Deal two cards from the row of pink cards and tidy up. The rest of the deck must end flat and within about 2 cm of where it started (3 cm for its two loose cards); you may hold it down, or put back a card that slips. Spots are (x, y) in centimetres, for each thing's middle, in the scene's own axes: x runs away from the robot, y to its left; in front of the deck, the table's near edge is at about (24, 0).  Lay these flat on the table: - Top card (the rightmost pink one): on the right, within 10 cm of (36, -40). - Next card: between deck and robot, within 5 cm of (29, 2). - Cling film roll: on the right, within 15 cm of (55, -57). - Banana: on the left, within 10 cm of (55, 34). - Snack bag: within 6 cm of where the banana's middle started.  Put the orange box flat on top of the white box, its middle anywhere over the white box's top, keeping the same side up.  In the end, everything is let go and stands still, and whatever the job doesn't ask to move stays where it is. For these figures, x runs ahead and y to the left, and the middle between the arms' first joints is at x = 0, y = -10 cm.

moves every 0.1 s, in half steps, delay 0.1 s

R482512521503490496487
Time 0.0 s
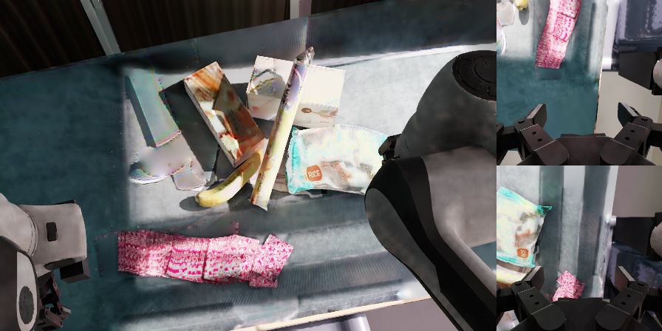C567 R557680308500600498523498403085e582592195 L433678280500600499525499403085e462593165

R464522542507480493487
R451532558510472490490
R443540569508466487500
R440544575509464485500
R442544575507464485500
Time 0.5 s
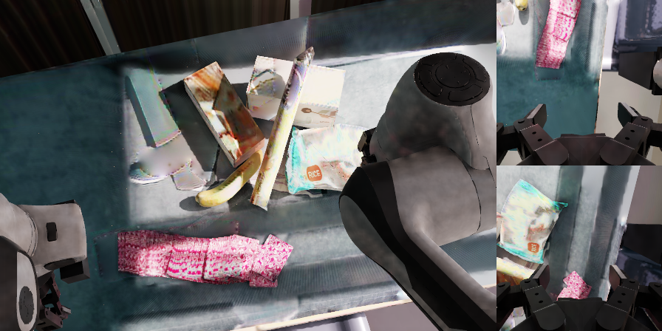C567 R550684315504600505534503406072e581590201 L433678280500600499525499403085e462593165

R442544577507462485500
R441542579508462487500
R442542577508464487500
R442542577506466487500
R442544577506468489500
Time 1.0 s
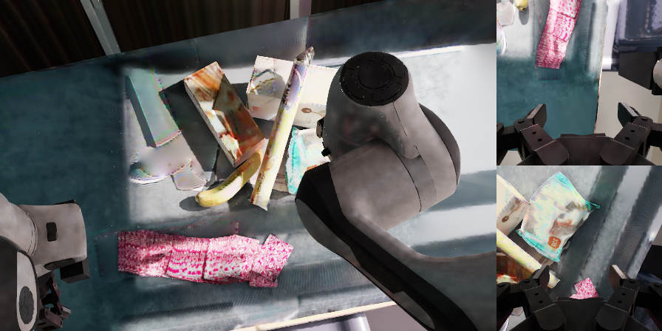C567 R540690328510599513554506416072e576586217 L433678280500600499525499403085e462593165

R439546581506470489500
R452538565503478492500
R452540565503478492500
R451542569506476491500
R446546576508472489500
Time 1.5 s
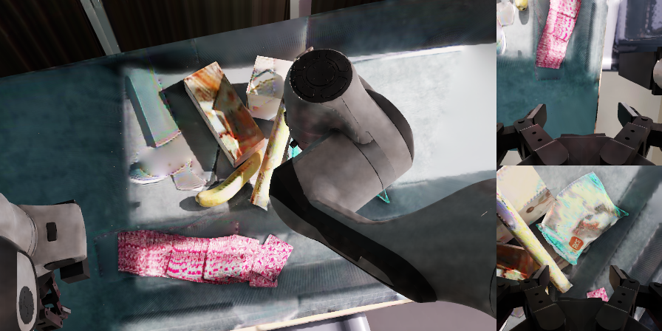C567 R530697340513597519566506426072e571585232 L433678280500600499525499403085e462593165

R455540561506478491500
R454546563506476491500
R456550567508472489500
R455550569510472490500
R458556566510470490500
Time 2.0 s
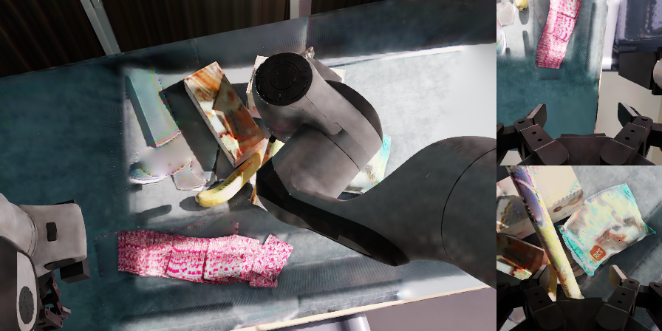C567 R523703350516595527579504439072e566587245 L433678280500600499525499403085e462593165

R463556558510472492500
R469550551510474492500
R477540541507480493500
R486534534507482493500
R491530529507484495500
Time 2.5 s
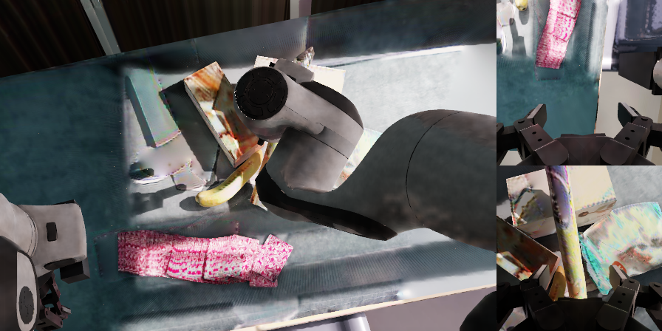C567 R517711359516592535589502454072e563590256 L433678280500600499525499403085e462593165

R496528524507486495500
R497526520507486497500
R497526518505488497500
R495524517505488497500
R495524517505488497500
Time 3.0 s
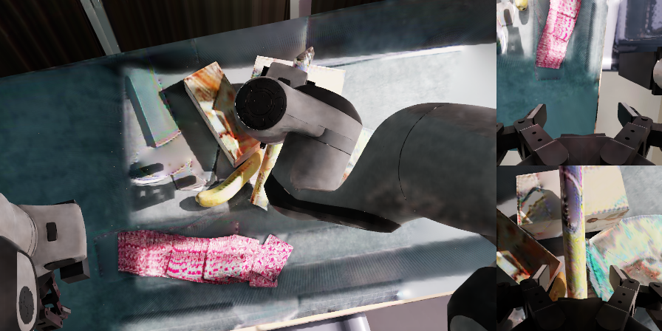C567 R517715362515591539593501463072e563592260 L433678280500600499525499403085e462593165

R495520515504492499500
R494516511
R495512507
R495510507
R495508505
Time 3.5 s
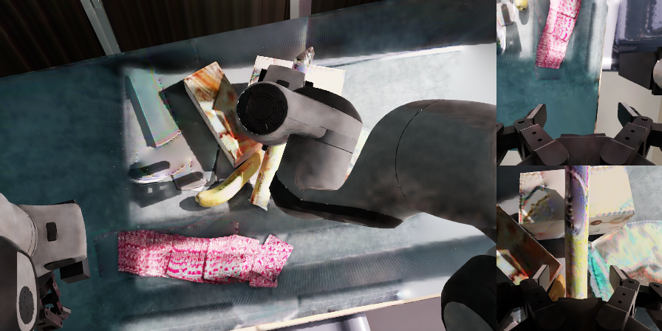C567 R517716363515590541594500467072e562593262 L433678280500600499525499403085e462593165

R495508505
R497508506
R497508506
R497508506
R497508506
R495508505
R497508504
R497506504
R498504502
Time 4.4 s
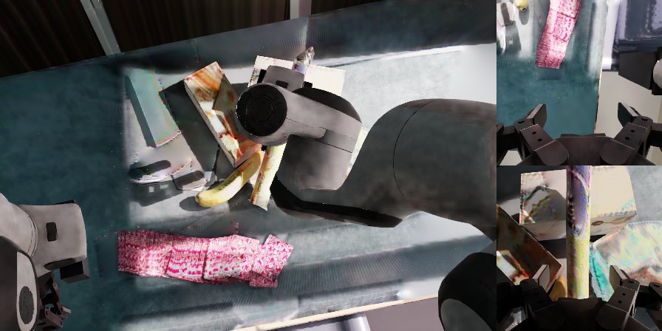C567 R517717364514590542594500467072e562593262 L433678280500600499525499403085e462593165

hold
hold
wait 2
R505526515
R509552528
R509556528
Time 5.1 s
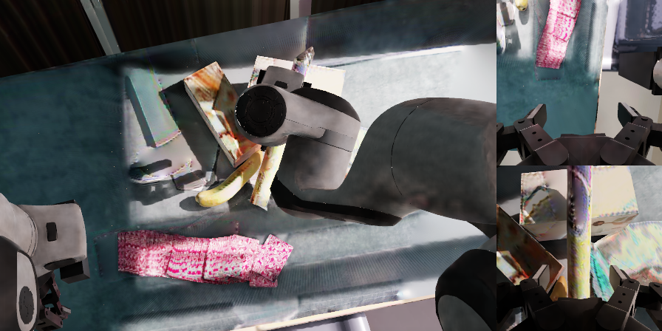C567 R517718365514589542594500467072e561594264 L433678280500600499525499403085e462593165

R509566530
R507564532
R503560531
R502556533
R500540524500500500460 L517516519500496500483
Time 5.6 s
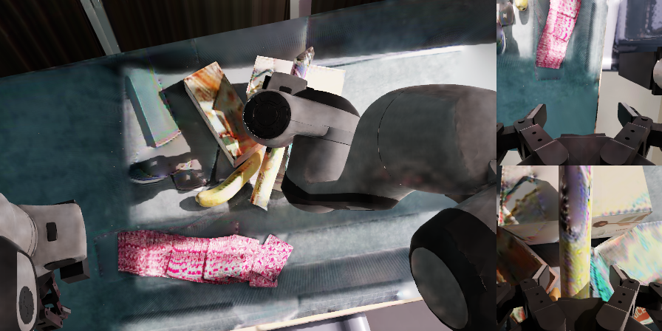C567 R519730369515590542594500467072e560599272 L433678280500600499525499403085e462593166

R497522518500500500460 L534532538500492500483
R494508509500500500460 L551546556500488500486
R495500505502500500460 L549548553498490498495
R495494503502500500460 L555554556498488498500
R498492500500500500460 L554556562498486498500
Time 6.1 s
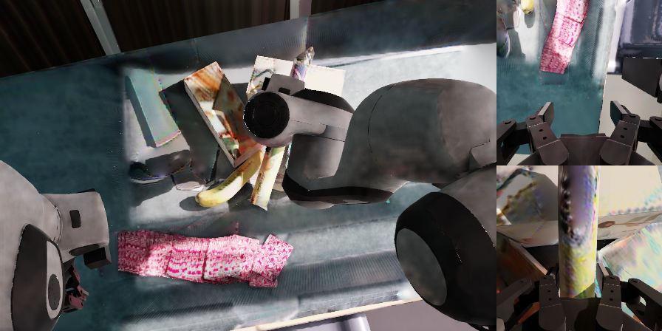C567 R519734371515590542594500467039e558602276 L438682285499600500528500404068e462591170

R498490500500500500464 L561558570498484498500
R500490500500500500476 L551548558498486498500
R500490500500500500485 L552548562499486496500
R500490500500500500495 L555550567499486496500
R500490500 L560554574501484496500
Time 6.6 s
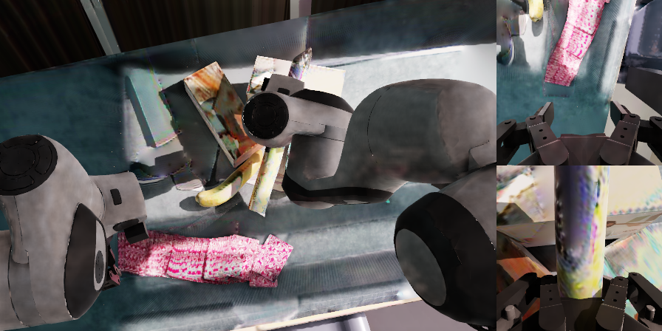C567 R519734371514590542594500467000e558602276 L446690294498600500534500406068e460587181

R500490500 L552546560499486496500
R500490498 L554550562499486496500
R500492498 L558554565499486496500
R501492496 L562558572499484496500
R501494496 L554550560499486496500
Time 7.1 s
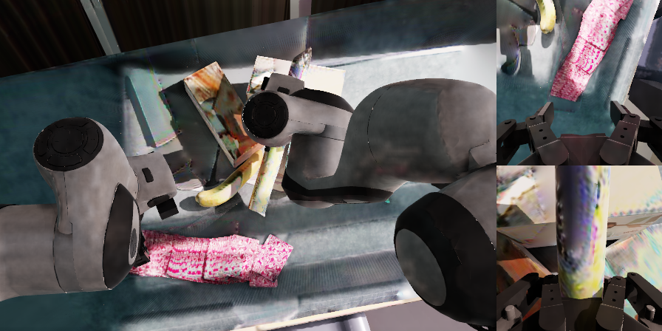C567 R519734372514590542594500467000e558602276 L454697304498600500540501409068e459585194

R503478496 L556552563499486496500
R505462497 L555554567498486498500
R505448497 L560558574498484498500
R507450493 L550550562498488500500
R516450491 L550554564498488500500
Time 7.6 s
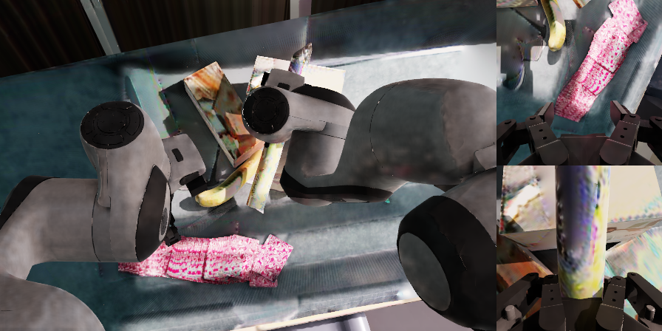C567 R518730373513589543594502467000e559601275 L464705313500600500547500412068e458585208

R525450486 L551556568500486500500
R533450484494500497500 L554560575500486500500
R532460479495500495500 L546552561500488502500
R542458479488500498500 L550556564500488502500
R551458477484500499500 L551558568500486500500
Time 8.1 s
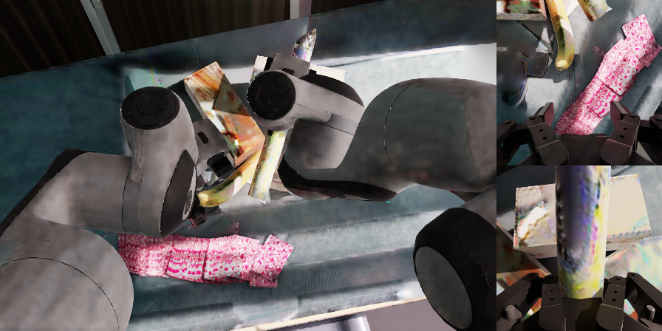C567 R520722375513589543594503467000e561598271 L472713322500600500553500415068e457588222

R557454478479498502500 L556560571500486500500
R554460479482498501500 L548554563500488500500
R554466479482498501500 L544552559500490500500
R549476476484498499500 L539546554500490500500
R543482475484498499500 L534540549502492502500
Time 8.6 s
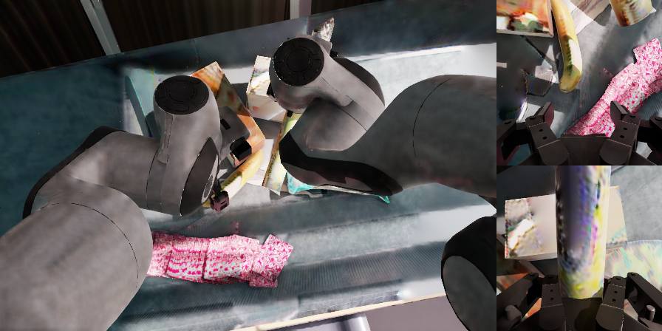C567 R527715376511593535594502466000e565595267 L480720331501600499559499419068e456592235

R539486474486498500500 L529536544502492502500
R533488475488496500500 L524532539502494502500
R529488477488496500500 L518530534502494500500
R527488476490498500500 L515528531502494502500
R525490476490498500500 L513526529502494502500
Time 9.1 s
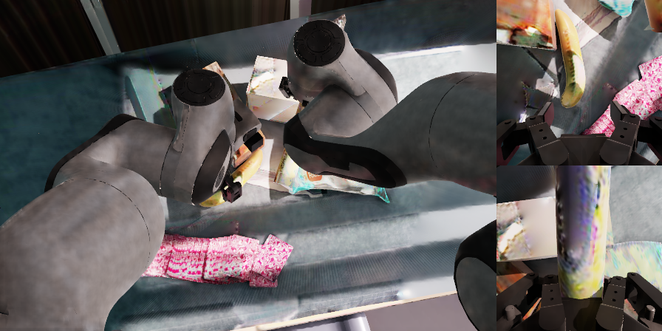C567 R532713376509595531594502466000e567594266 L485724336501600499561499421068e456596241

R525490476490498500500 L514524527
R523490476490498500500 L514524527
R520490477490498498500 L510522522
R514492478492498499500 L505518519
R510494477494498499500 L501516514
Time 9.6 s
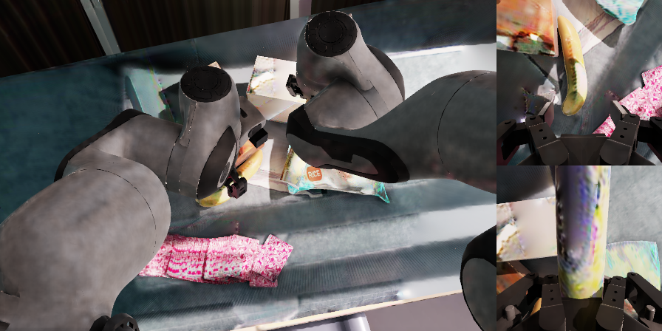C567 R535712376508596528594502466000e568594265 L487726338501600499562499422068e457598244

R508494479494498499500 L500514512
R508496479494498499500 L500514512
R508496479494498499500 L500512512
R510496479494498499500 L502512511
R510496479494498499500 L502514511
R510496479494498497500 L502514511
R508496479494498497500 L500514510
R508496479494498497500 L500514510
R508494479494498499500 L500514510
R509494481 L500512510
R509494483 L500512510
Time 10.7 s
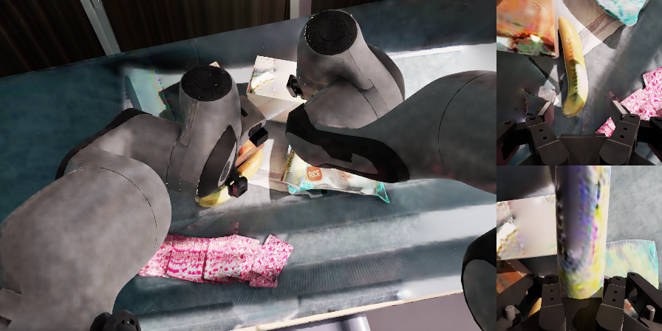C567 R535712375509596527594501466000e568594265 L487726339501600499562499422068e457598245

R509496485 L502512511
R507498485 L502510511
R505498483 L501510508
R505498483 L501508508
R505498485 L501508508
R507498485 L501508508
R507498485 L501508508
R507498485 L501508508
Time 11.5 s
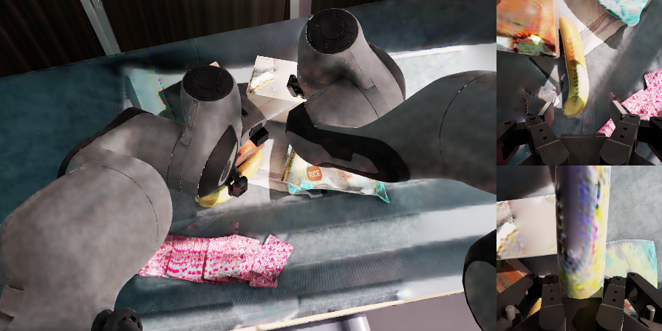C567 R535712375509596527594501466000e568594265 L487727339500600499563499422068e457599246

R507498485 L501508506
R507498485 L501506504
R507498485 L502504502
R504498489
R503498492
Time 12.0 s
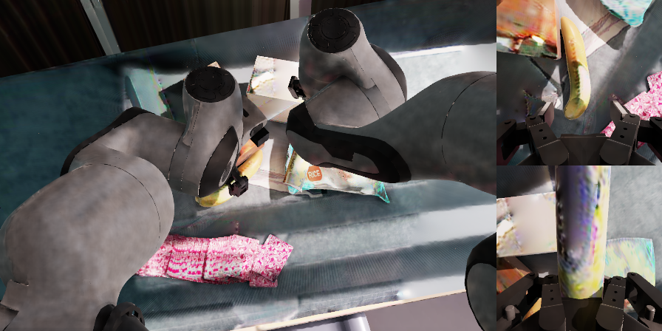C567 R536712374508596525594501467000e569593264 L487728340500600500563500422068e457599246

R501498496
hold
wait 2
R528508501498492500500 L509524508
R558516504494484499500 L518548513
R584524509492478499500 L529572521
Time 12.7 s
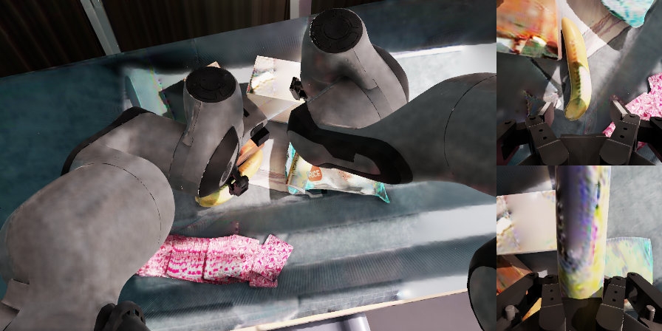C567 R538712373508597525595500469000e569593264 L487729341500600500563500422068e457600247

R569520510494482501500 L525566519
R569522514496482501500 L520566516
R564524515495478503500 L510562512
R570530517493474503500 L502562511
R554528518495480503500 L501546508
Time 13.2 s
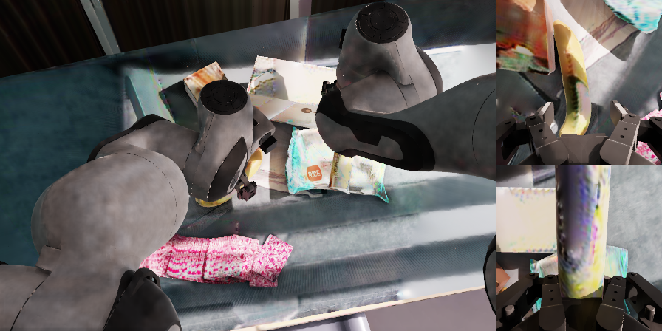C567 R553714373507598519598497481000e573593264 L491741342500600500563500422068e459606255

R559532521495480503500 L501542506
R563534523495478503500 L501538506
R572536527493476503500 L501538506
R556532528496482501500 L501530506
R561532531496480501500 L501520506500498500460
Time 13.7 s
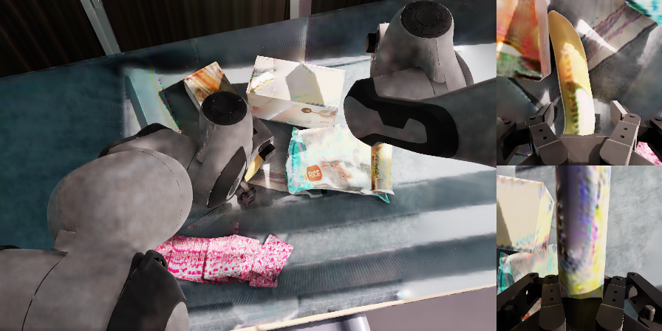C567 R567718373504599515600497494000e577594266 L491749343500600500563500422068e460610259

R563532534493478503500 L501508506500498498460
R573534535491476503500 L501502506500498498460
R559530535493482503500 L501498504500500500460
R565532536493484503500 L501496504500500500460
R567536534493484503500 L502494500500500500463
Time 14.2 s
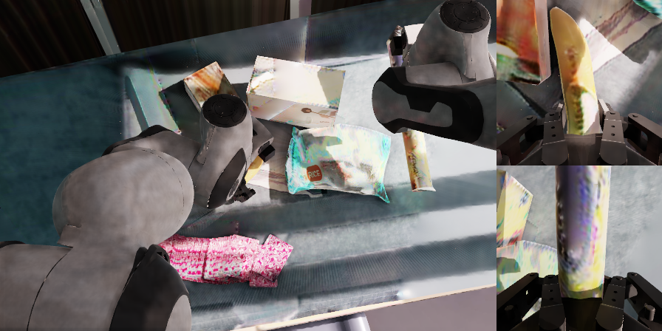C567 R581722375502599511600497507000e582596269 L491751343500600500563500422034e460612260

R575538534491482503500 L502492500500500500469
R560534531494486501500 L502492500500500500469
R565538534494486501500 L500492500500500500469
R567542534494482501500 L500492500
R579546534492480501500 L500492500
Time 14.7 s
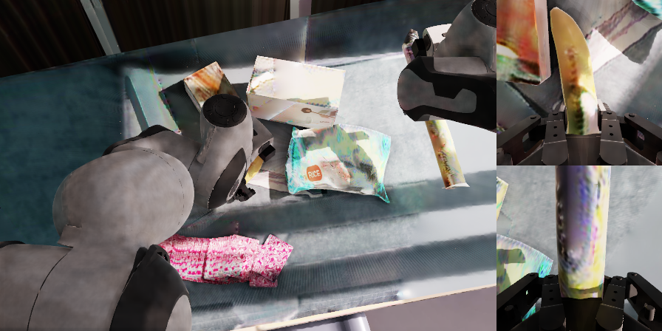C567 R593726376501600508599498517000e588599273 L491751343500600500563500422031e460612260

R565540532492484501500 L500492500
R567552532492480501500 L500492500
R567562532490474500500 L500492500
R563564532490474500500 L500492500
R550584529492482499500 L505468495
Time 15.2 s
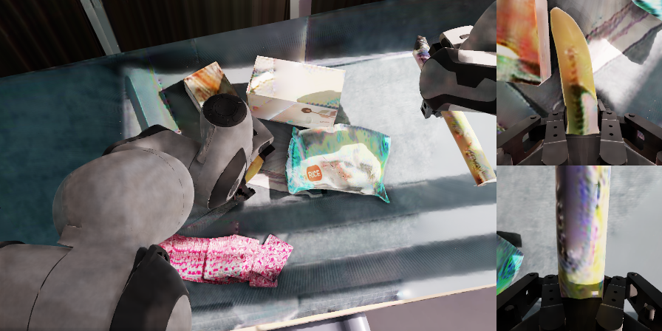C567 R605731378499600503596500529000e594604278 L491751343500600500563500422031e460611260

R534600528494490497500 L508442487
R520586524497494495500 L509442485
R512582524 L498426479
R511570528503498494500 L487424471
R511556528503498494500 L483438469
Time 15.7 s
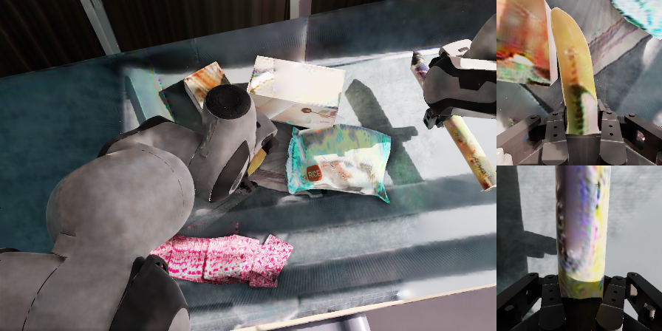C567 R609743378497600498594503535000e598611284 L492743345499600502562502422031e460608257

R512542526503498494500 L471448468494498497490
R512530526503498494500 L464460471495498495490
R512522526503498492500 L462470473493500495490
R512520526503498492500 L464476475493502495490
R512520524503498492500 L472478475493504495490
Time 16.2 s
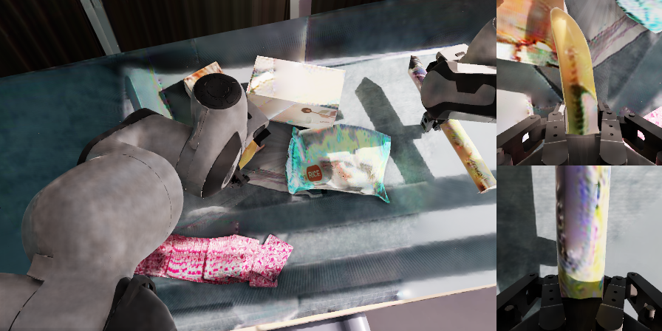C567 R609747378497600498594504535000e599613286 L487735345498600502564503424031e459604252

R512522522503498492500 L480480476495504495490
R513522521503500494500 L484482475495504495490
R513522521503500494500 L486482475495504495490
R513522521503500494500 L484482475493504495490
R513522521503500494500 L486484477493504495490
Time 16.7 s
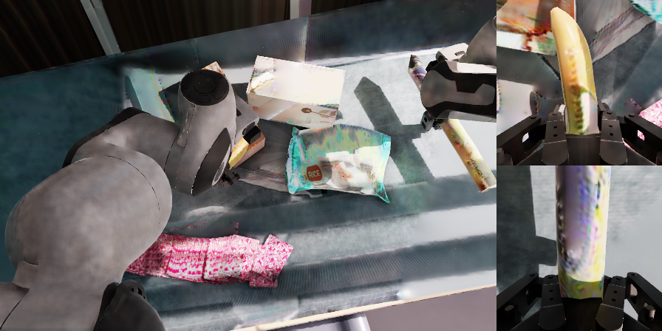C567 R609747379497600498594503535000e599614286 L483733345498600502564503424031e457602250

R511522520503500494500 L490486478495504495490
R509522520503500494500 L496490477495504495490
R505518515 L500492476495504495490
R502512511 L500494476495504495490
R503506509 L500494478495504495490
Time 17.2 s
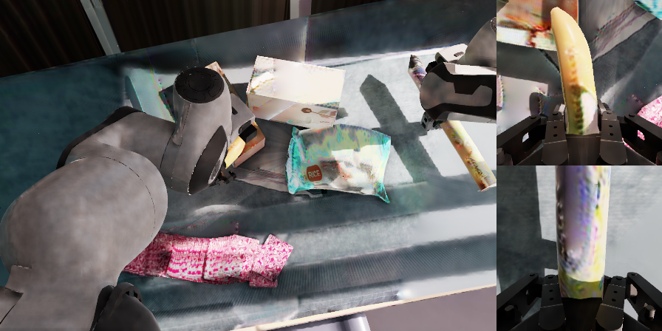C567 R610749380498600499593502536000e599615287 L481732345498600502564503423031e457602250

R503504509 L500494478495502495490
R503504509 L500494478495502495490
R503504507 L500494478495502495490
R503506507 L500494478495502495490
R503506507 L500494480495502495490
R503506507 L497494481495504495490
R503506507 L498494487
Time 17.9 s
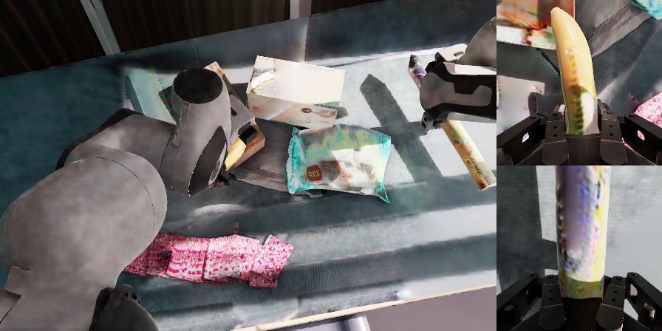C567 R610749381498600500593502536000e599615288 L481732343499600501564501423031e456601249

R503506507 L497494491
R501506506 L499496492
R499504504 L501498492
L501498492
L501498494
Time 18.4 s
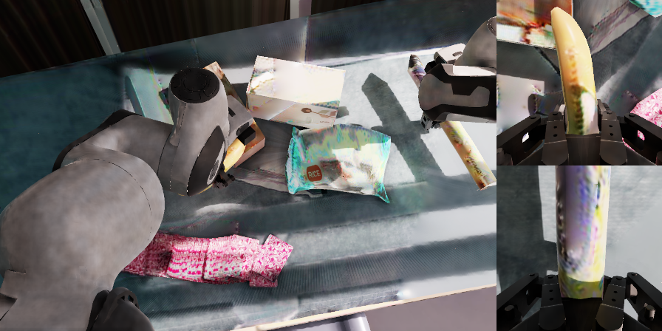C567 R610750381500600500593500535000e599616288 L481731343499600500564501423031e456601249

L499498494
L499498494
L499498494
L499498494
L499498494
L499498496
hold
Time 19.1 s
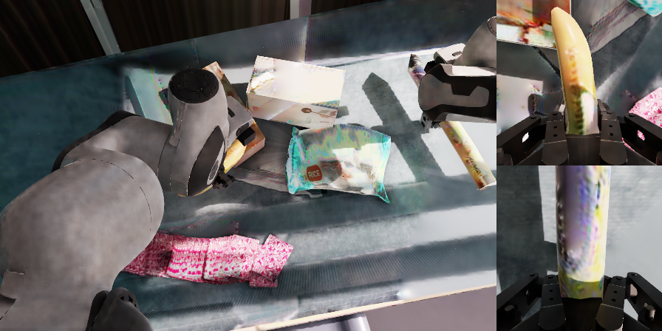C567 R610750381500600500594500535000e599616288 L481731342500600500563500423031e456601248

hold
hold
hold
R500498500500500500514 L473500493
R500498500500500500512 L443500488
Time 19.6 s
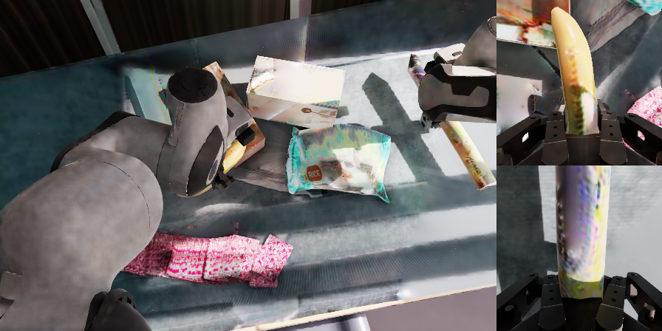C567 R610750381500600500594500535001e599616288 L481731342500600500563500422031e455600248

R500498500500500500509 L416502483
L429500487
R500498500500500500510 L425500489
R500498500500500500511 L425500489
R500500500500500500509 L417500487
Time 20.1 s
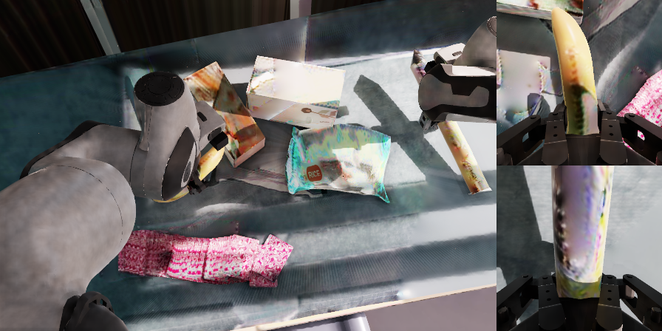C567 R610750381500600500594500535018e599616288 L468731339500600498563498423031e452599246

L436500493
R500500498500500500509 L430502492506500501490
R500500498500500500509 L428502493506500501490
R500498498500500500507 L416502491506500501490
L436502495506500501490
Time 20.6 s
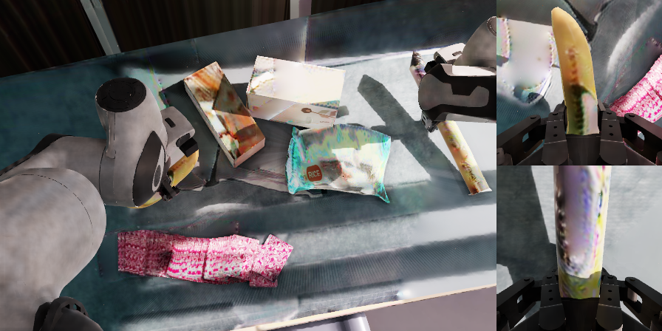C567 R610750382500600500594500535032e599616288 L455731336500600497563497422031e449597243

R500500498500500500511 L430502494506500501490
R500500498500500500511 L426502493506500499490
R500500498500500500508 L416502493508500499490
L434502496508500501490
R498500498500500500525 L428504495506500501490
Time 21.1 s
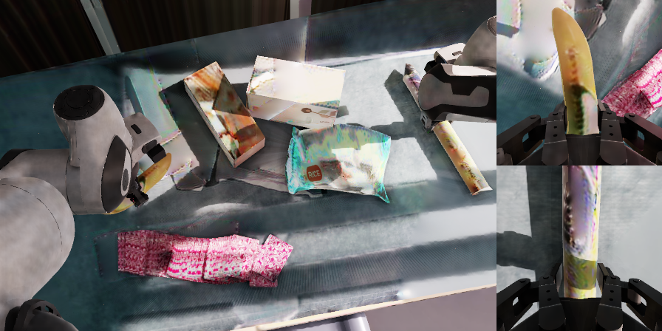C567 R610750382500600500594500535042e599616288 L441731333501600497563497423031e445596241

R498500498498500500526 L426502495
R498500498498500500525 L416502493506500501490
R498500498500500500516 L434502496506500501490
R498500498500500500508 L428502495506500501490
L426504495506500501490
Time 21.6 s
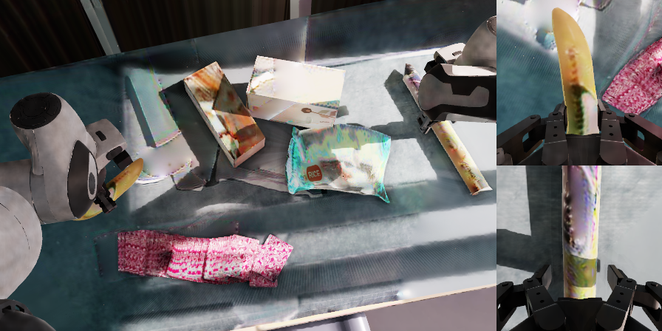C567 R610749382500600500594500535068e599616288 L427731330501600497563497423031e442596240

L414504493506500503490
L431504498506500503490
R498470498 L427504497506500503490
R496440497 L423504499506500501490
R497412495 L411506498506500501490
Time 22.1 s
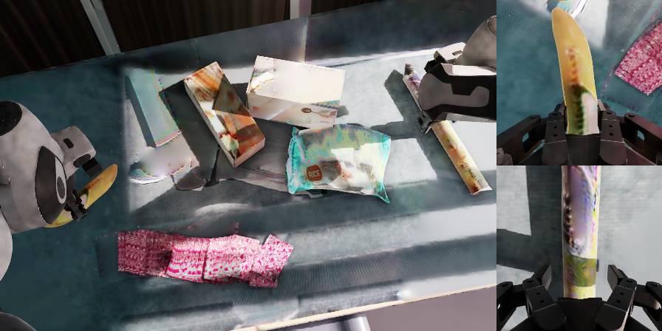C567 R610749382500600501594500535068e598615288 L414731327501600497563497423031e439596239

R494424491 L428506504506500503490
R481418482 L422508504506500503490
R469420478493500505500 L419512508
R458414474493500505500 L409516508
R438420471496508509460 L401532507
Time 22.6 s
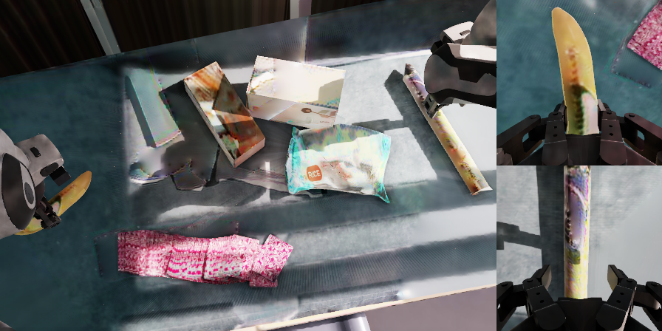C567 R610735384502600502593497536068e596609283 L401731323501600498563498423031e435596238

R422426470498516514460 L399548507
R413436464497522516460 L403560509
R403456463497524516460 L432572516
R399470464497524516460 L457578523
R393482465499524516462 L477582528
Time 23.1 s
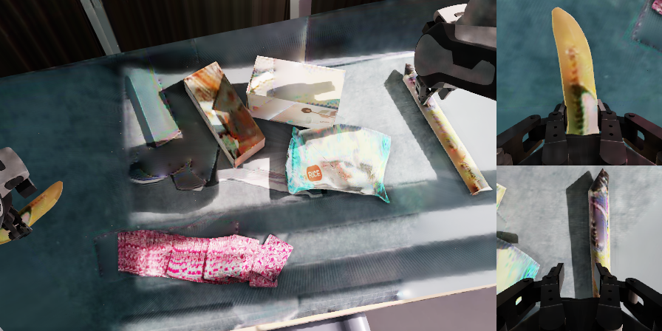C567 R597722384497600504596502526033e591603277 L386736319501600498564498423031e429599240

R392490467499524516471 L487574528
R394496469501524516480 L487566528
R395498473501522514490 L485558528
R427498477502516511500 L485542528
R427496477502516511500 L485530526503500505540
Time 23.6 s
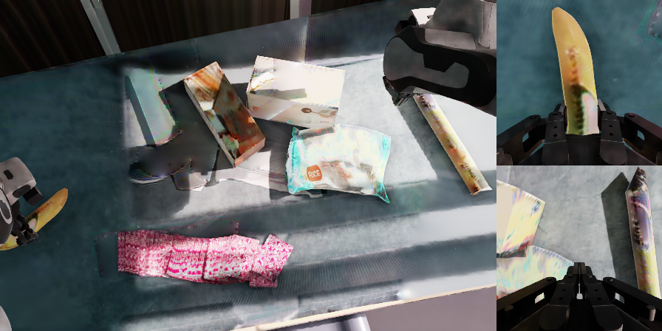C567 R578721381489599505599510513001e586600275 L386746320502600498564497423031e426604245

R423496478504520513500 L486520524503502505540
R408496478504522513499 L486514524503502505540
R429496479502516511499 L486514522503502505533
R423496478502516511499 L486516520503500505524
R420494480502518511499 L489516518503500505515
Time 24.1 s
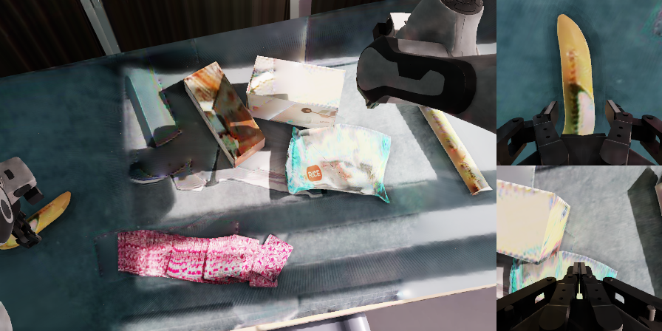C567 R564721380484598508599515503001e583599274 L385747321502600499563498423061e425605246

R410494480504522513499 L489518518503500505506
R431496480502516511499 L489518518
R427496479502516511499 L489518516
R425496479502518511499 L489518516
R412498480502520511499 L489518516
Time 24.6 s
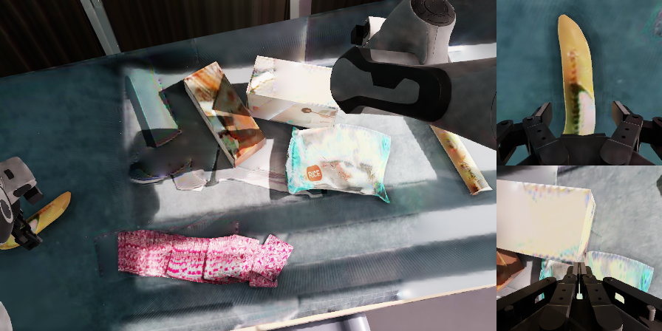C567 R550721379480597512598521493001e580598274 L385747321502600499563498423072e425605246

R431498480501514508499 L489518516
R426500481501514508499 L489518516
R424504484502516511499 L491518515
R413508485502520513499 L494516511
R433508486500516510499 L494510509
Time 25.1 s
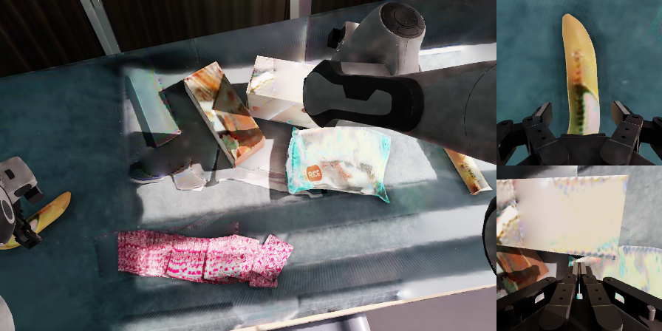C567 R536721378477596516596525485001e576598274 L384748322501600500563500423072e425606247

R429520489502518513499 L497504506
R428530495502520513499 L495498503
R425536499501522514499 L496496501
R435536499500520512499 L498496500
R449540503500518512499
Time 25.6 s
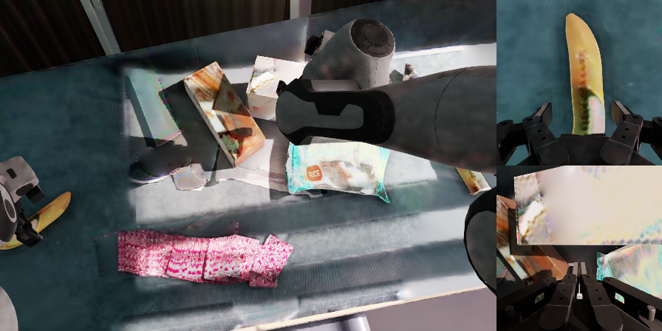C567 R522724377474594520592531475001e572600275 L384750323500600500563500422072e425607248

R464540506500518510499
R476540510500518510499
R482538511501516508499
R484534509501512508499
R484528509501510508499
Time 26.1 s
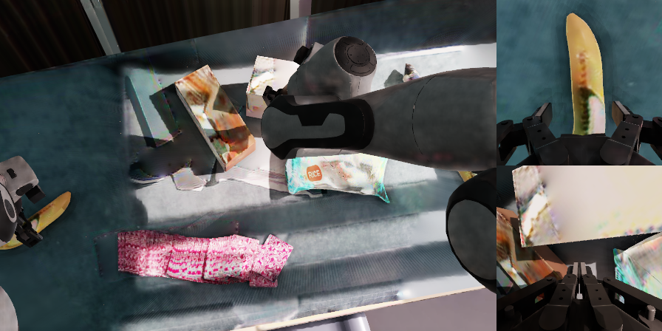C567 R516729377471593524587536467001e570603280 L384750323500600500563500422072e425607248

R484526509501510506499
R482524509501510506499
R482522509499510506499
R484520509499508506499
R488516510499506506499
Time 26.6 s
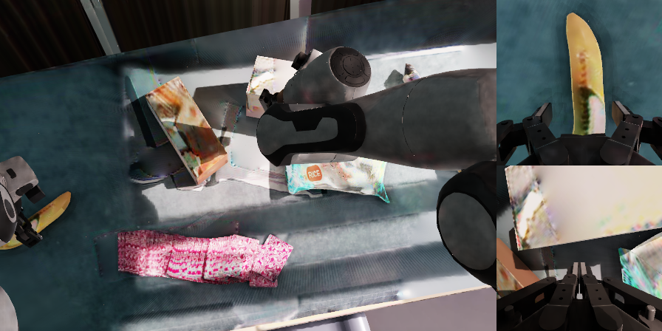C567 R514733377470592526585538463001e569605282 L384750323500600500563500422072e425607248

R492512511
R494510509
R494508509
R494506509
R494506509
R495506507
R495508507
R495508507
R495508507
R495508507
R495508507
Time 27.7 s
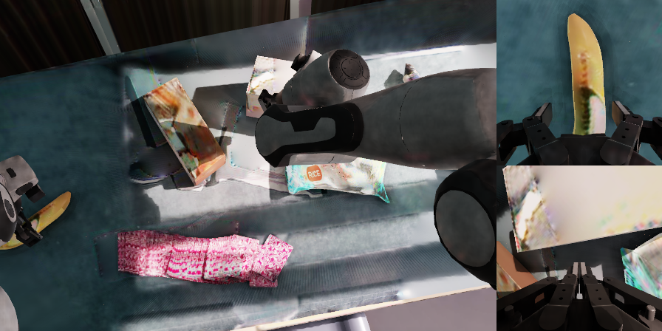C567 R513733378470591527584539462001e569606283 L384749323500600500564500423072e425607248

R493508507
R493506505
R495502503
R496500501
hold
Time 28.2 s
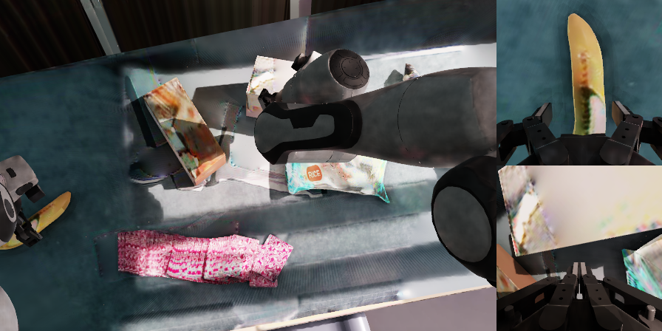C567 R513734379469591527582540460001e569607284 L384749323500600500563500423072e425607248

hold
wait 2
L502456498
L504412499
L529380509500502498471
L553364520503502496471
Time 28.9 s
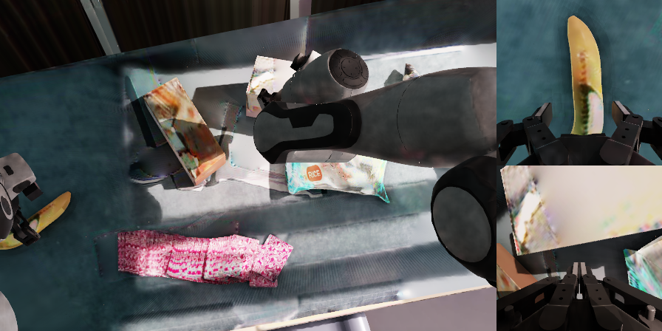C567 R513734379468591527583540461001e569607284 L384745323500600499563500423070e426605246

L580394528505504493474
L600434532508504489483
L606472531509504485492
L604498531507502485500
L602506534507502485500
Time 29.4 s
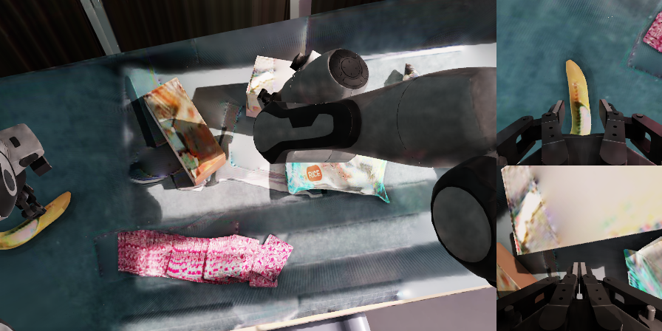C567 R512734379468591527583540461001e569607284 L397727329502600502561500421042e434597239

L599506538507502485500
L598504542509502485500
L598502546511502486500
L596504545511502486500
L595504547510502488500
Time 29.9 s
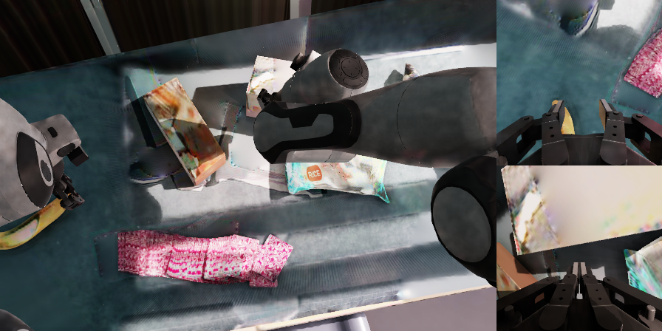C567 R512734379468591527583540461001e569607284 L415728334509600503558497419042e437597240

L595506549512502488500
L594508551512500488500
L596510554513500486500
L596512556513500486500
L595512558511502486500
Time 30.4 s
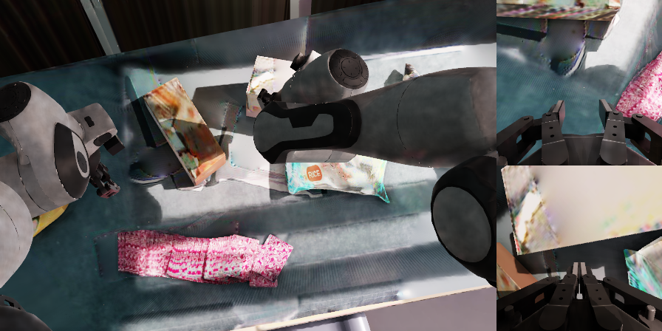C567 R512734379468591527583540461001e569607284 L432727340515599506556497417042e441597241

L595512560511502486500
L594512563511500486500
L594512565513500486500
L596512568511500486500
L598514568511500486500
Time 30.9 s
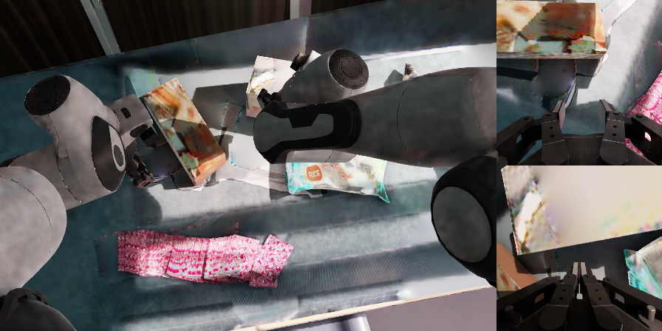C567 R512734379468591527583540461001e569607284 L449727346520598509553497415042e443598244

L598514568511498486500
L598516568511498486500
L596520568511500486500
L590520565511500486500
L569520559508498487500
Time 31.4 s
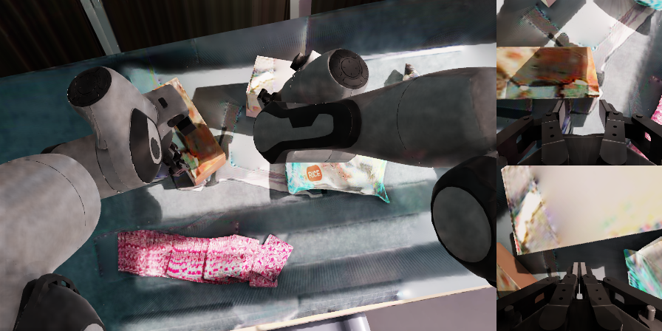C567 R512734379468591527583540461001e569607284 L466728352524596512550498414042e446601249

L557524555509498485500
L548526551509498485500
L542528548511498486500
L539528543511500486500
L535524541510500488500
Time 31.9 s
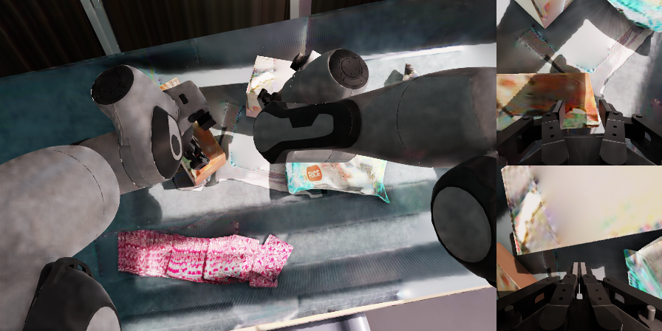C567 R512734379468591527583540461001e569607284 L475731357528595513550497413042e447605253

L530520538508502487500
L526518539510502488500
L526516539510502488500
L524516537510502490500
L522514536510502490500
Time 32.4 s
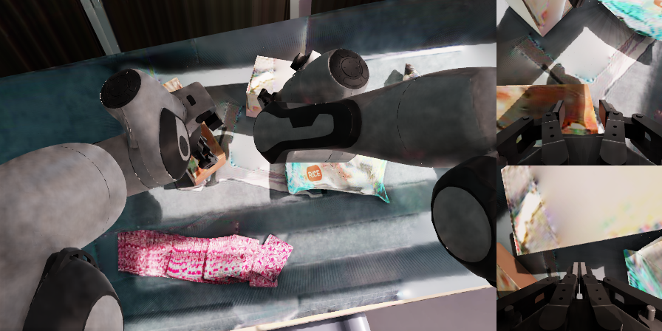C567 R513734379468591527583540461001e569607284 L480734358531594514549497413042e446607256

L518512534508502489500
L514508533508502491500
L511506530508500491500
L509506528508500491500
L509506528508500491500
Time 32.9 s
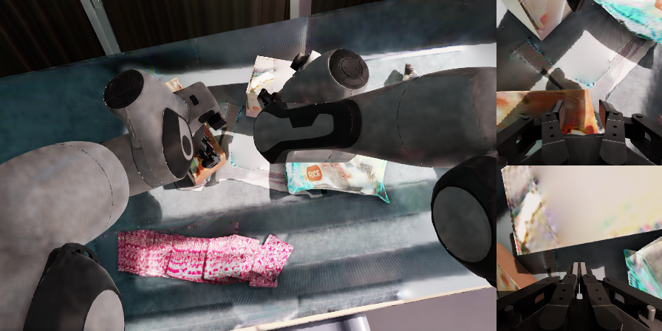C567 R513734379468591527583540461001e569607284 L481735359532594515549497413042e446609257

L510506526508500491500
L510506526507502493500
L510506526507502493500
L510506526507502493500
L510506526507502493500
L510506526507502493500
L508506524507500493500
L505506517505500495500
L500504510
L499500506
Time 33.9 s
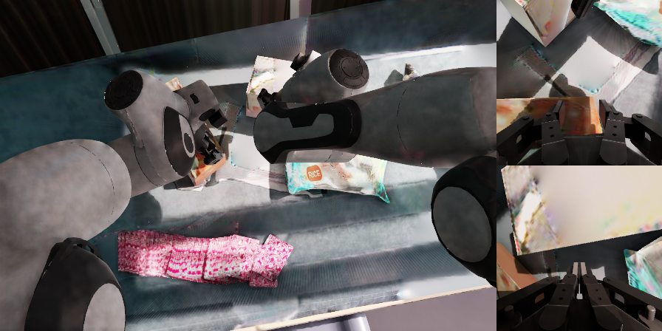C567 R513734379468591527583540461001e569607284 L482736362534592517549498413042e446610259

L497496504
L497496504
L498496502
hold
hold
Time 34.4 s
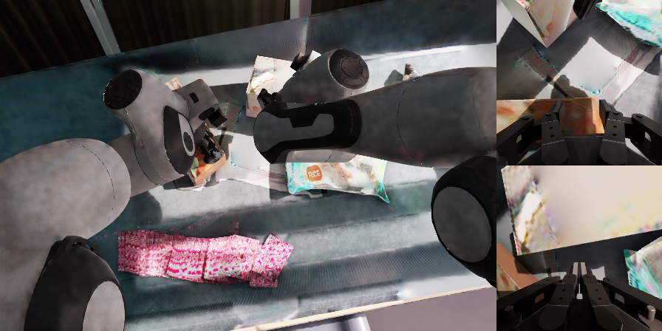C567 R513734379468591527583540461001e568607284 L482736363535592517549498413042e445610259

hold
R476500488 L472498485
R449500477498500500499 L444498472502498498500
R429500467 L424500458
R416502461496500499499 L409500443500496500500
R416502461496502499499 L408494435500496502500
R427500467 L415488432
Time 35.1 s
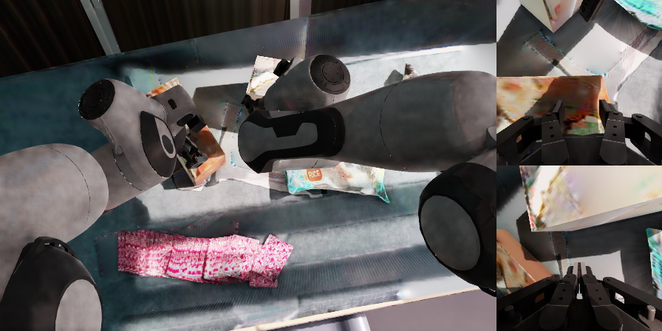C567 R502734374467591525583540462001e565607283 L472737360537591519550498413042e440610258

R441516475498504498499 L430502437501496504500
R454532484 L443518443
R473554493 L471542458
R484572501 L497560473
R489560504 L515548486
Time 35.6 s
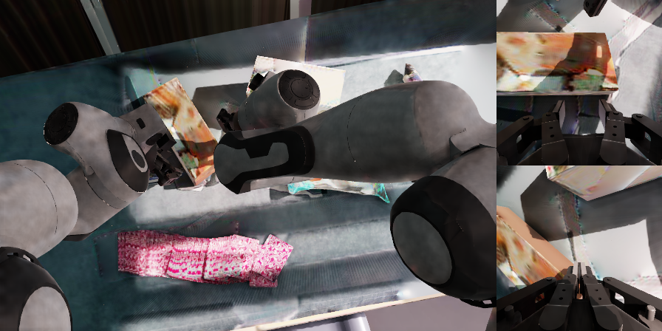C567 R491738368467591523583540460001e558608283 L460741353535591520552499415042e435608254

R487542506 L523534498
R483520505 L524516504
R477506504 L523504510
R470500497 L526496515
R465500492 L529494517
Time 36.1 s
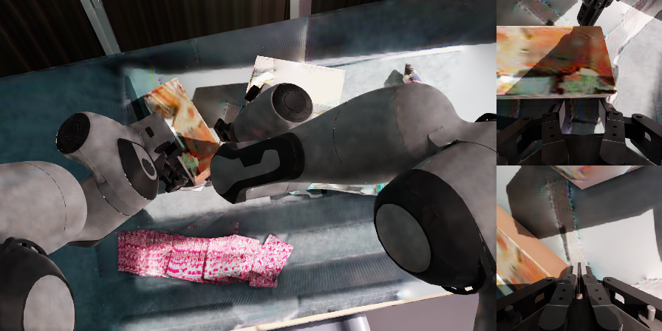C567 R489745366467592523582540460001e556612286 L463746353536591520551499414042e435611257

R460500485 L533494518
R455500480 L539494519
R453478477 L536472515
R450456475 L532450512
R450428473 L531422510
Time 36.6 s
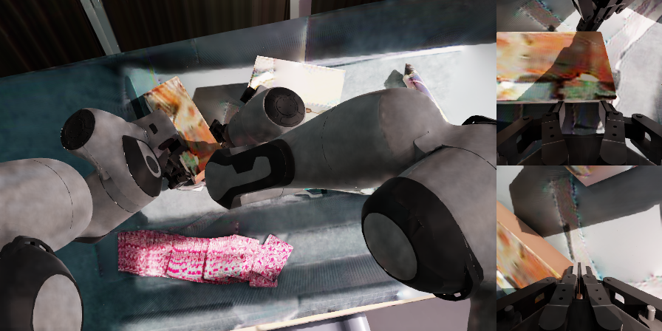C567 R488744366468591525582540459001e553612285 L464745354535591521551500414042e437610257

R449406469 L530400505
R452380463494494499499 L533372500
R457362458492494499499 L538356494
R459352454492494499499 L540344491494498499500
R462348453494496499499 L543342487494500499500
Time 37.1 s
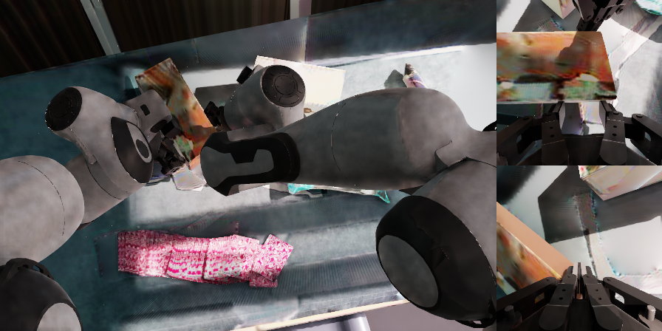C567 R486728369468591527582541459001e554605278 L462729357534591522552501414042e440604250

R462390449494496499499 L543384485494500499500
R465434447494496499499 L544428483494500499500
R465474447492496499499 L546468484492500497500
R464498449492496499499 L546492484492500497500
R464504453492496499499 L545498486492498497500
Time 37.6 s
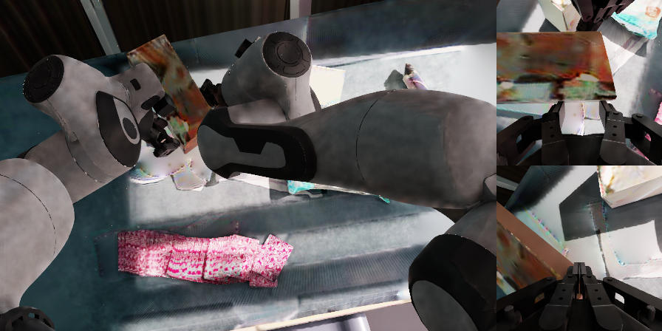C567 R486712369468591527582541460001e557598269 L462712357534591523551502414042e444596241

R461500455492496499499 L543496489492498497500
R461498458494496499499 L542492493494498497500
R460496460494496499499 L542490493494498497500
R460496460494496499499 L541490495494498497500
R488496474494490499499 L570490506494492497500
R514498488494486499499 L599490515494486497500
R536498500494480499499 L621490526494482497500
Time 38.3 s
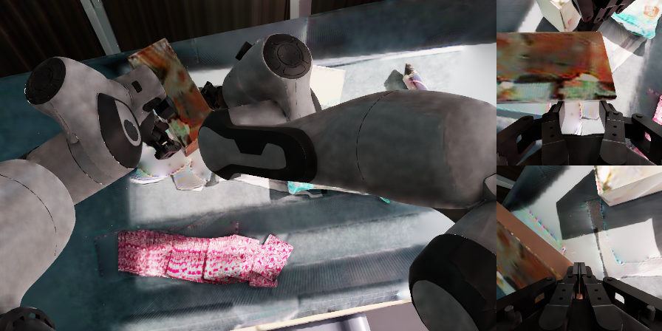C567 R487713368468591526582540460001e558598269 L463713356534592522553501415042e444596241

R549498511494478501499 L633490538496482499500
R550496515496476501499 L634492544498482500500
R542496516496474501499 L626496547498482500500
R536496516496472501499 L619496550500480500500
R533496520493472503499 L615496553500478502500
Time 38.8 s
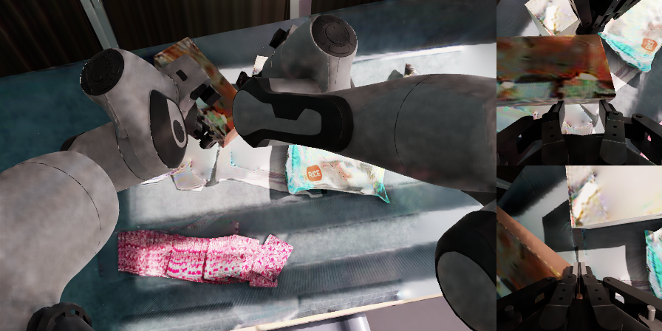C567 R504713375468592523586539468001e565598271 L482712360533591524561498421042e449598244

R529498521493472503499 L612496554500478502500
R530502524493472505499 L613494559502478502500
R532504526493472505499 L613494561502478500500
R532506526491472505499 L611494562504478501500
R532506526491472505499 L610492564504476501500
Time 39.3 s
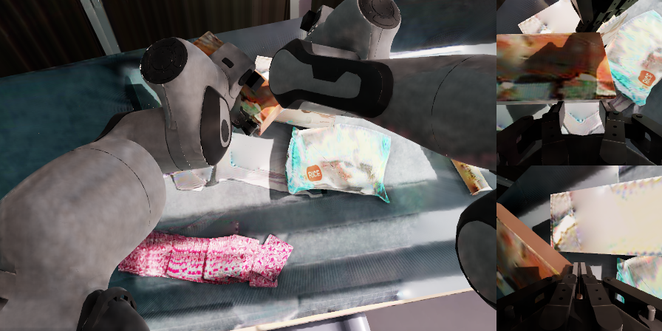C567 R519713383466592520590538479001e571599274 L499712366530592525570497428042e456602250

R534506528491472505499 L610492568504476501500
R534506528491472505499 L608490568506476501500
R536508529491472505499 L609490570506478501500
R538510527491472505499 L609492570506478501500
R538510527491472503499 L607492572506478501500
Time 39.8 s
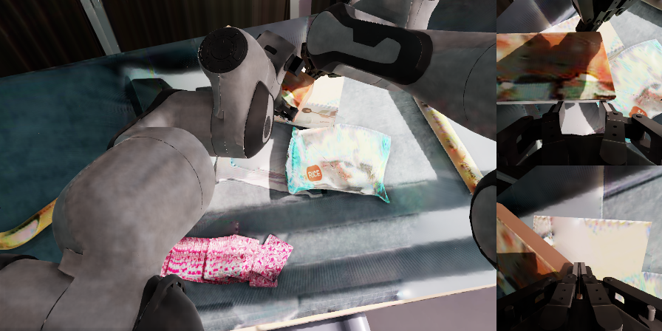C567 R534713392463592515592539490001e577603279 L516713373526592528578497437042e465607255

R533522522491472503499 L602502569506478503500
R529532519490472500499 L594512565504478503500
R509544506490478500499 L569524557504482503500
R491552494490482500499 L548530549506488503500
R484540497490486500499 L523524530506492503500
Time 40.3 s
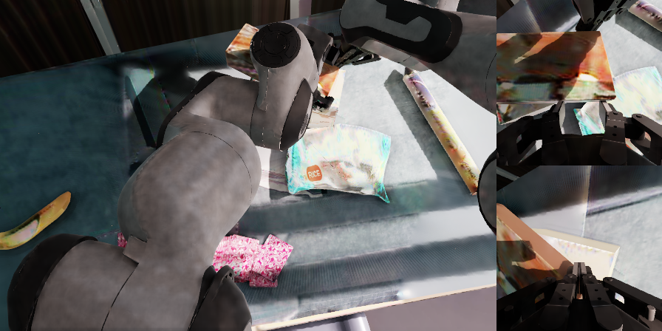C567 R546716400462592512592539499001e582608285 L530717379524592531584497445042e474614260

R484524501490488500499 L507512516506494503500
R487510506490490500499 L501498508508494501500
R489504504492490501499 L501490508508494501500
R495502505492492499499 L496492499506494503500
R499504506494492497499 L493494493506496503500
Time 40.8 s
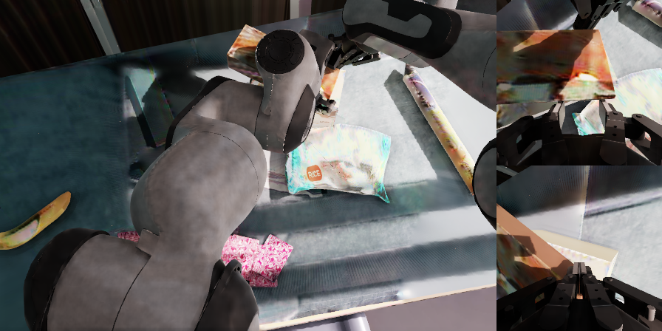C567 R546719402460591509592540500001e583612289 L531721380523592531584497446042e475618262

R503504509494492497499 L490496488504496503500
R506504513496494497499 L489496484504496503500
R509504516496494497499 L485496481503496505500
R513504517497494495499 L484494477
R514506513497494495499 L483492479
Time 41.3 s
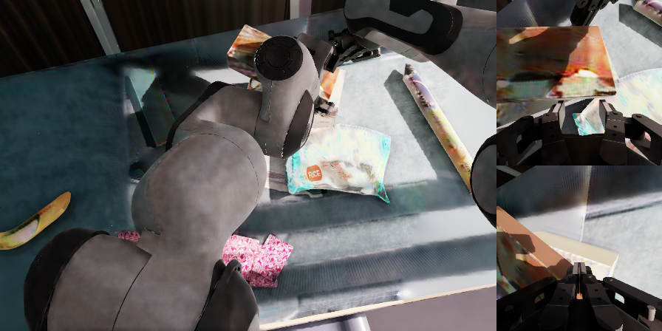C567 R546719404459591508591541501001e583614290 L531722379524591533584497446042e475618262

R513506508497494495499 L485488481
R511506504497494495499 L487484483
R510506502497494495499 L486482485
R508506499497494495499 L486482485
R508506499497494495499 L486482485
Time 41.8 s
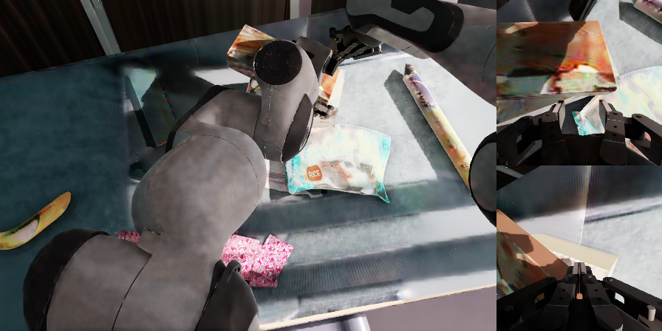C567 R547719406459591508591541501001e584615291 L531723378524591533584497446042e475617262

R508506499497494495499 L488484486
R508506499497494495499 L488488490
R508506499497496495499 L490492490
R508506499497496495499 L489492492
R508506499497496495499 L489492492
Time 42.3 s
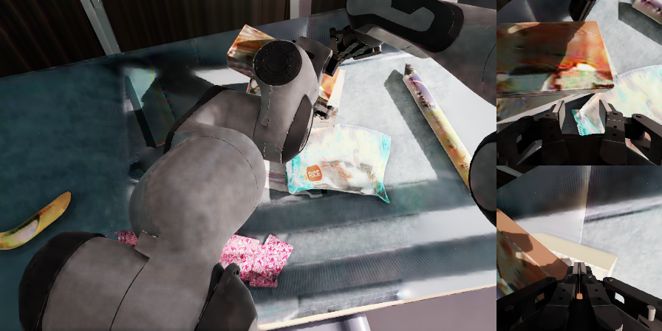C567 R547719405459591508591541501001e584615291 L531722377524591533584498446042e475616261

R506506499497496495499 L489492494
R504504501497496495499 L489492494
R504504501 L489492494
R504504501 L489492494
R504504501 L489492494
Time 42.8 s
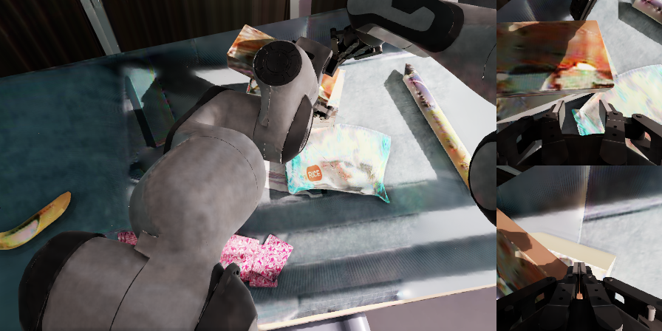C567 R548719405459591507591541502001e584615292 L530722377523591533584498446042e475616261

R504504501 L491492492
R504504501 L495494493
R502504500 L499496496
hold
hold
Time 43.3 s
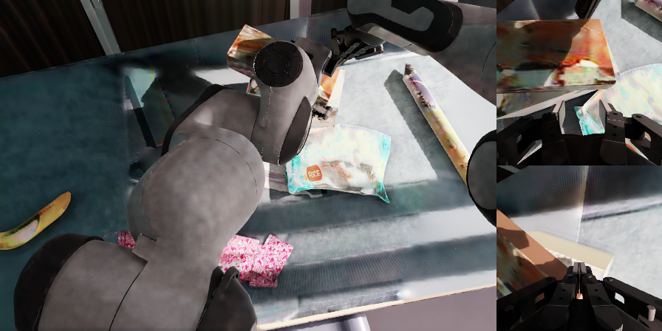C567 R548719405460592506592539502001e583616292 L529721377522592534585499447042e475615260

hold
hold
hold
R505454495500502500540 L499458494
R510410490500502500540 L494414489
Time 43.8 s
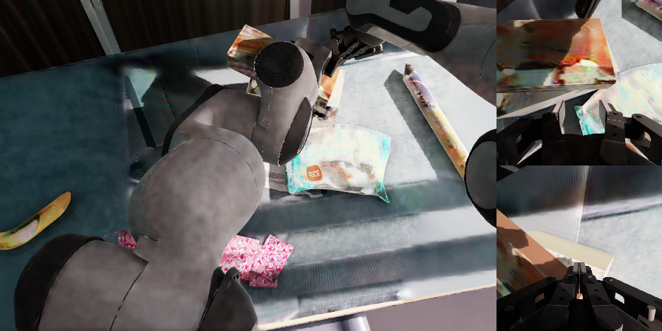C567 R548719405461592506592539503002e583615292 L529721377521592534585500448042e475614259

R520412477496518499539 L485420479497516504500
R529426464491534496530 L478442466493532507500
R540464446487546496522 L468486454490548510500
R545500431485552495513 L464522449490554512500
R547520421485554495500 L463542445488558510500
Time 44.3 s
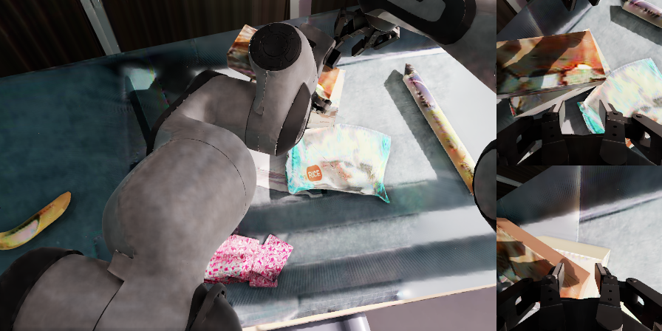C567 R552709405463593507592537489040e583610287 L527710374522592532578503438042e471609255

R547526419487556496500 L467548443488560510500
R547524419487558496500 L468548439488560510500
R547520419489560496500 L468546438488560508500
R547518421489560494500 L470546438490560508500
R545518421489560494500 L470544440490560508500
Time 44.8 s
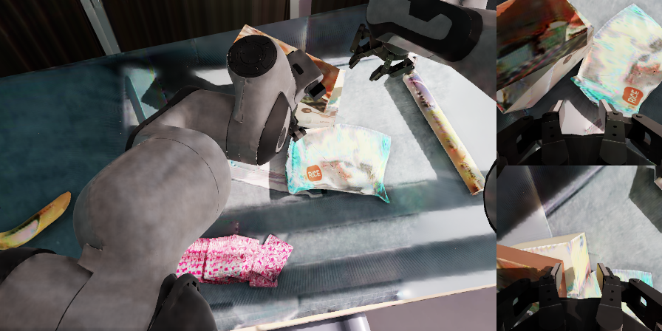C567 R562715395469595507585531456043e582605282 L519720365522596520553506415042e466608256

R548520415489558494500 L473542446490560508500
R552522412491558494500 L476542451490560508500
R557526409491558494500 L482540462490560508500
R560528405491558494500 L489540470490560508500
R542518422494544497500 L499530484491546505500
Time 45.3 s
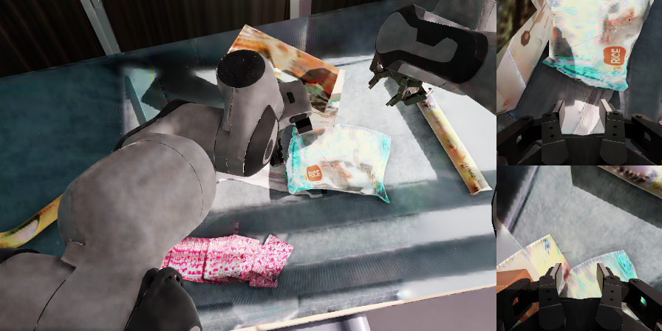C567 R572721383476597507566522429043e581601276 L514728356518598509522505403042e463608257

R540518426494544497500 L505534493491546505500
R537520427492548497500 L508538499491550505500
R537524427493554495500 L509530506491540503500
R537528429491556494500 L512520512492528499500
R524518443495542495500 L512512514495516495500
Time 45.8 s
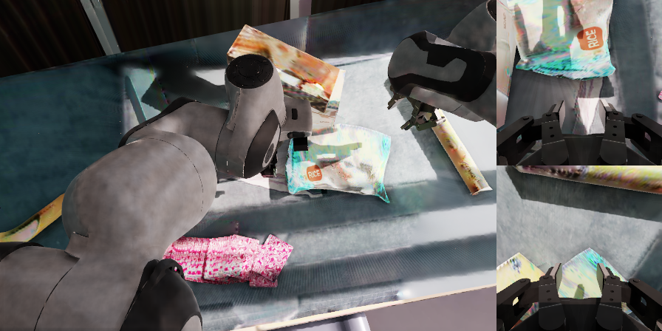C567 R581726373481598506544514412043e581598273 L513734352513599502498502400042e463610259

R521516449495540495500 L510504514495512495500
R518514454495540493500 L508502512495510495500
R515512460495536493500 L508502512495508495500
R513512462495536493500 L508502512495508495500
R510512465495536493500 L508502510495508495500
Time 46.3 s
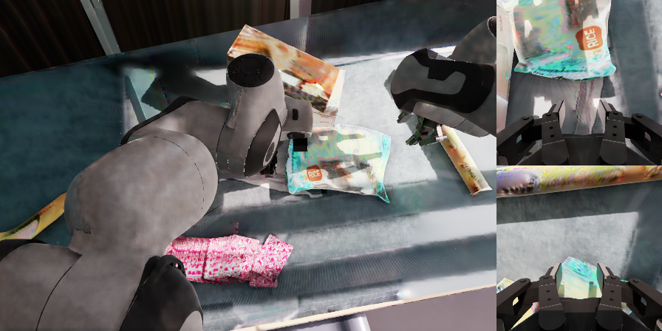C567 R585731368484599503523507403043e581598273 L513735353513599501495502400042e463611259

R510512469495536493500 L508502510495508495500
R507510473499528494500 L508502510495508495500
R504512478499526496500 L508502510495508495500
R503516480497528495500 L508502510495508495500
R503520482497530495500 L506504511495506495500
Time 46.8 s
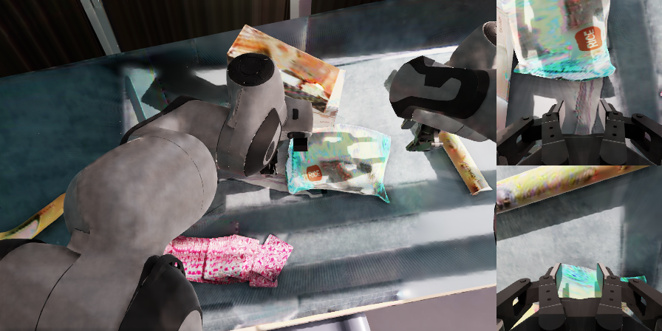C567 R586733365487599501506502400043e580598273 L513734353514599501494502400042e463611260

R503522482497528495500 L505504509496504497500
R501518484499520496500 L505504507
R502514486501514496500 L506504501
R502508490503508496500 L506502499
R502506490503506496500 L504500499
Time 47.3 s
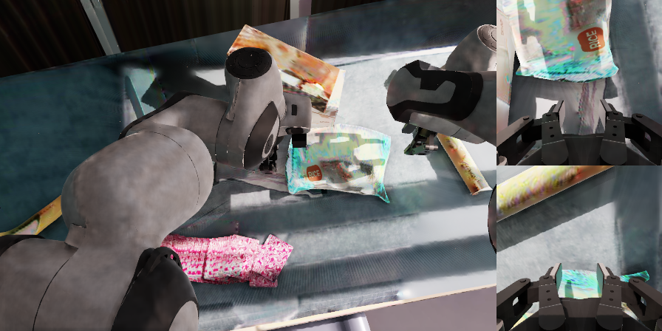C567 R586735364488599500494499400043e579599274 L514735354515599499492500400042e462613261

R502504490503504496500
R502504490503504496500
R502504490
R501504492504504499500
R501504492504504499500
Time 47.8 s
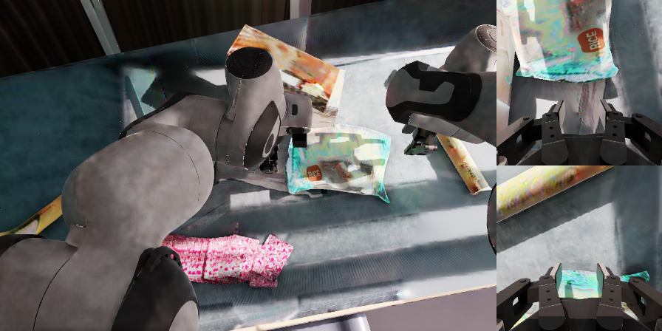C567 R586735364489599499494499400043e579599274 L514735354515599499492500400042e462613261

R501504492504504499500
R502504490
R502504490
R502504490
R502504490
R502504490
R502504490
R500502490
R499498494
R499496496
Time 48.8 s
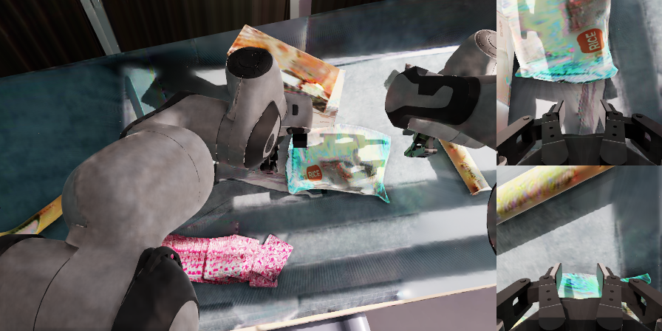C567 R587736363490599501493500400043e579599274 L514735354515599499492500400042e462613262

R496494497
R497494495
R497494495
R497494495
R497494495
R497494495
R495516495 L502524498
R492540497 L504546499
R492554497 L506560499
R490564500 L506566503
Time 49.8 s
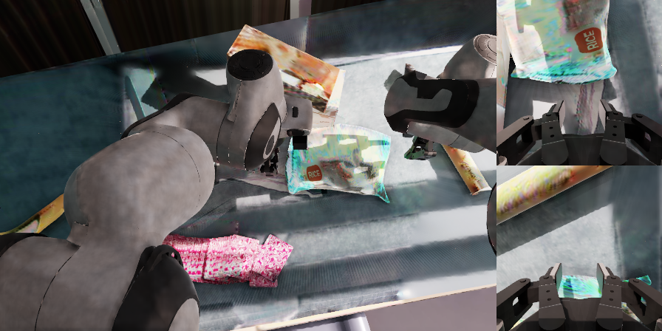C567 R587738362490600502492501400043e579599275 L514737353515599497491498400042e462614262

R491568505 L506566511
R490568508 L503562515506500499500
R486552510 L509542516508500501500
R479534513 L513524517508500501500
R475518516 L518510515508500501500
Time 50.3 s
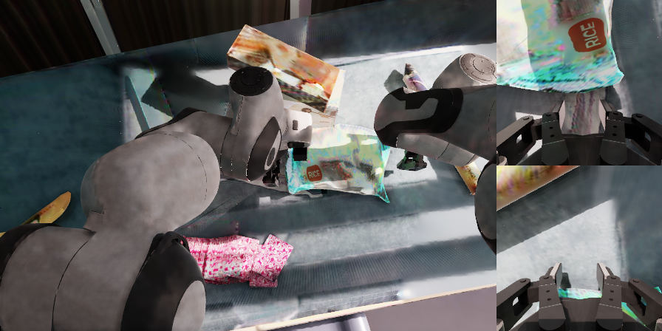C567 R586748361491600501491500400043e579603279 L516748352516599495491497400042e463620266

R473510517 L522502514508500501500
R469506517 L524498514508498503500
R465506516 L527498511508498503500
R461506513 L530498511506496503500
R457506513 L537498509506496503500
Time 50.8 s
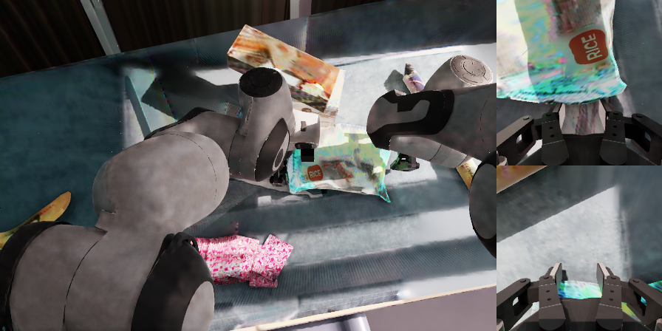C567 R582748361491600502492501400043e578603280 L520748352516599496490498401042e465621267

R454488498 L529480495506496501500
R450472483 L522462481504496501500
R447454468 L516446468504496501500
R443440455 L510430455504496501500
R445448458 L514436458504496499500
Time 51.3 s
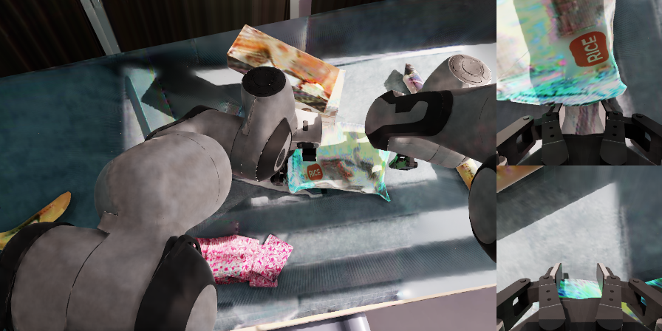C567 R581746361491600503491502400043e577602278 L519746352515599497489498401042e465619266

R449462465 L517450462504494499500
R454478474493496503500 L524466470503494496500
R459490479493496503500 L527478474501494496500
R460496483491496503500 L530484479501494494500
R462496485493496503500 L532486481501494494500
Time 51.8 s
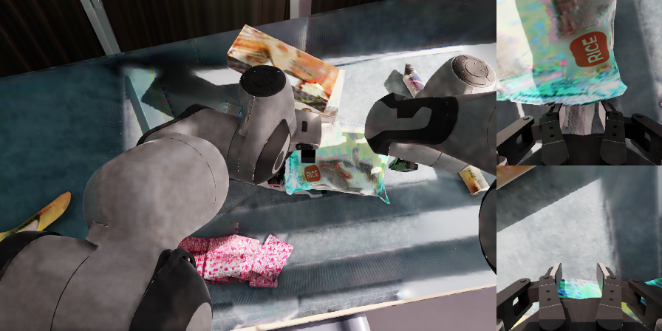C567 R579741358491599505490504401043e576598273 L517741349513599498489499401042e465614262

R462494487493496503500 L531484483503494494500
R461494489493496503500 L531484485503494494500
R461494489493496503500 L531482485503494494500
R463494489493496503500 L531482485503494494500
R433494490493494503500 L501482482503494494500
R402494489493494503500 L471482479503492494500
R388494488493492503500 L459482479503492494500
R374492488493492503500 L443482476503492494500
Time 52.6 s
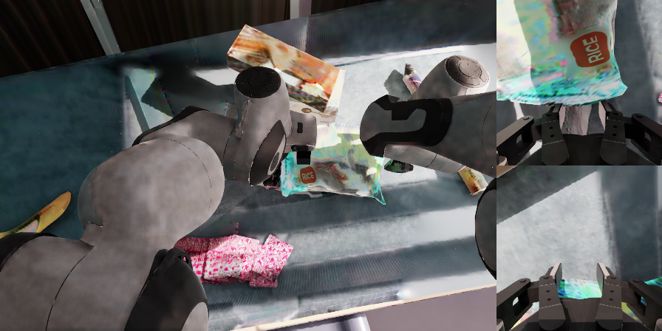C567 R575741358491600504491503400043e575598273 L514742348512599497491498400042e463613262

R370492487494492501500 L439482475505492493500
R382492487496492501500 L451482477506494491500
R382494489496490501500 L451482477508494491500
R380494491495490503500 L449482479508494491500
R387494494495490503500 L457482480509494494500
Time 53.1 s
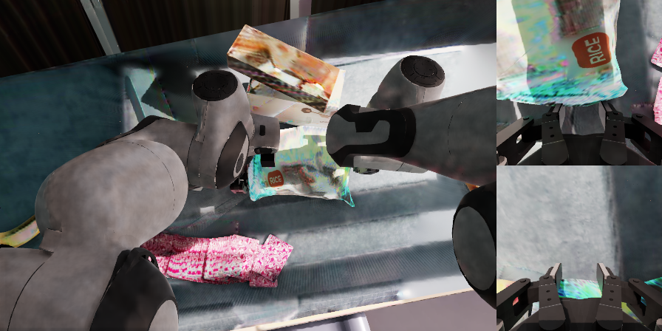C567 R558741357491600503494502400043e570598272 L497742346512599496495496400042e457610259

R383496497496490501500 L453482481509492494500
R378496501496490501500 L449482481509492494500
R384500502496490501500 L454484482509492494500
R378504503496490501500 L448486483509494494500
R373508504496490501500 L444488484509494495500
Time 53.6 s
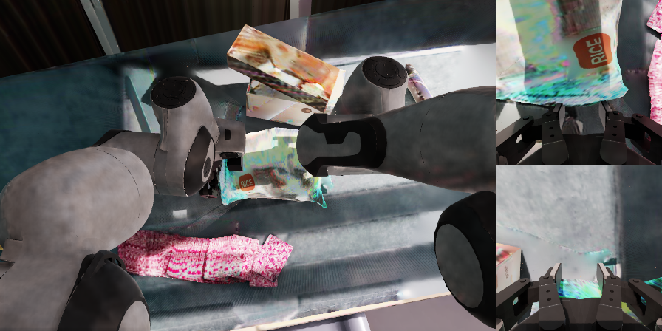C567 R543740356491600503497503400043e565598272 L482742344513599496498497400042e451607256

R379510505494490501500 L452488485507494495500
R379522505494490501500 L452500485507494495500
R379532505494490501500 L452508485509492495500
R404530505494492501500 L476506488509494495500
R422540504494494501500 L494518491509496495500
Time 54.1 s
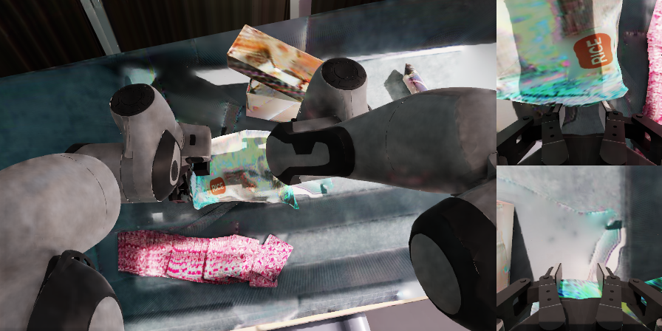C567 R528741356491600503501503400043e560600274 L467744342514599497502497400042e446606255

R440550506494496501500 L511526496509498495500
R468542509496496501500 L506522499507498495500
R486534510 L498516500507500495500
R496522513 L490508500507498495500
R496514513 L489502502507498497500
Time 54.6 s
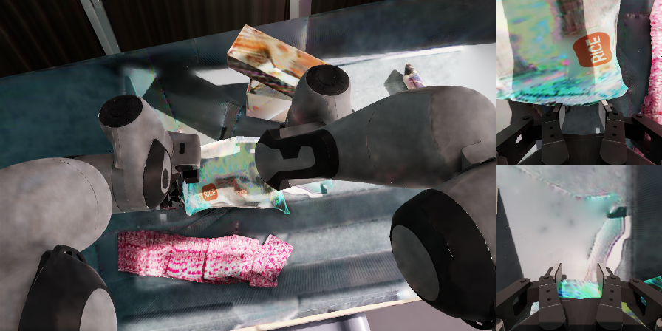C567 R524747355491600501501501400043e558603277 L463748340514599497502497400042e445607255

R501510516 L484498501507498497500
R507508516 L482498501506498499500
R513510517 L478500500506496499500
R516510515499494504500 L474500497506496499500
R518510515499494504500 L472500497506496499500
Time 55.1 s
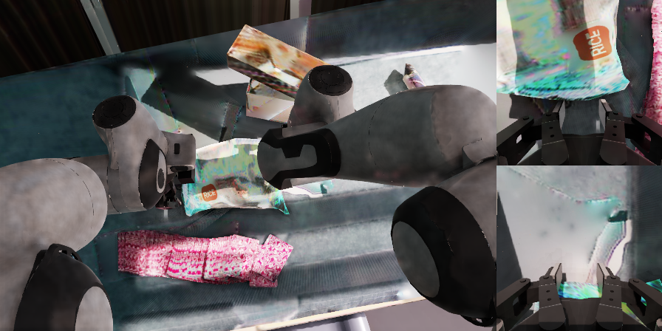C567 R526747356491600501501501400043e558603278 L461748340515599498502498400042e444607255

R518510513499494504500 L472500495506498499500
R512510510 L476500496504498499500
R505510507 L485500495504496499500
R499510506 L489500494504496499500
R495510503 L493500495504496499500
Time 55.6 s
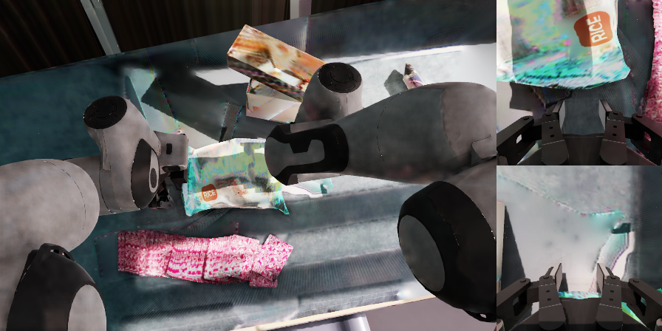C567 R529747357491600501501501400043e560603278 L458748341515599498502498400042e442607255

R495510503 L495500495
R497510504 L495500495
R499510506 L493500495
R499510506 L493500495
R499510506 L493500495
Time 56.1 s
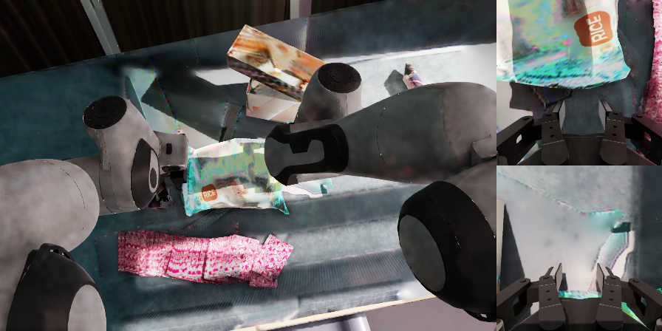C567 R529747357491600501502501400043e560604278 L458748341515599498502498400042e442607255

R497510506 L493500495
R495508505 L493500495
R497508506 L493500495
R497506506 L495500493
R497504508 L497498493
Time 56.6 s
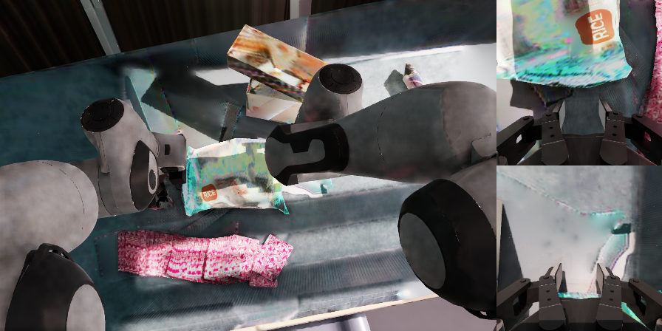C567 R529748356490600500503501400043e560604279 L458748341516599500503499400042e442607255

R497504508 L499496496
R497504508 L499494496
R497504508 L498494498
R497504508 L499494496
R497504508 L499494496
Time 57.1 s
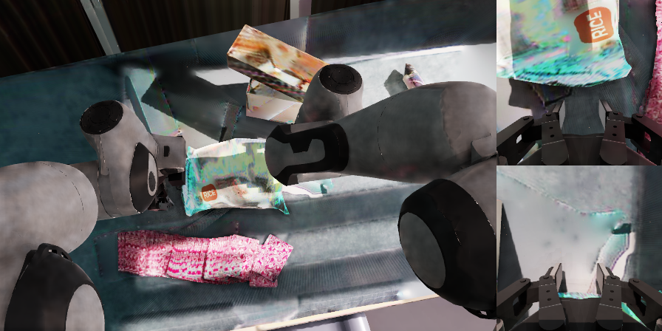C567 R529748356490600500503501400043e560604279 L457748340516599500503500400042e442607255

R499502508 L499494496
R497502506 L499494496
R499500504 L499494496
L498494498
L498494498
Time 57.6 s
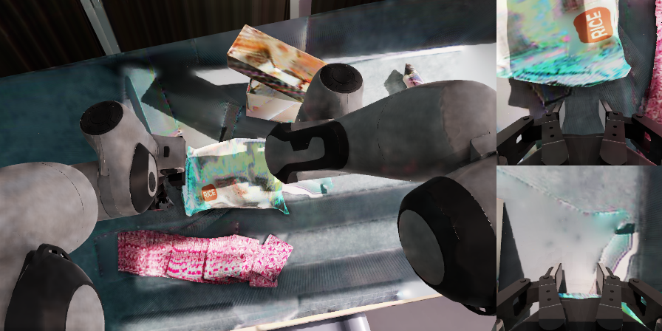C567 R529748357489599500504501400043e560604280 L457748340516599500503500400042e442607255

L500496498
hold
hold
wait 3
R499456496 L502454498
R497412493 L505408497
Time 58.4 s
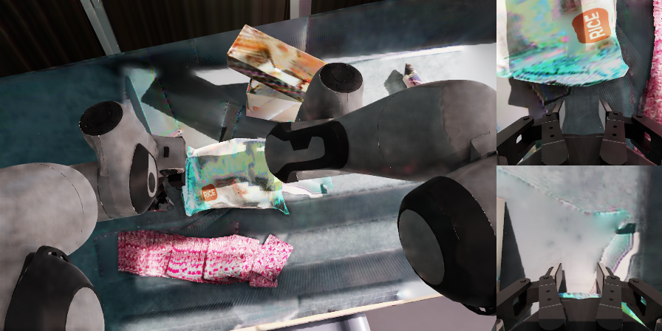C567 R529748358489599501504501400043e561604279 L457748340516599501503500400042e442606253

R493392470498492498535 L527392472500506490460
R491384448498482498535 L551392444495510481460
R491412427499472496533 L565430422494514475461
R495444412501468494524 L569470409493514472470
R501472405499466494515 L569500409493514472480
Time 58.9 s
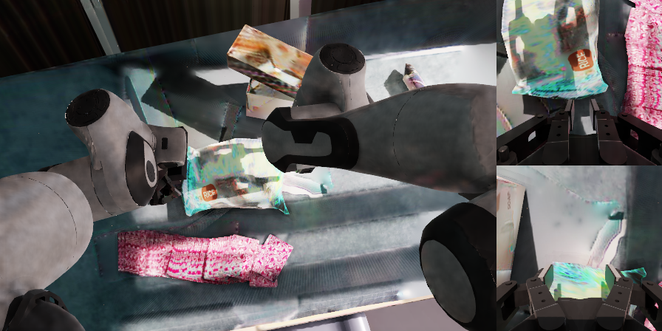C567 R525734356488599500512502401067e562598271 L464732336525597502500502400016e445598244

R508488422499474494507 L549510431494512479489
R507492426501474494500 L550512438493510481500
R505492426501472494500 L555508441495510481500
R500492421503468494500 L566508437496510479500
R501490435505476495500 L553504451497510483499
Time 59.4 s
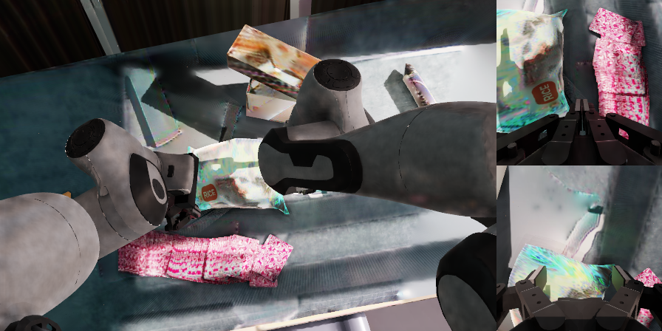C567 R523733344489599497529500404078e563594265 L475734323538593497494499400001e445596240

R500490431505474495500 L556506449497510481499
R501492425507472495500 L560510450498510479499
R499494414507466495500 L569514443496512475499
R497500404507460493500 L575528444496516467499
R494506397507454493500 L580540451495518459499
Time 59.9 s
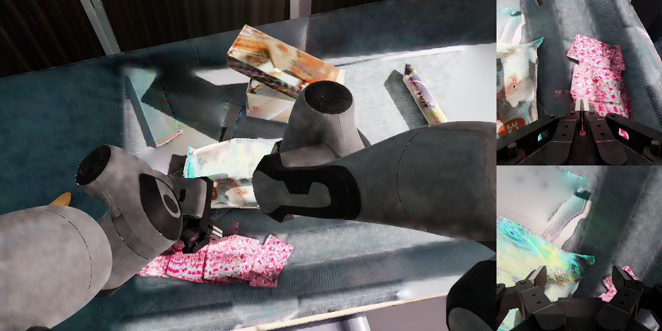C567 R520734333490599495545500411078e563592260 L486737313548587494488499401001e445595240

R500502419507466495500 L562534470496516465499
R501510425507464495500 L543524489495510473499
R504516432507460495500 L528512505497506481499
R507514448507468495500 L524498514499502486499
R506522454507466495500 L523492518498502487499
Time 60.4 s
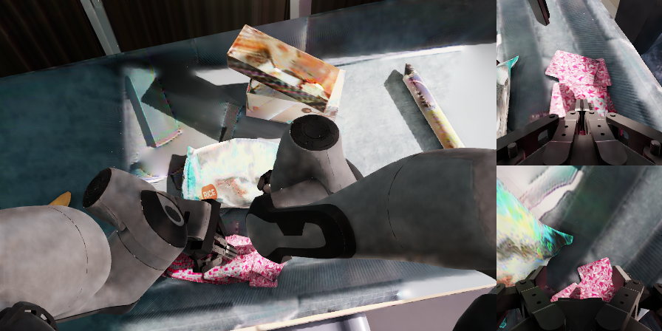C567 R517737320493600494565501424078e562591256 L492743306558581489482500402001e441599244

R507526461507466497500 L524490516498502489499
R506528467505466497500 L522492514498502489499
R507532473505470497500 L522492514498502489499
R505532481505474497500 L520494512498502489499
R505530485505478497500 L520494512498502489499
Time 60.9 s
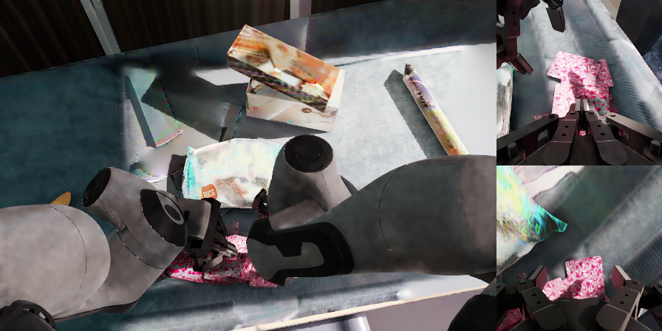C567 R516742315494600495578501438078e561591257 L492742306558580489481501402001e441599244

R504526487503482496500 L520494512497502491499
R504524487502484498500 L520494512495502491499
R504522489504484499500 L520494512495502491499
R504522491504484499500 L520494512495502491499
R506518491505488497500 L520494512495502491499
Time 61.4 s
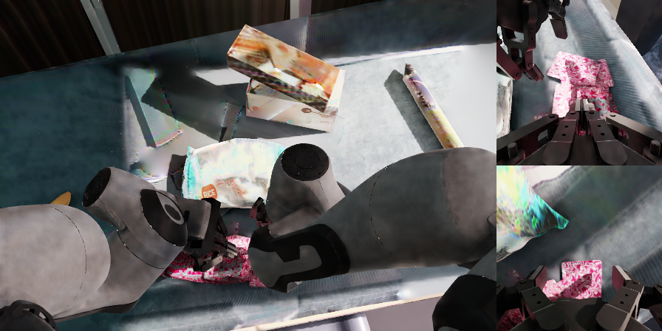C567 R516746314495600495584501446078e559593261 L492742306558580489481501402001e441599244

R506512491503492496500 L520494512495502491499
R507506493502494498500 L516496511497500491499
R507502495 L511498508497500493499
R507500497 L505502505
R507500497
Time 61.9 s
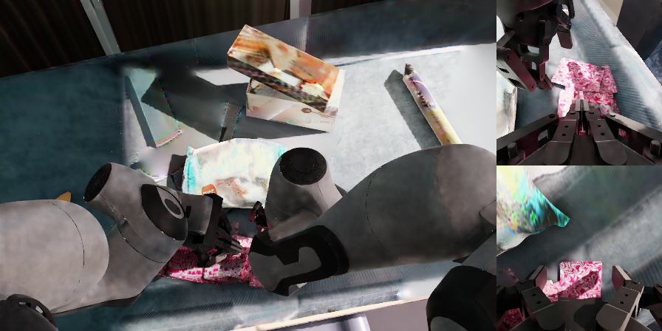C567 R516748313495600494586501449078e559594262 L494741308561578488481500402001e440600245

R507500497
R507500497
R507502495
R507500495
R505500495
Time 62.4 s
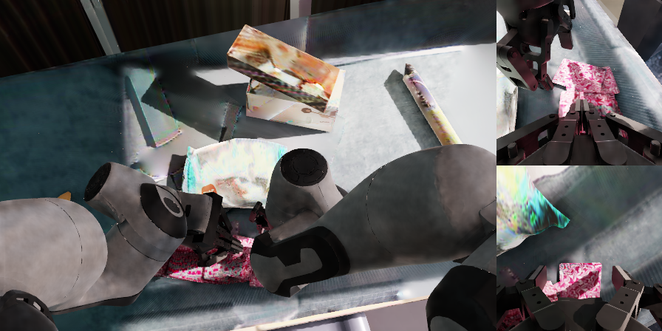C567 R516748313496600495587501450078e559594262 L495742308562577488481500402001e439600246

R503498496
hold
hold
hold
hold
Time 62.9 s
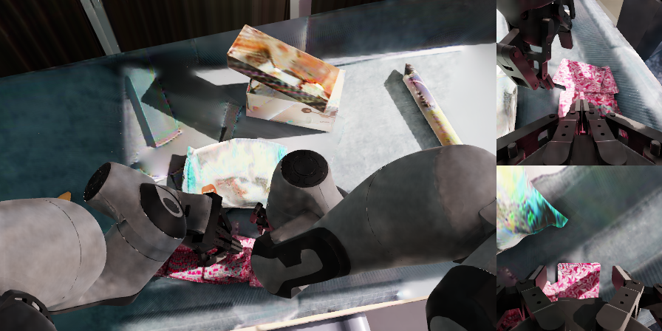C567 R517748313496600495587501450078e559594262 L495742308562577488481500402001e439600246

hold
hold
hold
hold
hold
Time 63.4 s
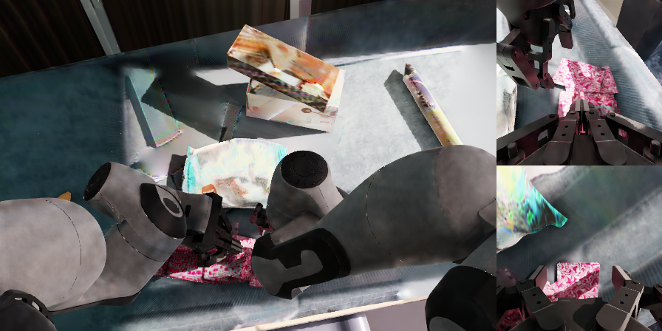C567 R517748313496600495587501451078e559594262 L495742308562577488481500402001e439600246

hold
hold
hold
hold
hold
hold
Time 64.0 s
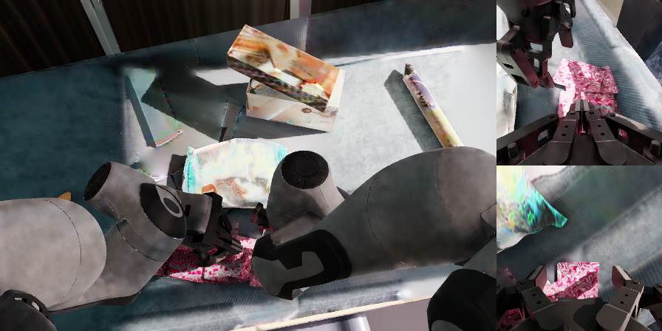C567 R517748313496600496587501450078e559594262 L495742308562577488481500402001e439601246

hold
R498508500 L498510500
R498516502 L498520500
R498522502 L498528500
R496526501 L496532501
R495528503 L493534505
R495526503 L491534505
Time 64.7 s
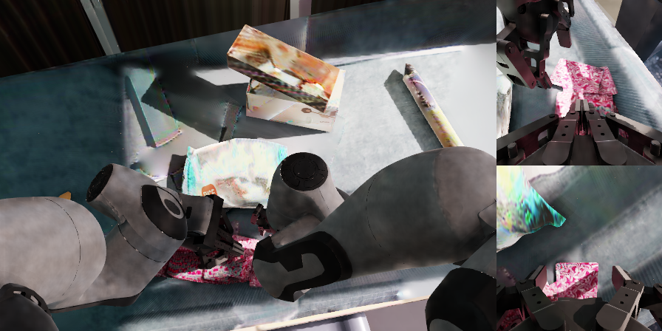C567 R517749313496600496587501450078e558594262 L495744307563577486480498402001e438602247

R495520503 L489532504
R493516505 L491526505506500503499
R493514505 L489526504506500503499
R493514505 L489526502506502503499
R493514505 L489524502508502503499
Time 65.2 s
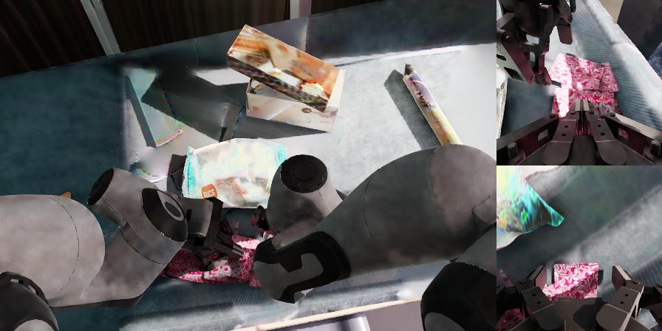C567 R517750312496600496587501450078e558594263 L495747307563576486482497402001e436604250

R495514507 L489520504508502503499
R495514507 L489518504508502503499
R495512505 L491514505508502503499
R495510507 L491514505508502503499
R495510507 L491514505508502503499
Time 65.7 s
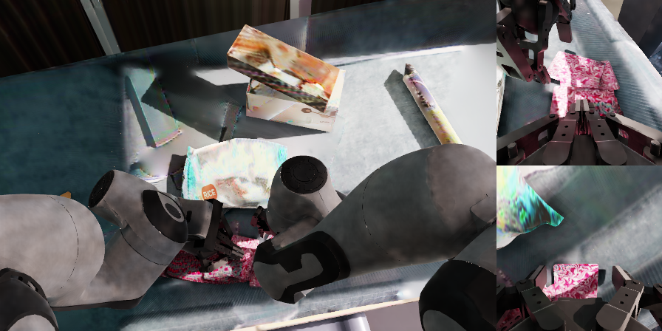C567 R517750312496600496587501450078e558595263 L495748306563576486482497402001e435605250

R495510507 L491514505508502503499
R495510507 L491514505508502503499
R495510507 L491514505506502503499
R495508507 L491512503506502503499
R495508507 L491512503
R495506507 L493510503
R495504507 L493510503
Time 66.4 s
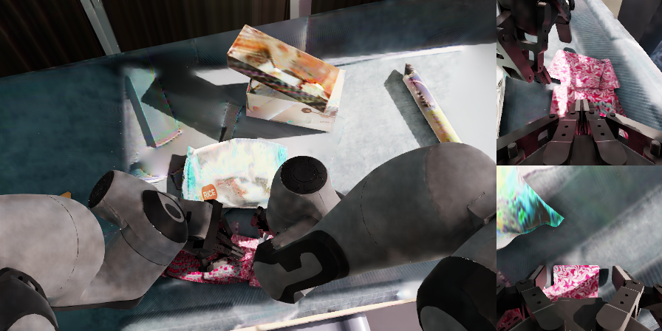C567 R517751312496600496587501450078e558595264 L495748307563577487481499402001e435605251

R495502505 L493510503
R495502505 L493510503
R497502504 L493510503
R497502504 L493510503
R497502504 L493510503
R497502504 L493510503
L493510503
L493510503
R498502502500498500488 L493510503
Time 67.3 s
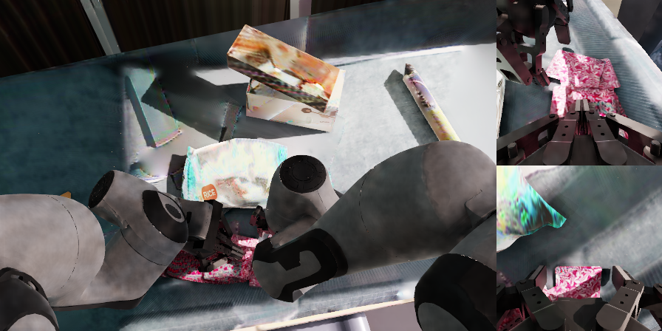C567 R517751313496600496587501450078e557595265 L495748307563577487480499402001e435605251

R500500502500498500488 L493510503
R500500500500500500490 L493510503
L493510503
L493510503
L493510503
L493510503
L493510503
L493510503
L493510503
R500500500500500500493 L493510503
R500498500500500500493 L493510503
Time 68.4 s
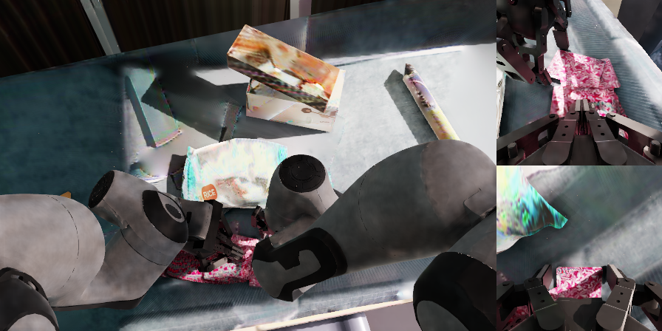C567 R516752313496600496587501450065e557596265 L495748307563577487480499402001e435605251

R500500500500500500492 L493510503
L493510503
R498500500500500500495 L493510503
L493510503
R498502500500498500482 L493510503
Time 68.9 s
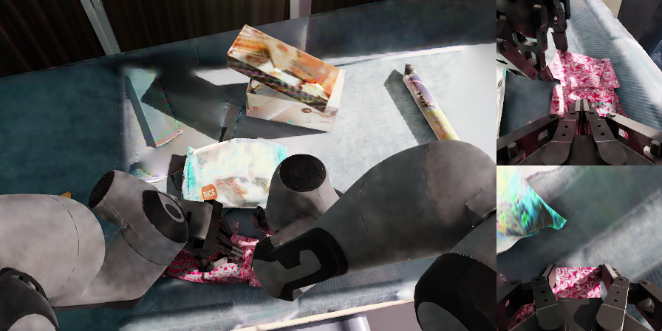C567 R517751313496600496586501450055e557595265 L495748307563577487480499402001e435605251

R496502499500498500484 L493510503
R496504499500498500486 L493510503
R496504499500498500487 L493510503
R496504499500498500487 L493510503
R496504499 L493510503
R496504499 L493510503
R496504499 L493510503
R496504497 L493510503
R498504498 L493510503
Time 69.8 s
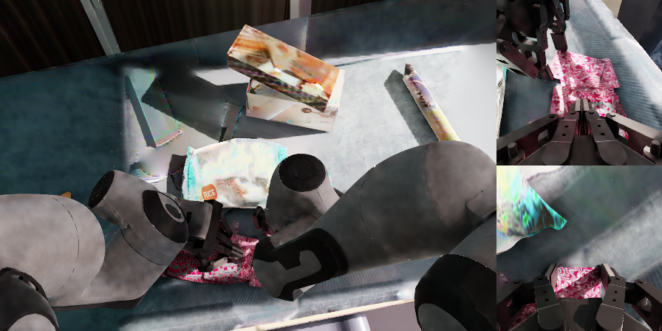C567 R517751313496600496587501450052e558595264 L495748307563577487480500402001e435605251

R501500496 L493510503
R505498495 L493510503
R520498491 L493510503
R533498486 L493510503
R548494482 L493510503
R561490476 L493510503
R577468477 L493510503
R587444479 L494510501
R599444491 L494510501
R605448502 L494510501
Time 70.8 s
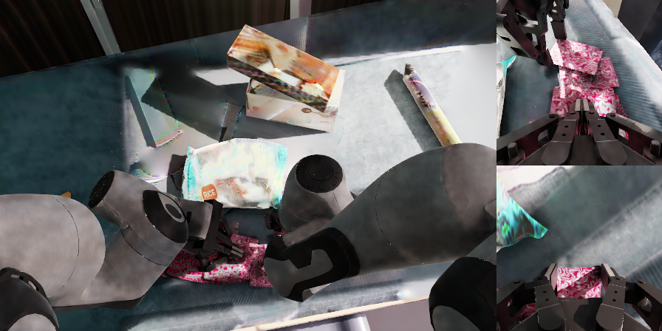C567 R524749313496600496586502450052e560594262 L495748307563577487480500402001e435605251

R606458509 L494510501
R608472509 L494510501
R610480511 L494510501
R606484511 L494510501
R605484513 L494508501
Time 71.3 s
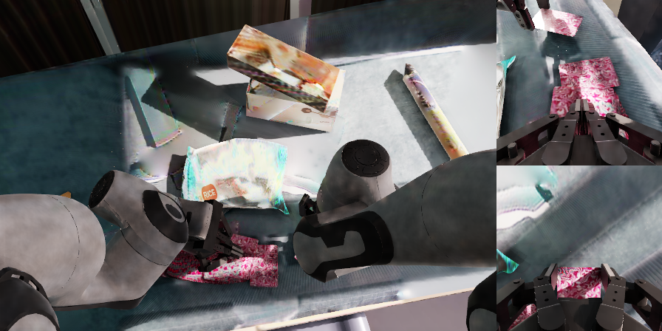C567 R541745318496600497586502450052e567591258 L495748307562577487480500402001e436605251

R600484512 L494508501
R592484510 L494508501
R566484504 L494508501
R550494503 L494508501
R538500501 L494508501
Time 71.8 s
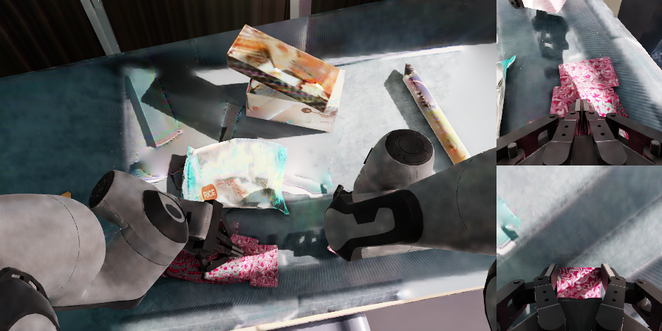C567 R557746322497600498586501449052e571591259 L495748307562577487480500402001e436605251

R534508502 L494508501
R528508501 L494508501
R522514500 L494508501
R516516501 L494508501
R512518500 L494508501
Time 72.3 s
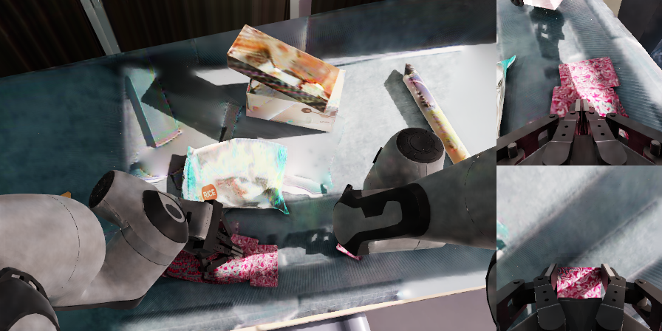C567 R561747323497600496586501450052e572592261 L495748307562577487480500402001e436605251

R512520502 L494508501
R512520502 L494508501
R512518502 L494508501
R512510502500498502521 L494508501
R512502502500498502521 L494508501
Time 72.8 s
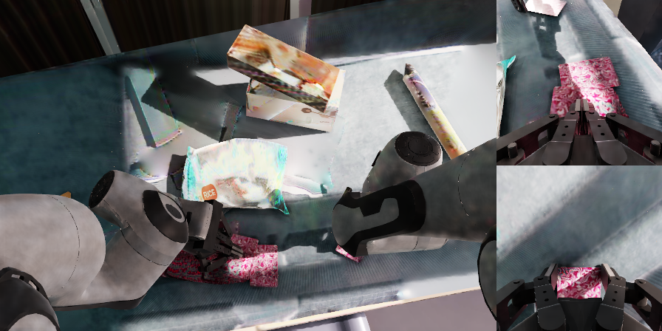C567 R562751323497600496586500450052e572593265 L495748307562577487480500402001e436605251

R510498502500498502521 L494508501
R510498502500498502512 L494508501
R510498502 L494508501
R510498502 L494508501
R510498500 L494508501
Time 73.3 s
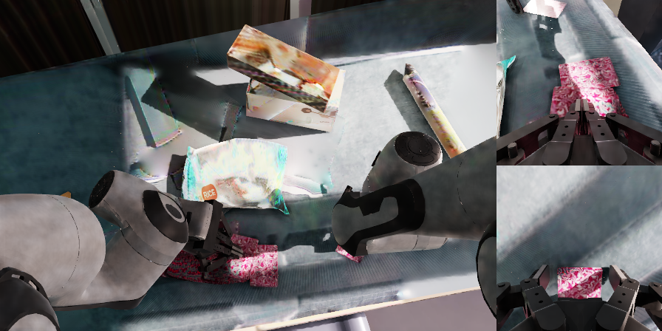C567 R562751323497600496586500450072e572594265 L495748307562577487480500402001e436605251

R510498500 L494508501
R510498500 L494508501
R510496500 L494508501
R510496500 L494508501
R508496501 L494508501
R506496501 L494508501
R504496501 L494508501
R502496498 L494508501
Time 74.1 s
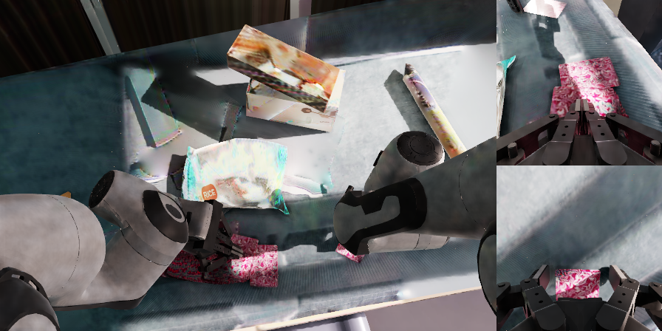C567 R563751323497600496587501450072e572594265 L495748307562577487480500402001e436605251

R502498498 L494508501
R502498498 L494508501
R502498498 L494508501
R502496498 L494508501
R502496498 L494508501
R502496498 L494508501
L494508501
L494508501
L494508501
L494508501
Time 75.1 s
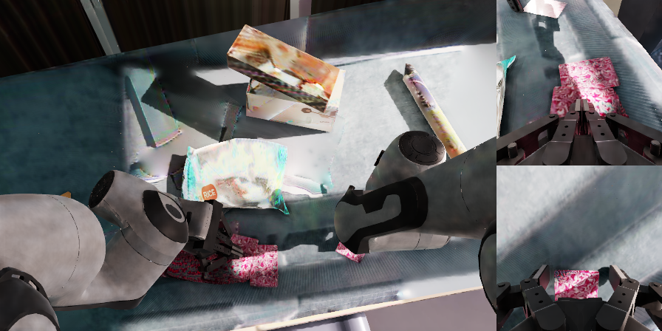C567 R563751323497600496587501450072e573594266 L495748307562577487480500402001e436605251

L494508501
L494508501
R486464489500496500506 L494508501
R471430481498494500506 L494508501
R449432465498488500505 L494508501
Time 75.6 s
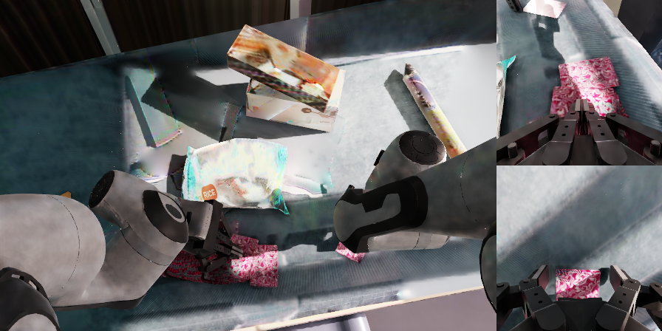C567 R562750323496600496587501451075e572593264 L495748307562577487480500402001e436605251

R431442451498484500500 L494508501
R427464440498482500500 L494508501
R421482429496480499500 L494508501
R421494429494480499500 L494508501
R426496434494482499500 L494508501
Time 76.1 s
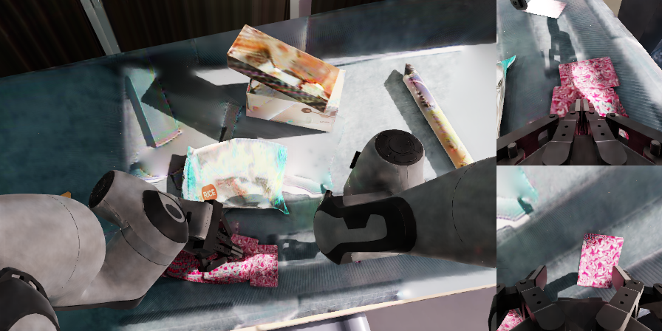C567 R549743317495600494592502461078e569589255 L495748307562577487480500402001e436605251

R426496436496482499500 L494508501
R424494438496482499500 L494508501
R427494440496482497500 L494508501
R426494438496482497500 L494508501
R426494438496484497500 L494508501
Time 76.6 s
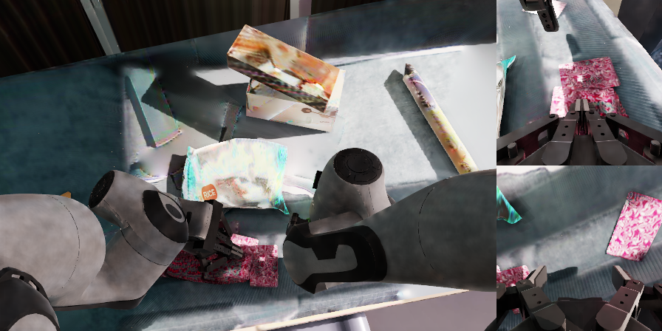C567 R534743308496599491597502475078e565589252 L495748307562577487480500402001e436605251

R427494440496486497500 L494508501
R425494440496486497500 L494508501
R427496442496486497500 L494508501
R432496449496488497500 L494508501
R446496462496492497500 L494508501
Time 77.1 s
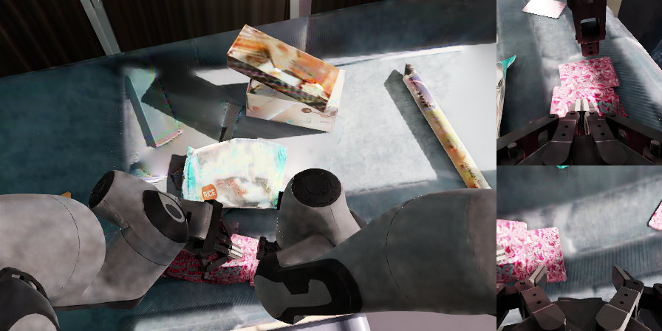C567 R519743298497599489599502488078e562589250 L495748307562577487480500402001e436605251

R457504470496494497500 L494508501
R463512477496494499500 L494508501
R469518480496494499500 L494508501
R471522483496494497500 L494508501
R472522485496494497500 L494508501
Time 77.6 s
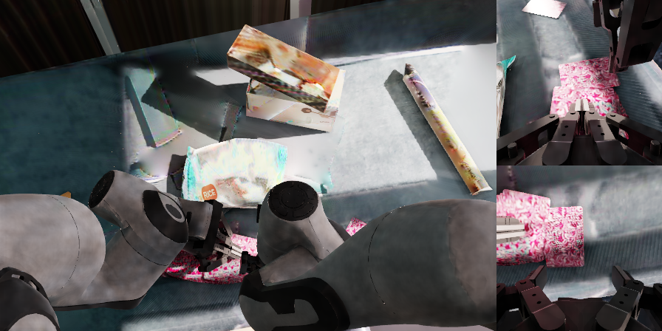C567 R513744293497599488600502494078e560589250 L495748307562577487480500402001e436605251

R476522488 L494508501
R477522490498496498500 L494508501
R477520492 L494508501
R477520492500496500500 L494508501
R481516495 L494508501
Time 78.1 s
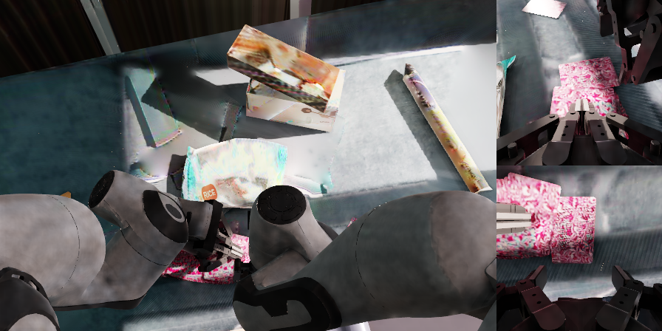C567 R510746290498599485600502499078e558590253 L495748307562577487480500402001e436605251

R484514497 L494508501
R488512500 L494508501
R490510500 L494508501
R492508501 L494508501
R492508501 L494508501
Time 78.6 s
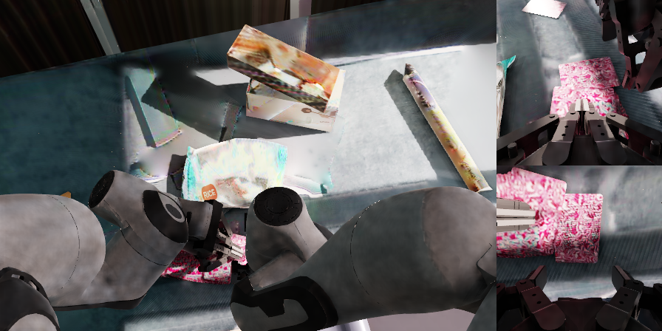C567 R508747290498599485600502500078e557591254 L495748307562577487480500402001e436605251

R492508501 L494508501
R492508501 L494508501
R492508501 L494508501
R492508501 L494508501
R494508501 L494508501
R496506501 L494508501
R500504502 L494508501
L494508501
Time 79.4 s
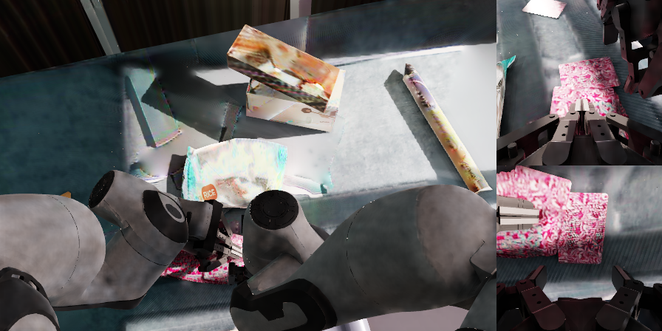C567 R507748289498599486600502500078e557592255 L495748307562577487480500402001e436605251

L494508501
L494508501
L494508501
L494508501
R500504500 L494508501
R500510500500502498500 L494508501
R500510500 L494508501
R500516500 L494508501
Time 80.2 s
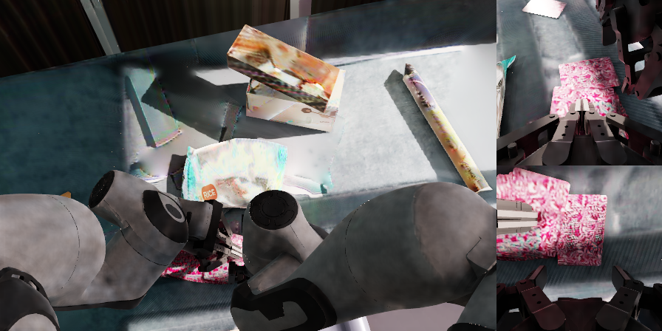C567 R507749290499599486600501499078e556592256 L495748307562577487480500402001e436605251

R498518500500504500500 L494508501
R498518502 L494508501
R498514500 L494508501
R498508500 L494508501
L494508501
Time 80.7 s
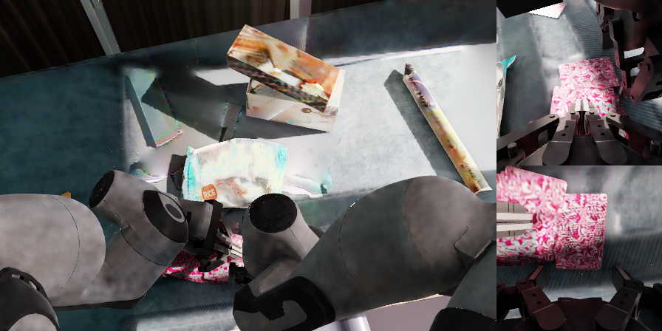C567 R507751290499599486600501498078e555593259 L495748307562577487480500402001e436605251

L494508501
L494508501
L494508501
L494508501
L494508501
R500500500500500500488 L494508501
R500500500500500500488 L494508501
R500500500500500500490 L494508501
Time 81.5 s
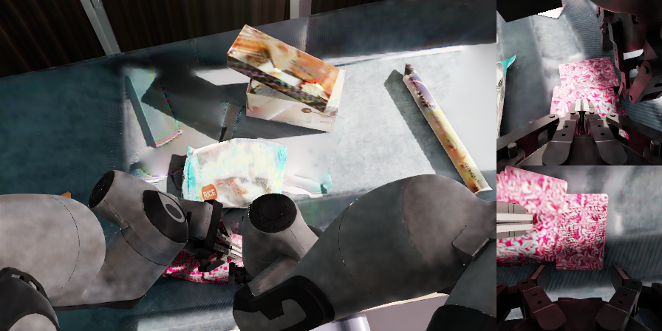C567 R507751290499599486600501497071e555593259 L495748307562577487480500402001e436605251

L494508501
L494508501
L494508501
L494508501
L494508501
L494508501
L494508501
R500500500500500500493 L494508501
R500500500500500500493 L494508501
R502500500498500500492 L494508501
R506502499 L494508501
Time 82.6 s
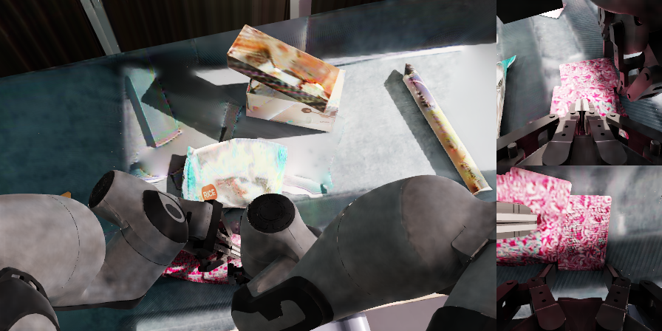C567 R506751290498599487600501498059e555593259 L495748307562577487480500402001e436605251

R506502499498500500495 L494508501
R509502497 L494508501
R509504497498500500482 L494508501
R511504498498500500484 L494508499
R511504498498500500485 L494508499
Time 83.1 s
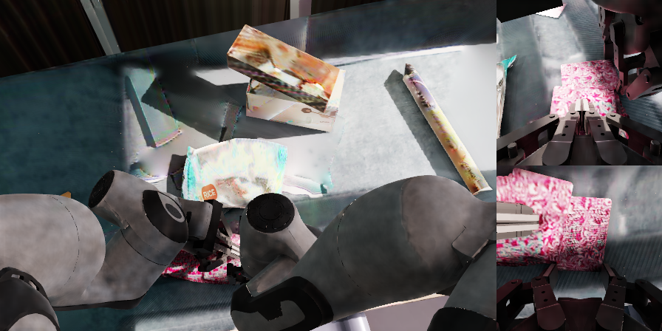C567 R506751290498599487600502498052e555593259 L494748307562577487480500402001e436605251

R509506495496500499486 L494508499
R509506495496500499486 L494508499
R509506495 L494508499
R509506495 L494508499
R509506495 L494508499
R509506495 L494508499
R509506497 L494508499
R513504496 L494508499
R517500495 L494508499
R532500489 L494508499
R548498484 L494508499
R561492476498504500490 L494508499
R574486471498508498490 L494508499
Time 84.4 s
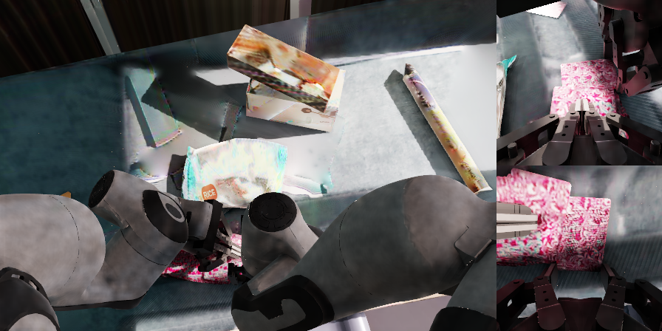C567 R507751290497599487600502498052e555593258 L494748307562577487480500402001e436605251

R569468466498524498490 L494508499
R557450463501538496490 L494510499
R524448470503540496490 L494478499500498502540
R490450478505538497490 L492448499500498502540
R471456481505536497490 L492420499500498502540
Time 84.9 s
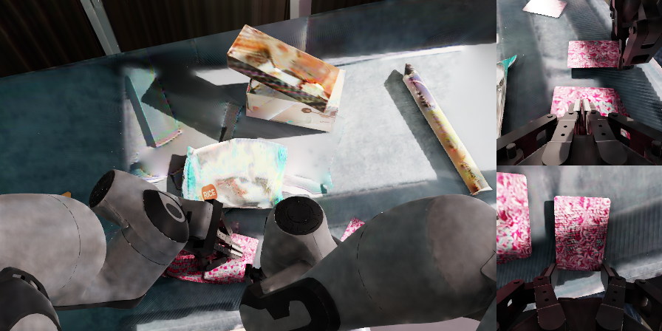C567 R513748286495599485598502479052e558590253 L494748308562578488480500402009e436604250

R458468482502536498490 L472406497498498500540
R451476481500536498490 L452398494496498499540
R444480484500538500490 L435402488496498499540
R437484487502538500490 L422410484494498501540
R433486488502538500490 L418416479494498501537
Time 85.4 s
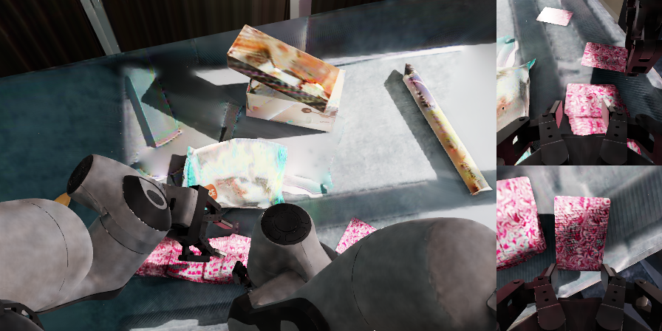C567 R506745284493599487591501458052e557589248 L487737311562578490481503402052e439598242

R431490488502538500490 L419422477494500501528
R431494490502538502490 L421424476494502501519
R430496492502536502490 L423424478494504501510
R432498494502536502490 L424422482494506501500
R424498495502542500490 L448438483494506499500
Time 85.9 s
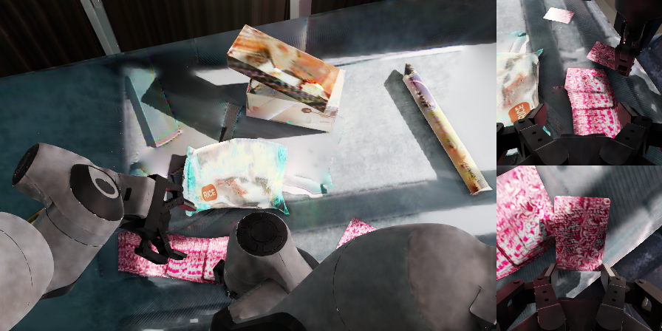C567 R496744282491599489578500437052e555590249 L471726312562578491483502401085e440593233

R416498493502548500490 L473454483494504499500
R408498492502552500490 L496470479494504499500
R402498491502554502490 L506478477494506499500
R402498491502554502490 L508480477494506499500
R402498493502554502490 L508480479494506499500
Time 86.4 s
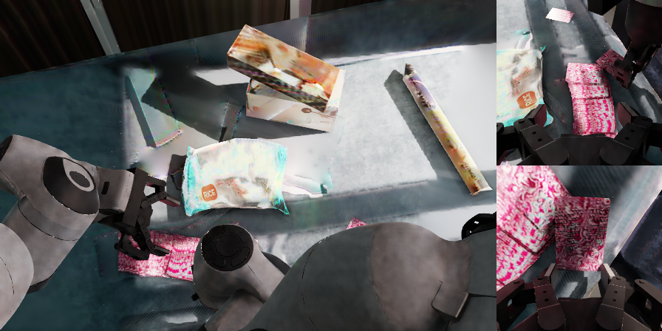C567 R482744280489599493555500417052e549593251 L466722312562578491483502401085e441592230

R402498493502554502490 L508482479494506499500
R406498493502552502490 L508482479494506499500
R428498495502538502490 L508480479494506499500
R440506497502532502490 L508480479494506499500
R449514499502528502490 L508480479494506499500
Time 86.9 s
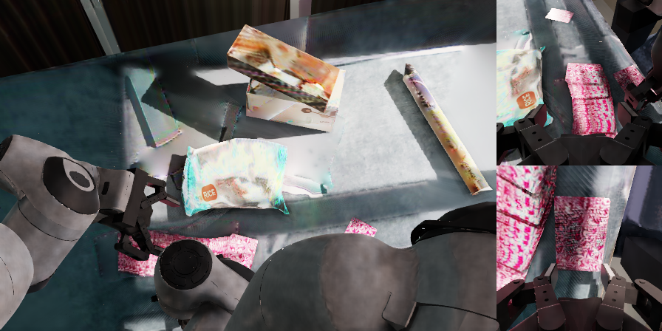C567 R467744278487599496527500404052e541596251 L466722312562578491483502401085e441592230

R455516502502524502490 L508480479494506499500
R464520500502516502490 L508480479494506499500
R470518499502508502490 L505482485
R478516500 L502486490
R480514500 L501492494
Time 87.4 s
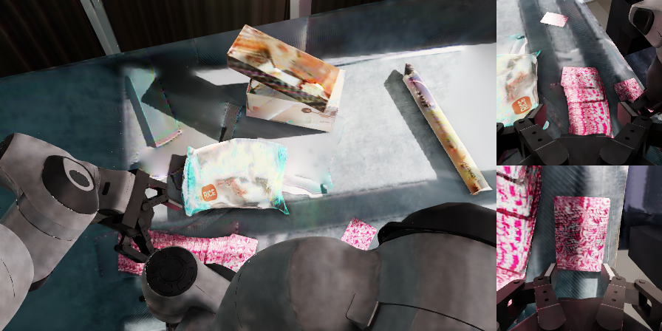C567 R463748278487599498516500401052e536599252 L467720310562577488480501402085e442591230

R482512501 L501496496
R482512501 L501498496
R482504499504500503521 L501498496
R482500499504500503520 L501498496
R482500499504500503520
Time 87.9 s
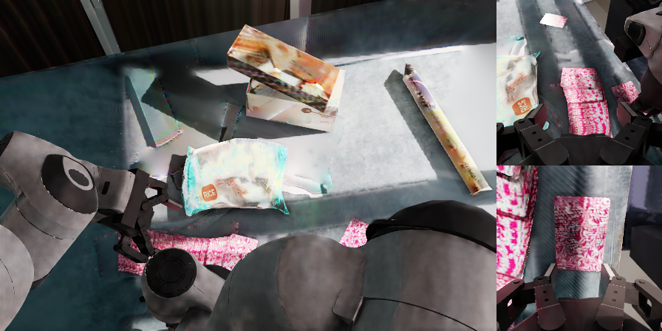C567 R463751278487599498515500401056e534601253 L467720310562577488479501402085e442591229

R482498499502500502513
R482494499
R484492499
R484490499
R486490500
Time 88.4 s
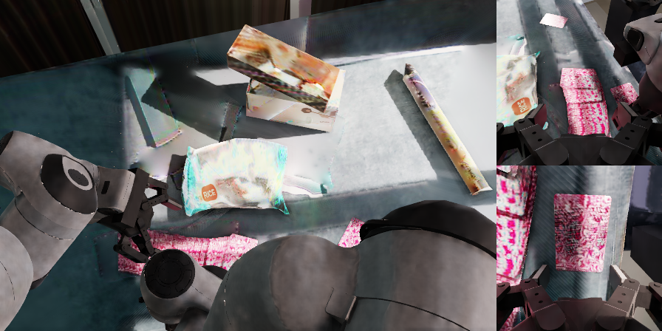C567 R462752278488599498515500401072e533601254 L467719310562577487480500402085e442591229

R486490498
R486492498
R486492498
R486490498
R486490498
R486490498
R486490498
R486490498
R486492498
R490494498
R496496499
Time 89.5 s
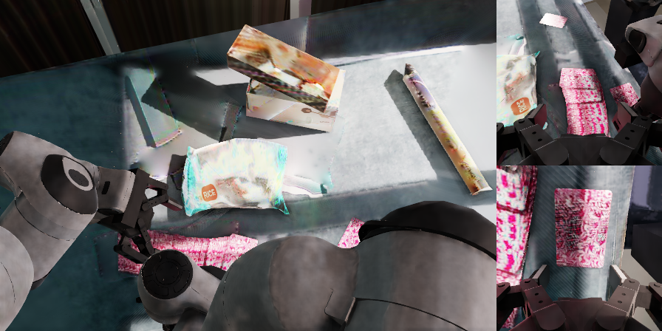C567 R461751278487599498515500401072e533601254 L467719309562578487480500402085e442591229

hold
hold
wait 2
R505468507502500502513 L471496501
R510440512502500500513 L445490500
R516416515502500500510 L425486501
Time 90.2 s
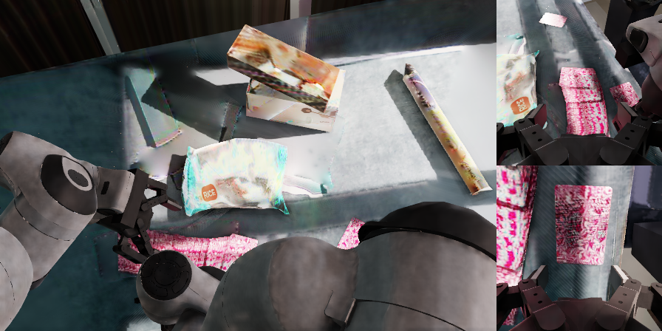C567 R460751278486599499515501401079e534601253 L465719309561578487480499402085e442591229

R531398522 L438484503
R543392524 L464488506
R551396521 L489492506
R549420511 L501494506503504496500
R546434504496496497500 L503496507503504496500
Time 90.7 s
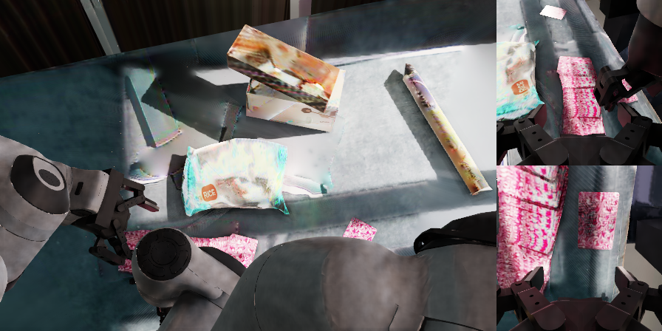C567 R461735285485599501513503401085e543594248 L456718309561578488483498402085e441591228

R543446497494496497500 L503496507505504497500
R539454497494496497500 L503496507505504497500
R535458496494496499500 L503496507505504497500
R531462495496496499500 L503496507503504496500
R530468493496494499500 L503496507
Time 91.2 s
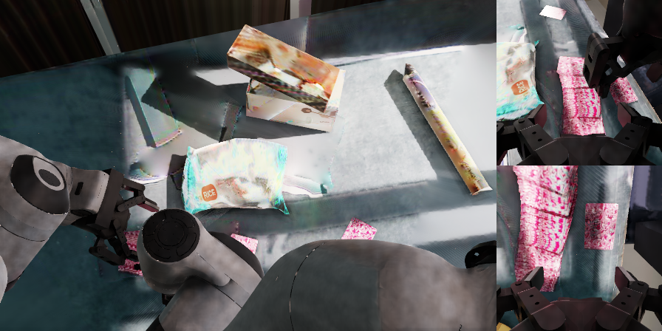C567 R464727288485599501513503401085e550591244 L456718309561578488482498402085e441591227

R530472491496494497500 L503496507
R528474491494496497500 L503496507
R528474491494496497500 L503496507
R528474493496496499500 L501498506
R524478490496496499500 L501500506
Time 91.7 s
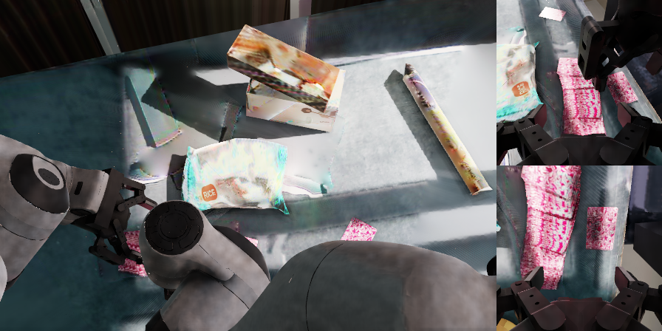C567 R466723289485599501513503401085e553589243 L457717309561578488481499402085e441591227

R524484488496496499500 L501502504
R523490486494496497500 L502502502
R523492486494494497500 L502502502
R521492485494494497500 L502502502
R521492487496496499500 L502502502
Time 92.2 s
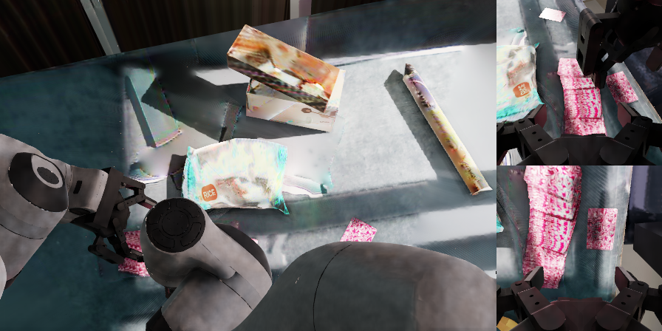C567 R466722289485599501513503401085e554589242 L457717309561578488481500402085e441591228

R519492487496496499500 L502504502
R519492487496496499500 L502504502
R519492487496496499500 L501502504
R519492487496496499500 L501502504
R519492487496496499500 L501502504
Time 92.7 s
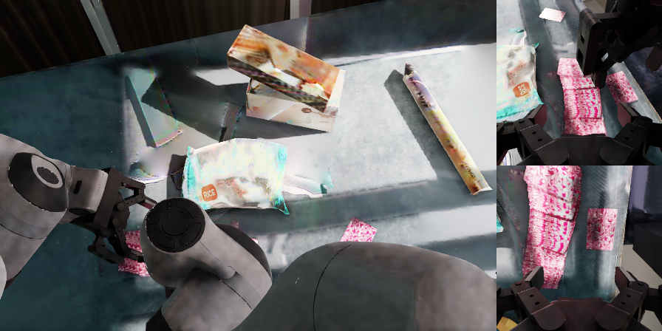C567 R466722289486599501513503401085e554589242 L457717309561578488481500402085e441591228

R518492489 L504504503
R514492492 L504504503
R509494495 L504504503
R502498498 L502504502
L502504502
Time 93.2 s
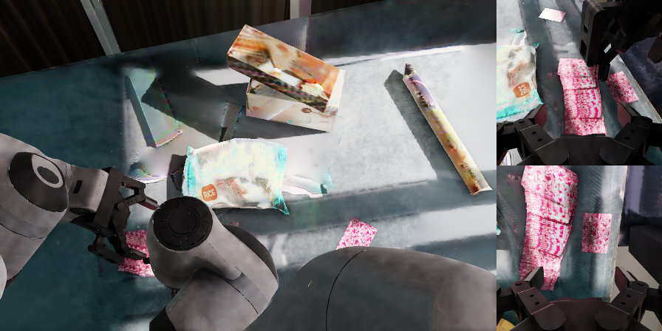C567 R469721288486599499515502401085e556588240 L457717309561578487480500402085e441591228

R498504502 L502504502
R496504501 L502502502
R496504501
R496504501
R496504501
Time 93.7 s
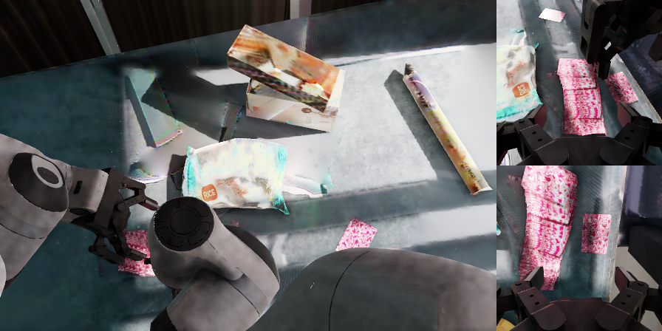C567 R469721287486599499515501401085e556588240 L457717309562577487481500402085e440591228

R496504501
R496504501
R496504501
R496504501
R496504501
R496504501
R496504501
R496504501
R496502501
R495502503
R495500503
R493498503
R493498503
R493498503
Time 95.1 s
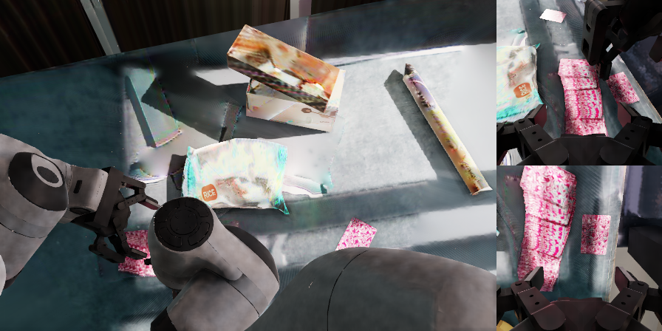C567 R469721287486599499515501401085e556588240 L457717309562577488481500402085e440591228

done
